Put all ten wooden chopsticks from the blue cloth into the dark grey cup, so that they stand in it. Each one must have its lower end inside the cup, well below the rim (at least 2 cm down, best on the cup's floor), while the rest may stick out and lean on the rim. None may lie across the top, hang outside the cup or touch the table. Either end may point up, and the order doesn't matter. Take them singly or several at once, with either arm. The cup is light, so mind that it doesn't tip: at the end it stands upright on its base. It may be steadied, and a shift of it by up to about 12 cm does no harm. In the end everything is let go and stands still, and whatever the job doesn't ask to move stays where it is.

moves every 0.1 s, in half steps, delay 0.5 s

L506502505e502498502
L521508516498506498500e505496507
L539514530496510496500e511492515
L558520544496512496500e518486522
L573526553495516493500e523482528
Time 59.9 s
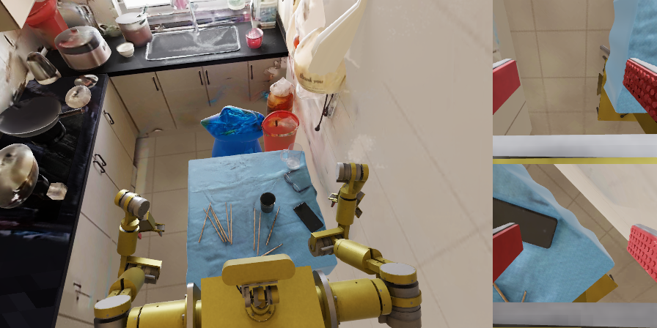C555 R600806395502600503576500435085e581777350 L381809370499600498599502512085e375779327

L583532554495518493500e527478531
L591538553494518495500e529476533
L595544552492518497500e532470537
L592546549492516497500e534466538
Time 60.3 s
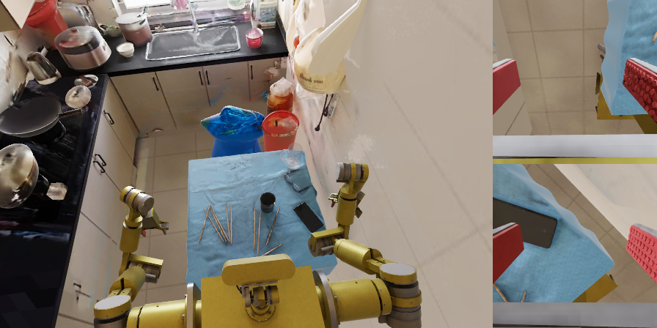C555 R600806395502600503576500435084e582777350 L386811375500600496600500509084e377778329

L584548541494516499500e535466536
L579550538496514502500e535466532
L567548535498510502500e535464530
L553546531498508504500e533466527
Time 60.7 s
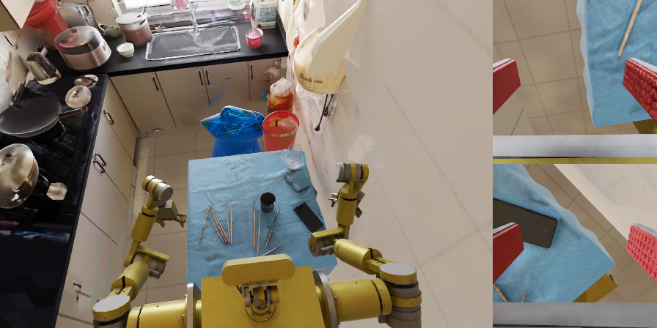C555 R600806395502600503576500435084e582777350 L405819387503600491600496497084e382773336

L540542526499508506500e534466525
L528536525502504504500e526472519
L520526522502502504500e523476514
L511518513e519480512
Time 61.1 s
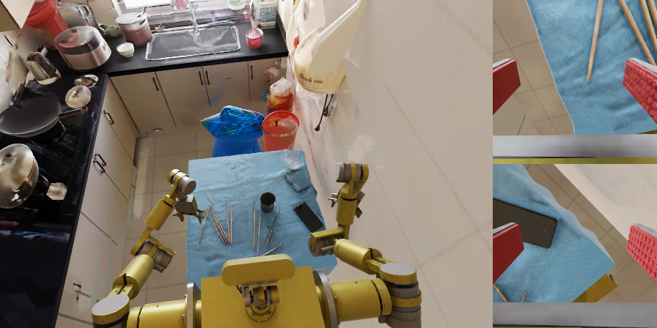C555 R600806395502600503576500435084e582777350 L423830397503599488599496486084e390765343

L507512507e509488507
L504504502e504496502
hold
hold
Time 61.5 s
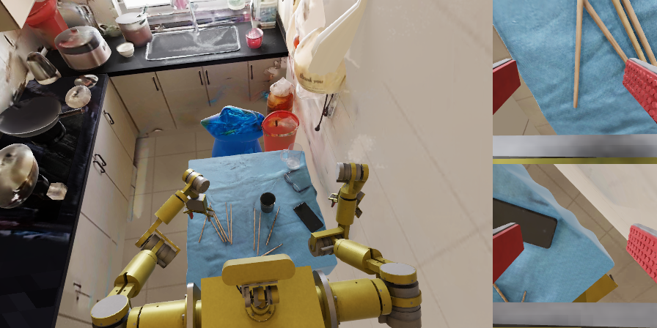C555 R600806395502600503576500435084e582777350 L430839403499599488599499483084e396759348

hold
hold
L502510498500502500500e502504498
L502526496500504500500e504510496
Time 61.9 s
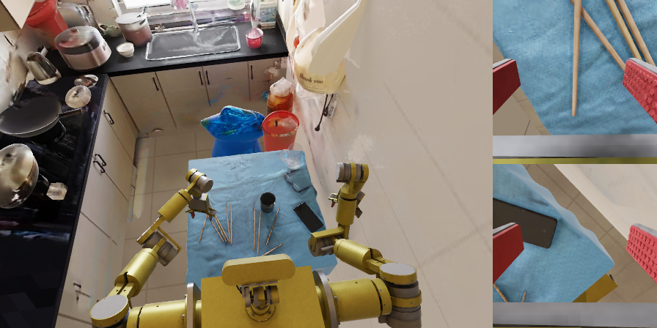C555 R600806395502600503576500435084e582777350 L431841405498599488598500482084e398757349

L503530494e505510494
L502516496e502506498
hold
hold
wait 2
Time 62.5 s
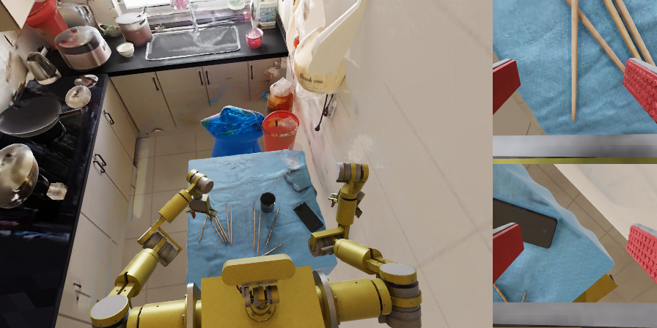C555 R600806395502600503576500435084e582777350 L432843405498599488598500481084e398757349

L500504500500502500495
L500510500500502500495
L498510500500500500490
L500508498500500500490
L500508498500500500490
L500508498500500500490
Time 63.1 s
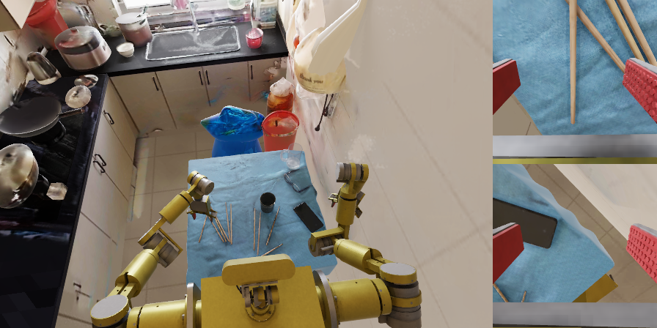C555 R600806395502600503576500435084e582777350 L432845405498599488598500480084e398758348

L498514498500500500490
L498522498500500500490e498498502
L500516498500500500490e498496502
L498510498500498502490
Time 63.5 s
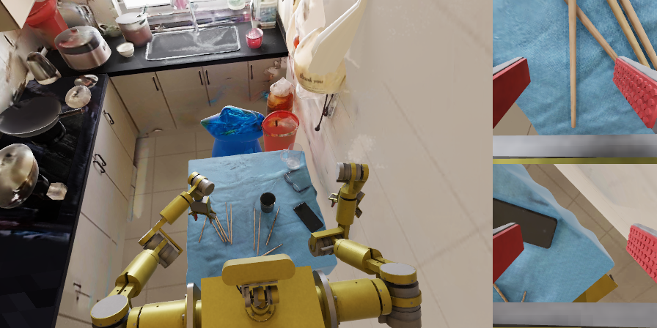C555 R600806395502600503576500435084e582777350 L432846405498599488598500480070e399758348

L498510498500498500490
L498506498500500500490
L500502500500500500490
L500500500500500500490
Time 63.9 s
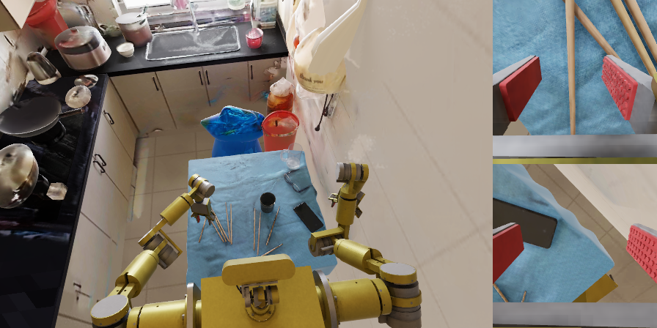C555 R600806395502600503576500435084e582777350 L432850404498599489598500479053e398759348

L500500500500500500490
L500500500500500500490
L500500500500500500490
L500500500500500500490
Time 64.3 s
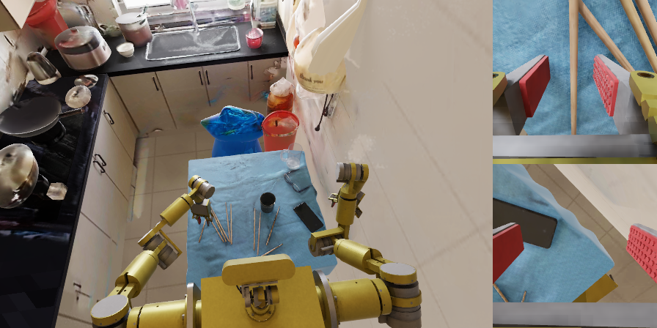C555 R600806395502600503576500435084e582777350 L432851404497599488598500480037e398759348

L500502500500500500491
L500500500500500500493
L500500500500500500495
L500500500500500500495
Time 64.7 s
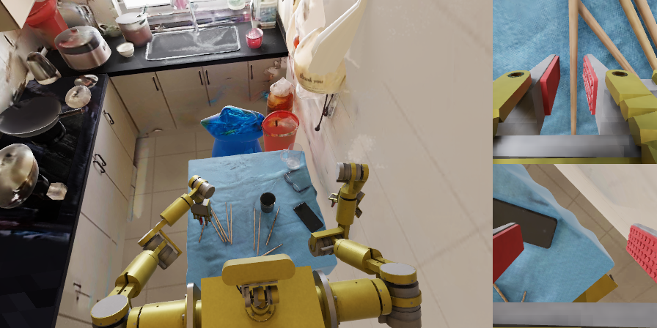C555 R600806395502600503576500435084e582777350 L432851404497599489598500480020e398759348

L500500500500500500495
L500500500500500500495
L500500500500500500505
L500488500
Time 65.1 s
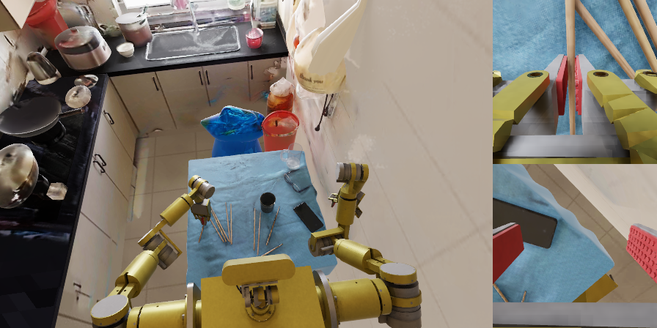C555 R600806395502600503576500435084e582777350 L432851404498599489598500480006e398759348

L502476502
L502474504
L499472506
L499472506
L502474504
L502486502
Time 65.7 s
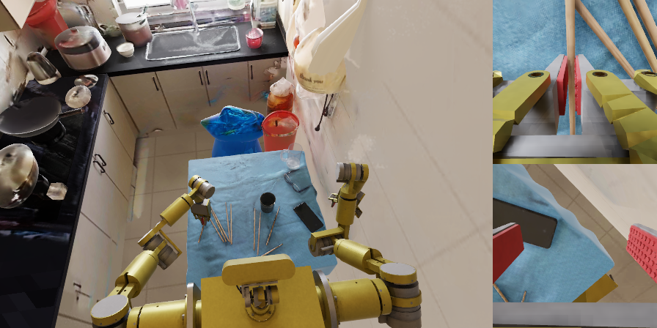C555 R600806395502600503576500435084e582777350 L432850403497599488598500480005e398759348

hold
hold
hold
L515500514504502498500e504502500
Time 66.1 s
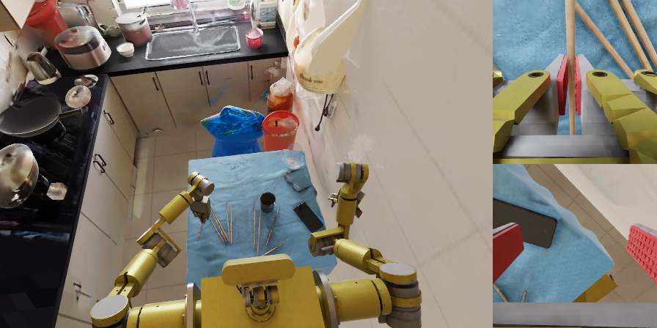C555 R600806395502600503576500435084e582777350 L432845404497599488598500480005e398757349

L556500548521508492500e511512495
L612490585542514482500e514530485
L666464605557520472500e518540480
L707426603564524462500e525544474
L727382583565526456500e529544473
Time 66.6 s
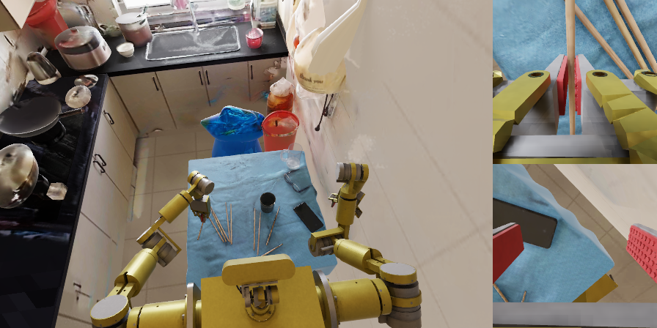C555 R600806395502600503576500435084e582777350 L433843405498599489598500480005e398757349

L722348548561526452500e527542471
L697330518553524453500e523538472
L645352494540518462500e520528478
L582408488522510476500e512518485
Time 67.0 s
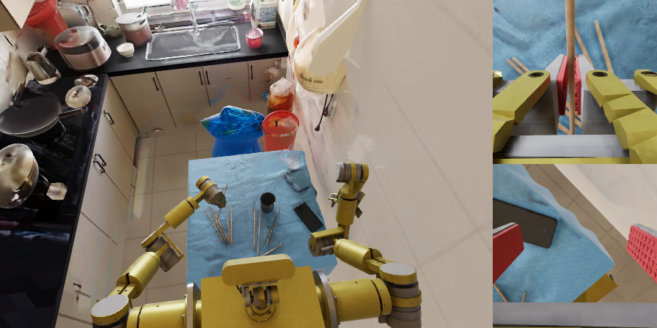C555 R600806395502600503576500435084e582777350 L461837426515596524594493467005e401763346

L527468493507504491500e505508494
L504496498
hold
hold
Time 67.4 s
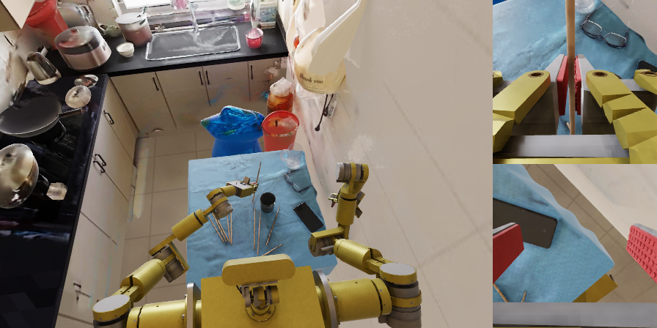C555 R600806395502600503576500435084e582777350 L505804436551566555582482445005e406771341

hold
L508508501502500500500
L514518503506498501500
L516524502
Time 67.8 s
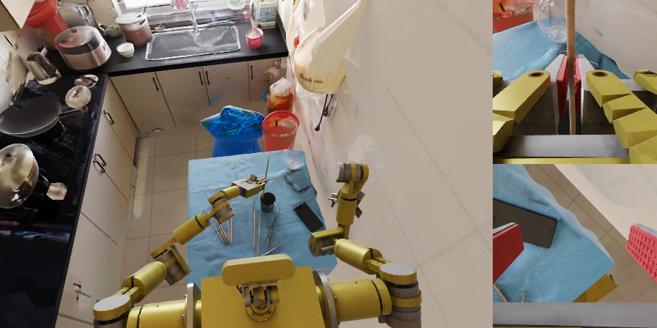C555 R600806395502600503576500435084e582777350 L513796434558558557578480441005e408773339

L518524500504500498500
L518522502506500499500
L516526502504498498500
L516522502504498498500
L509524495504500498500
L501526490504500498500
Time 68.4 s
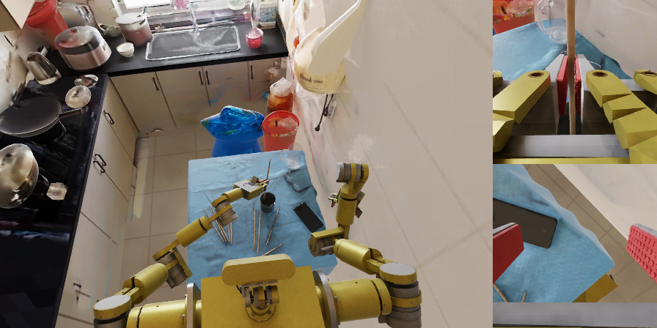C555 R600806395502600503576500435084e582777350 L515799435557556560579482441005e410775337

L499528490506500499500
L497530490506500499500
L497528490504498498500
L499528490504498498500
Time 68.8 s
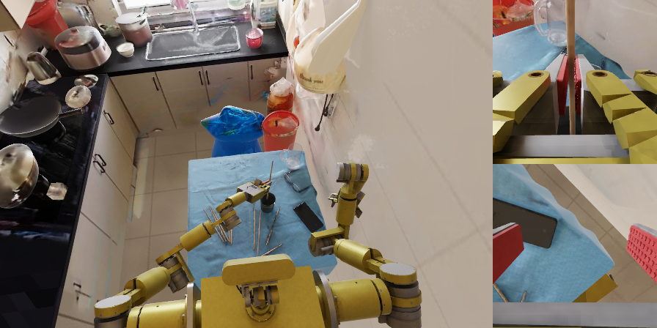C555 R600806395502600503576500435084e582777350 L519803436558553562579483441005e412779333

L499520492
L499518494504500498500
L499522492506500499500e507524467
L497532488504498498500e510524463
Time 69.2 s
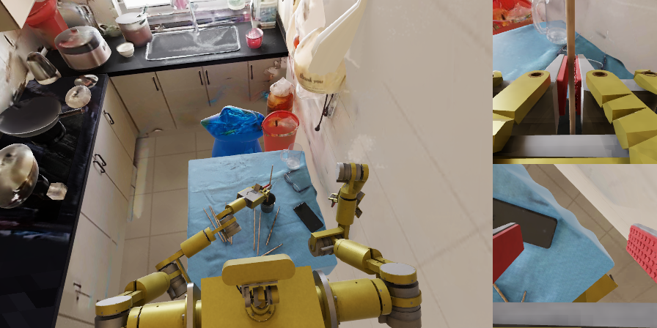C555 R600806395502600503576500435084e582777350 L518809434558549565579485440005e411784328

L499528490504498498500
L499528490506500499500
L499526490506500499500
L499518494
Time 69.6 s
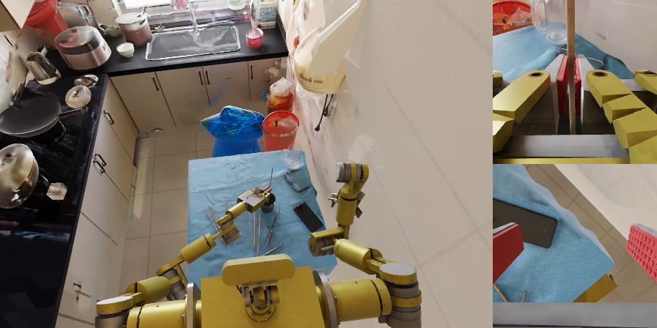C555 R600806395502600503576500435084e582777350 L518813432558546567579487440005e411788323

L498508498500500500514
L500502500500500500511
L500500500500498500509
hold
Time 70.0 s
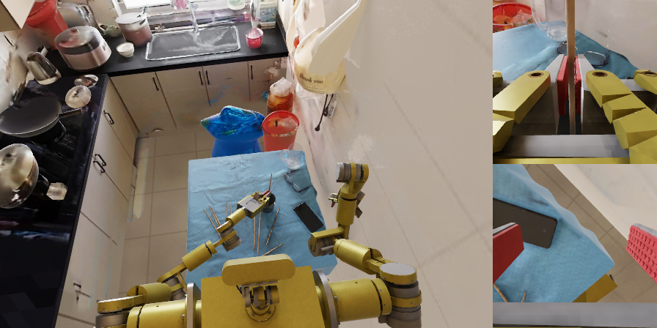C555 R600806395502600503576500435084e582777350 L518819430559542569579489440005e412792317

hold
hold
L498488498491502507529
L498478496481502514529
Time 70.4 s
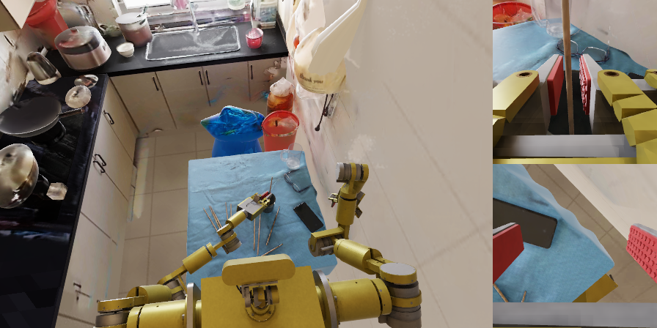C555 R600806395502600503576500435084e582777350 L518821430558542570579489440015e412793315

L500470500482504514521
L500466502483504512500
L498470500481502514500
L500468500484502515500
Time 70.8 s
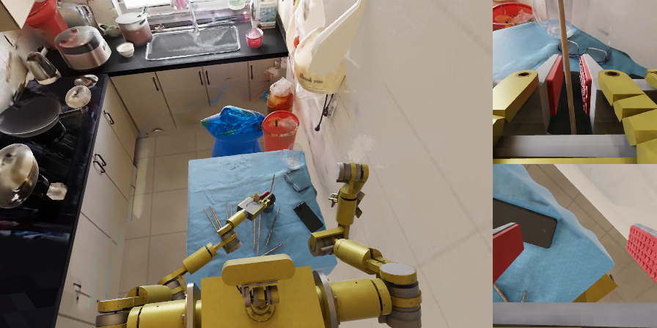C555 R600806395502600503576500435084e582777350 L518821429558544569580489441019e413792316

L502466500482504514500
L500468500481504514500
L500468502482502514500
L502480502491500507500
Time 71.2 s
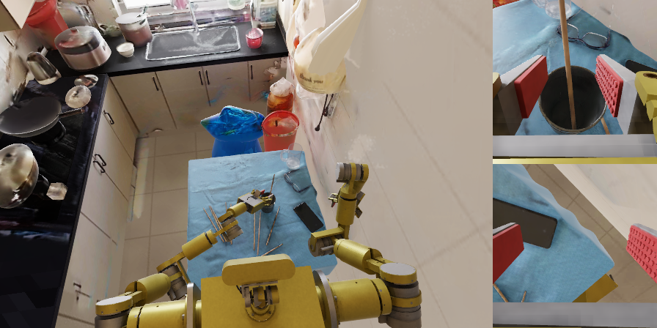C555 R600806395502600503576500435084e582777350 L517817428553560560580488441044e413783329

L502488504
hold
hold
L488512499496496502500e498504498
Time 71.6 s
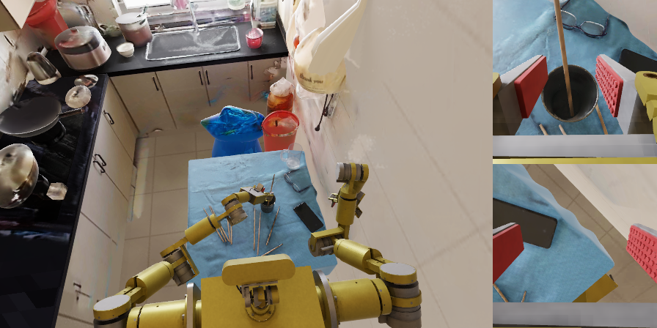C555 R600806395502600503576500435084e582777350 L516811428547574548580488440044e418770339

L453544489485482507500e490506497
L408576475473466511500e482510498
L373594463464454517500e476514496
L350600453462446520500e474514495
L351586445468444521500e472514495
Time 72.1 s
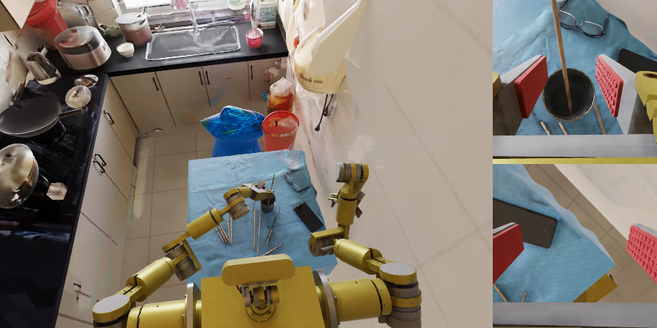C555 R600806395502600503576500435084e582777350 L517809428545576547580488441044e420766342

L359568444474448522500e476514496
L386548453480458518500e482510496
L431526471487474513500e490504499
L477508490496492504500e498500500
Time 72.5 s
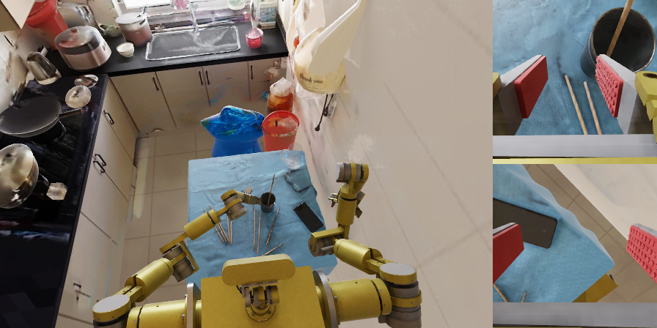C555 R600806395502600503576500435084e582777350 L494826422524589538595487470044e417768341

L496500500
L500500500
hold
hold
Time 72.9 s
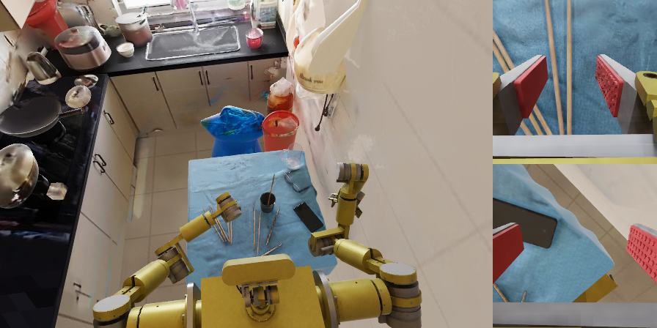C555 R600806395502600503576500435084e582777350 L467839411499597525600499507044e412770340

L500512502
L499524506
L499528506
L500526504
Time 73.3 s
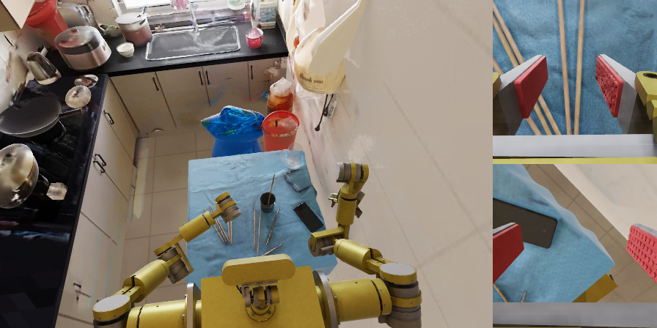C555 R600806395502600503576500435084e582777350 L465840410498597524600500509044e411770340

L498526504
L500516504
L500516504e511506493
L500520504e513508491
L502516500
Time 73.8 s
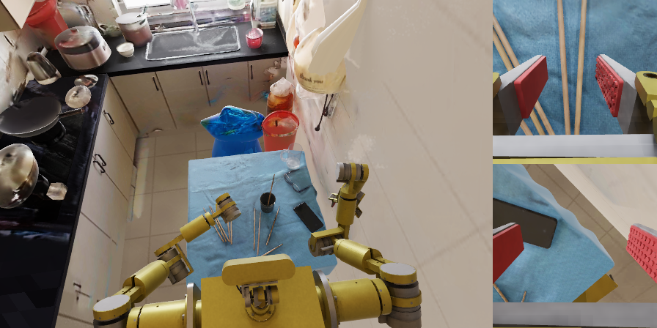C555 R600806395502600503576500435084e582777350 L465844411498597524600500509044e412771340

L500510500
L500510502
L500508502500500502495
L500502500500500500495
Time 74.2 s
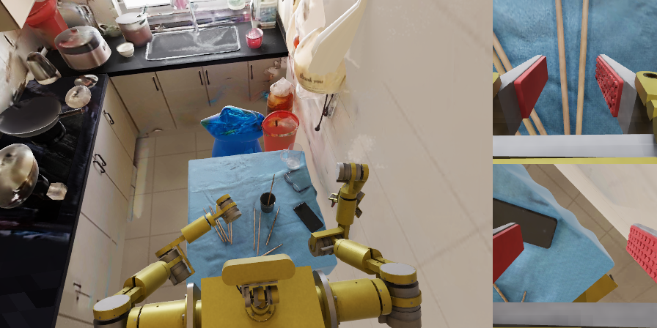C555 R600806395502600503576500435084e582777350 L465849412498597524600500509044e413772339

L500500500500500500490
L500500500500500500490
L502498500500500500490
L500500500500500500490
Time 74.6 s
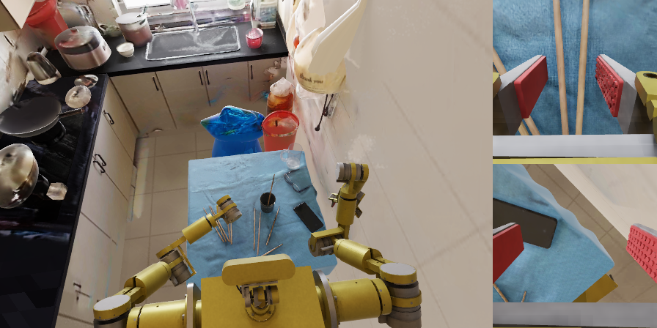C555 R600806395502600503576500435084e582777350 L465851412498597524600500509043e413773338

L500500500500500500490
L500500500500500500490
L500500500500500500492
L500500500500500500493
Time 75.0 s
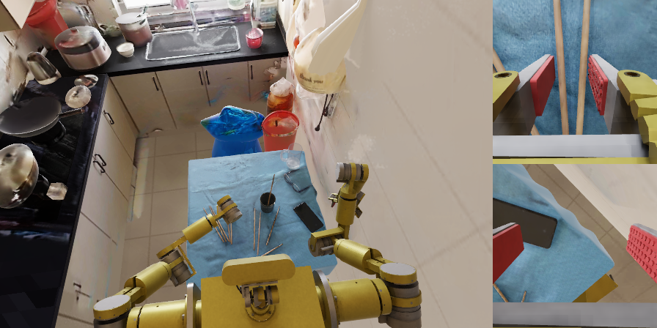C555 R600806395502600503576500435084e582777350 L465852412498597523600500509028e414772338

L500500500500500500494
L500500500500500500495
L500500500500500500495
L500500500500500500505
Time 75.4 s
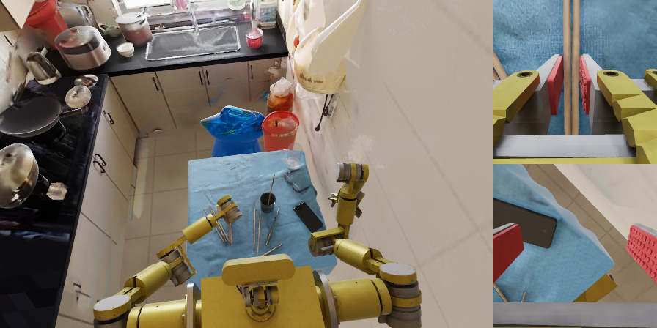C555 R600806395502600503576500435084e582777350 L465851412498597523600500509013e414772338

L500488498
L501476494
L501474494
L501474494
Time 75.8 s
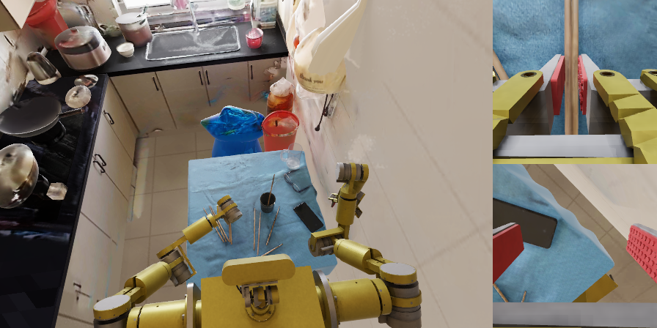C555 R600806395502600503576500435084e582777350 L465851412498597523600500509011e414772338

L501474494
L502474496
L502486498
hold
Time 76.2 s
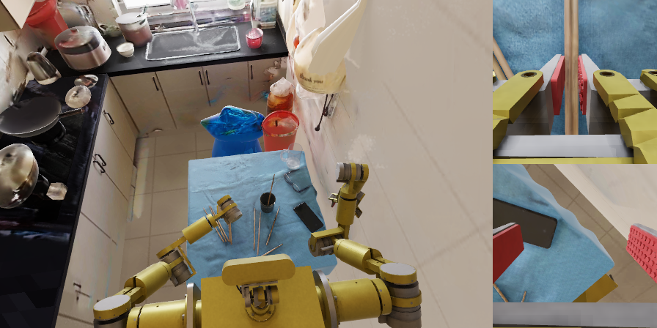C555 R600806395502600503576500435084e582777350 L465849411497597523600500509011e414772338

hold
hold
L505498509504500498500e498504498
L523490534515504493500e499510492
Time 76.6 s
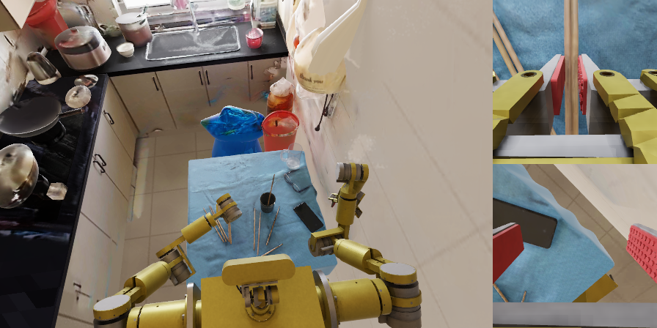C555 R600806395502600503576500435084e582777350 L465844410497597523600501509011e413772339

L546478563529508489500e499516486
L564462581540512486500e500524482
L582438589548518483500e500528476
L596410588554522479500e499532472
L603388573558524480500e499534468
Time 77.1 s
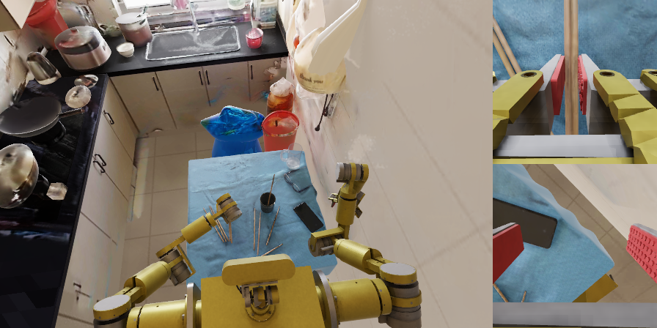C555 R600806395502600503576500435084e582777350 L466842413499596527600499508011e413773338

L602374548558526482500e499532468
L598366526556526483500e499530468
L588370503550526485500e501526470
L574386485541524488500e501522474
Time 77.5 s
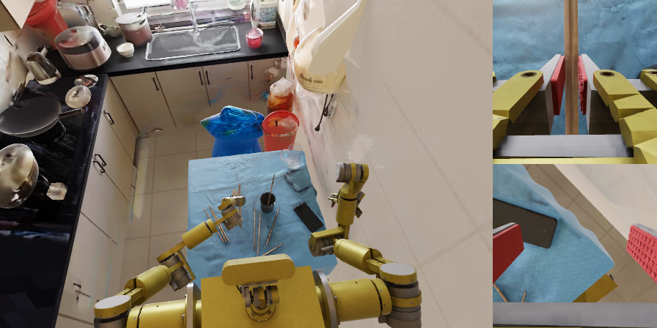C555 R600806395502600503576500435084e582777350 L482830432515581556599485494011e413777334

L554412481531516493500e502516480
L530452485518508498500e503508488
L511486493506504499500e498504496
hold
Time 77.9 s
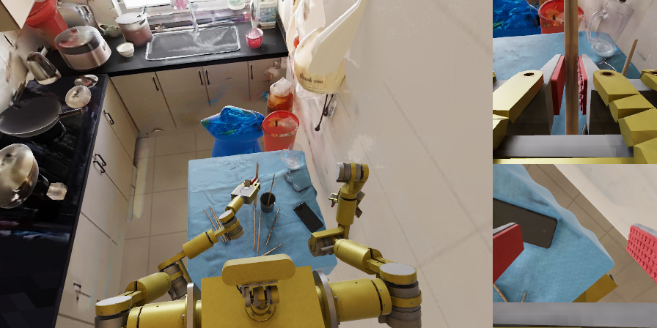C555 R600806395502600503576500435084e582777350 L505801441539547580592480467011e413784328

hold
hold
hold
L506510505502500500500
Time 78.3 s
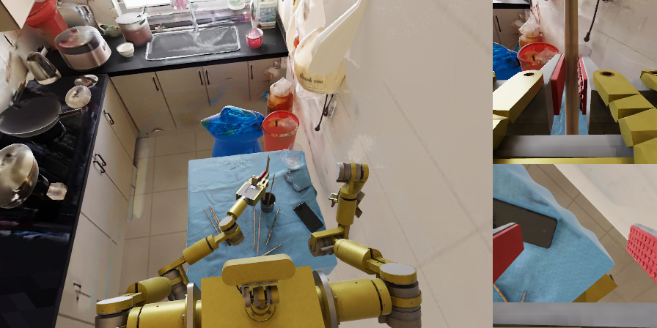C555 R600806395502600503576500435084e582777350 L515786438549529582587484454011e413787324

L511520507504498498500
L511524507504498498500
L513524507506500501500
L513524507506500501500
L511524507
L510518505502498498500
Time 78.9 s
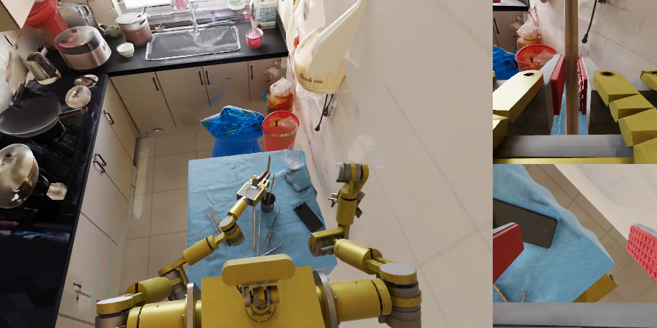C555 R600806395502600503576500435084e582777350 L516786439549527583587484453011e414787323

L504520498504498498500
L499526492506500499500
L497526490e494512483
L497530488504498500500e493510487
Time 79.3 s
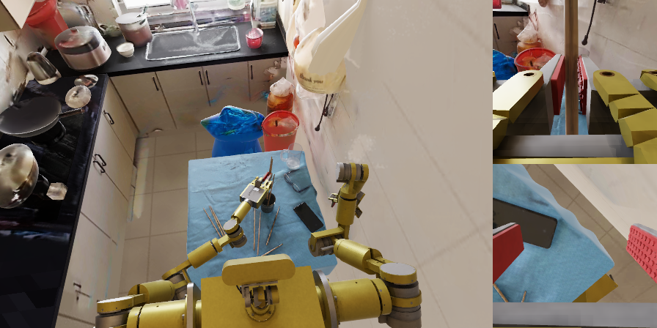C555 R600806395502600503576500435084e582777350 L519791440549523584587486453011e417789319

L497526490506498501500
L497528490506500501500
L497528490506500499500
L497526492
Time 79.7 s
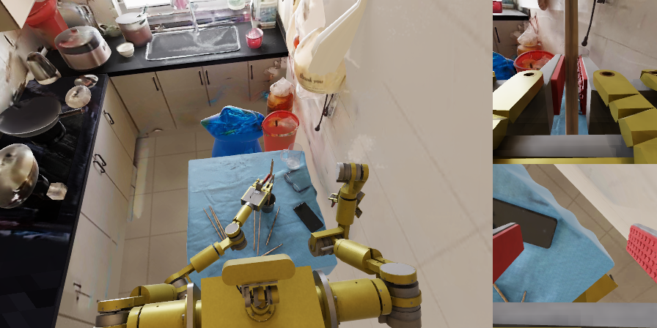C555 R600806395502600503576500435084e582777350 L520796440549520585587486453011e420791315

L497528492504498498500e481500508
L499526490506500499500e474498518
L499528488508502503500
L497528490506500501500
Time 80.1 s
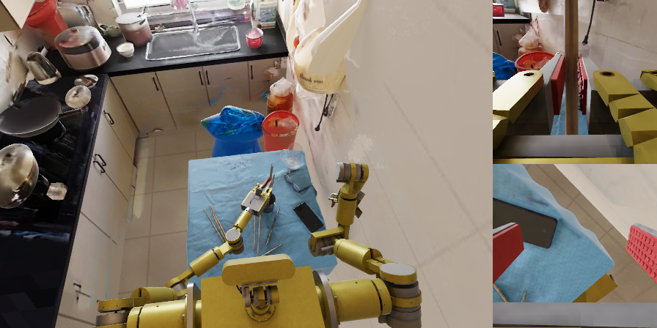C555 R600806395502600503576500435084e582777350 L519801437549515586587489453011e419793311

L497524490506500501500
L497522492506498501500
L500512496504500500514
L502504498500500502513
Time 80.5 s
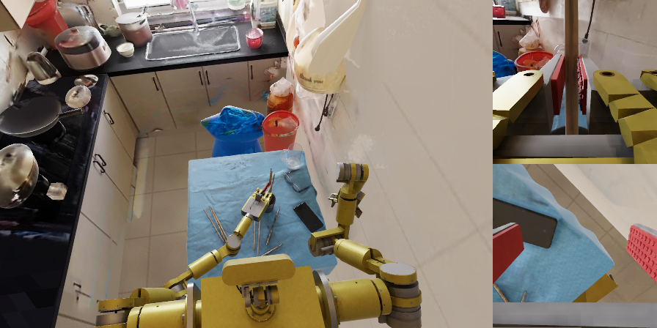C555 R600806395502600503576500435084e582777350 L519807435549512587587488453011e417794311

L500502500500500502510
L500498502
hold
hold
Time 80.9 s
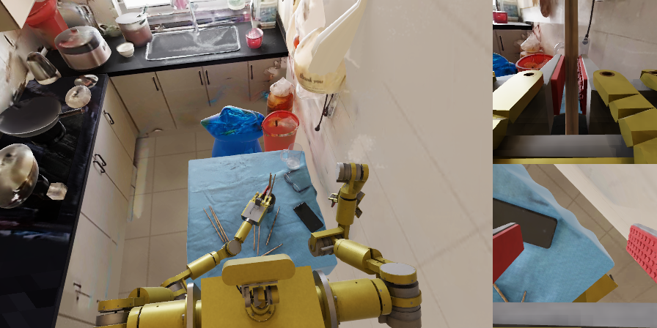C555 R600806395502600503576500435084e582777350 L518812433548508587588490453012e415794312

hold
L497492494485502507535
L493484485473502513535
L493484487477502508525e499506488
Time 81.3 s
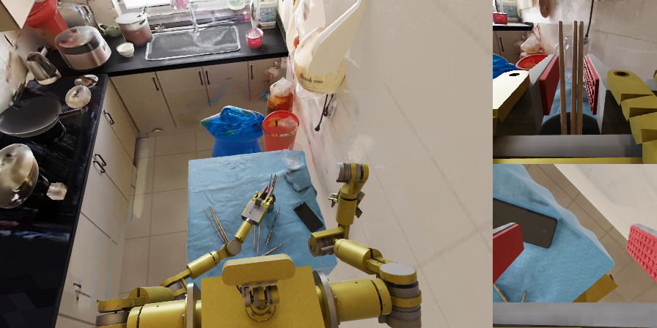C555 R600806395502600503576500435084e582777350 L518812433548508587588491453022e415794312

L500484480473506509506e479488534
L498480480469504513500
L501482488481504508500
L499478492483504508500
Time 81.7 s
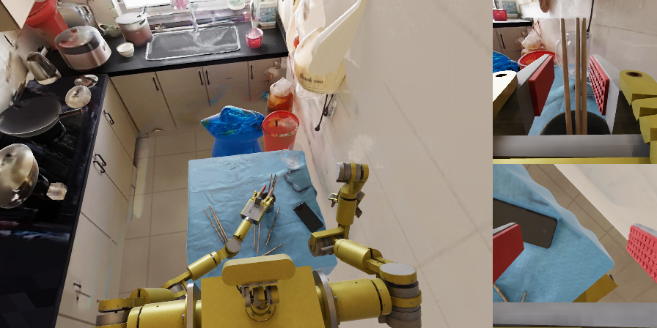C555 R600806395502600503576500435084e582777350 L517811434547514587588494453041e416795311

L493484487472502515500e520468542
L501480490483502508500e528482517
L501476492483502506500
L493482487472504515500
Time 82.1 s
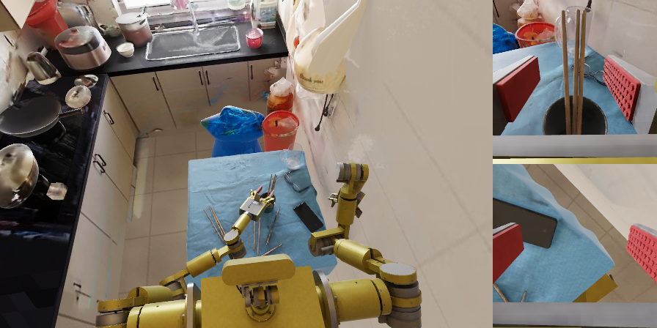C555 R600806395502600503576500435084e582777350 L516808430547535581588491453057e414793315

L499474494483502508500
L502486500
hold
hold
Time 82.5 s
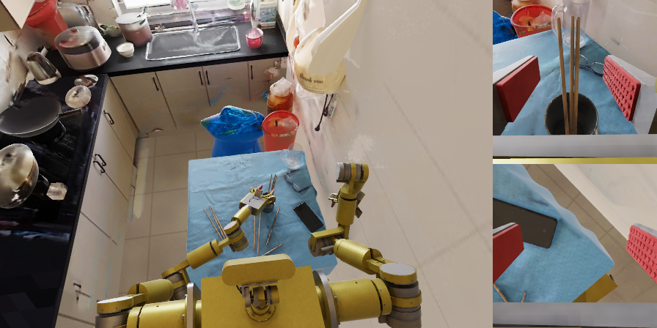C555 R600806395502600503576500435084e582777350 L515806427545551574588491453057e417787322

hold
L492512501496498502500e498498504
L467542505486490503500e491492511
L433578507471480505500e480484522
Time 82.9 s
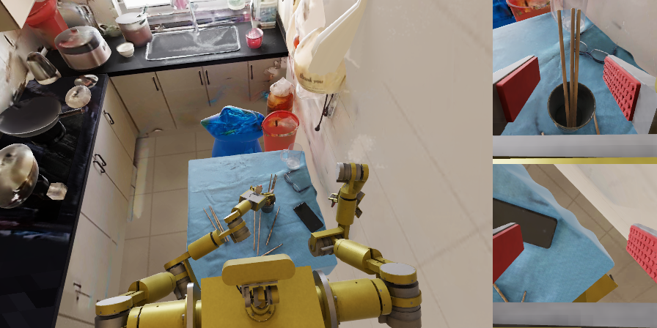C555 R600806395502600503576500435084e582777350 L515802426543560568588491453057e420781329

L397604508459470508500e473474533
L371610501451462507500e468468537
L350602491447454509500e464462541
L338588476445448509500e462454542
L345564461447446507500e460454540
L358538454451446507500e464450539
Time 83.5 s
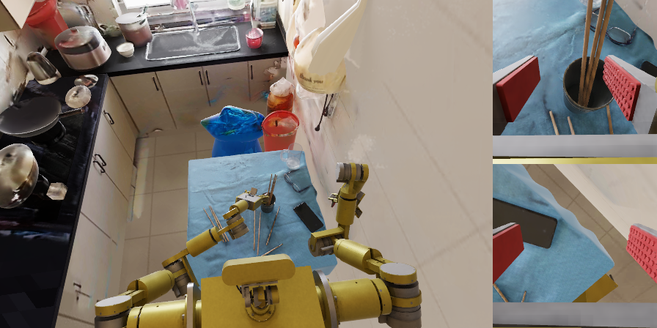C555 R600806395502600503576500435084e582777350 L504816426534572560593486465057e417779332

L379518448455450506500e469454533
L402502452463458504500e471460525
L435492463476470504500e480470518
L464492478486482503500e489480511
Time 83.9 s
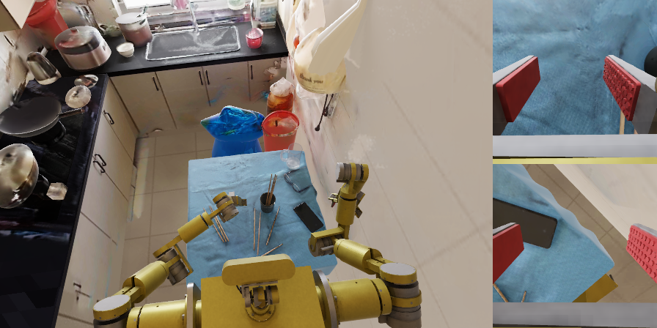C555 R600806395502600503576500435084e582777350 L472838422511594533599485507057e409771340

L486496495494494501500e495492506
hold
hold
hold
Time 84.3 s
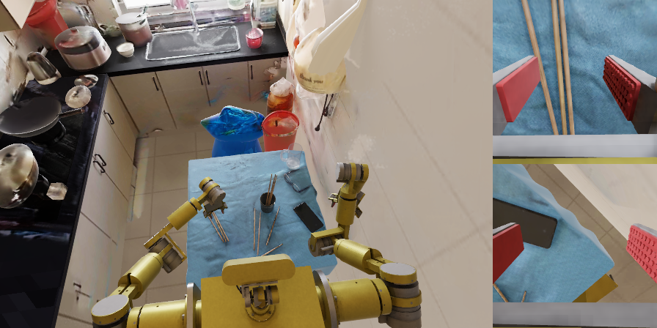C555 R600806395502600503576500435084e582777350 L448842410501600504590498544057e403762346

hold
L500512500
L502524498
L502528496
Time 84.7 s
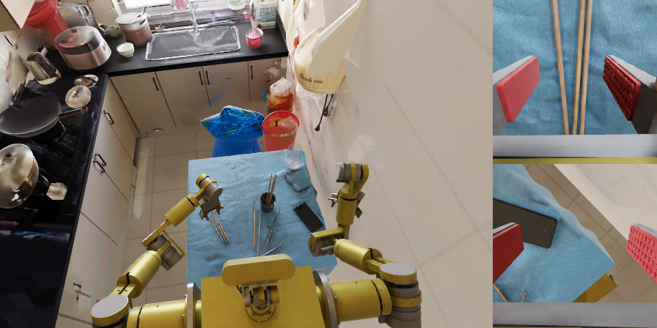C555 R600806395502600503576500435084e582777350 L444841409499600500587501549057e402760348

L500528498
L500528498
L500516498
L500514498
L500520500
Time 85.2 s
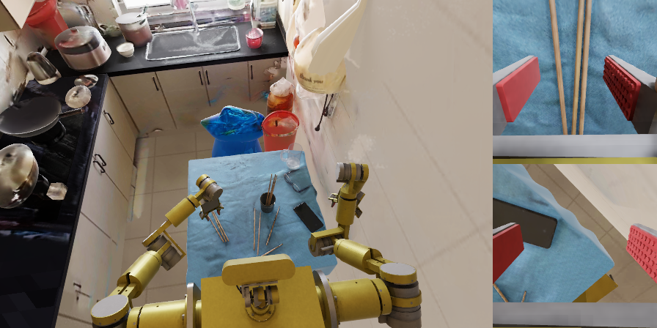C555 R600806395502600503576500435084e582777350 L444843409500600500587500549057e402760347

L500514500
L500510500
L498512500
L498508498500500500495
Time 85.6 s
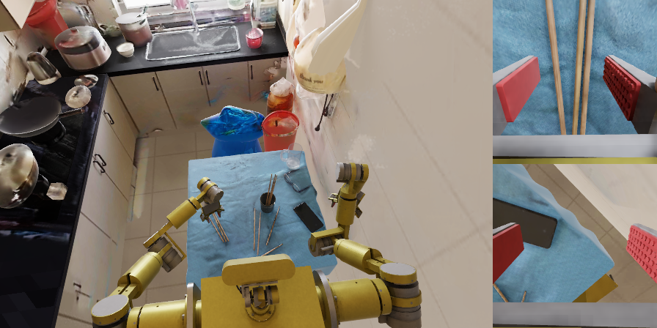C555 R600806395502600503576500435084e582777350 L445848409500600500587501549057e403762346

L500502500500500500495
L500500500500500500490
L500500500500500500490
L500500500500500500490
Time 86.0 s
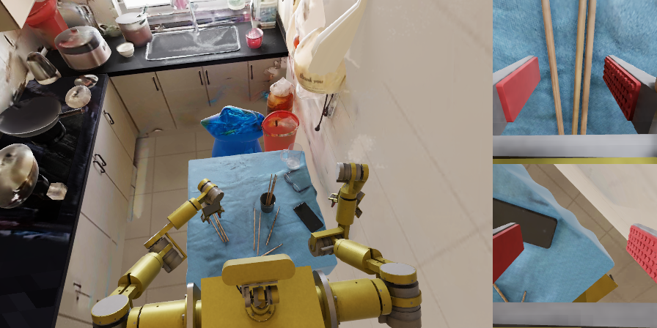C555 R600806395502600503576500435084e582777350 L445851409500600500587500549057e403762346

L500500500500500500490
L500500500500500500490
L500500500500500500490
L500500500500500500490
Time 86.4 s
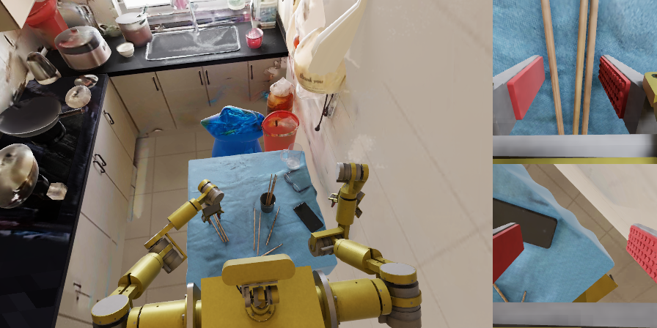C555 R600806395502600503576500435084e582777350 L445852409500600500587501549046e403763346

L500500500500500500490
L500500500500500500490
L500500500500500500491
L500500500500500500495
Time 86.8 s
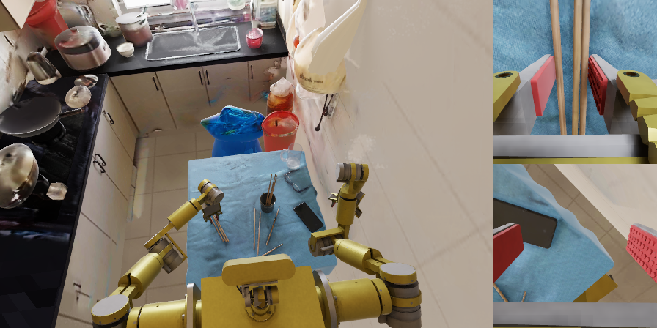C555 R600806395502600503576500435084e582777350 L445852409500600500587501549028e403763346

L500500500500500500492
L500500500500500500495
L500500500500500500495
L500488500500500500495
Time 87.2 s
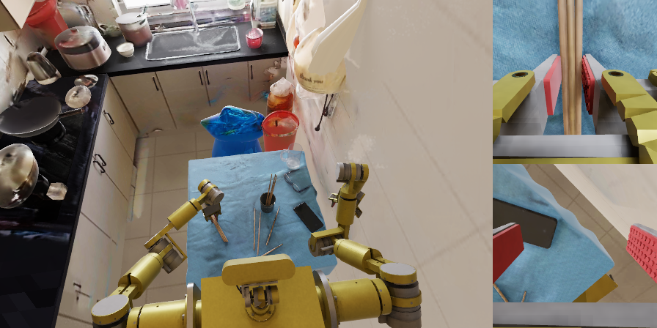C555 R600806395502600503576500435084e582777350 L445852409500600500587501549018e403763346

L500476500500500500505
L502472500
L500472502
L500472502
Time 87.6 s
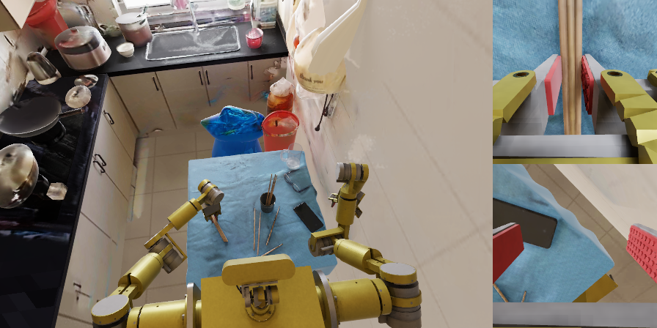C555 R600806395502600503576500435084e582777350 L445852409500600500587501549017e403763346

L500474502
L500486500
hold
hold
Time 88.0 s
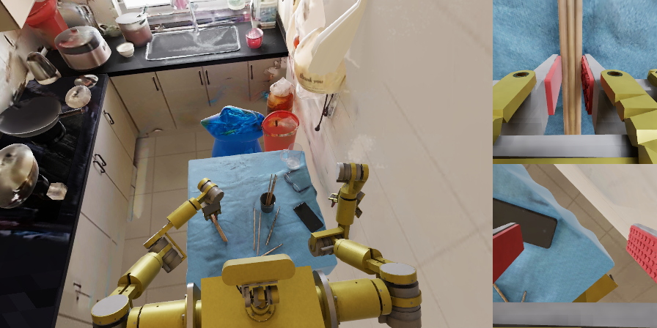C555 R600806395502600503576500435084e582777350 L445848408499600499587501549017e403762346

hold
hold
L509498511504504498500e498504498
L536494538517516494500e500508496
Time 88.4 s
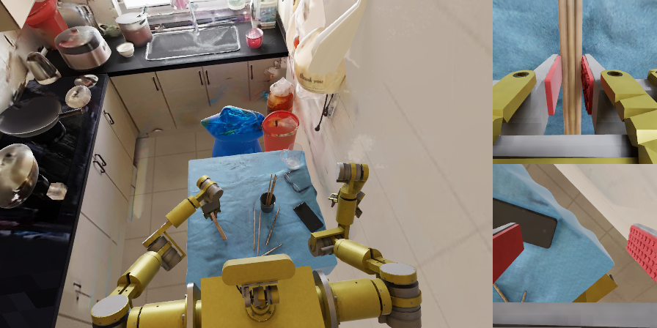C555 R600806395502600503576500435084e582777350 L445844408499600500587501549017e402761347

L574482568533532487500e503516490
L608462589546544482500e505522486
L633436596554552481500e509522487
L654404592562556482500e510524485
L670374571568560483500e512526483
L666356545568558483500e510526481
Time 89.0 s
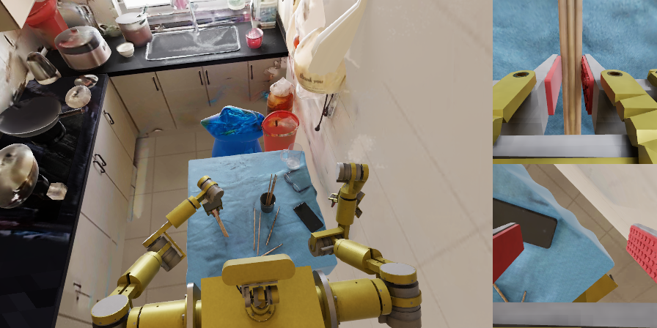C555 R600806395502600503576500435084e582777350 L450842415504599509591493540017e402762346

L649350519564550484500e508524483
L621360496556540487500e508520485
L588386487543530490500e507516489
L554432487525518494500e505508492
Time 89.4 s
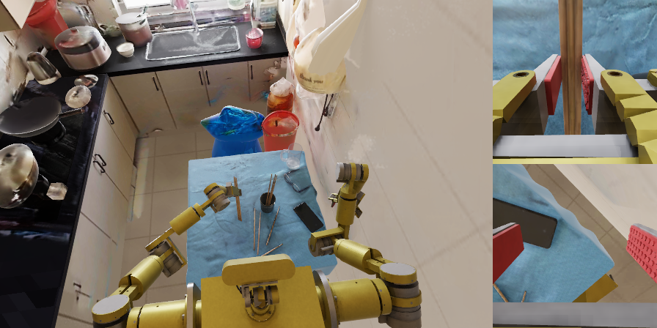C555 R600806395502600503576500435084e582777350 L481824436528585545596472492017e404767343

L519476494508506497500e502502498
L502496498
hold
hold
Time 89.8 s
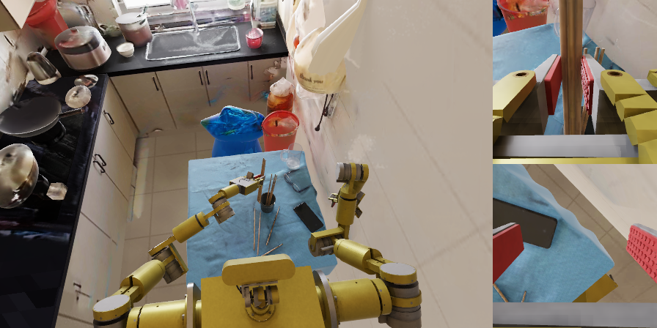C555 R600806395502600503576500435084e582777350 L511793440556555563582477447017e406771340

hold
L506510503502498500500
L513520507506498501500
L516524506506500499500
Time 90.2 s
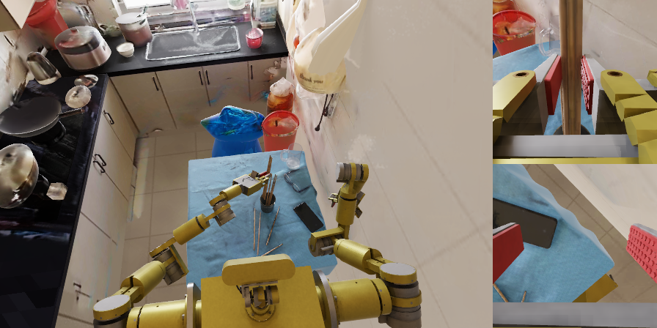C555 R600806395502600503576500435084e582777350 L516787438560549563578480441017e406773339

L514524505
L514524505504498498500
L514522505506498499500e524522476
L510520501e520516482
L505522494502500498500
L499524492506500499500
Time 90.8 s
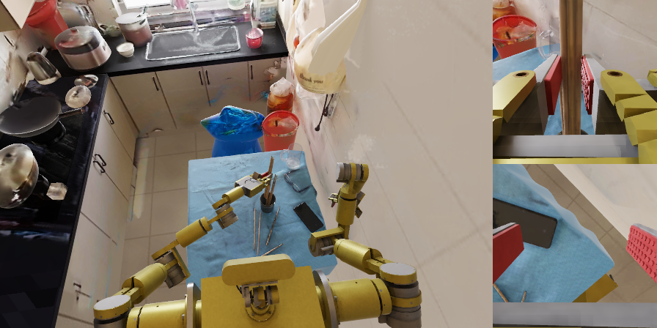C555 R600806395502600503576500435084e582777350 L518791440560546566579482441017e408775337

L497528490506498499500
L497528488504498498500
L497528488504500498500
L497528490506500499500
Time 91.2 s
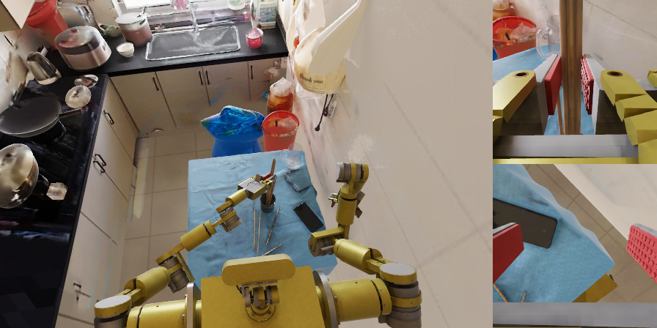C555 R600806395502600503576500435084e582777350 L521795440560543567579483441017e412779333

L497522492
L497522492502498498500
L497524490506498499500
L495530489506500499500
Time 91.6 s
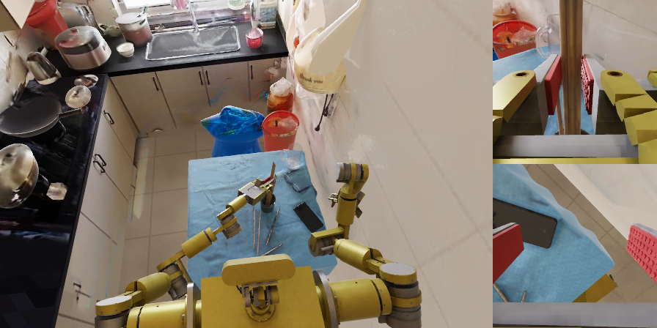C555 R600806395502600503576500435084e582777350 L521800438560539570579485440017e412784327

L497528490504500498500
L497526490504498498500
L497524490
L499520492502500498500e500510484
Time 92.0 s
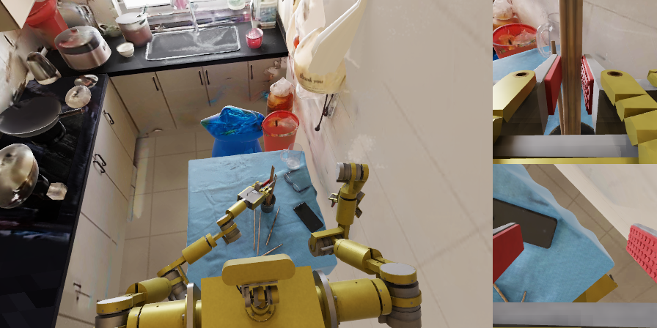C555 R600806395502600503576500435084e582777350 L520804437560536572579487440017e412788322

L499514494
L498508496502500500514
L500502500500500500514
L500500500500500500511
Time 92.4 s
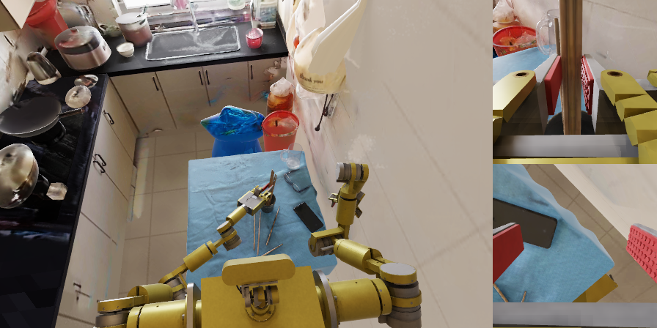C555 R600806395502600503576500435084e582777350 L519810434560532573579488440017e414792315

hold
hold
hold
hold
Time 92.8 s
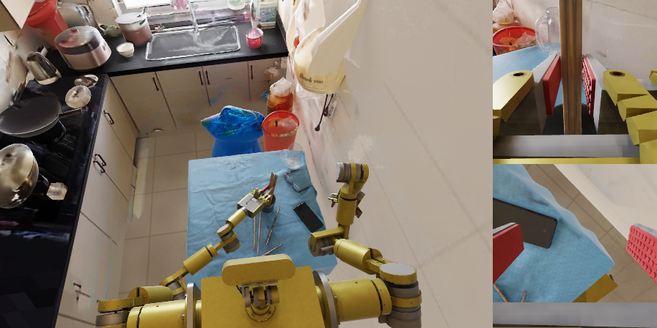C555 R600806395502600503576500435084e582777350 L519812433560531574579489440023e414794313

L495492493491500507540
L491482489482502514540
L493474489482504514540
L491474489482504514524
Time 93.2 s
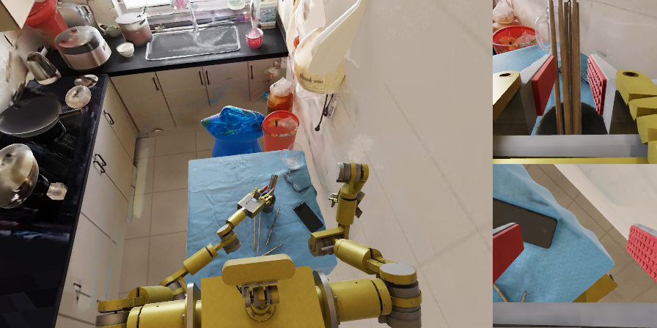C555 R600806395502600503576500435084e582777350 L519812433560531574579489440029e413793314

L491472489482504514512
L491474491482502514500e517466536
L496482496493502507500e519486512
L504490498
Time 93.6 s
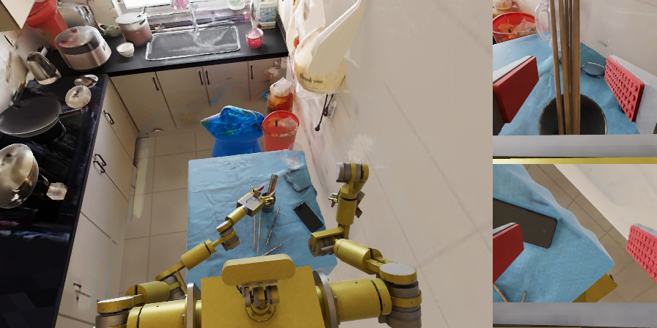C555 R600806395502600503576500435084e582777350 L518812431558542570580488441065e410790320

hold
hold
L480502504500496500500e495506493
L422510512498482504500e480524476
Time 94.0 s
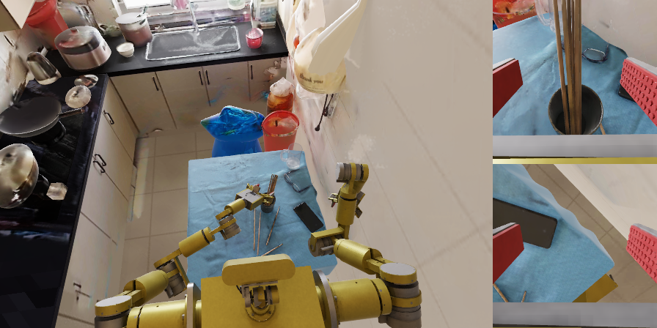C555 R600806395502600503576500435084e582777350 L516806429554556563580489441082e409782331

L345518519497466506500e466542454
L279524516497452508500e450554433
L226528503495440512500e446556420
L205520479495436512500e446550414
L223512454495440510500e450540417
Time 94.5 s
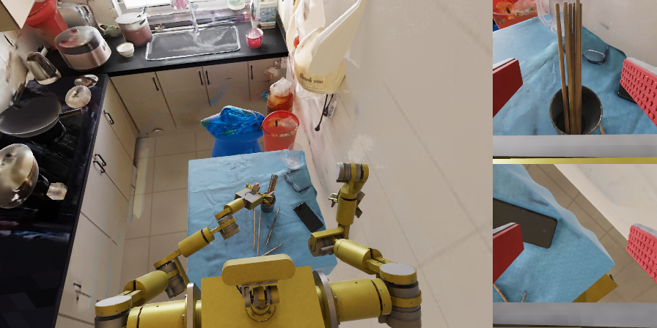C555 R600806395502600503576500435084e582777350 L512806430552556564582489443082e408783329

L274506445497450508500e461528432
L361502460500468504500e474516457
L451502483500488502500e492506483
L492500497
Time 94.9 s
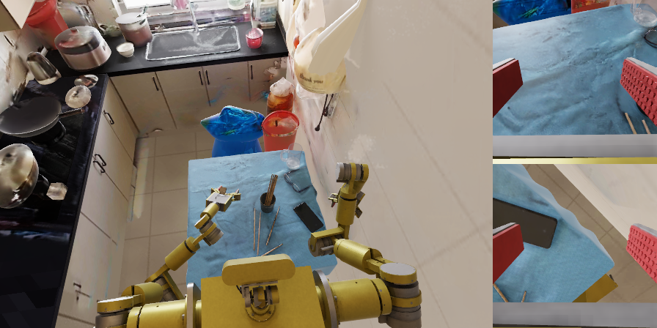C555 R600806395502600503576500435084e582777350 L461810432520560577598495479082e399793316

hold
hold
hold
R495500508e500500500
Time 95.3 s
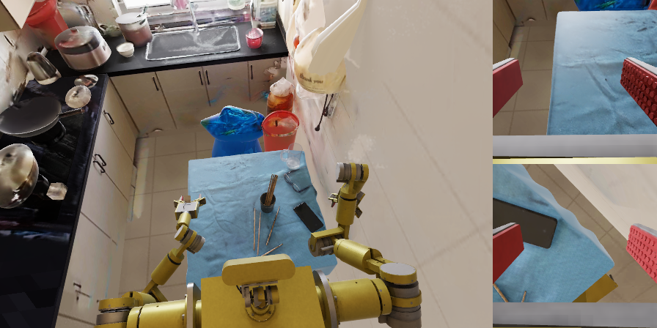C555 R600806395502600503576500435084e582777350 L420811423492562578599500510082e391799303

R483498526504494496500e502500502
R463496549509490493500e502500502
R439498566513486493500e501498506
R414502574515480493500e503498506
R391508568513480495500e503496508
R370518555511478495500e501494510
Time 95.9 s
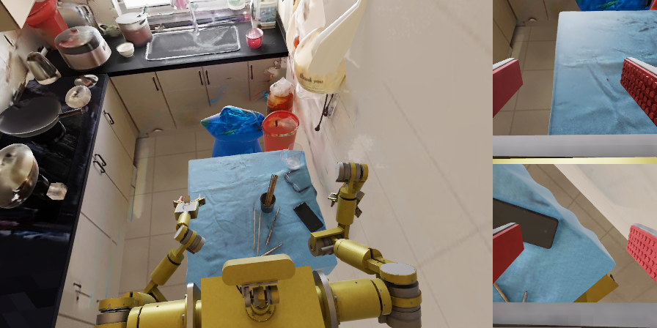C555 R599806397503600503576500435084e582777351 L420811423491562578599500510082e391799303

R354530534506478497500e499494510
R349546507502480498500e499496508
R355560482500482500500e497498506
R367570459496486500500e498498504
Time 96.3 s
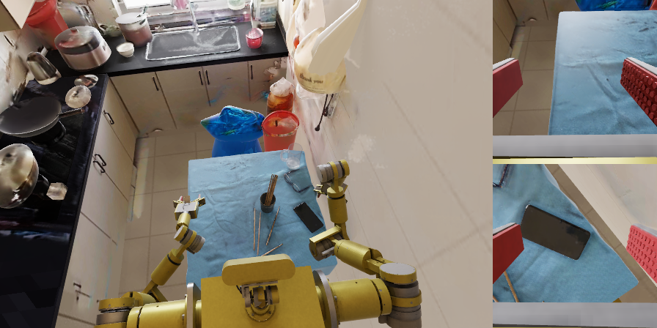C555 R584806412506599514583503445084e582776352 L420811423492562578599500510082e391799303

R387576441492490499500e496498504
R410572435490490497500e496498502
R434566439490494497500e496498502
R458550454494498497500e498500500
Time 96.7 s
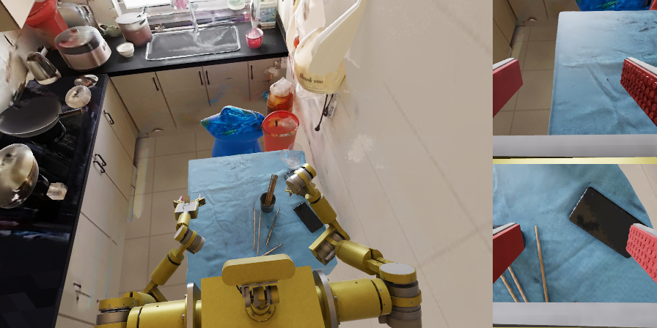C555 R551814417504598519590504458084e582775354 L420811423492562578599500510082e391799303

R481530472e500500500
R495510489e500500500
hold
hold
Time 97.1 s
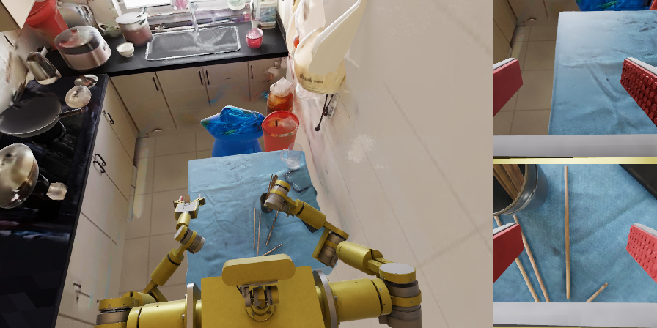C555 R528830405504599513593502464084e581775354 L420811423492562578599500510082e391799303

hold
hold
R500512502498500500495
R499524506498500500495
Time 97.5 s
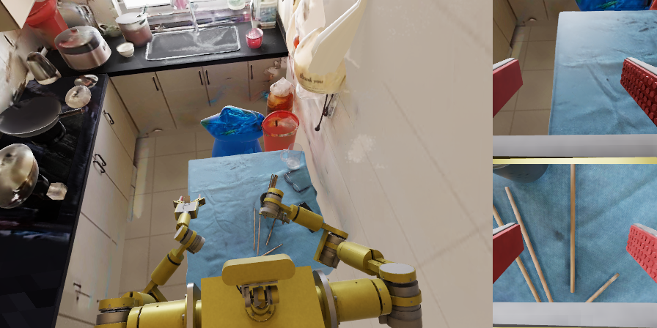C555 R524835400505599512593500464084e581775354 L420811423492562578599500510082e391799303

R499526508500500500495
R501526508500500500490
R501518506500500500490
R502518502500500500490
R502524502500500500490
R502528502500500500490
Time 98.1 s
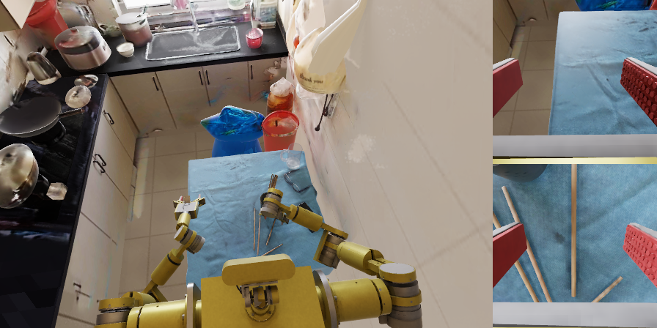C555 R524838400504599511593500464080e581775354 L420811423492562578599500510082e391799303

R502528502500500500490
R502516502500500498490
R502516502500500498490
R500522502500500500490
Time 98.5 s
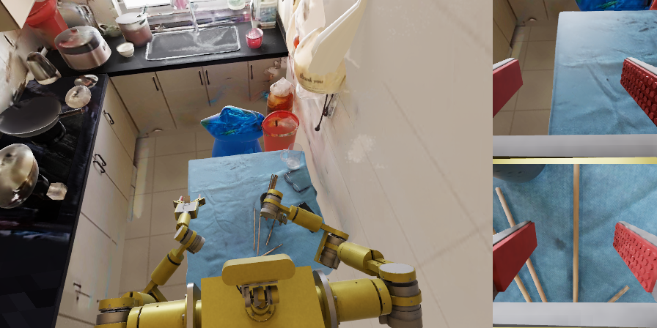C555 R524843402504599511593500464066e582776354 L420811423492562578599500510082e391799303

R502518500500500500490
R502512500500498500490
R502508500500498500490
R502502500500500500490
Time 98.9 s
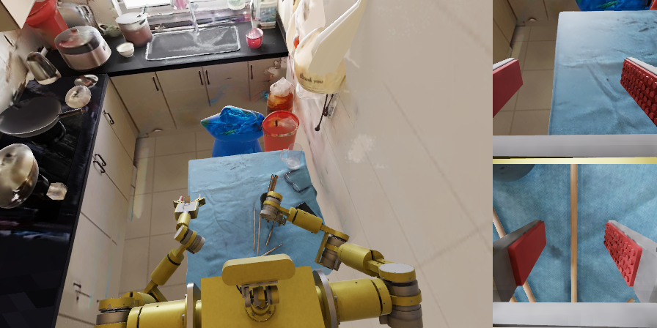C555 R524848402505599511593500464049e582777353 L420811423492562578599500510082e391799303

R500500500500500500495
R500500500500500500490
R500500500500500500490
R500500500500500500495
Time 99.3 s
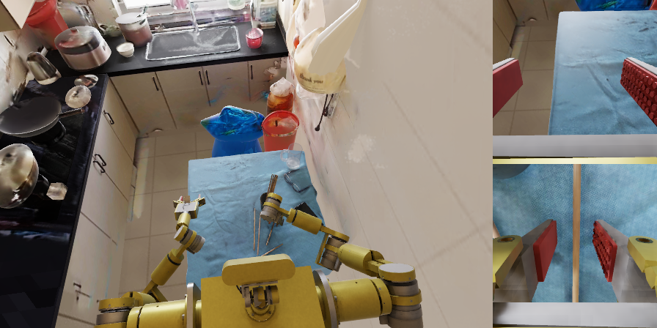C555 R524851402504599511593500464033e582778352 L420811423492562578599500510082e391799303

R500500500500500500492
R500500500500500500494
R500500500500500500495
R500500500500500500495
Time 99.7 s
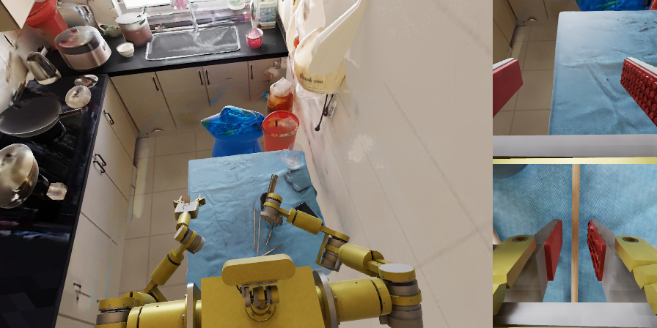C555 R524852402504599511593500464019e583778352 L420811423492562578599500510082e391799303

R500500500500500500495
R500500500500500500495
R498488498500500500505
R497478494
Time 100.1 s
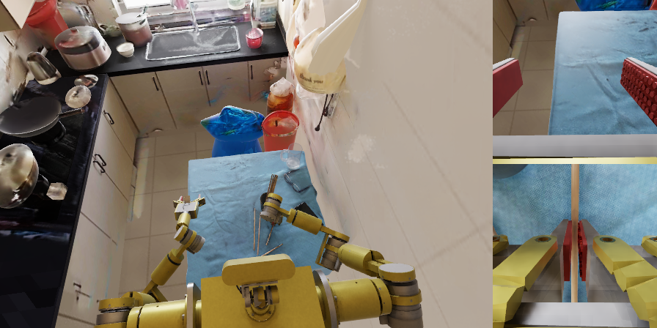C555 R524852402504599511593500464005e583778352 L420811423492562578599500510082e391799303

R495474491
R495472491
R495472491
R497474492
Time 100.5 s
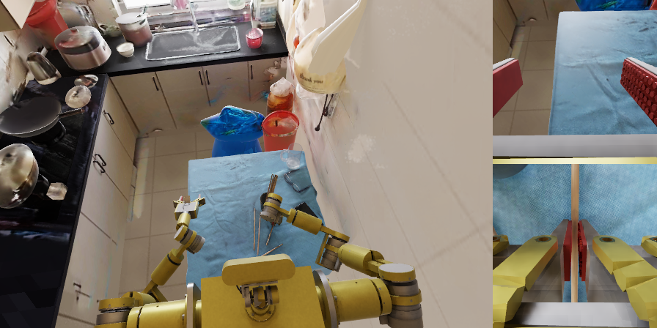C555 R524851402504599511593500465005e583778352 L420811423492562578599500510082e391799303

R498484496
R496484496
R497476494
R497474494
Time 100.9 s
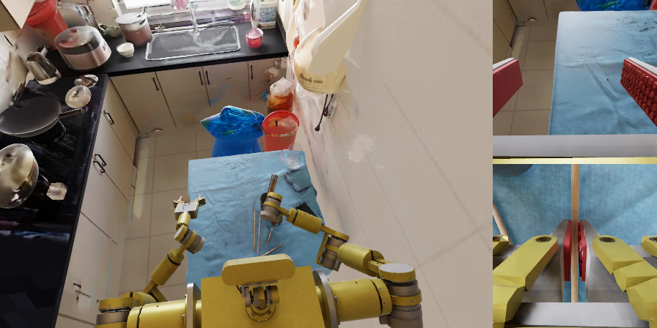C555 R524846401505599511594499465005e582777353 L420811423492562578599500510082e391799303

R495474491
R495474491
R495474493
R496484496
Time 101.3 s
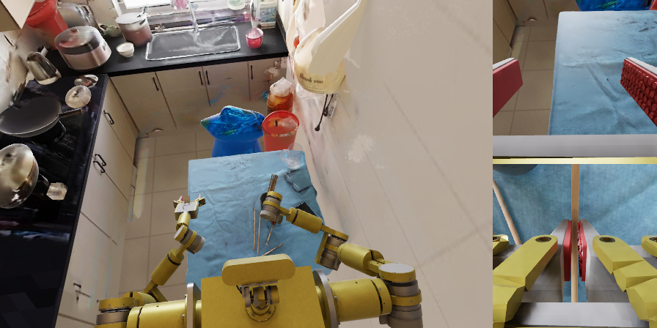C555 R524842399505599511594499465005e581777353 L420811423492562578599500510082e391799303

R498482496
R497476494
R495474493
R497474492
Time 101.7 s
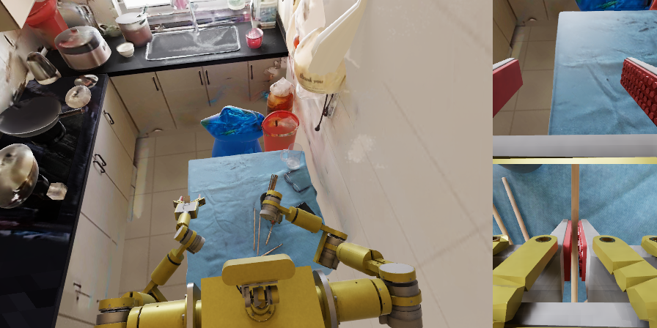C555 R523836398505599511594499465005e580776354 L420811423492562578599500510082e391799303

R497474492
R495474493e501484514
R496482496e505486515
R498484496
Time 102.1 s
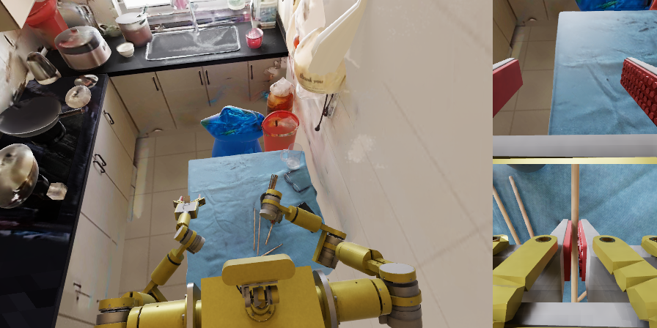C555 R522832396505599511594499465005e579774354 L420811423492562578599500510082e391799303

R497478494
R497474492
R497472492
R497474494
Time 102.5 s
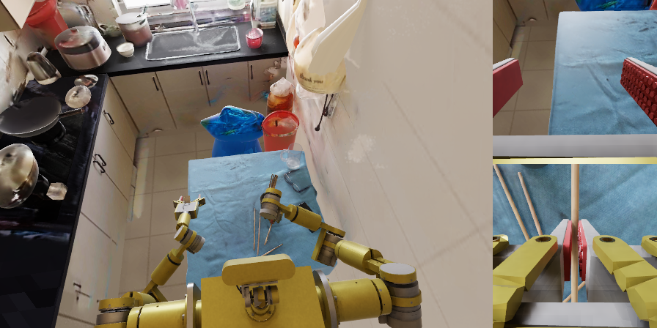C555 R521826394504599511594500465005e578772356 L420811423492562578599500510082e391799303

R495474493e499482514
R496484496e505484515
R500494500
hold
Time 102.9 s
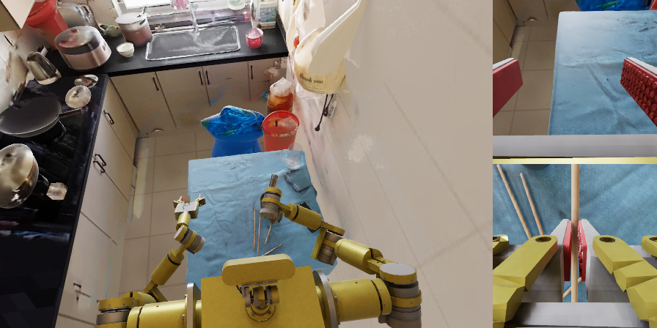C555 R521822393505599511594499465005e577770357 L420811423492562578599500510082e391799303

hold
hold
R495502506502498502500e502502498
R484510517505494509500e507514493
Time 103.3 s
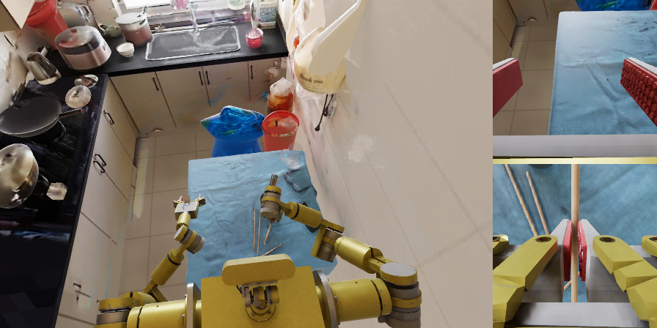C555 R520817392504599511594500465005e576768358 L420811423492562578599500510082e391799303

R469516531513488515500e512528483
R457518546520484520500e517540472
R456514558526480523500e520550464
R457504570536476522500e527558454
R464490575542474518500e529560449
R478474578549474515500e532560441
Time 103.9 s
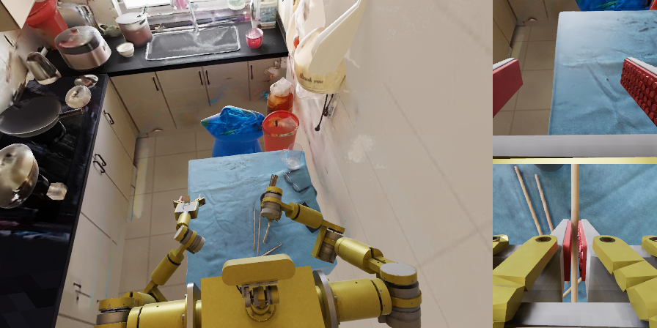C555 R517818394499599515595505468005e578770357 L420811423492562578599500510082e391799303

R489460575553474511500e535558435
R505448567556476504500e533554433
R521436554555480497500e531546435
R528432543553484493500e528540436
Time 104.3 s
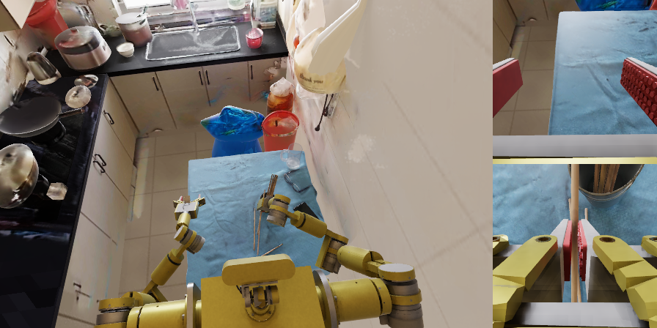C555 R507819409479591537596527490005e582781349 L420811423492562578599500510082e391799303

R531434531547488489500e526532444
R530444517539492488500e521524452
R523456510529494491500e516518461
R516476504517496494500e510510477
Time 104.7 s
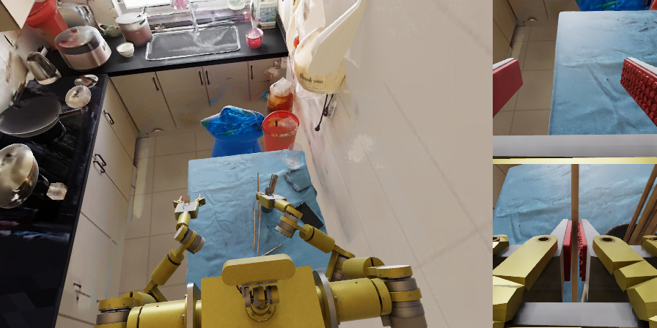C555 R505808426463567564593530522005e589792335 L420811423492562578599500510082e391799303

R506494501e505504490
hold
hold
hold
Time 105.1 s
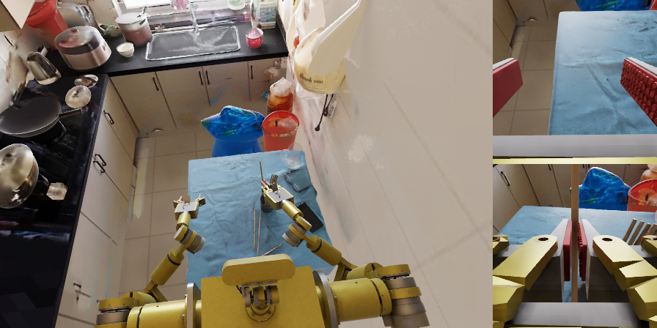C555 R511794432461545580592512538005e594799325 L420811423492562578599500510082e391799303

hold
R503510506502500500500
R505520513504502500500
R505526515506502501500
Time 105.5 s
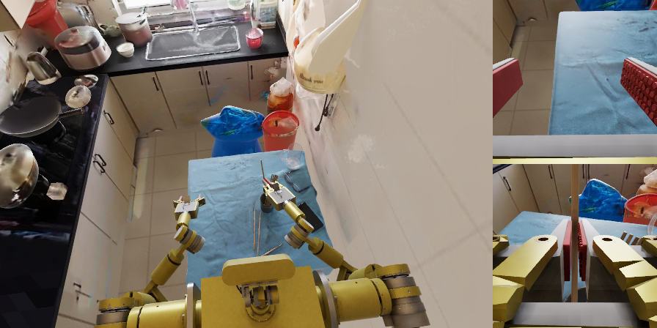C555 R512792432460542582591509540005e595800322 L420811423492562578599500510082e391799303

R503526512
R505526515504500500500
R507524515506500503500
R507522511
R504522500504502500500
R503524492506502501500
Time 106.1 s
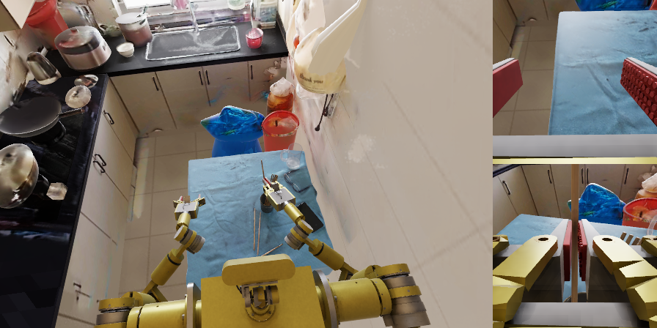C555 R513795435461538584592508540005e597801319 L420811423492562578599500510082e391799303

R503530490506500501500
R503528490506500501500
R505530488504500500500
R505528490506500503500e511506471
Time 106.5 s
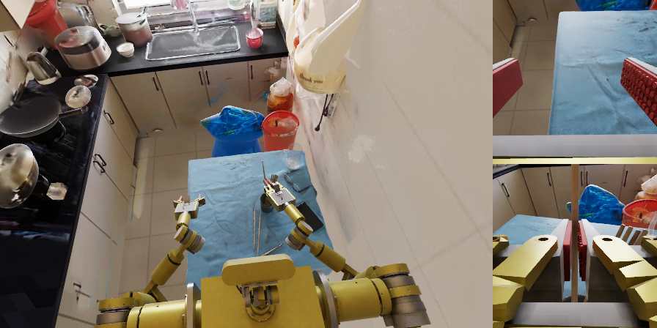C555 R514799437460535585592507540005e600802316 L420811423492562578599500510082e391799303

R503518494
R503522492502500500500
R503524492504500500500
R505528490506502501500
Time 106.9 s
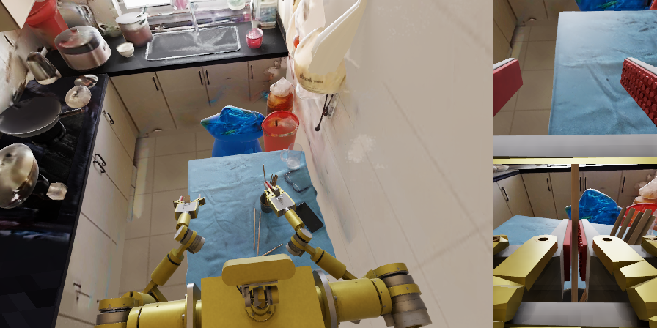C555 R514804436460530587592506540005e601803309 L420811423492562578599500510082e391799303

R505528490506502501500
R505532488504500500500e495502467
R503528490506500501500
R503518494
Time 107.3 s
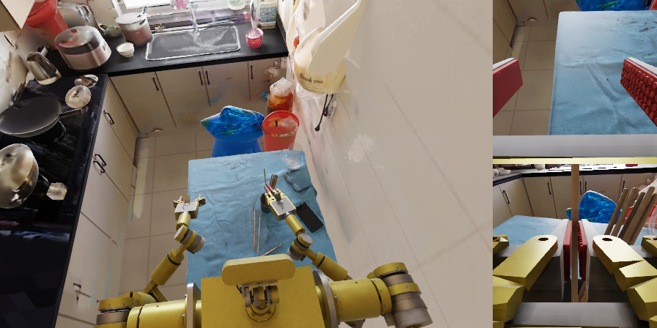C555 R515809434460526588592506540005e602804304 L420811423492562578599500510082e391799303

R502508498500500500514e506500501
R502502500500500500511e509500507
R500500500500500500508
hold
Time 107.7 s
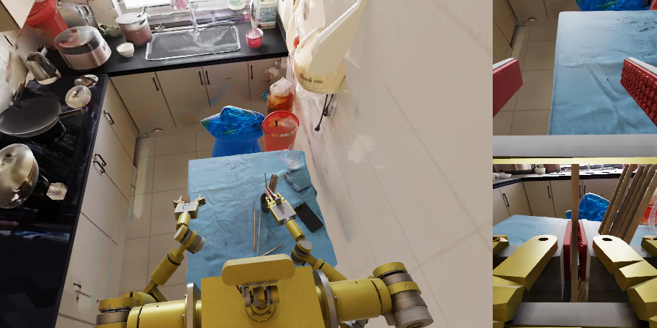C555 R516814432460521589592505540005e600805297 L420811423492562578599500510082e391799303

hold
hold
R500490498487500493508
R500478496471498487508
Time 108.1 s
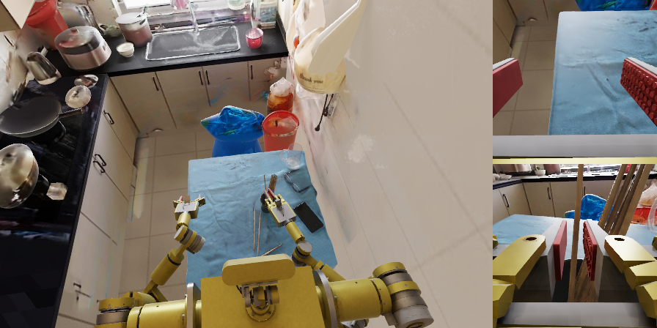C555 R516816432460521589592505540015e600805295 L420811423492562578599500510082e391799303

R490476495480496496506
R498476500482498494500
R500478496471498487500
R494474499482498494500
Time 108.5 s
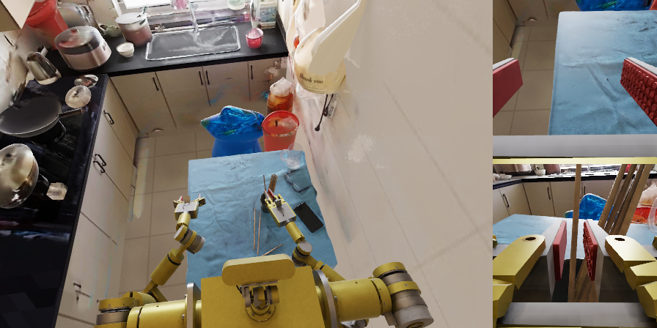C555 R517816432461524589592505539016e600805296 L420811423492562578599500510082e391799303

R496478500482498494500
R500476496471498487500
R496470502483498492500e460476554
R494472501482498494500
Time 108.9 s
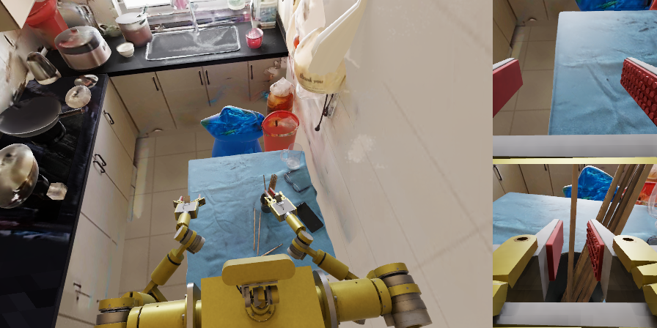C555 R517814431463544582592505539021e603803312 L420811423492562578599500510082e391799303

R500476496471500489500
R496478500482500494500
R494486503e509480533
Re520490518
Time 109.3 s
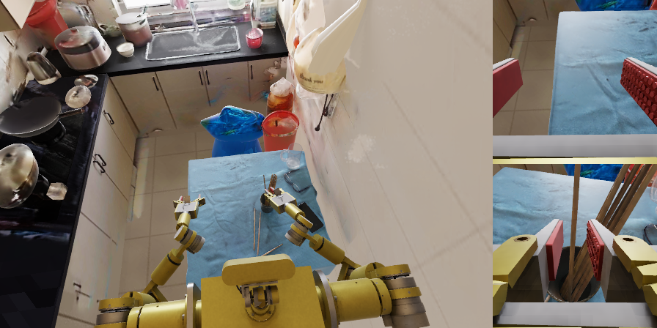C555 R517809430466559573592504539021e597798327 L420811423492562578599500510082e391799303

hold
hold
hold
R500502498e502498502
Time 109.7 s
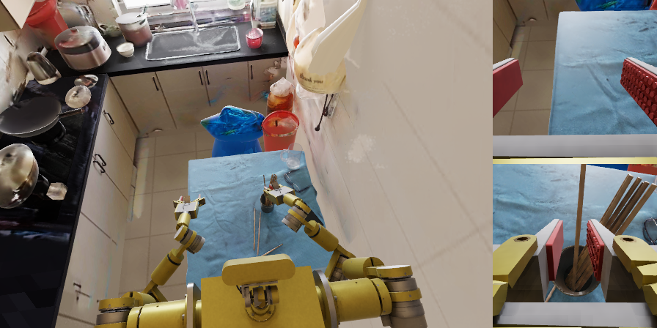C555 R516805430468570564592506539021e589792337 L420811423492562578599500510082e391799303

R499508494496504504500e500498502
R497518486487508507500e498498502
R494526475483512510500e496500500
R493530469481516514500e498502498
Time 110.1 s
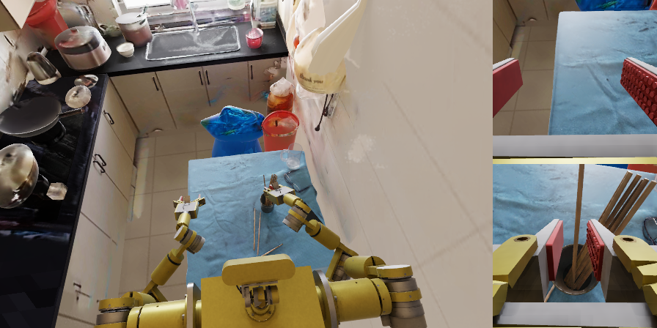C555 R517805429469570564592505539021e592791339 L420811423492562578599500510082e391799303

R494538463474520516500e498502498
R492544455470522515500e494502497
R493546449468526517500e494502495
R494546443466528517500e496502496
R494546437464530515500e494502497
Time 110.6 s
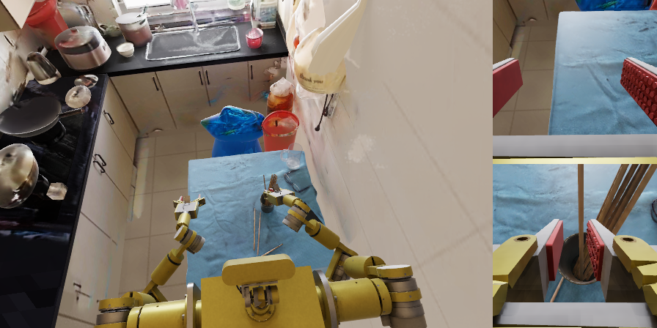C555 R516809426469574559594515531021e591791339 L420811423492562578599500510082e391799303

R493546433462534514500e494502497
R495544431461536512500e494502497
R497540427461536508500e492502495
R497536425463534506500e494502495
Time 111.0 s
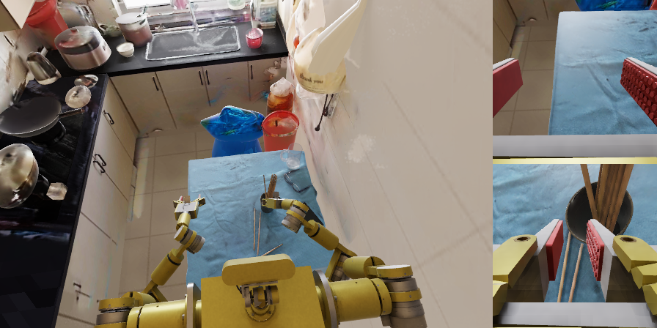C555 R514819415469583547595532507021e590791338 L420811423492562578599500510082e391799303

R499534426463536504500e497502494
R503530428464536502500e495502493
R503526430466534501500e495502493
R503522432470532499500e496502496
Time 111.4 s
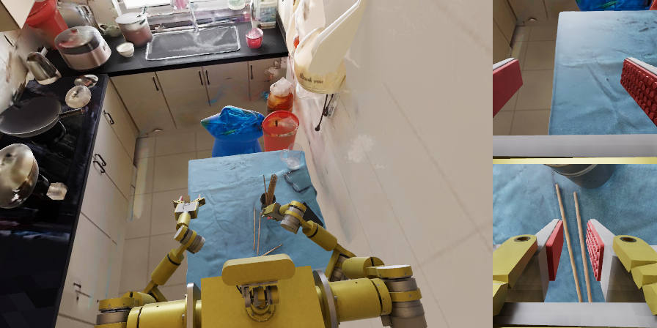C555 R513829400470591529588538471021e589791337 L420811423492562578599500510082e391799303

R504516436472528497500e496502496
R506514444474526495500e494500497
R505510452479524494500e494500497
R506508458480520494500e496500498
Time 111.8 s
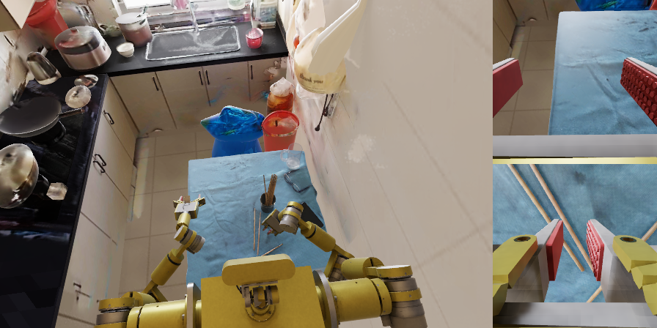C555 R513836384473596510574527438021e588792336 L420811423492562578599500510082e391799303

R505506466484516496500e498500498
R504504476490512497500e500502498
R501502486496506498500e500500500
R500500496e500500500
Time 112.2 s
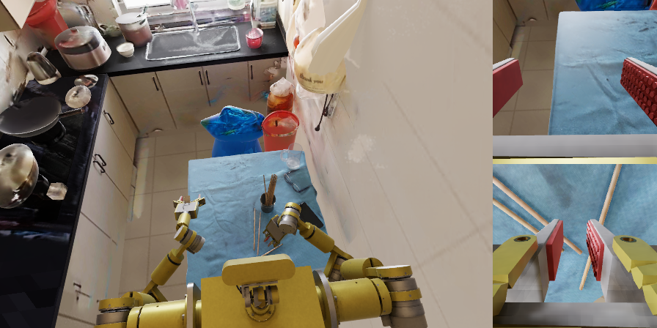C555 R515839371476597496558511419021e587792335 L420811423492562578599500510082e391799303

hold
hold
hold
hold
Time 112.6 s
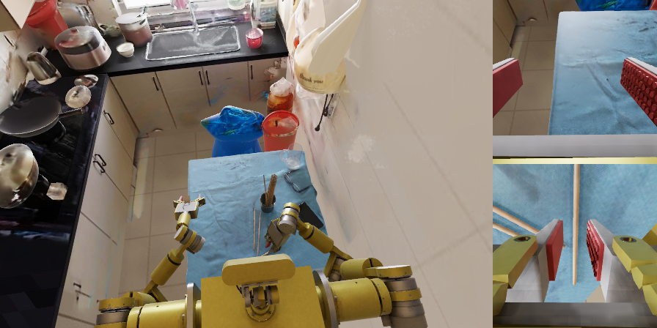C555 R515840364478597488549501413021e586792335 L420811423492562578599500510082e391799303

R498512500
R494524499
R496528498
R496528498e517498508
R494528499e517496512
R498524500
R498522498
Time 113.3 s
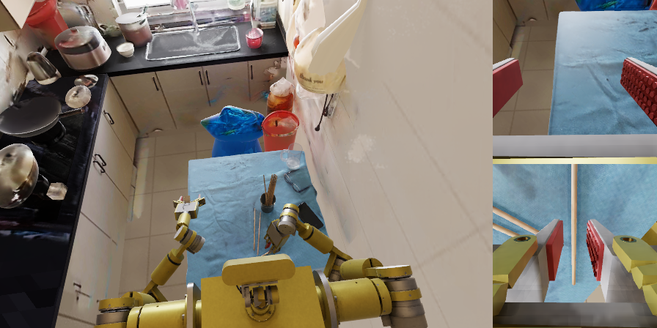C555 R515841364478597488549500413021e586793335 L420811423492562578599500510082e391799303

R498516498
R498510498
R498510498
R498506498498500500495
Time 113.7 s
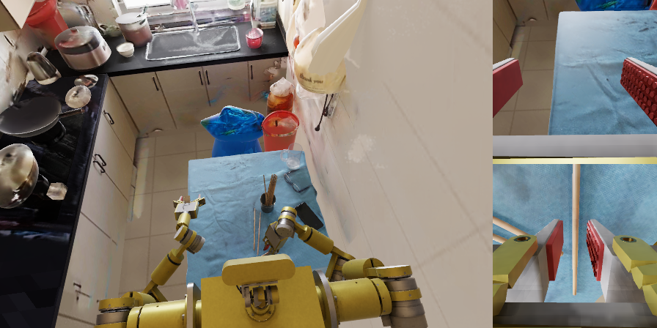C555 R513847364478597488549500413021e589793335 L420811423492562578599500510082e391799303

R500502498498500500495
R500502500500500500495
R500500500500498500492
R500500500500498500495
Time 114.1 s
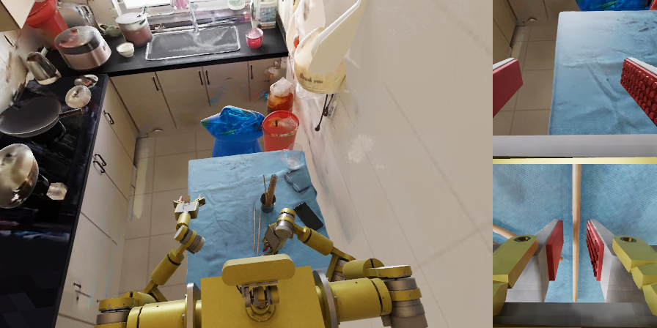C555 R513850363478597488548500412021e589793334 L420811423492562578599500510082e391799303

R500500500500500500494
R500500500500500500495
R500500500500500500495
R500500500500500500495
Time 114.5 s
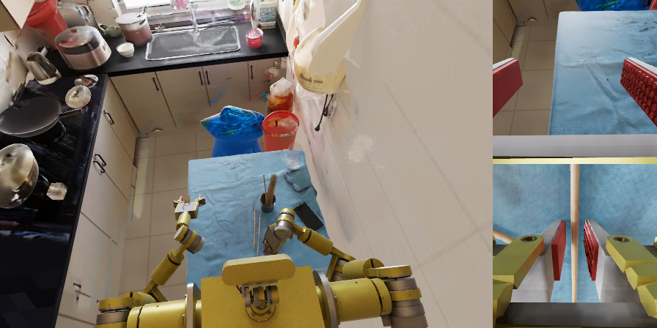C555 R513851363479597487549499413015e589793334 L420811423492562578599500510082e391799303

R500500500500500500495
R500500500500500500495
R504488502500500500505
R506476503
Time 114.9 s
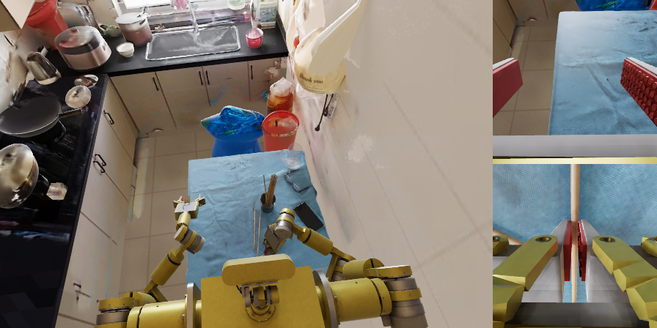C555 R513851363479597487549499413005e589793334 L420811423492562578599500510082e391799303

R504472504
R504474504
R506474505e506490517
R506474505e508490519
R504486504
hold
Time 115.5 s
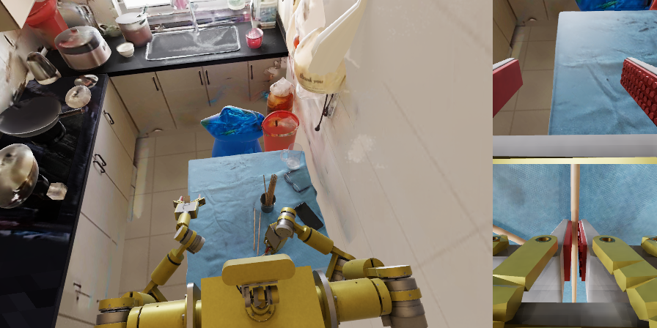C555 R514849363479597487549499413005e589793335 L420811423492562578599500510082e391799303

hold
hold
R500500502502498500500e500500500
R499496512506494501500e502498502
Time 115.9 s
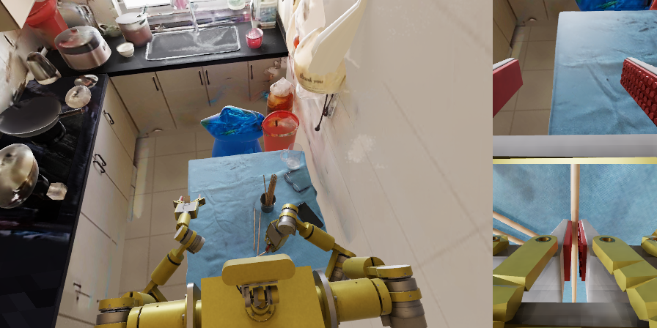C555 R515843364478597487549499413005e590791338 L420811423492562578599500510082e391799303

R495492526510490503500e501496506
R494488540514484505500e501494508
R493484550520478506500e501494510
R492478560524476504500e501490514
R493472568526472503500e500488516
R492468576530468503500e502488518
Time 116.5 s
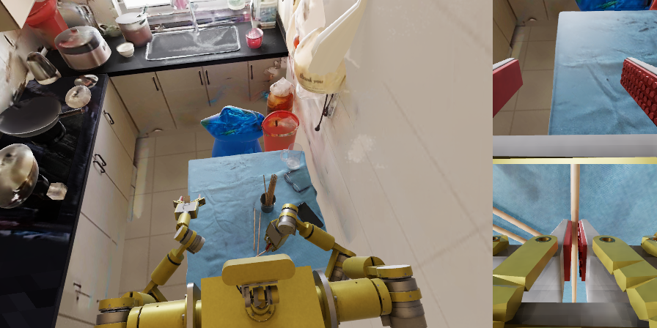C555 R514842366478597489552502414005e589791339 L420811423492562578599500510082e391799303

R492462580534466503500e504488517
R494456582534464501500e502486518
R493452586536462498500e502484520
R495446588539462496500e502482522
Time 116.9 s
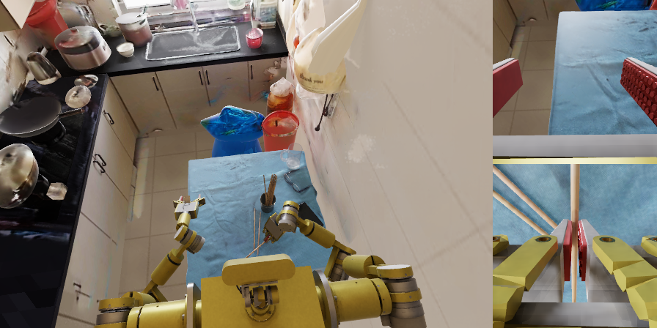C555 R513838377476597500566517426005e590789341 L420811423492562578599500510082e391799303

R497440586539462492500e502482520
R498436582539464490500e500482520
R498434580539464490500e502484518
R500434576539466488500e502484518
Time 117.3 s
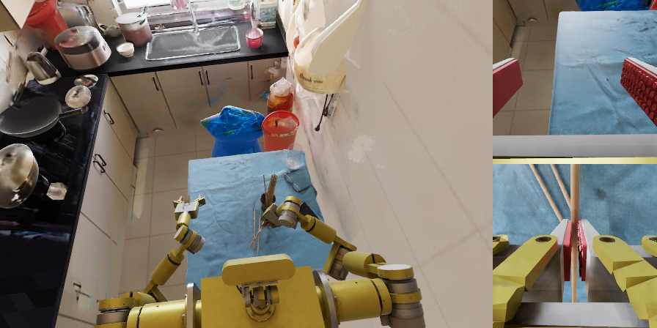C555 R511830395471594517582533454005e590786345 L420811423492562578599500510082e391799303

R501434568538470486500e502484518
R502434562534472485500e500482518
R500438556532474485500e500484516
R501444548528478485500e501486512
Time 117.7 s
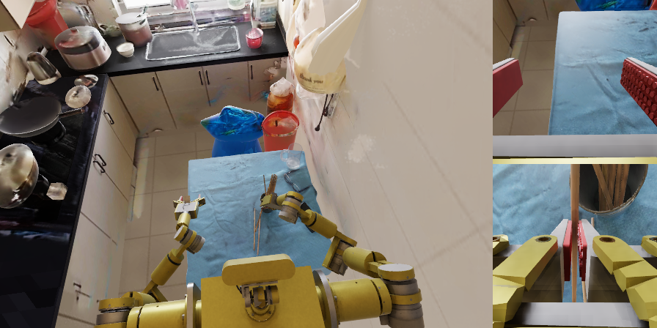C555 R510817414469588536593536491005e590782350 L420811423492562578599500510082e391799303

R504452539523482486500e499488510
R503460530519486490500e501492508
R502472522513490493500e501494506
R501482512509494495500e500496504
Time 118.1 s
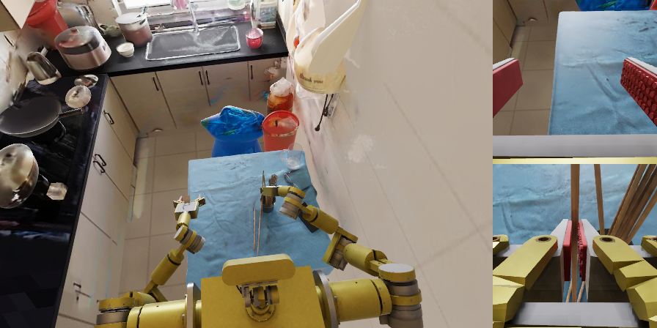C555 R510803429467579552594524522005e591779353 L420811423492562578599500510082e391799303

R500492504e500498502
hold
hold
hold
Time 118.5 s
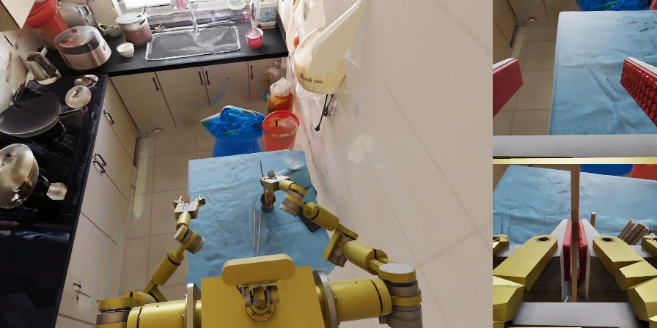C555 R511793436467573560592511537005e591777355 L420811423492562578599500510082e391799303

hold
R506512503504500500500
R510522505506500503500
R512528505506502501500
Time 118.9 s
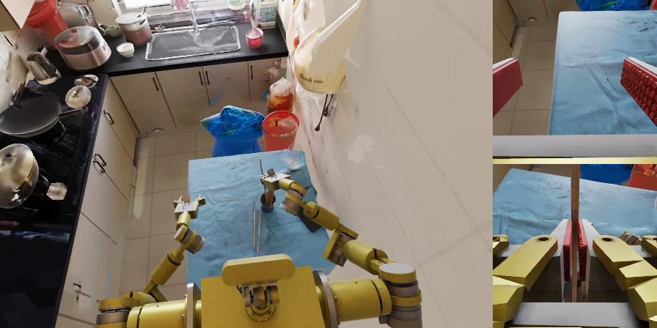C555 R511791438467572561592509539005e591777355 L420811423492562578599500510082e391799303

R512526505506502501500
R508518503
R506518497504500500500
R505524490508500503500
R505528488506500503500e506536460
R505528488506500501500e500534460
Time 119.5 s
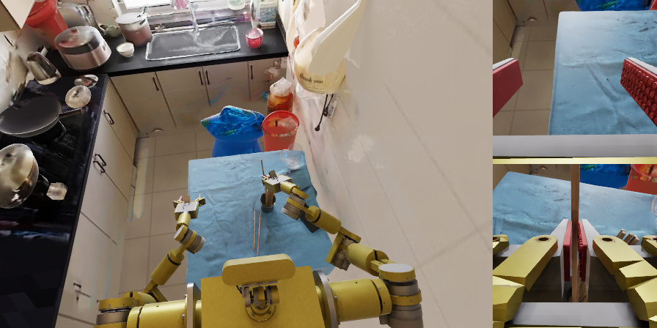C555 R513795439467568565592507539005e595780352 L420811423492562578599500510082e391799303

R503528486506502501500
R503528486506500501500
R501518492
R505520492504500500500e497522466
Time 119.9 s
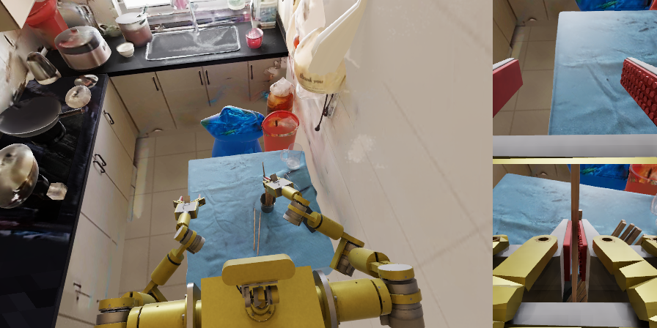C555 R514800438466565568592507539005e598785347 L420811423492562578599500510082e391799303

R505522490506502503500e497528453
R503528486504502502500
R503528486506500501500
R505528488506500501500
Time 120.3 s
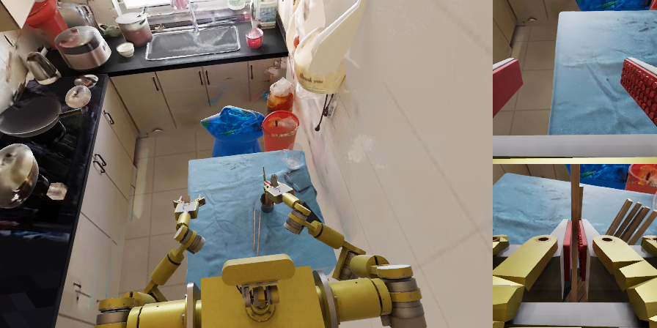C555 R514805436466562571592506540005e600791340 L420811423492562578599500510082e391799303

R505526488504500500500e500522456
R503518492504500500500e494518459
R500510496502500502514
R502506498500500500511
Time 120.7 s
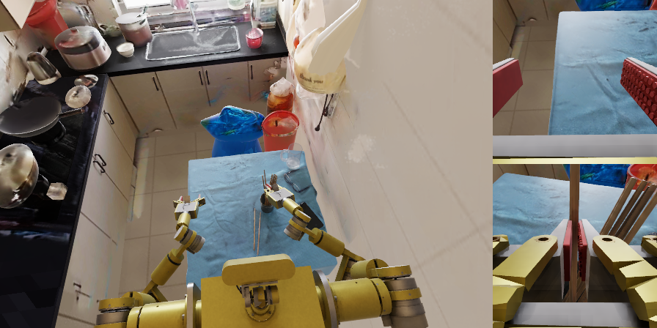C555 R515809434465558574592505539005e600795332 L420811423492562578599500510082e391799303

R500502500500500500508
R500500500
hold
hold
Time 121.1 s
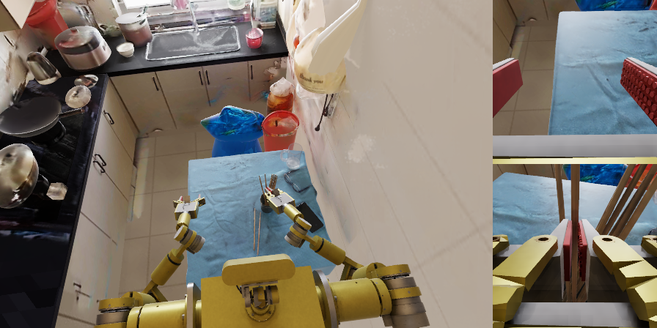C555 R516813432464555576592505540006e601799325 L420811423492562578599500510082e391799303

R497492494490500495535
R491482485483500492535
R487474485482498494525
R489476491486498495506
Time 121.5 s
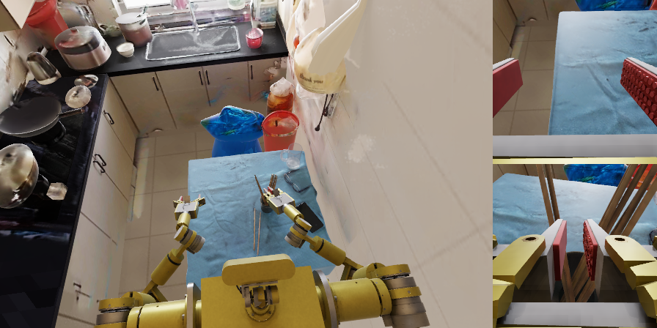C555 R515813432464555576592505540015e601799325 L420811423492562578599500510082e391799303

R489476491486500495500
R489476487482500494500
R487472487482498494500
R491478491486498495500
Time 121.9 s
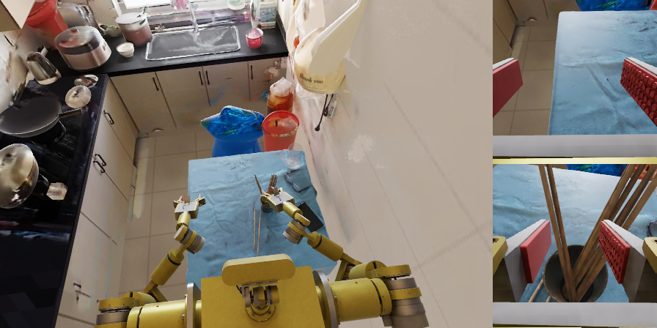C555 R515812430467563571592504539046e597796330 L420811423492562578599500510082e391799303

R494486497e495480528
R498494502e509492515
hold
hold
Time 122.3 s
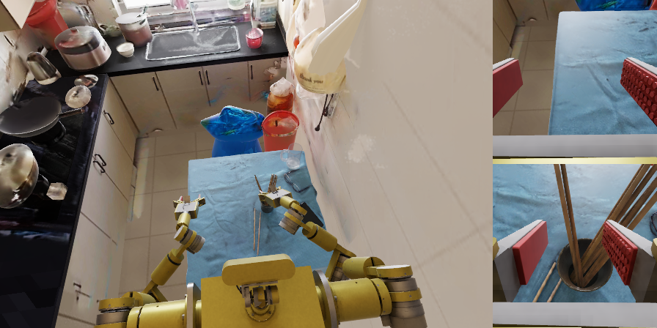C555 R513807427470573562592505539049e589791338 L420811423492562578599500510082e391799303

hold
R492508495498500500500e498498502
R476528483490502501500e491490511
R457552470478506500500e480478520
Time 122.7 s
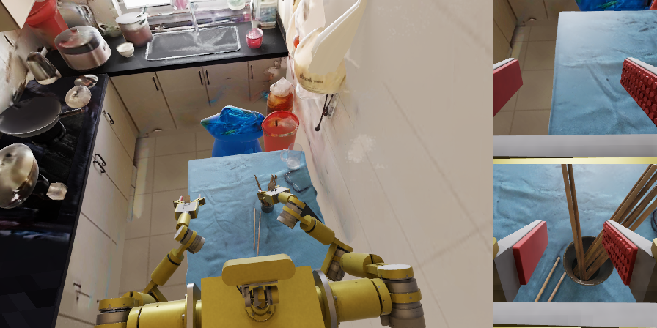C555 R512805426471576558592505539049e586787343 L420811423492562578599500510082e391799303

R446570456468510497500e469468529
R449578445464514494500e465460533
R460582438463520492500e464456535
R478580436463526488500e463454532
R496572439465528485500e461450530
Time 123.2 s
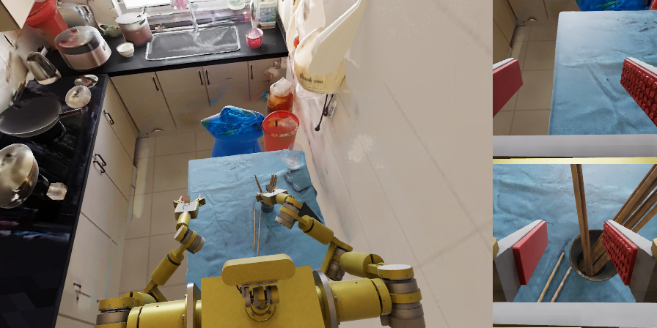C555 R509810424472579554592508537049e585785345 L420811423492562578599500510082e391799303

R511558447470530483500e465452527
R518540460478528484500e470456521
R517526472485524486500e477468514
R512514483491514491500e485480509
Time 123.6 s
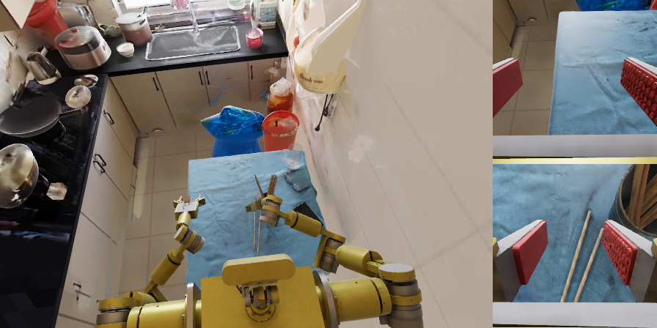C555 R499828411481593532597512521049e578777351 L420811423492562578599500510082e391799303

R504504496e496492504
hold
hold
hold
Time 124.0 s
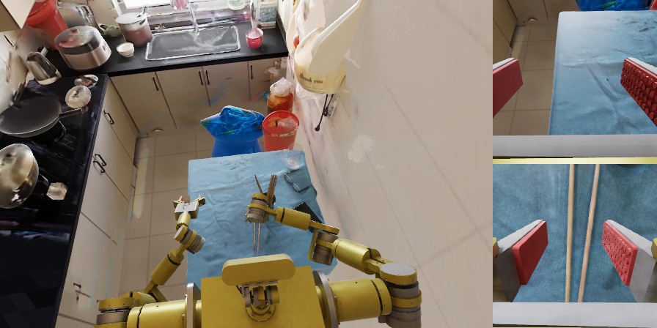C555 R502839400498599514600503497049e571768356 L420811423492562578599500510082e391799303

hold
R500512502
R499522506
R499526506
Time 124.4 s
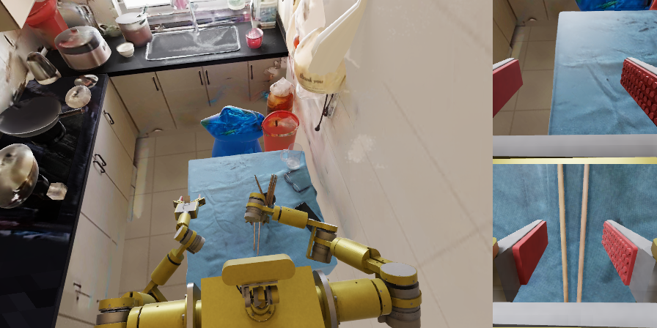C555 R503841398501599512600500493049e569766357 L420811423492562578599500510082e391799303

R498528504e490516483
R498526504e488518481
R498516502
R500514500
R500520502
R502516502
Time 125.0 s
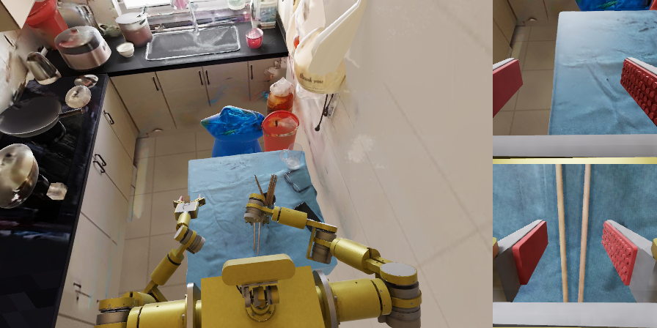C555 R503845400501599512600499493049e569766357 L420811423492562578599500510082e391799303

R502510500
R500510502e495510489
R500506500500500500495e495508489
R498502496500500500495
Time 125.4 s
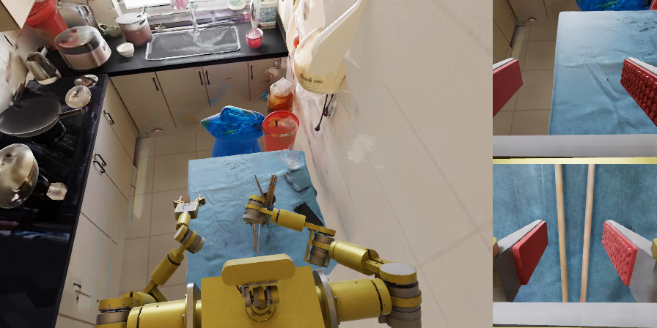C555 R502849400501599512600500493049e567769354 L420811423492562578599500510082e391799303

R500500500500500500490
R500500500500500500490
R500500500500500500490
R500500500500500500490
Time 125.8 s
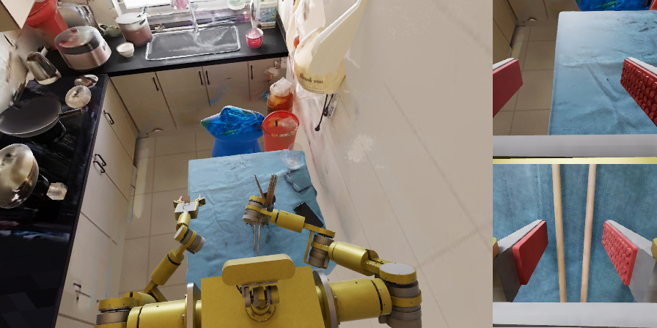C555 R502852401501599512600500493049e567770353 L420811423492562578599500510082e391799303

R500500502500500500490
R500500500500500500490
R500500498500500500490
R500500500500500500490
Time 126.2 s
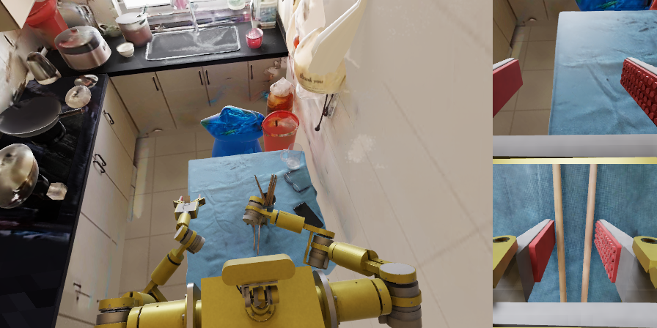C555 R502852400501599512600500493035e567770353 L420811423492562578599500510082e391799303

R500500500500500500491
R500500500500500500494
R500500500500500500495
R500500500500500500495
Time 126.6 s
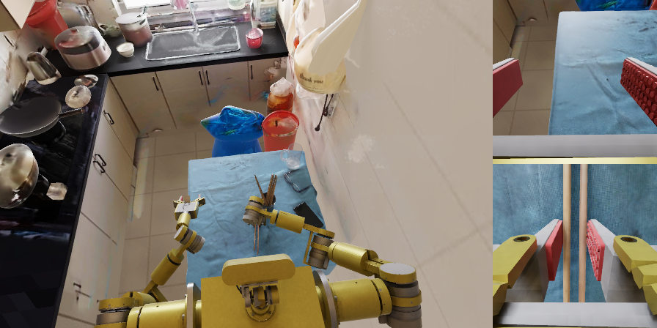C555 R502852400501599512600500493020e567770353 L420811423492562578599500510082e391799303

R500500500500500500505
hold
R500488500
R498476498
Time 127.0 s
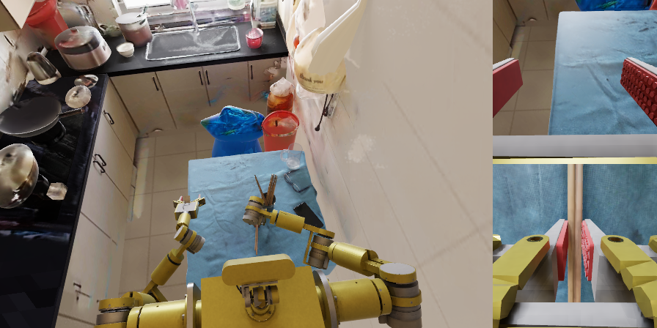C555 R502852400501599512600500493012e567770353 L420811423492562578599500510082e391799303

R498474498
R498474498
R500472498
R498474498
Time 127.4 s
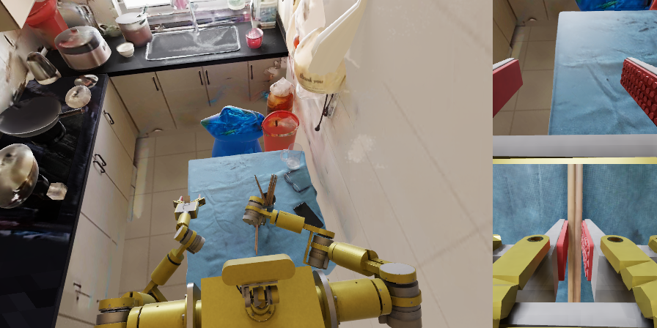C555 R502851400501599512600499493011e567770353 L420811423492562578599500510082e391799303

R498486498
hold
hold
hold
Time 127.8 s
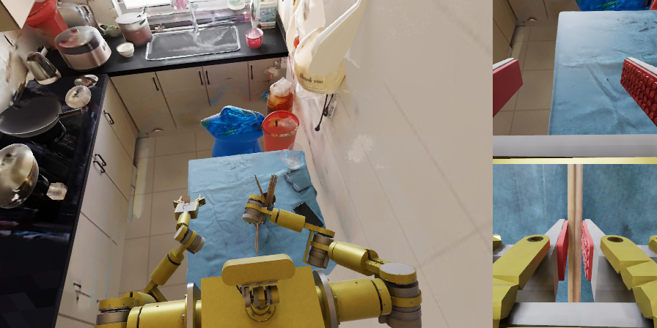C555 R502846400502599512600499494011e567769353 L420811423492562578599500510082e391799303

R495498508502498502500e504506498
R483492524511492509500e513518491
R469482547522484518500e528536485
R463464565534478523500e537548475
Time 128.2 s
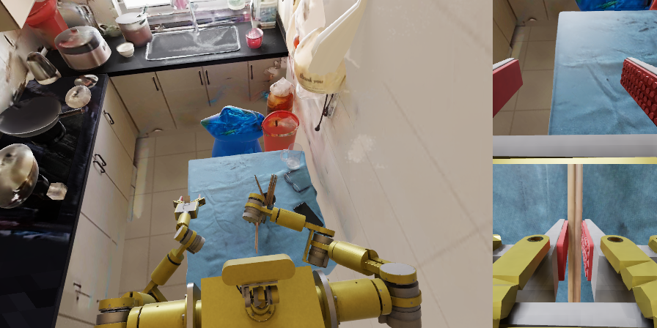C555 R502843399501599512600499494011e567769354 L420811423492562578599500510082e391799303

R468442579544476524500e544558466
R480418582550476525500e548562459
R500392582556478522500e553562451
R525372577561482516500e553558447
R548360565559488512500e554552445
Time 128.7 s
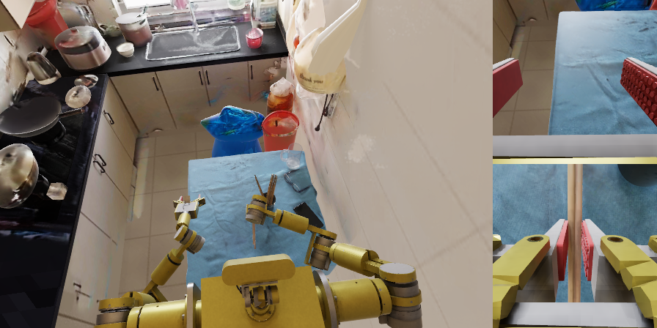C555 R497840407490597524599510503011e570774351 L420811423492562578599500510082e391799303

R564362549555494510500e550544447
R571376535548500505500e543536452
R563406518536502500500e530524463
R537446508520500500500e518514478
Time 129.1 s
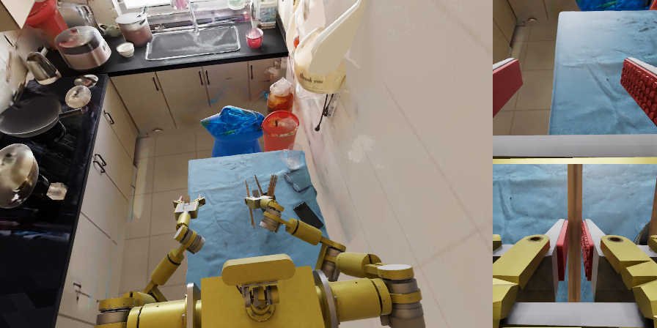C555 R493818426467576556594520528011e580786342 L420811423492562578599500510082e391799303

R514486501e507506491
R504498500
hold
hold
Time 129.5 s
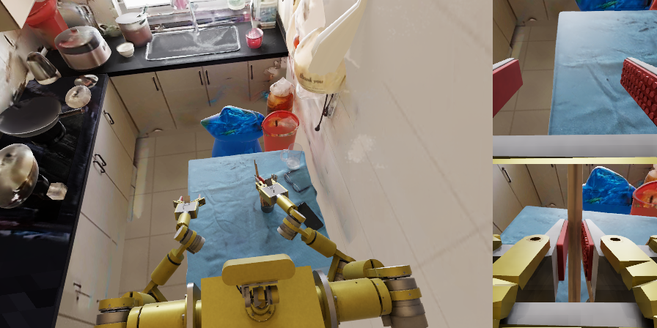C555 R506790436461546579592511539011e590794332 L420811423492562578599500510082e391799303

hold
R504510504502500500500
R507520511506500501500
R511526513506502501500
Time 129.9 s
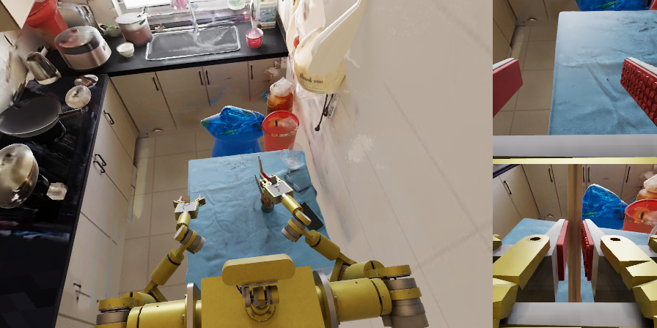C555 R509785437461542582592509539011e592796329 L420811423492562578599500510082e391799303

R511528513504502500500
R511526511504500500500
R511524511506500501500
R507520509
R506520499504502500500
R505522490506502501500
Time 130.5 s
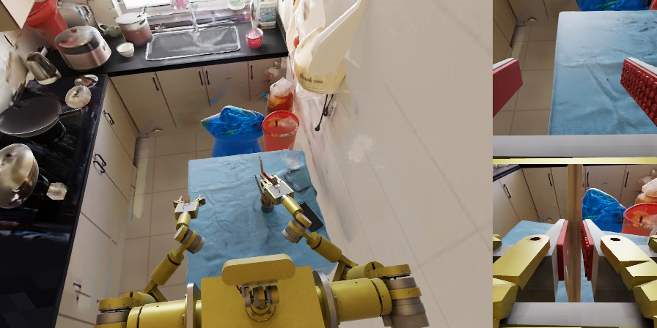C555 R511788439460538584591508540011e595798327 L420811423492562578599500510082e391799303

R505530488504500500500e517510470
R505528488506500503500e517510472
R505528488506500501500
R503530488504500500500
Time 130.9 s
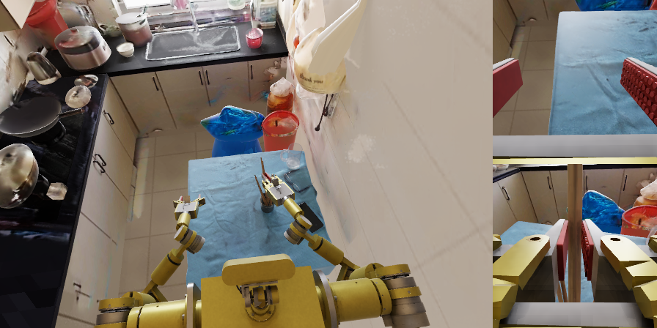C555 R512792441460534585592507540011e598799323 L420811423492562578599500510082e391799303

R503520492
R505520492504500500500
R503522490506500501500
R505530488504502500500
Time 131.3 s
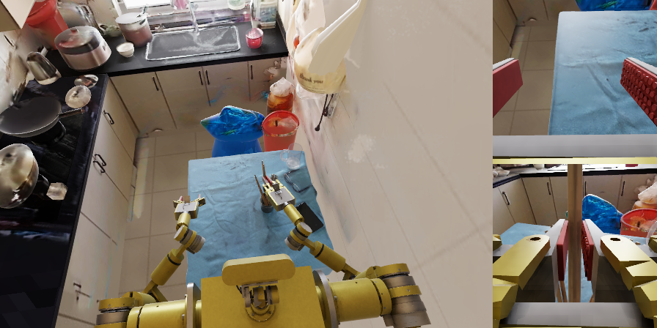C555 R513797439460530587592507539011e601802317 L420811423492562578599500510082e391799303

R505528488504502502500
R505528488506500503500
R505528488506500501500
R503518492
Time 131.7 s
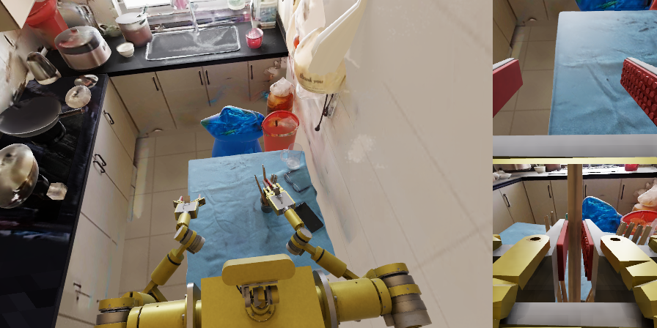C555 R514802437460526588592506540011e602803311 L420811423492562578599500510082e391799303

R502508496500500500514
R500502500500500500512
R500500500500500500509
hold
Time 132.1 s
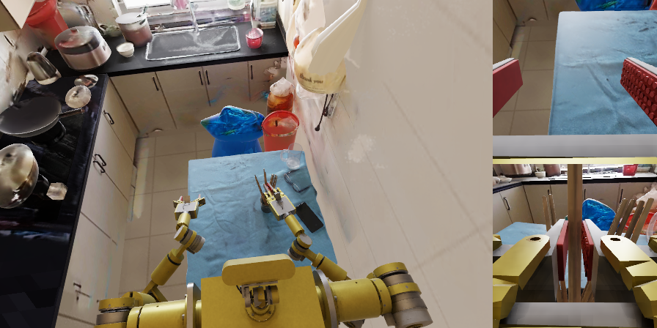C555 R515807435460521589592505540011e602804303 L420811423492562578599500510082e391799303

hold
hold
R503492494500500500540
R505482486500500500540
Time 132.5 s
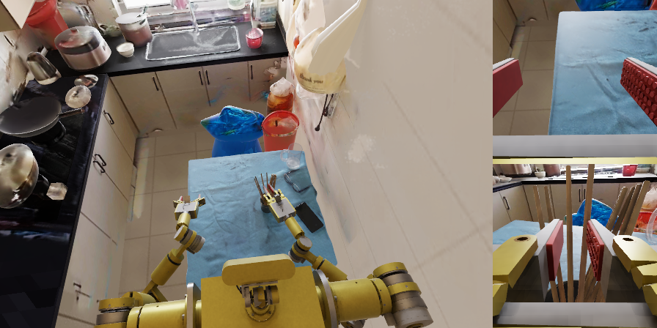C555 R515809434460521589592505540022e601805300 L420811423492562578599500510082e391799303

R506478484500500500540
R506476484500500500530
R506476484500500500518
R503482486500500500509
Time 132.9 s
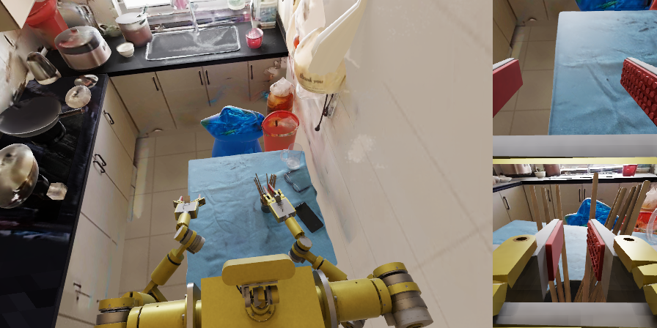C555 R515808434460521589592505540027e601805300 L420811423492562578599500510082e391799303

R503482486
R506478484e518498506
R506478484e518498506
R505476486
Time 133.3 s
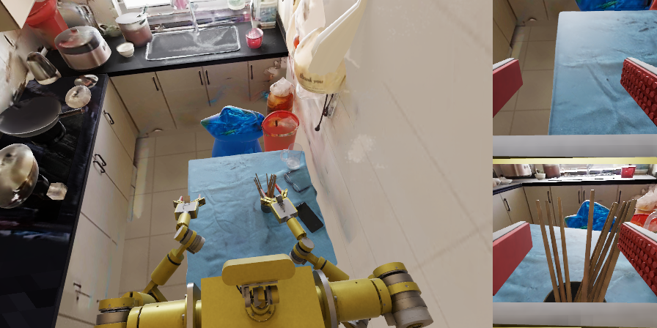C555 R517804431461521590592505539077e603805300 L420811423492562578599500510082e391799303

R506478484
R503480486
R501492494
R500498498
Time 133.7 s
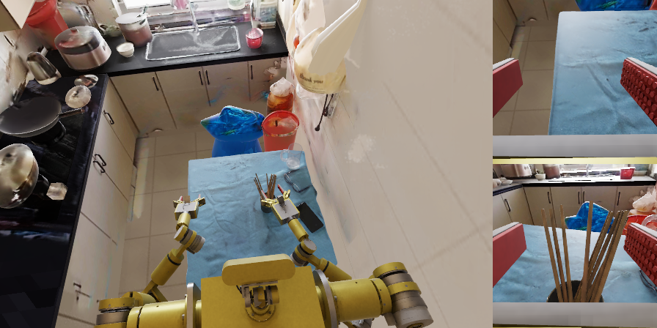C555 R518799428461521590592505539081e605805300 L420811423492562578599500510082e391799303

hold
hold
hold
hold
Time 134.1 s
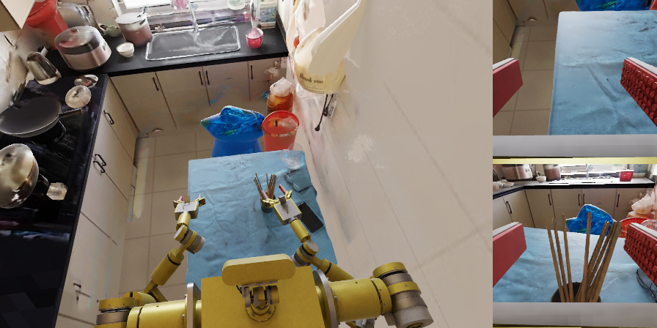C555 R519795425461521590592505539081e607805300 L420811423492562578599500510082e391799303

hold
hold
hold
hold
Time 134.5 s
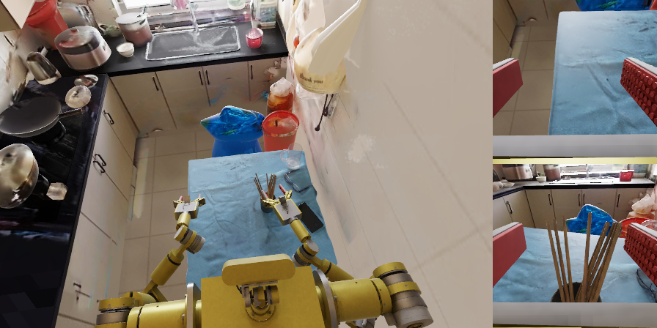C555 R519795425461521590592505539081e607805300 L420811423492562578599500510082e391799303

hold
hold
hold
hold
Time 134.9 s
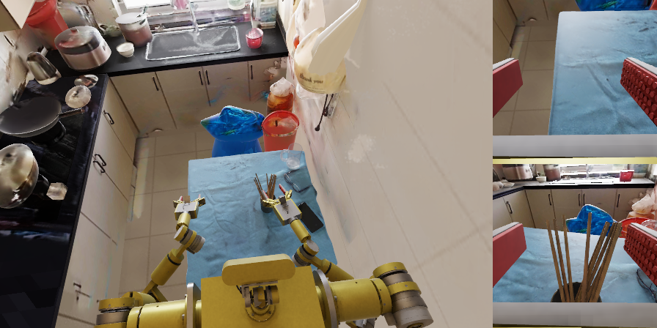C555 R519795425461521590592505539081e607805300 L420811423492562578599500510082e391799303

hold
hold
hold
hold
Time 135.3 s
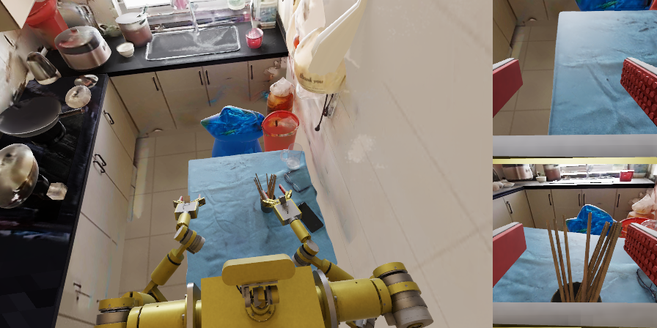C555 R519795425461521590592505539081e607805300 L420811423492562578599500510082e391799303

done
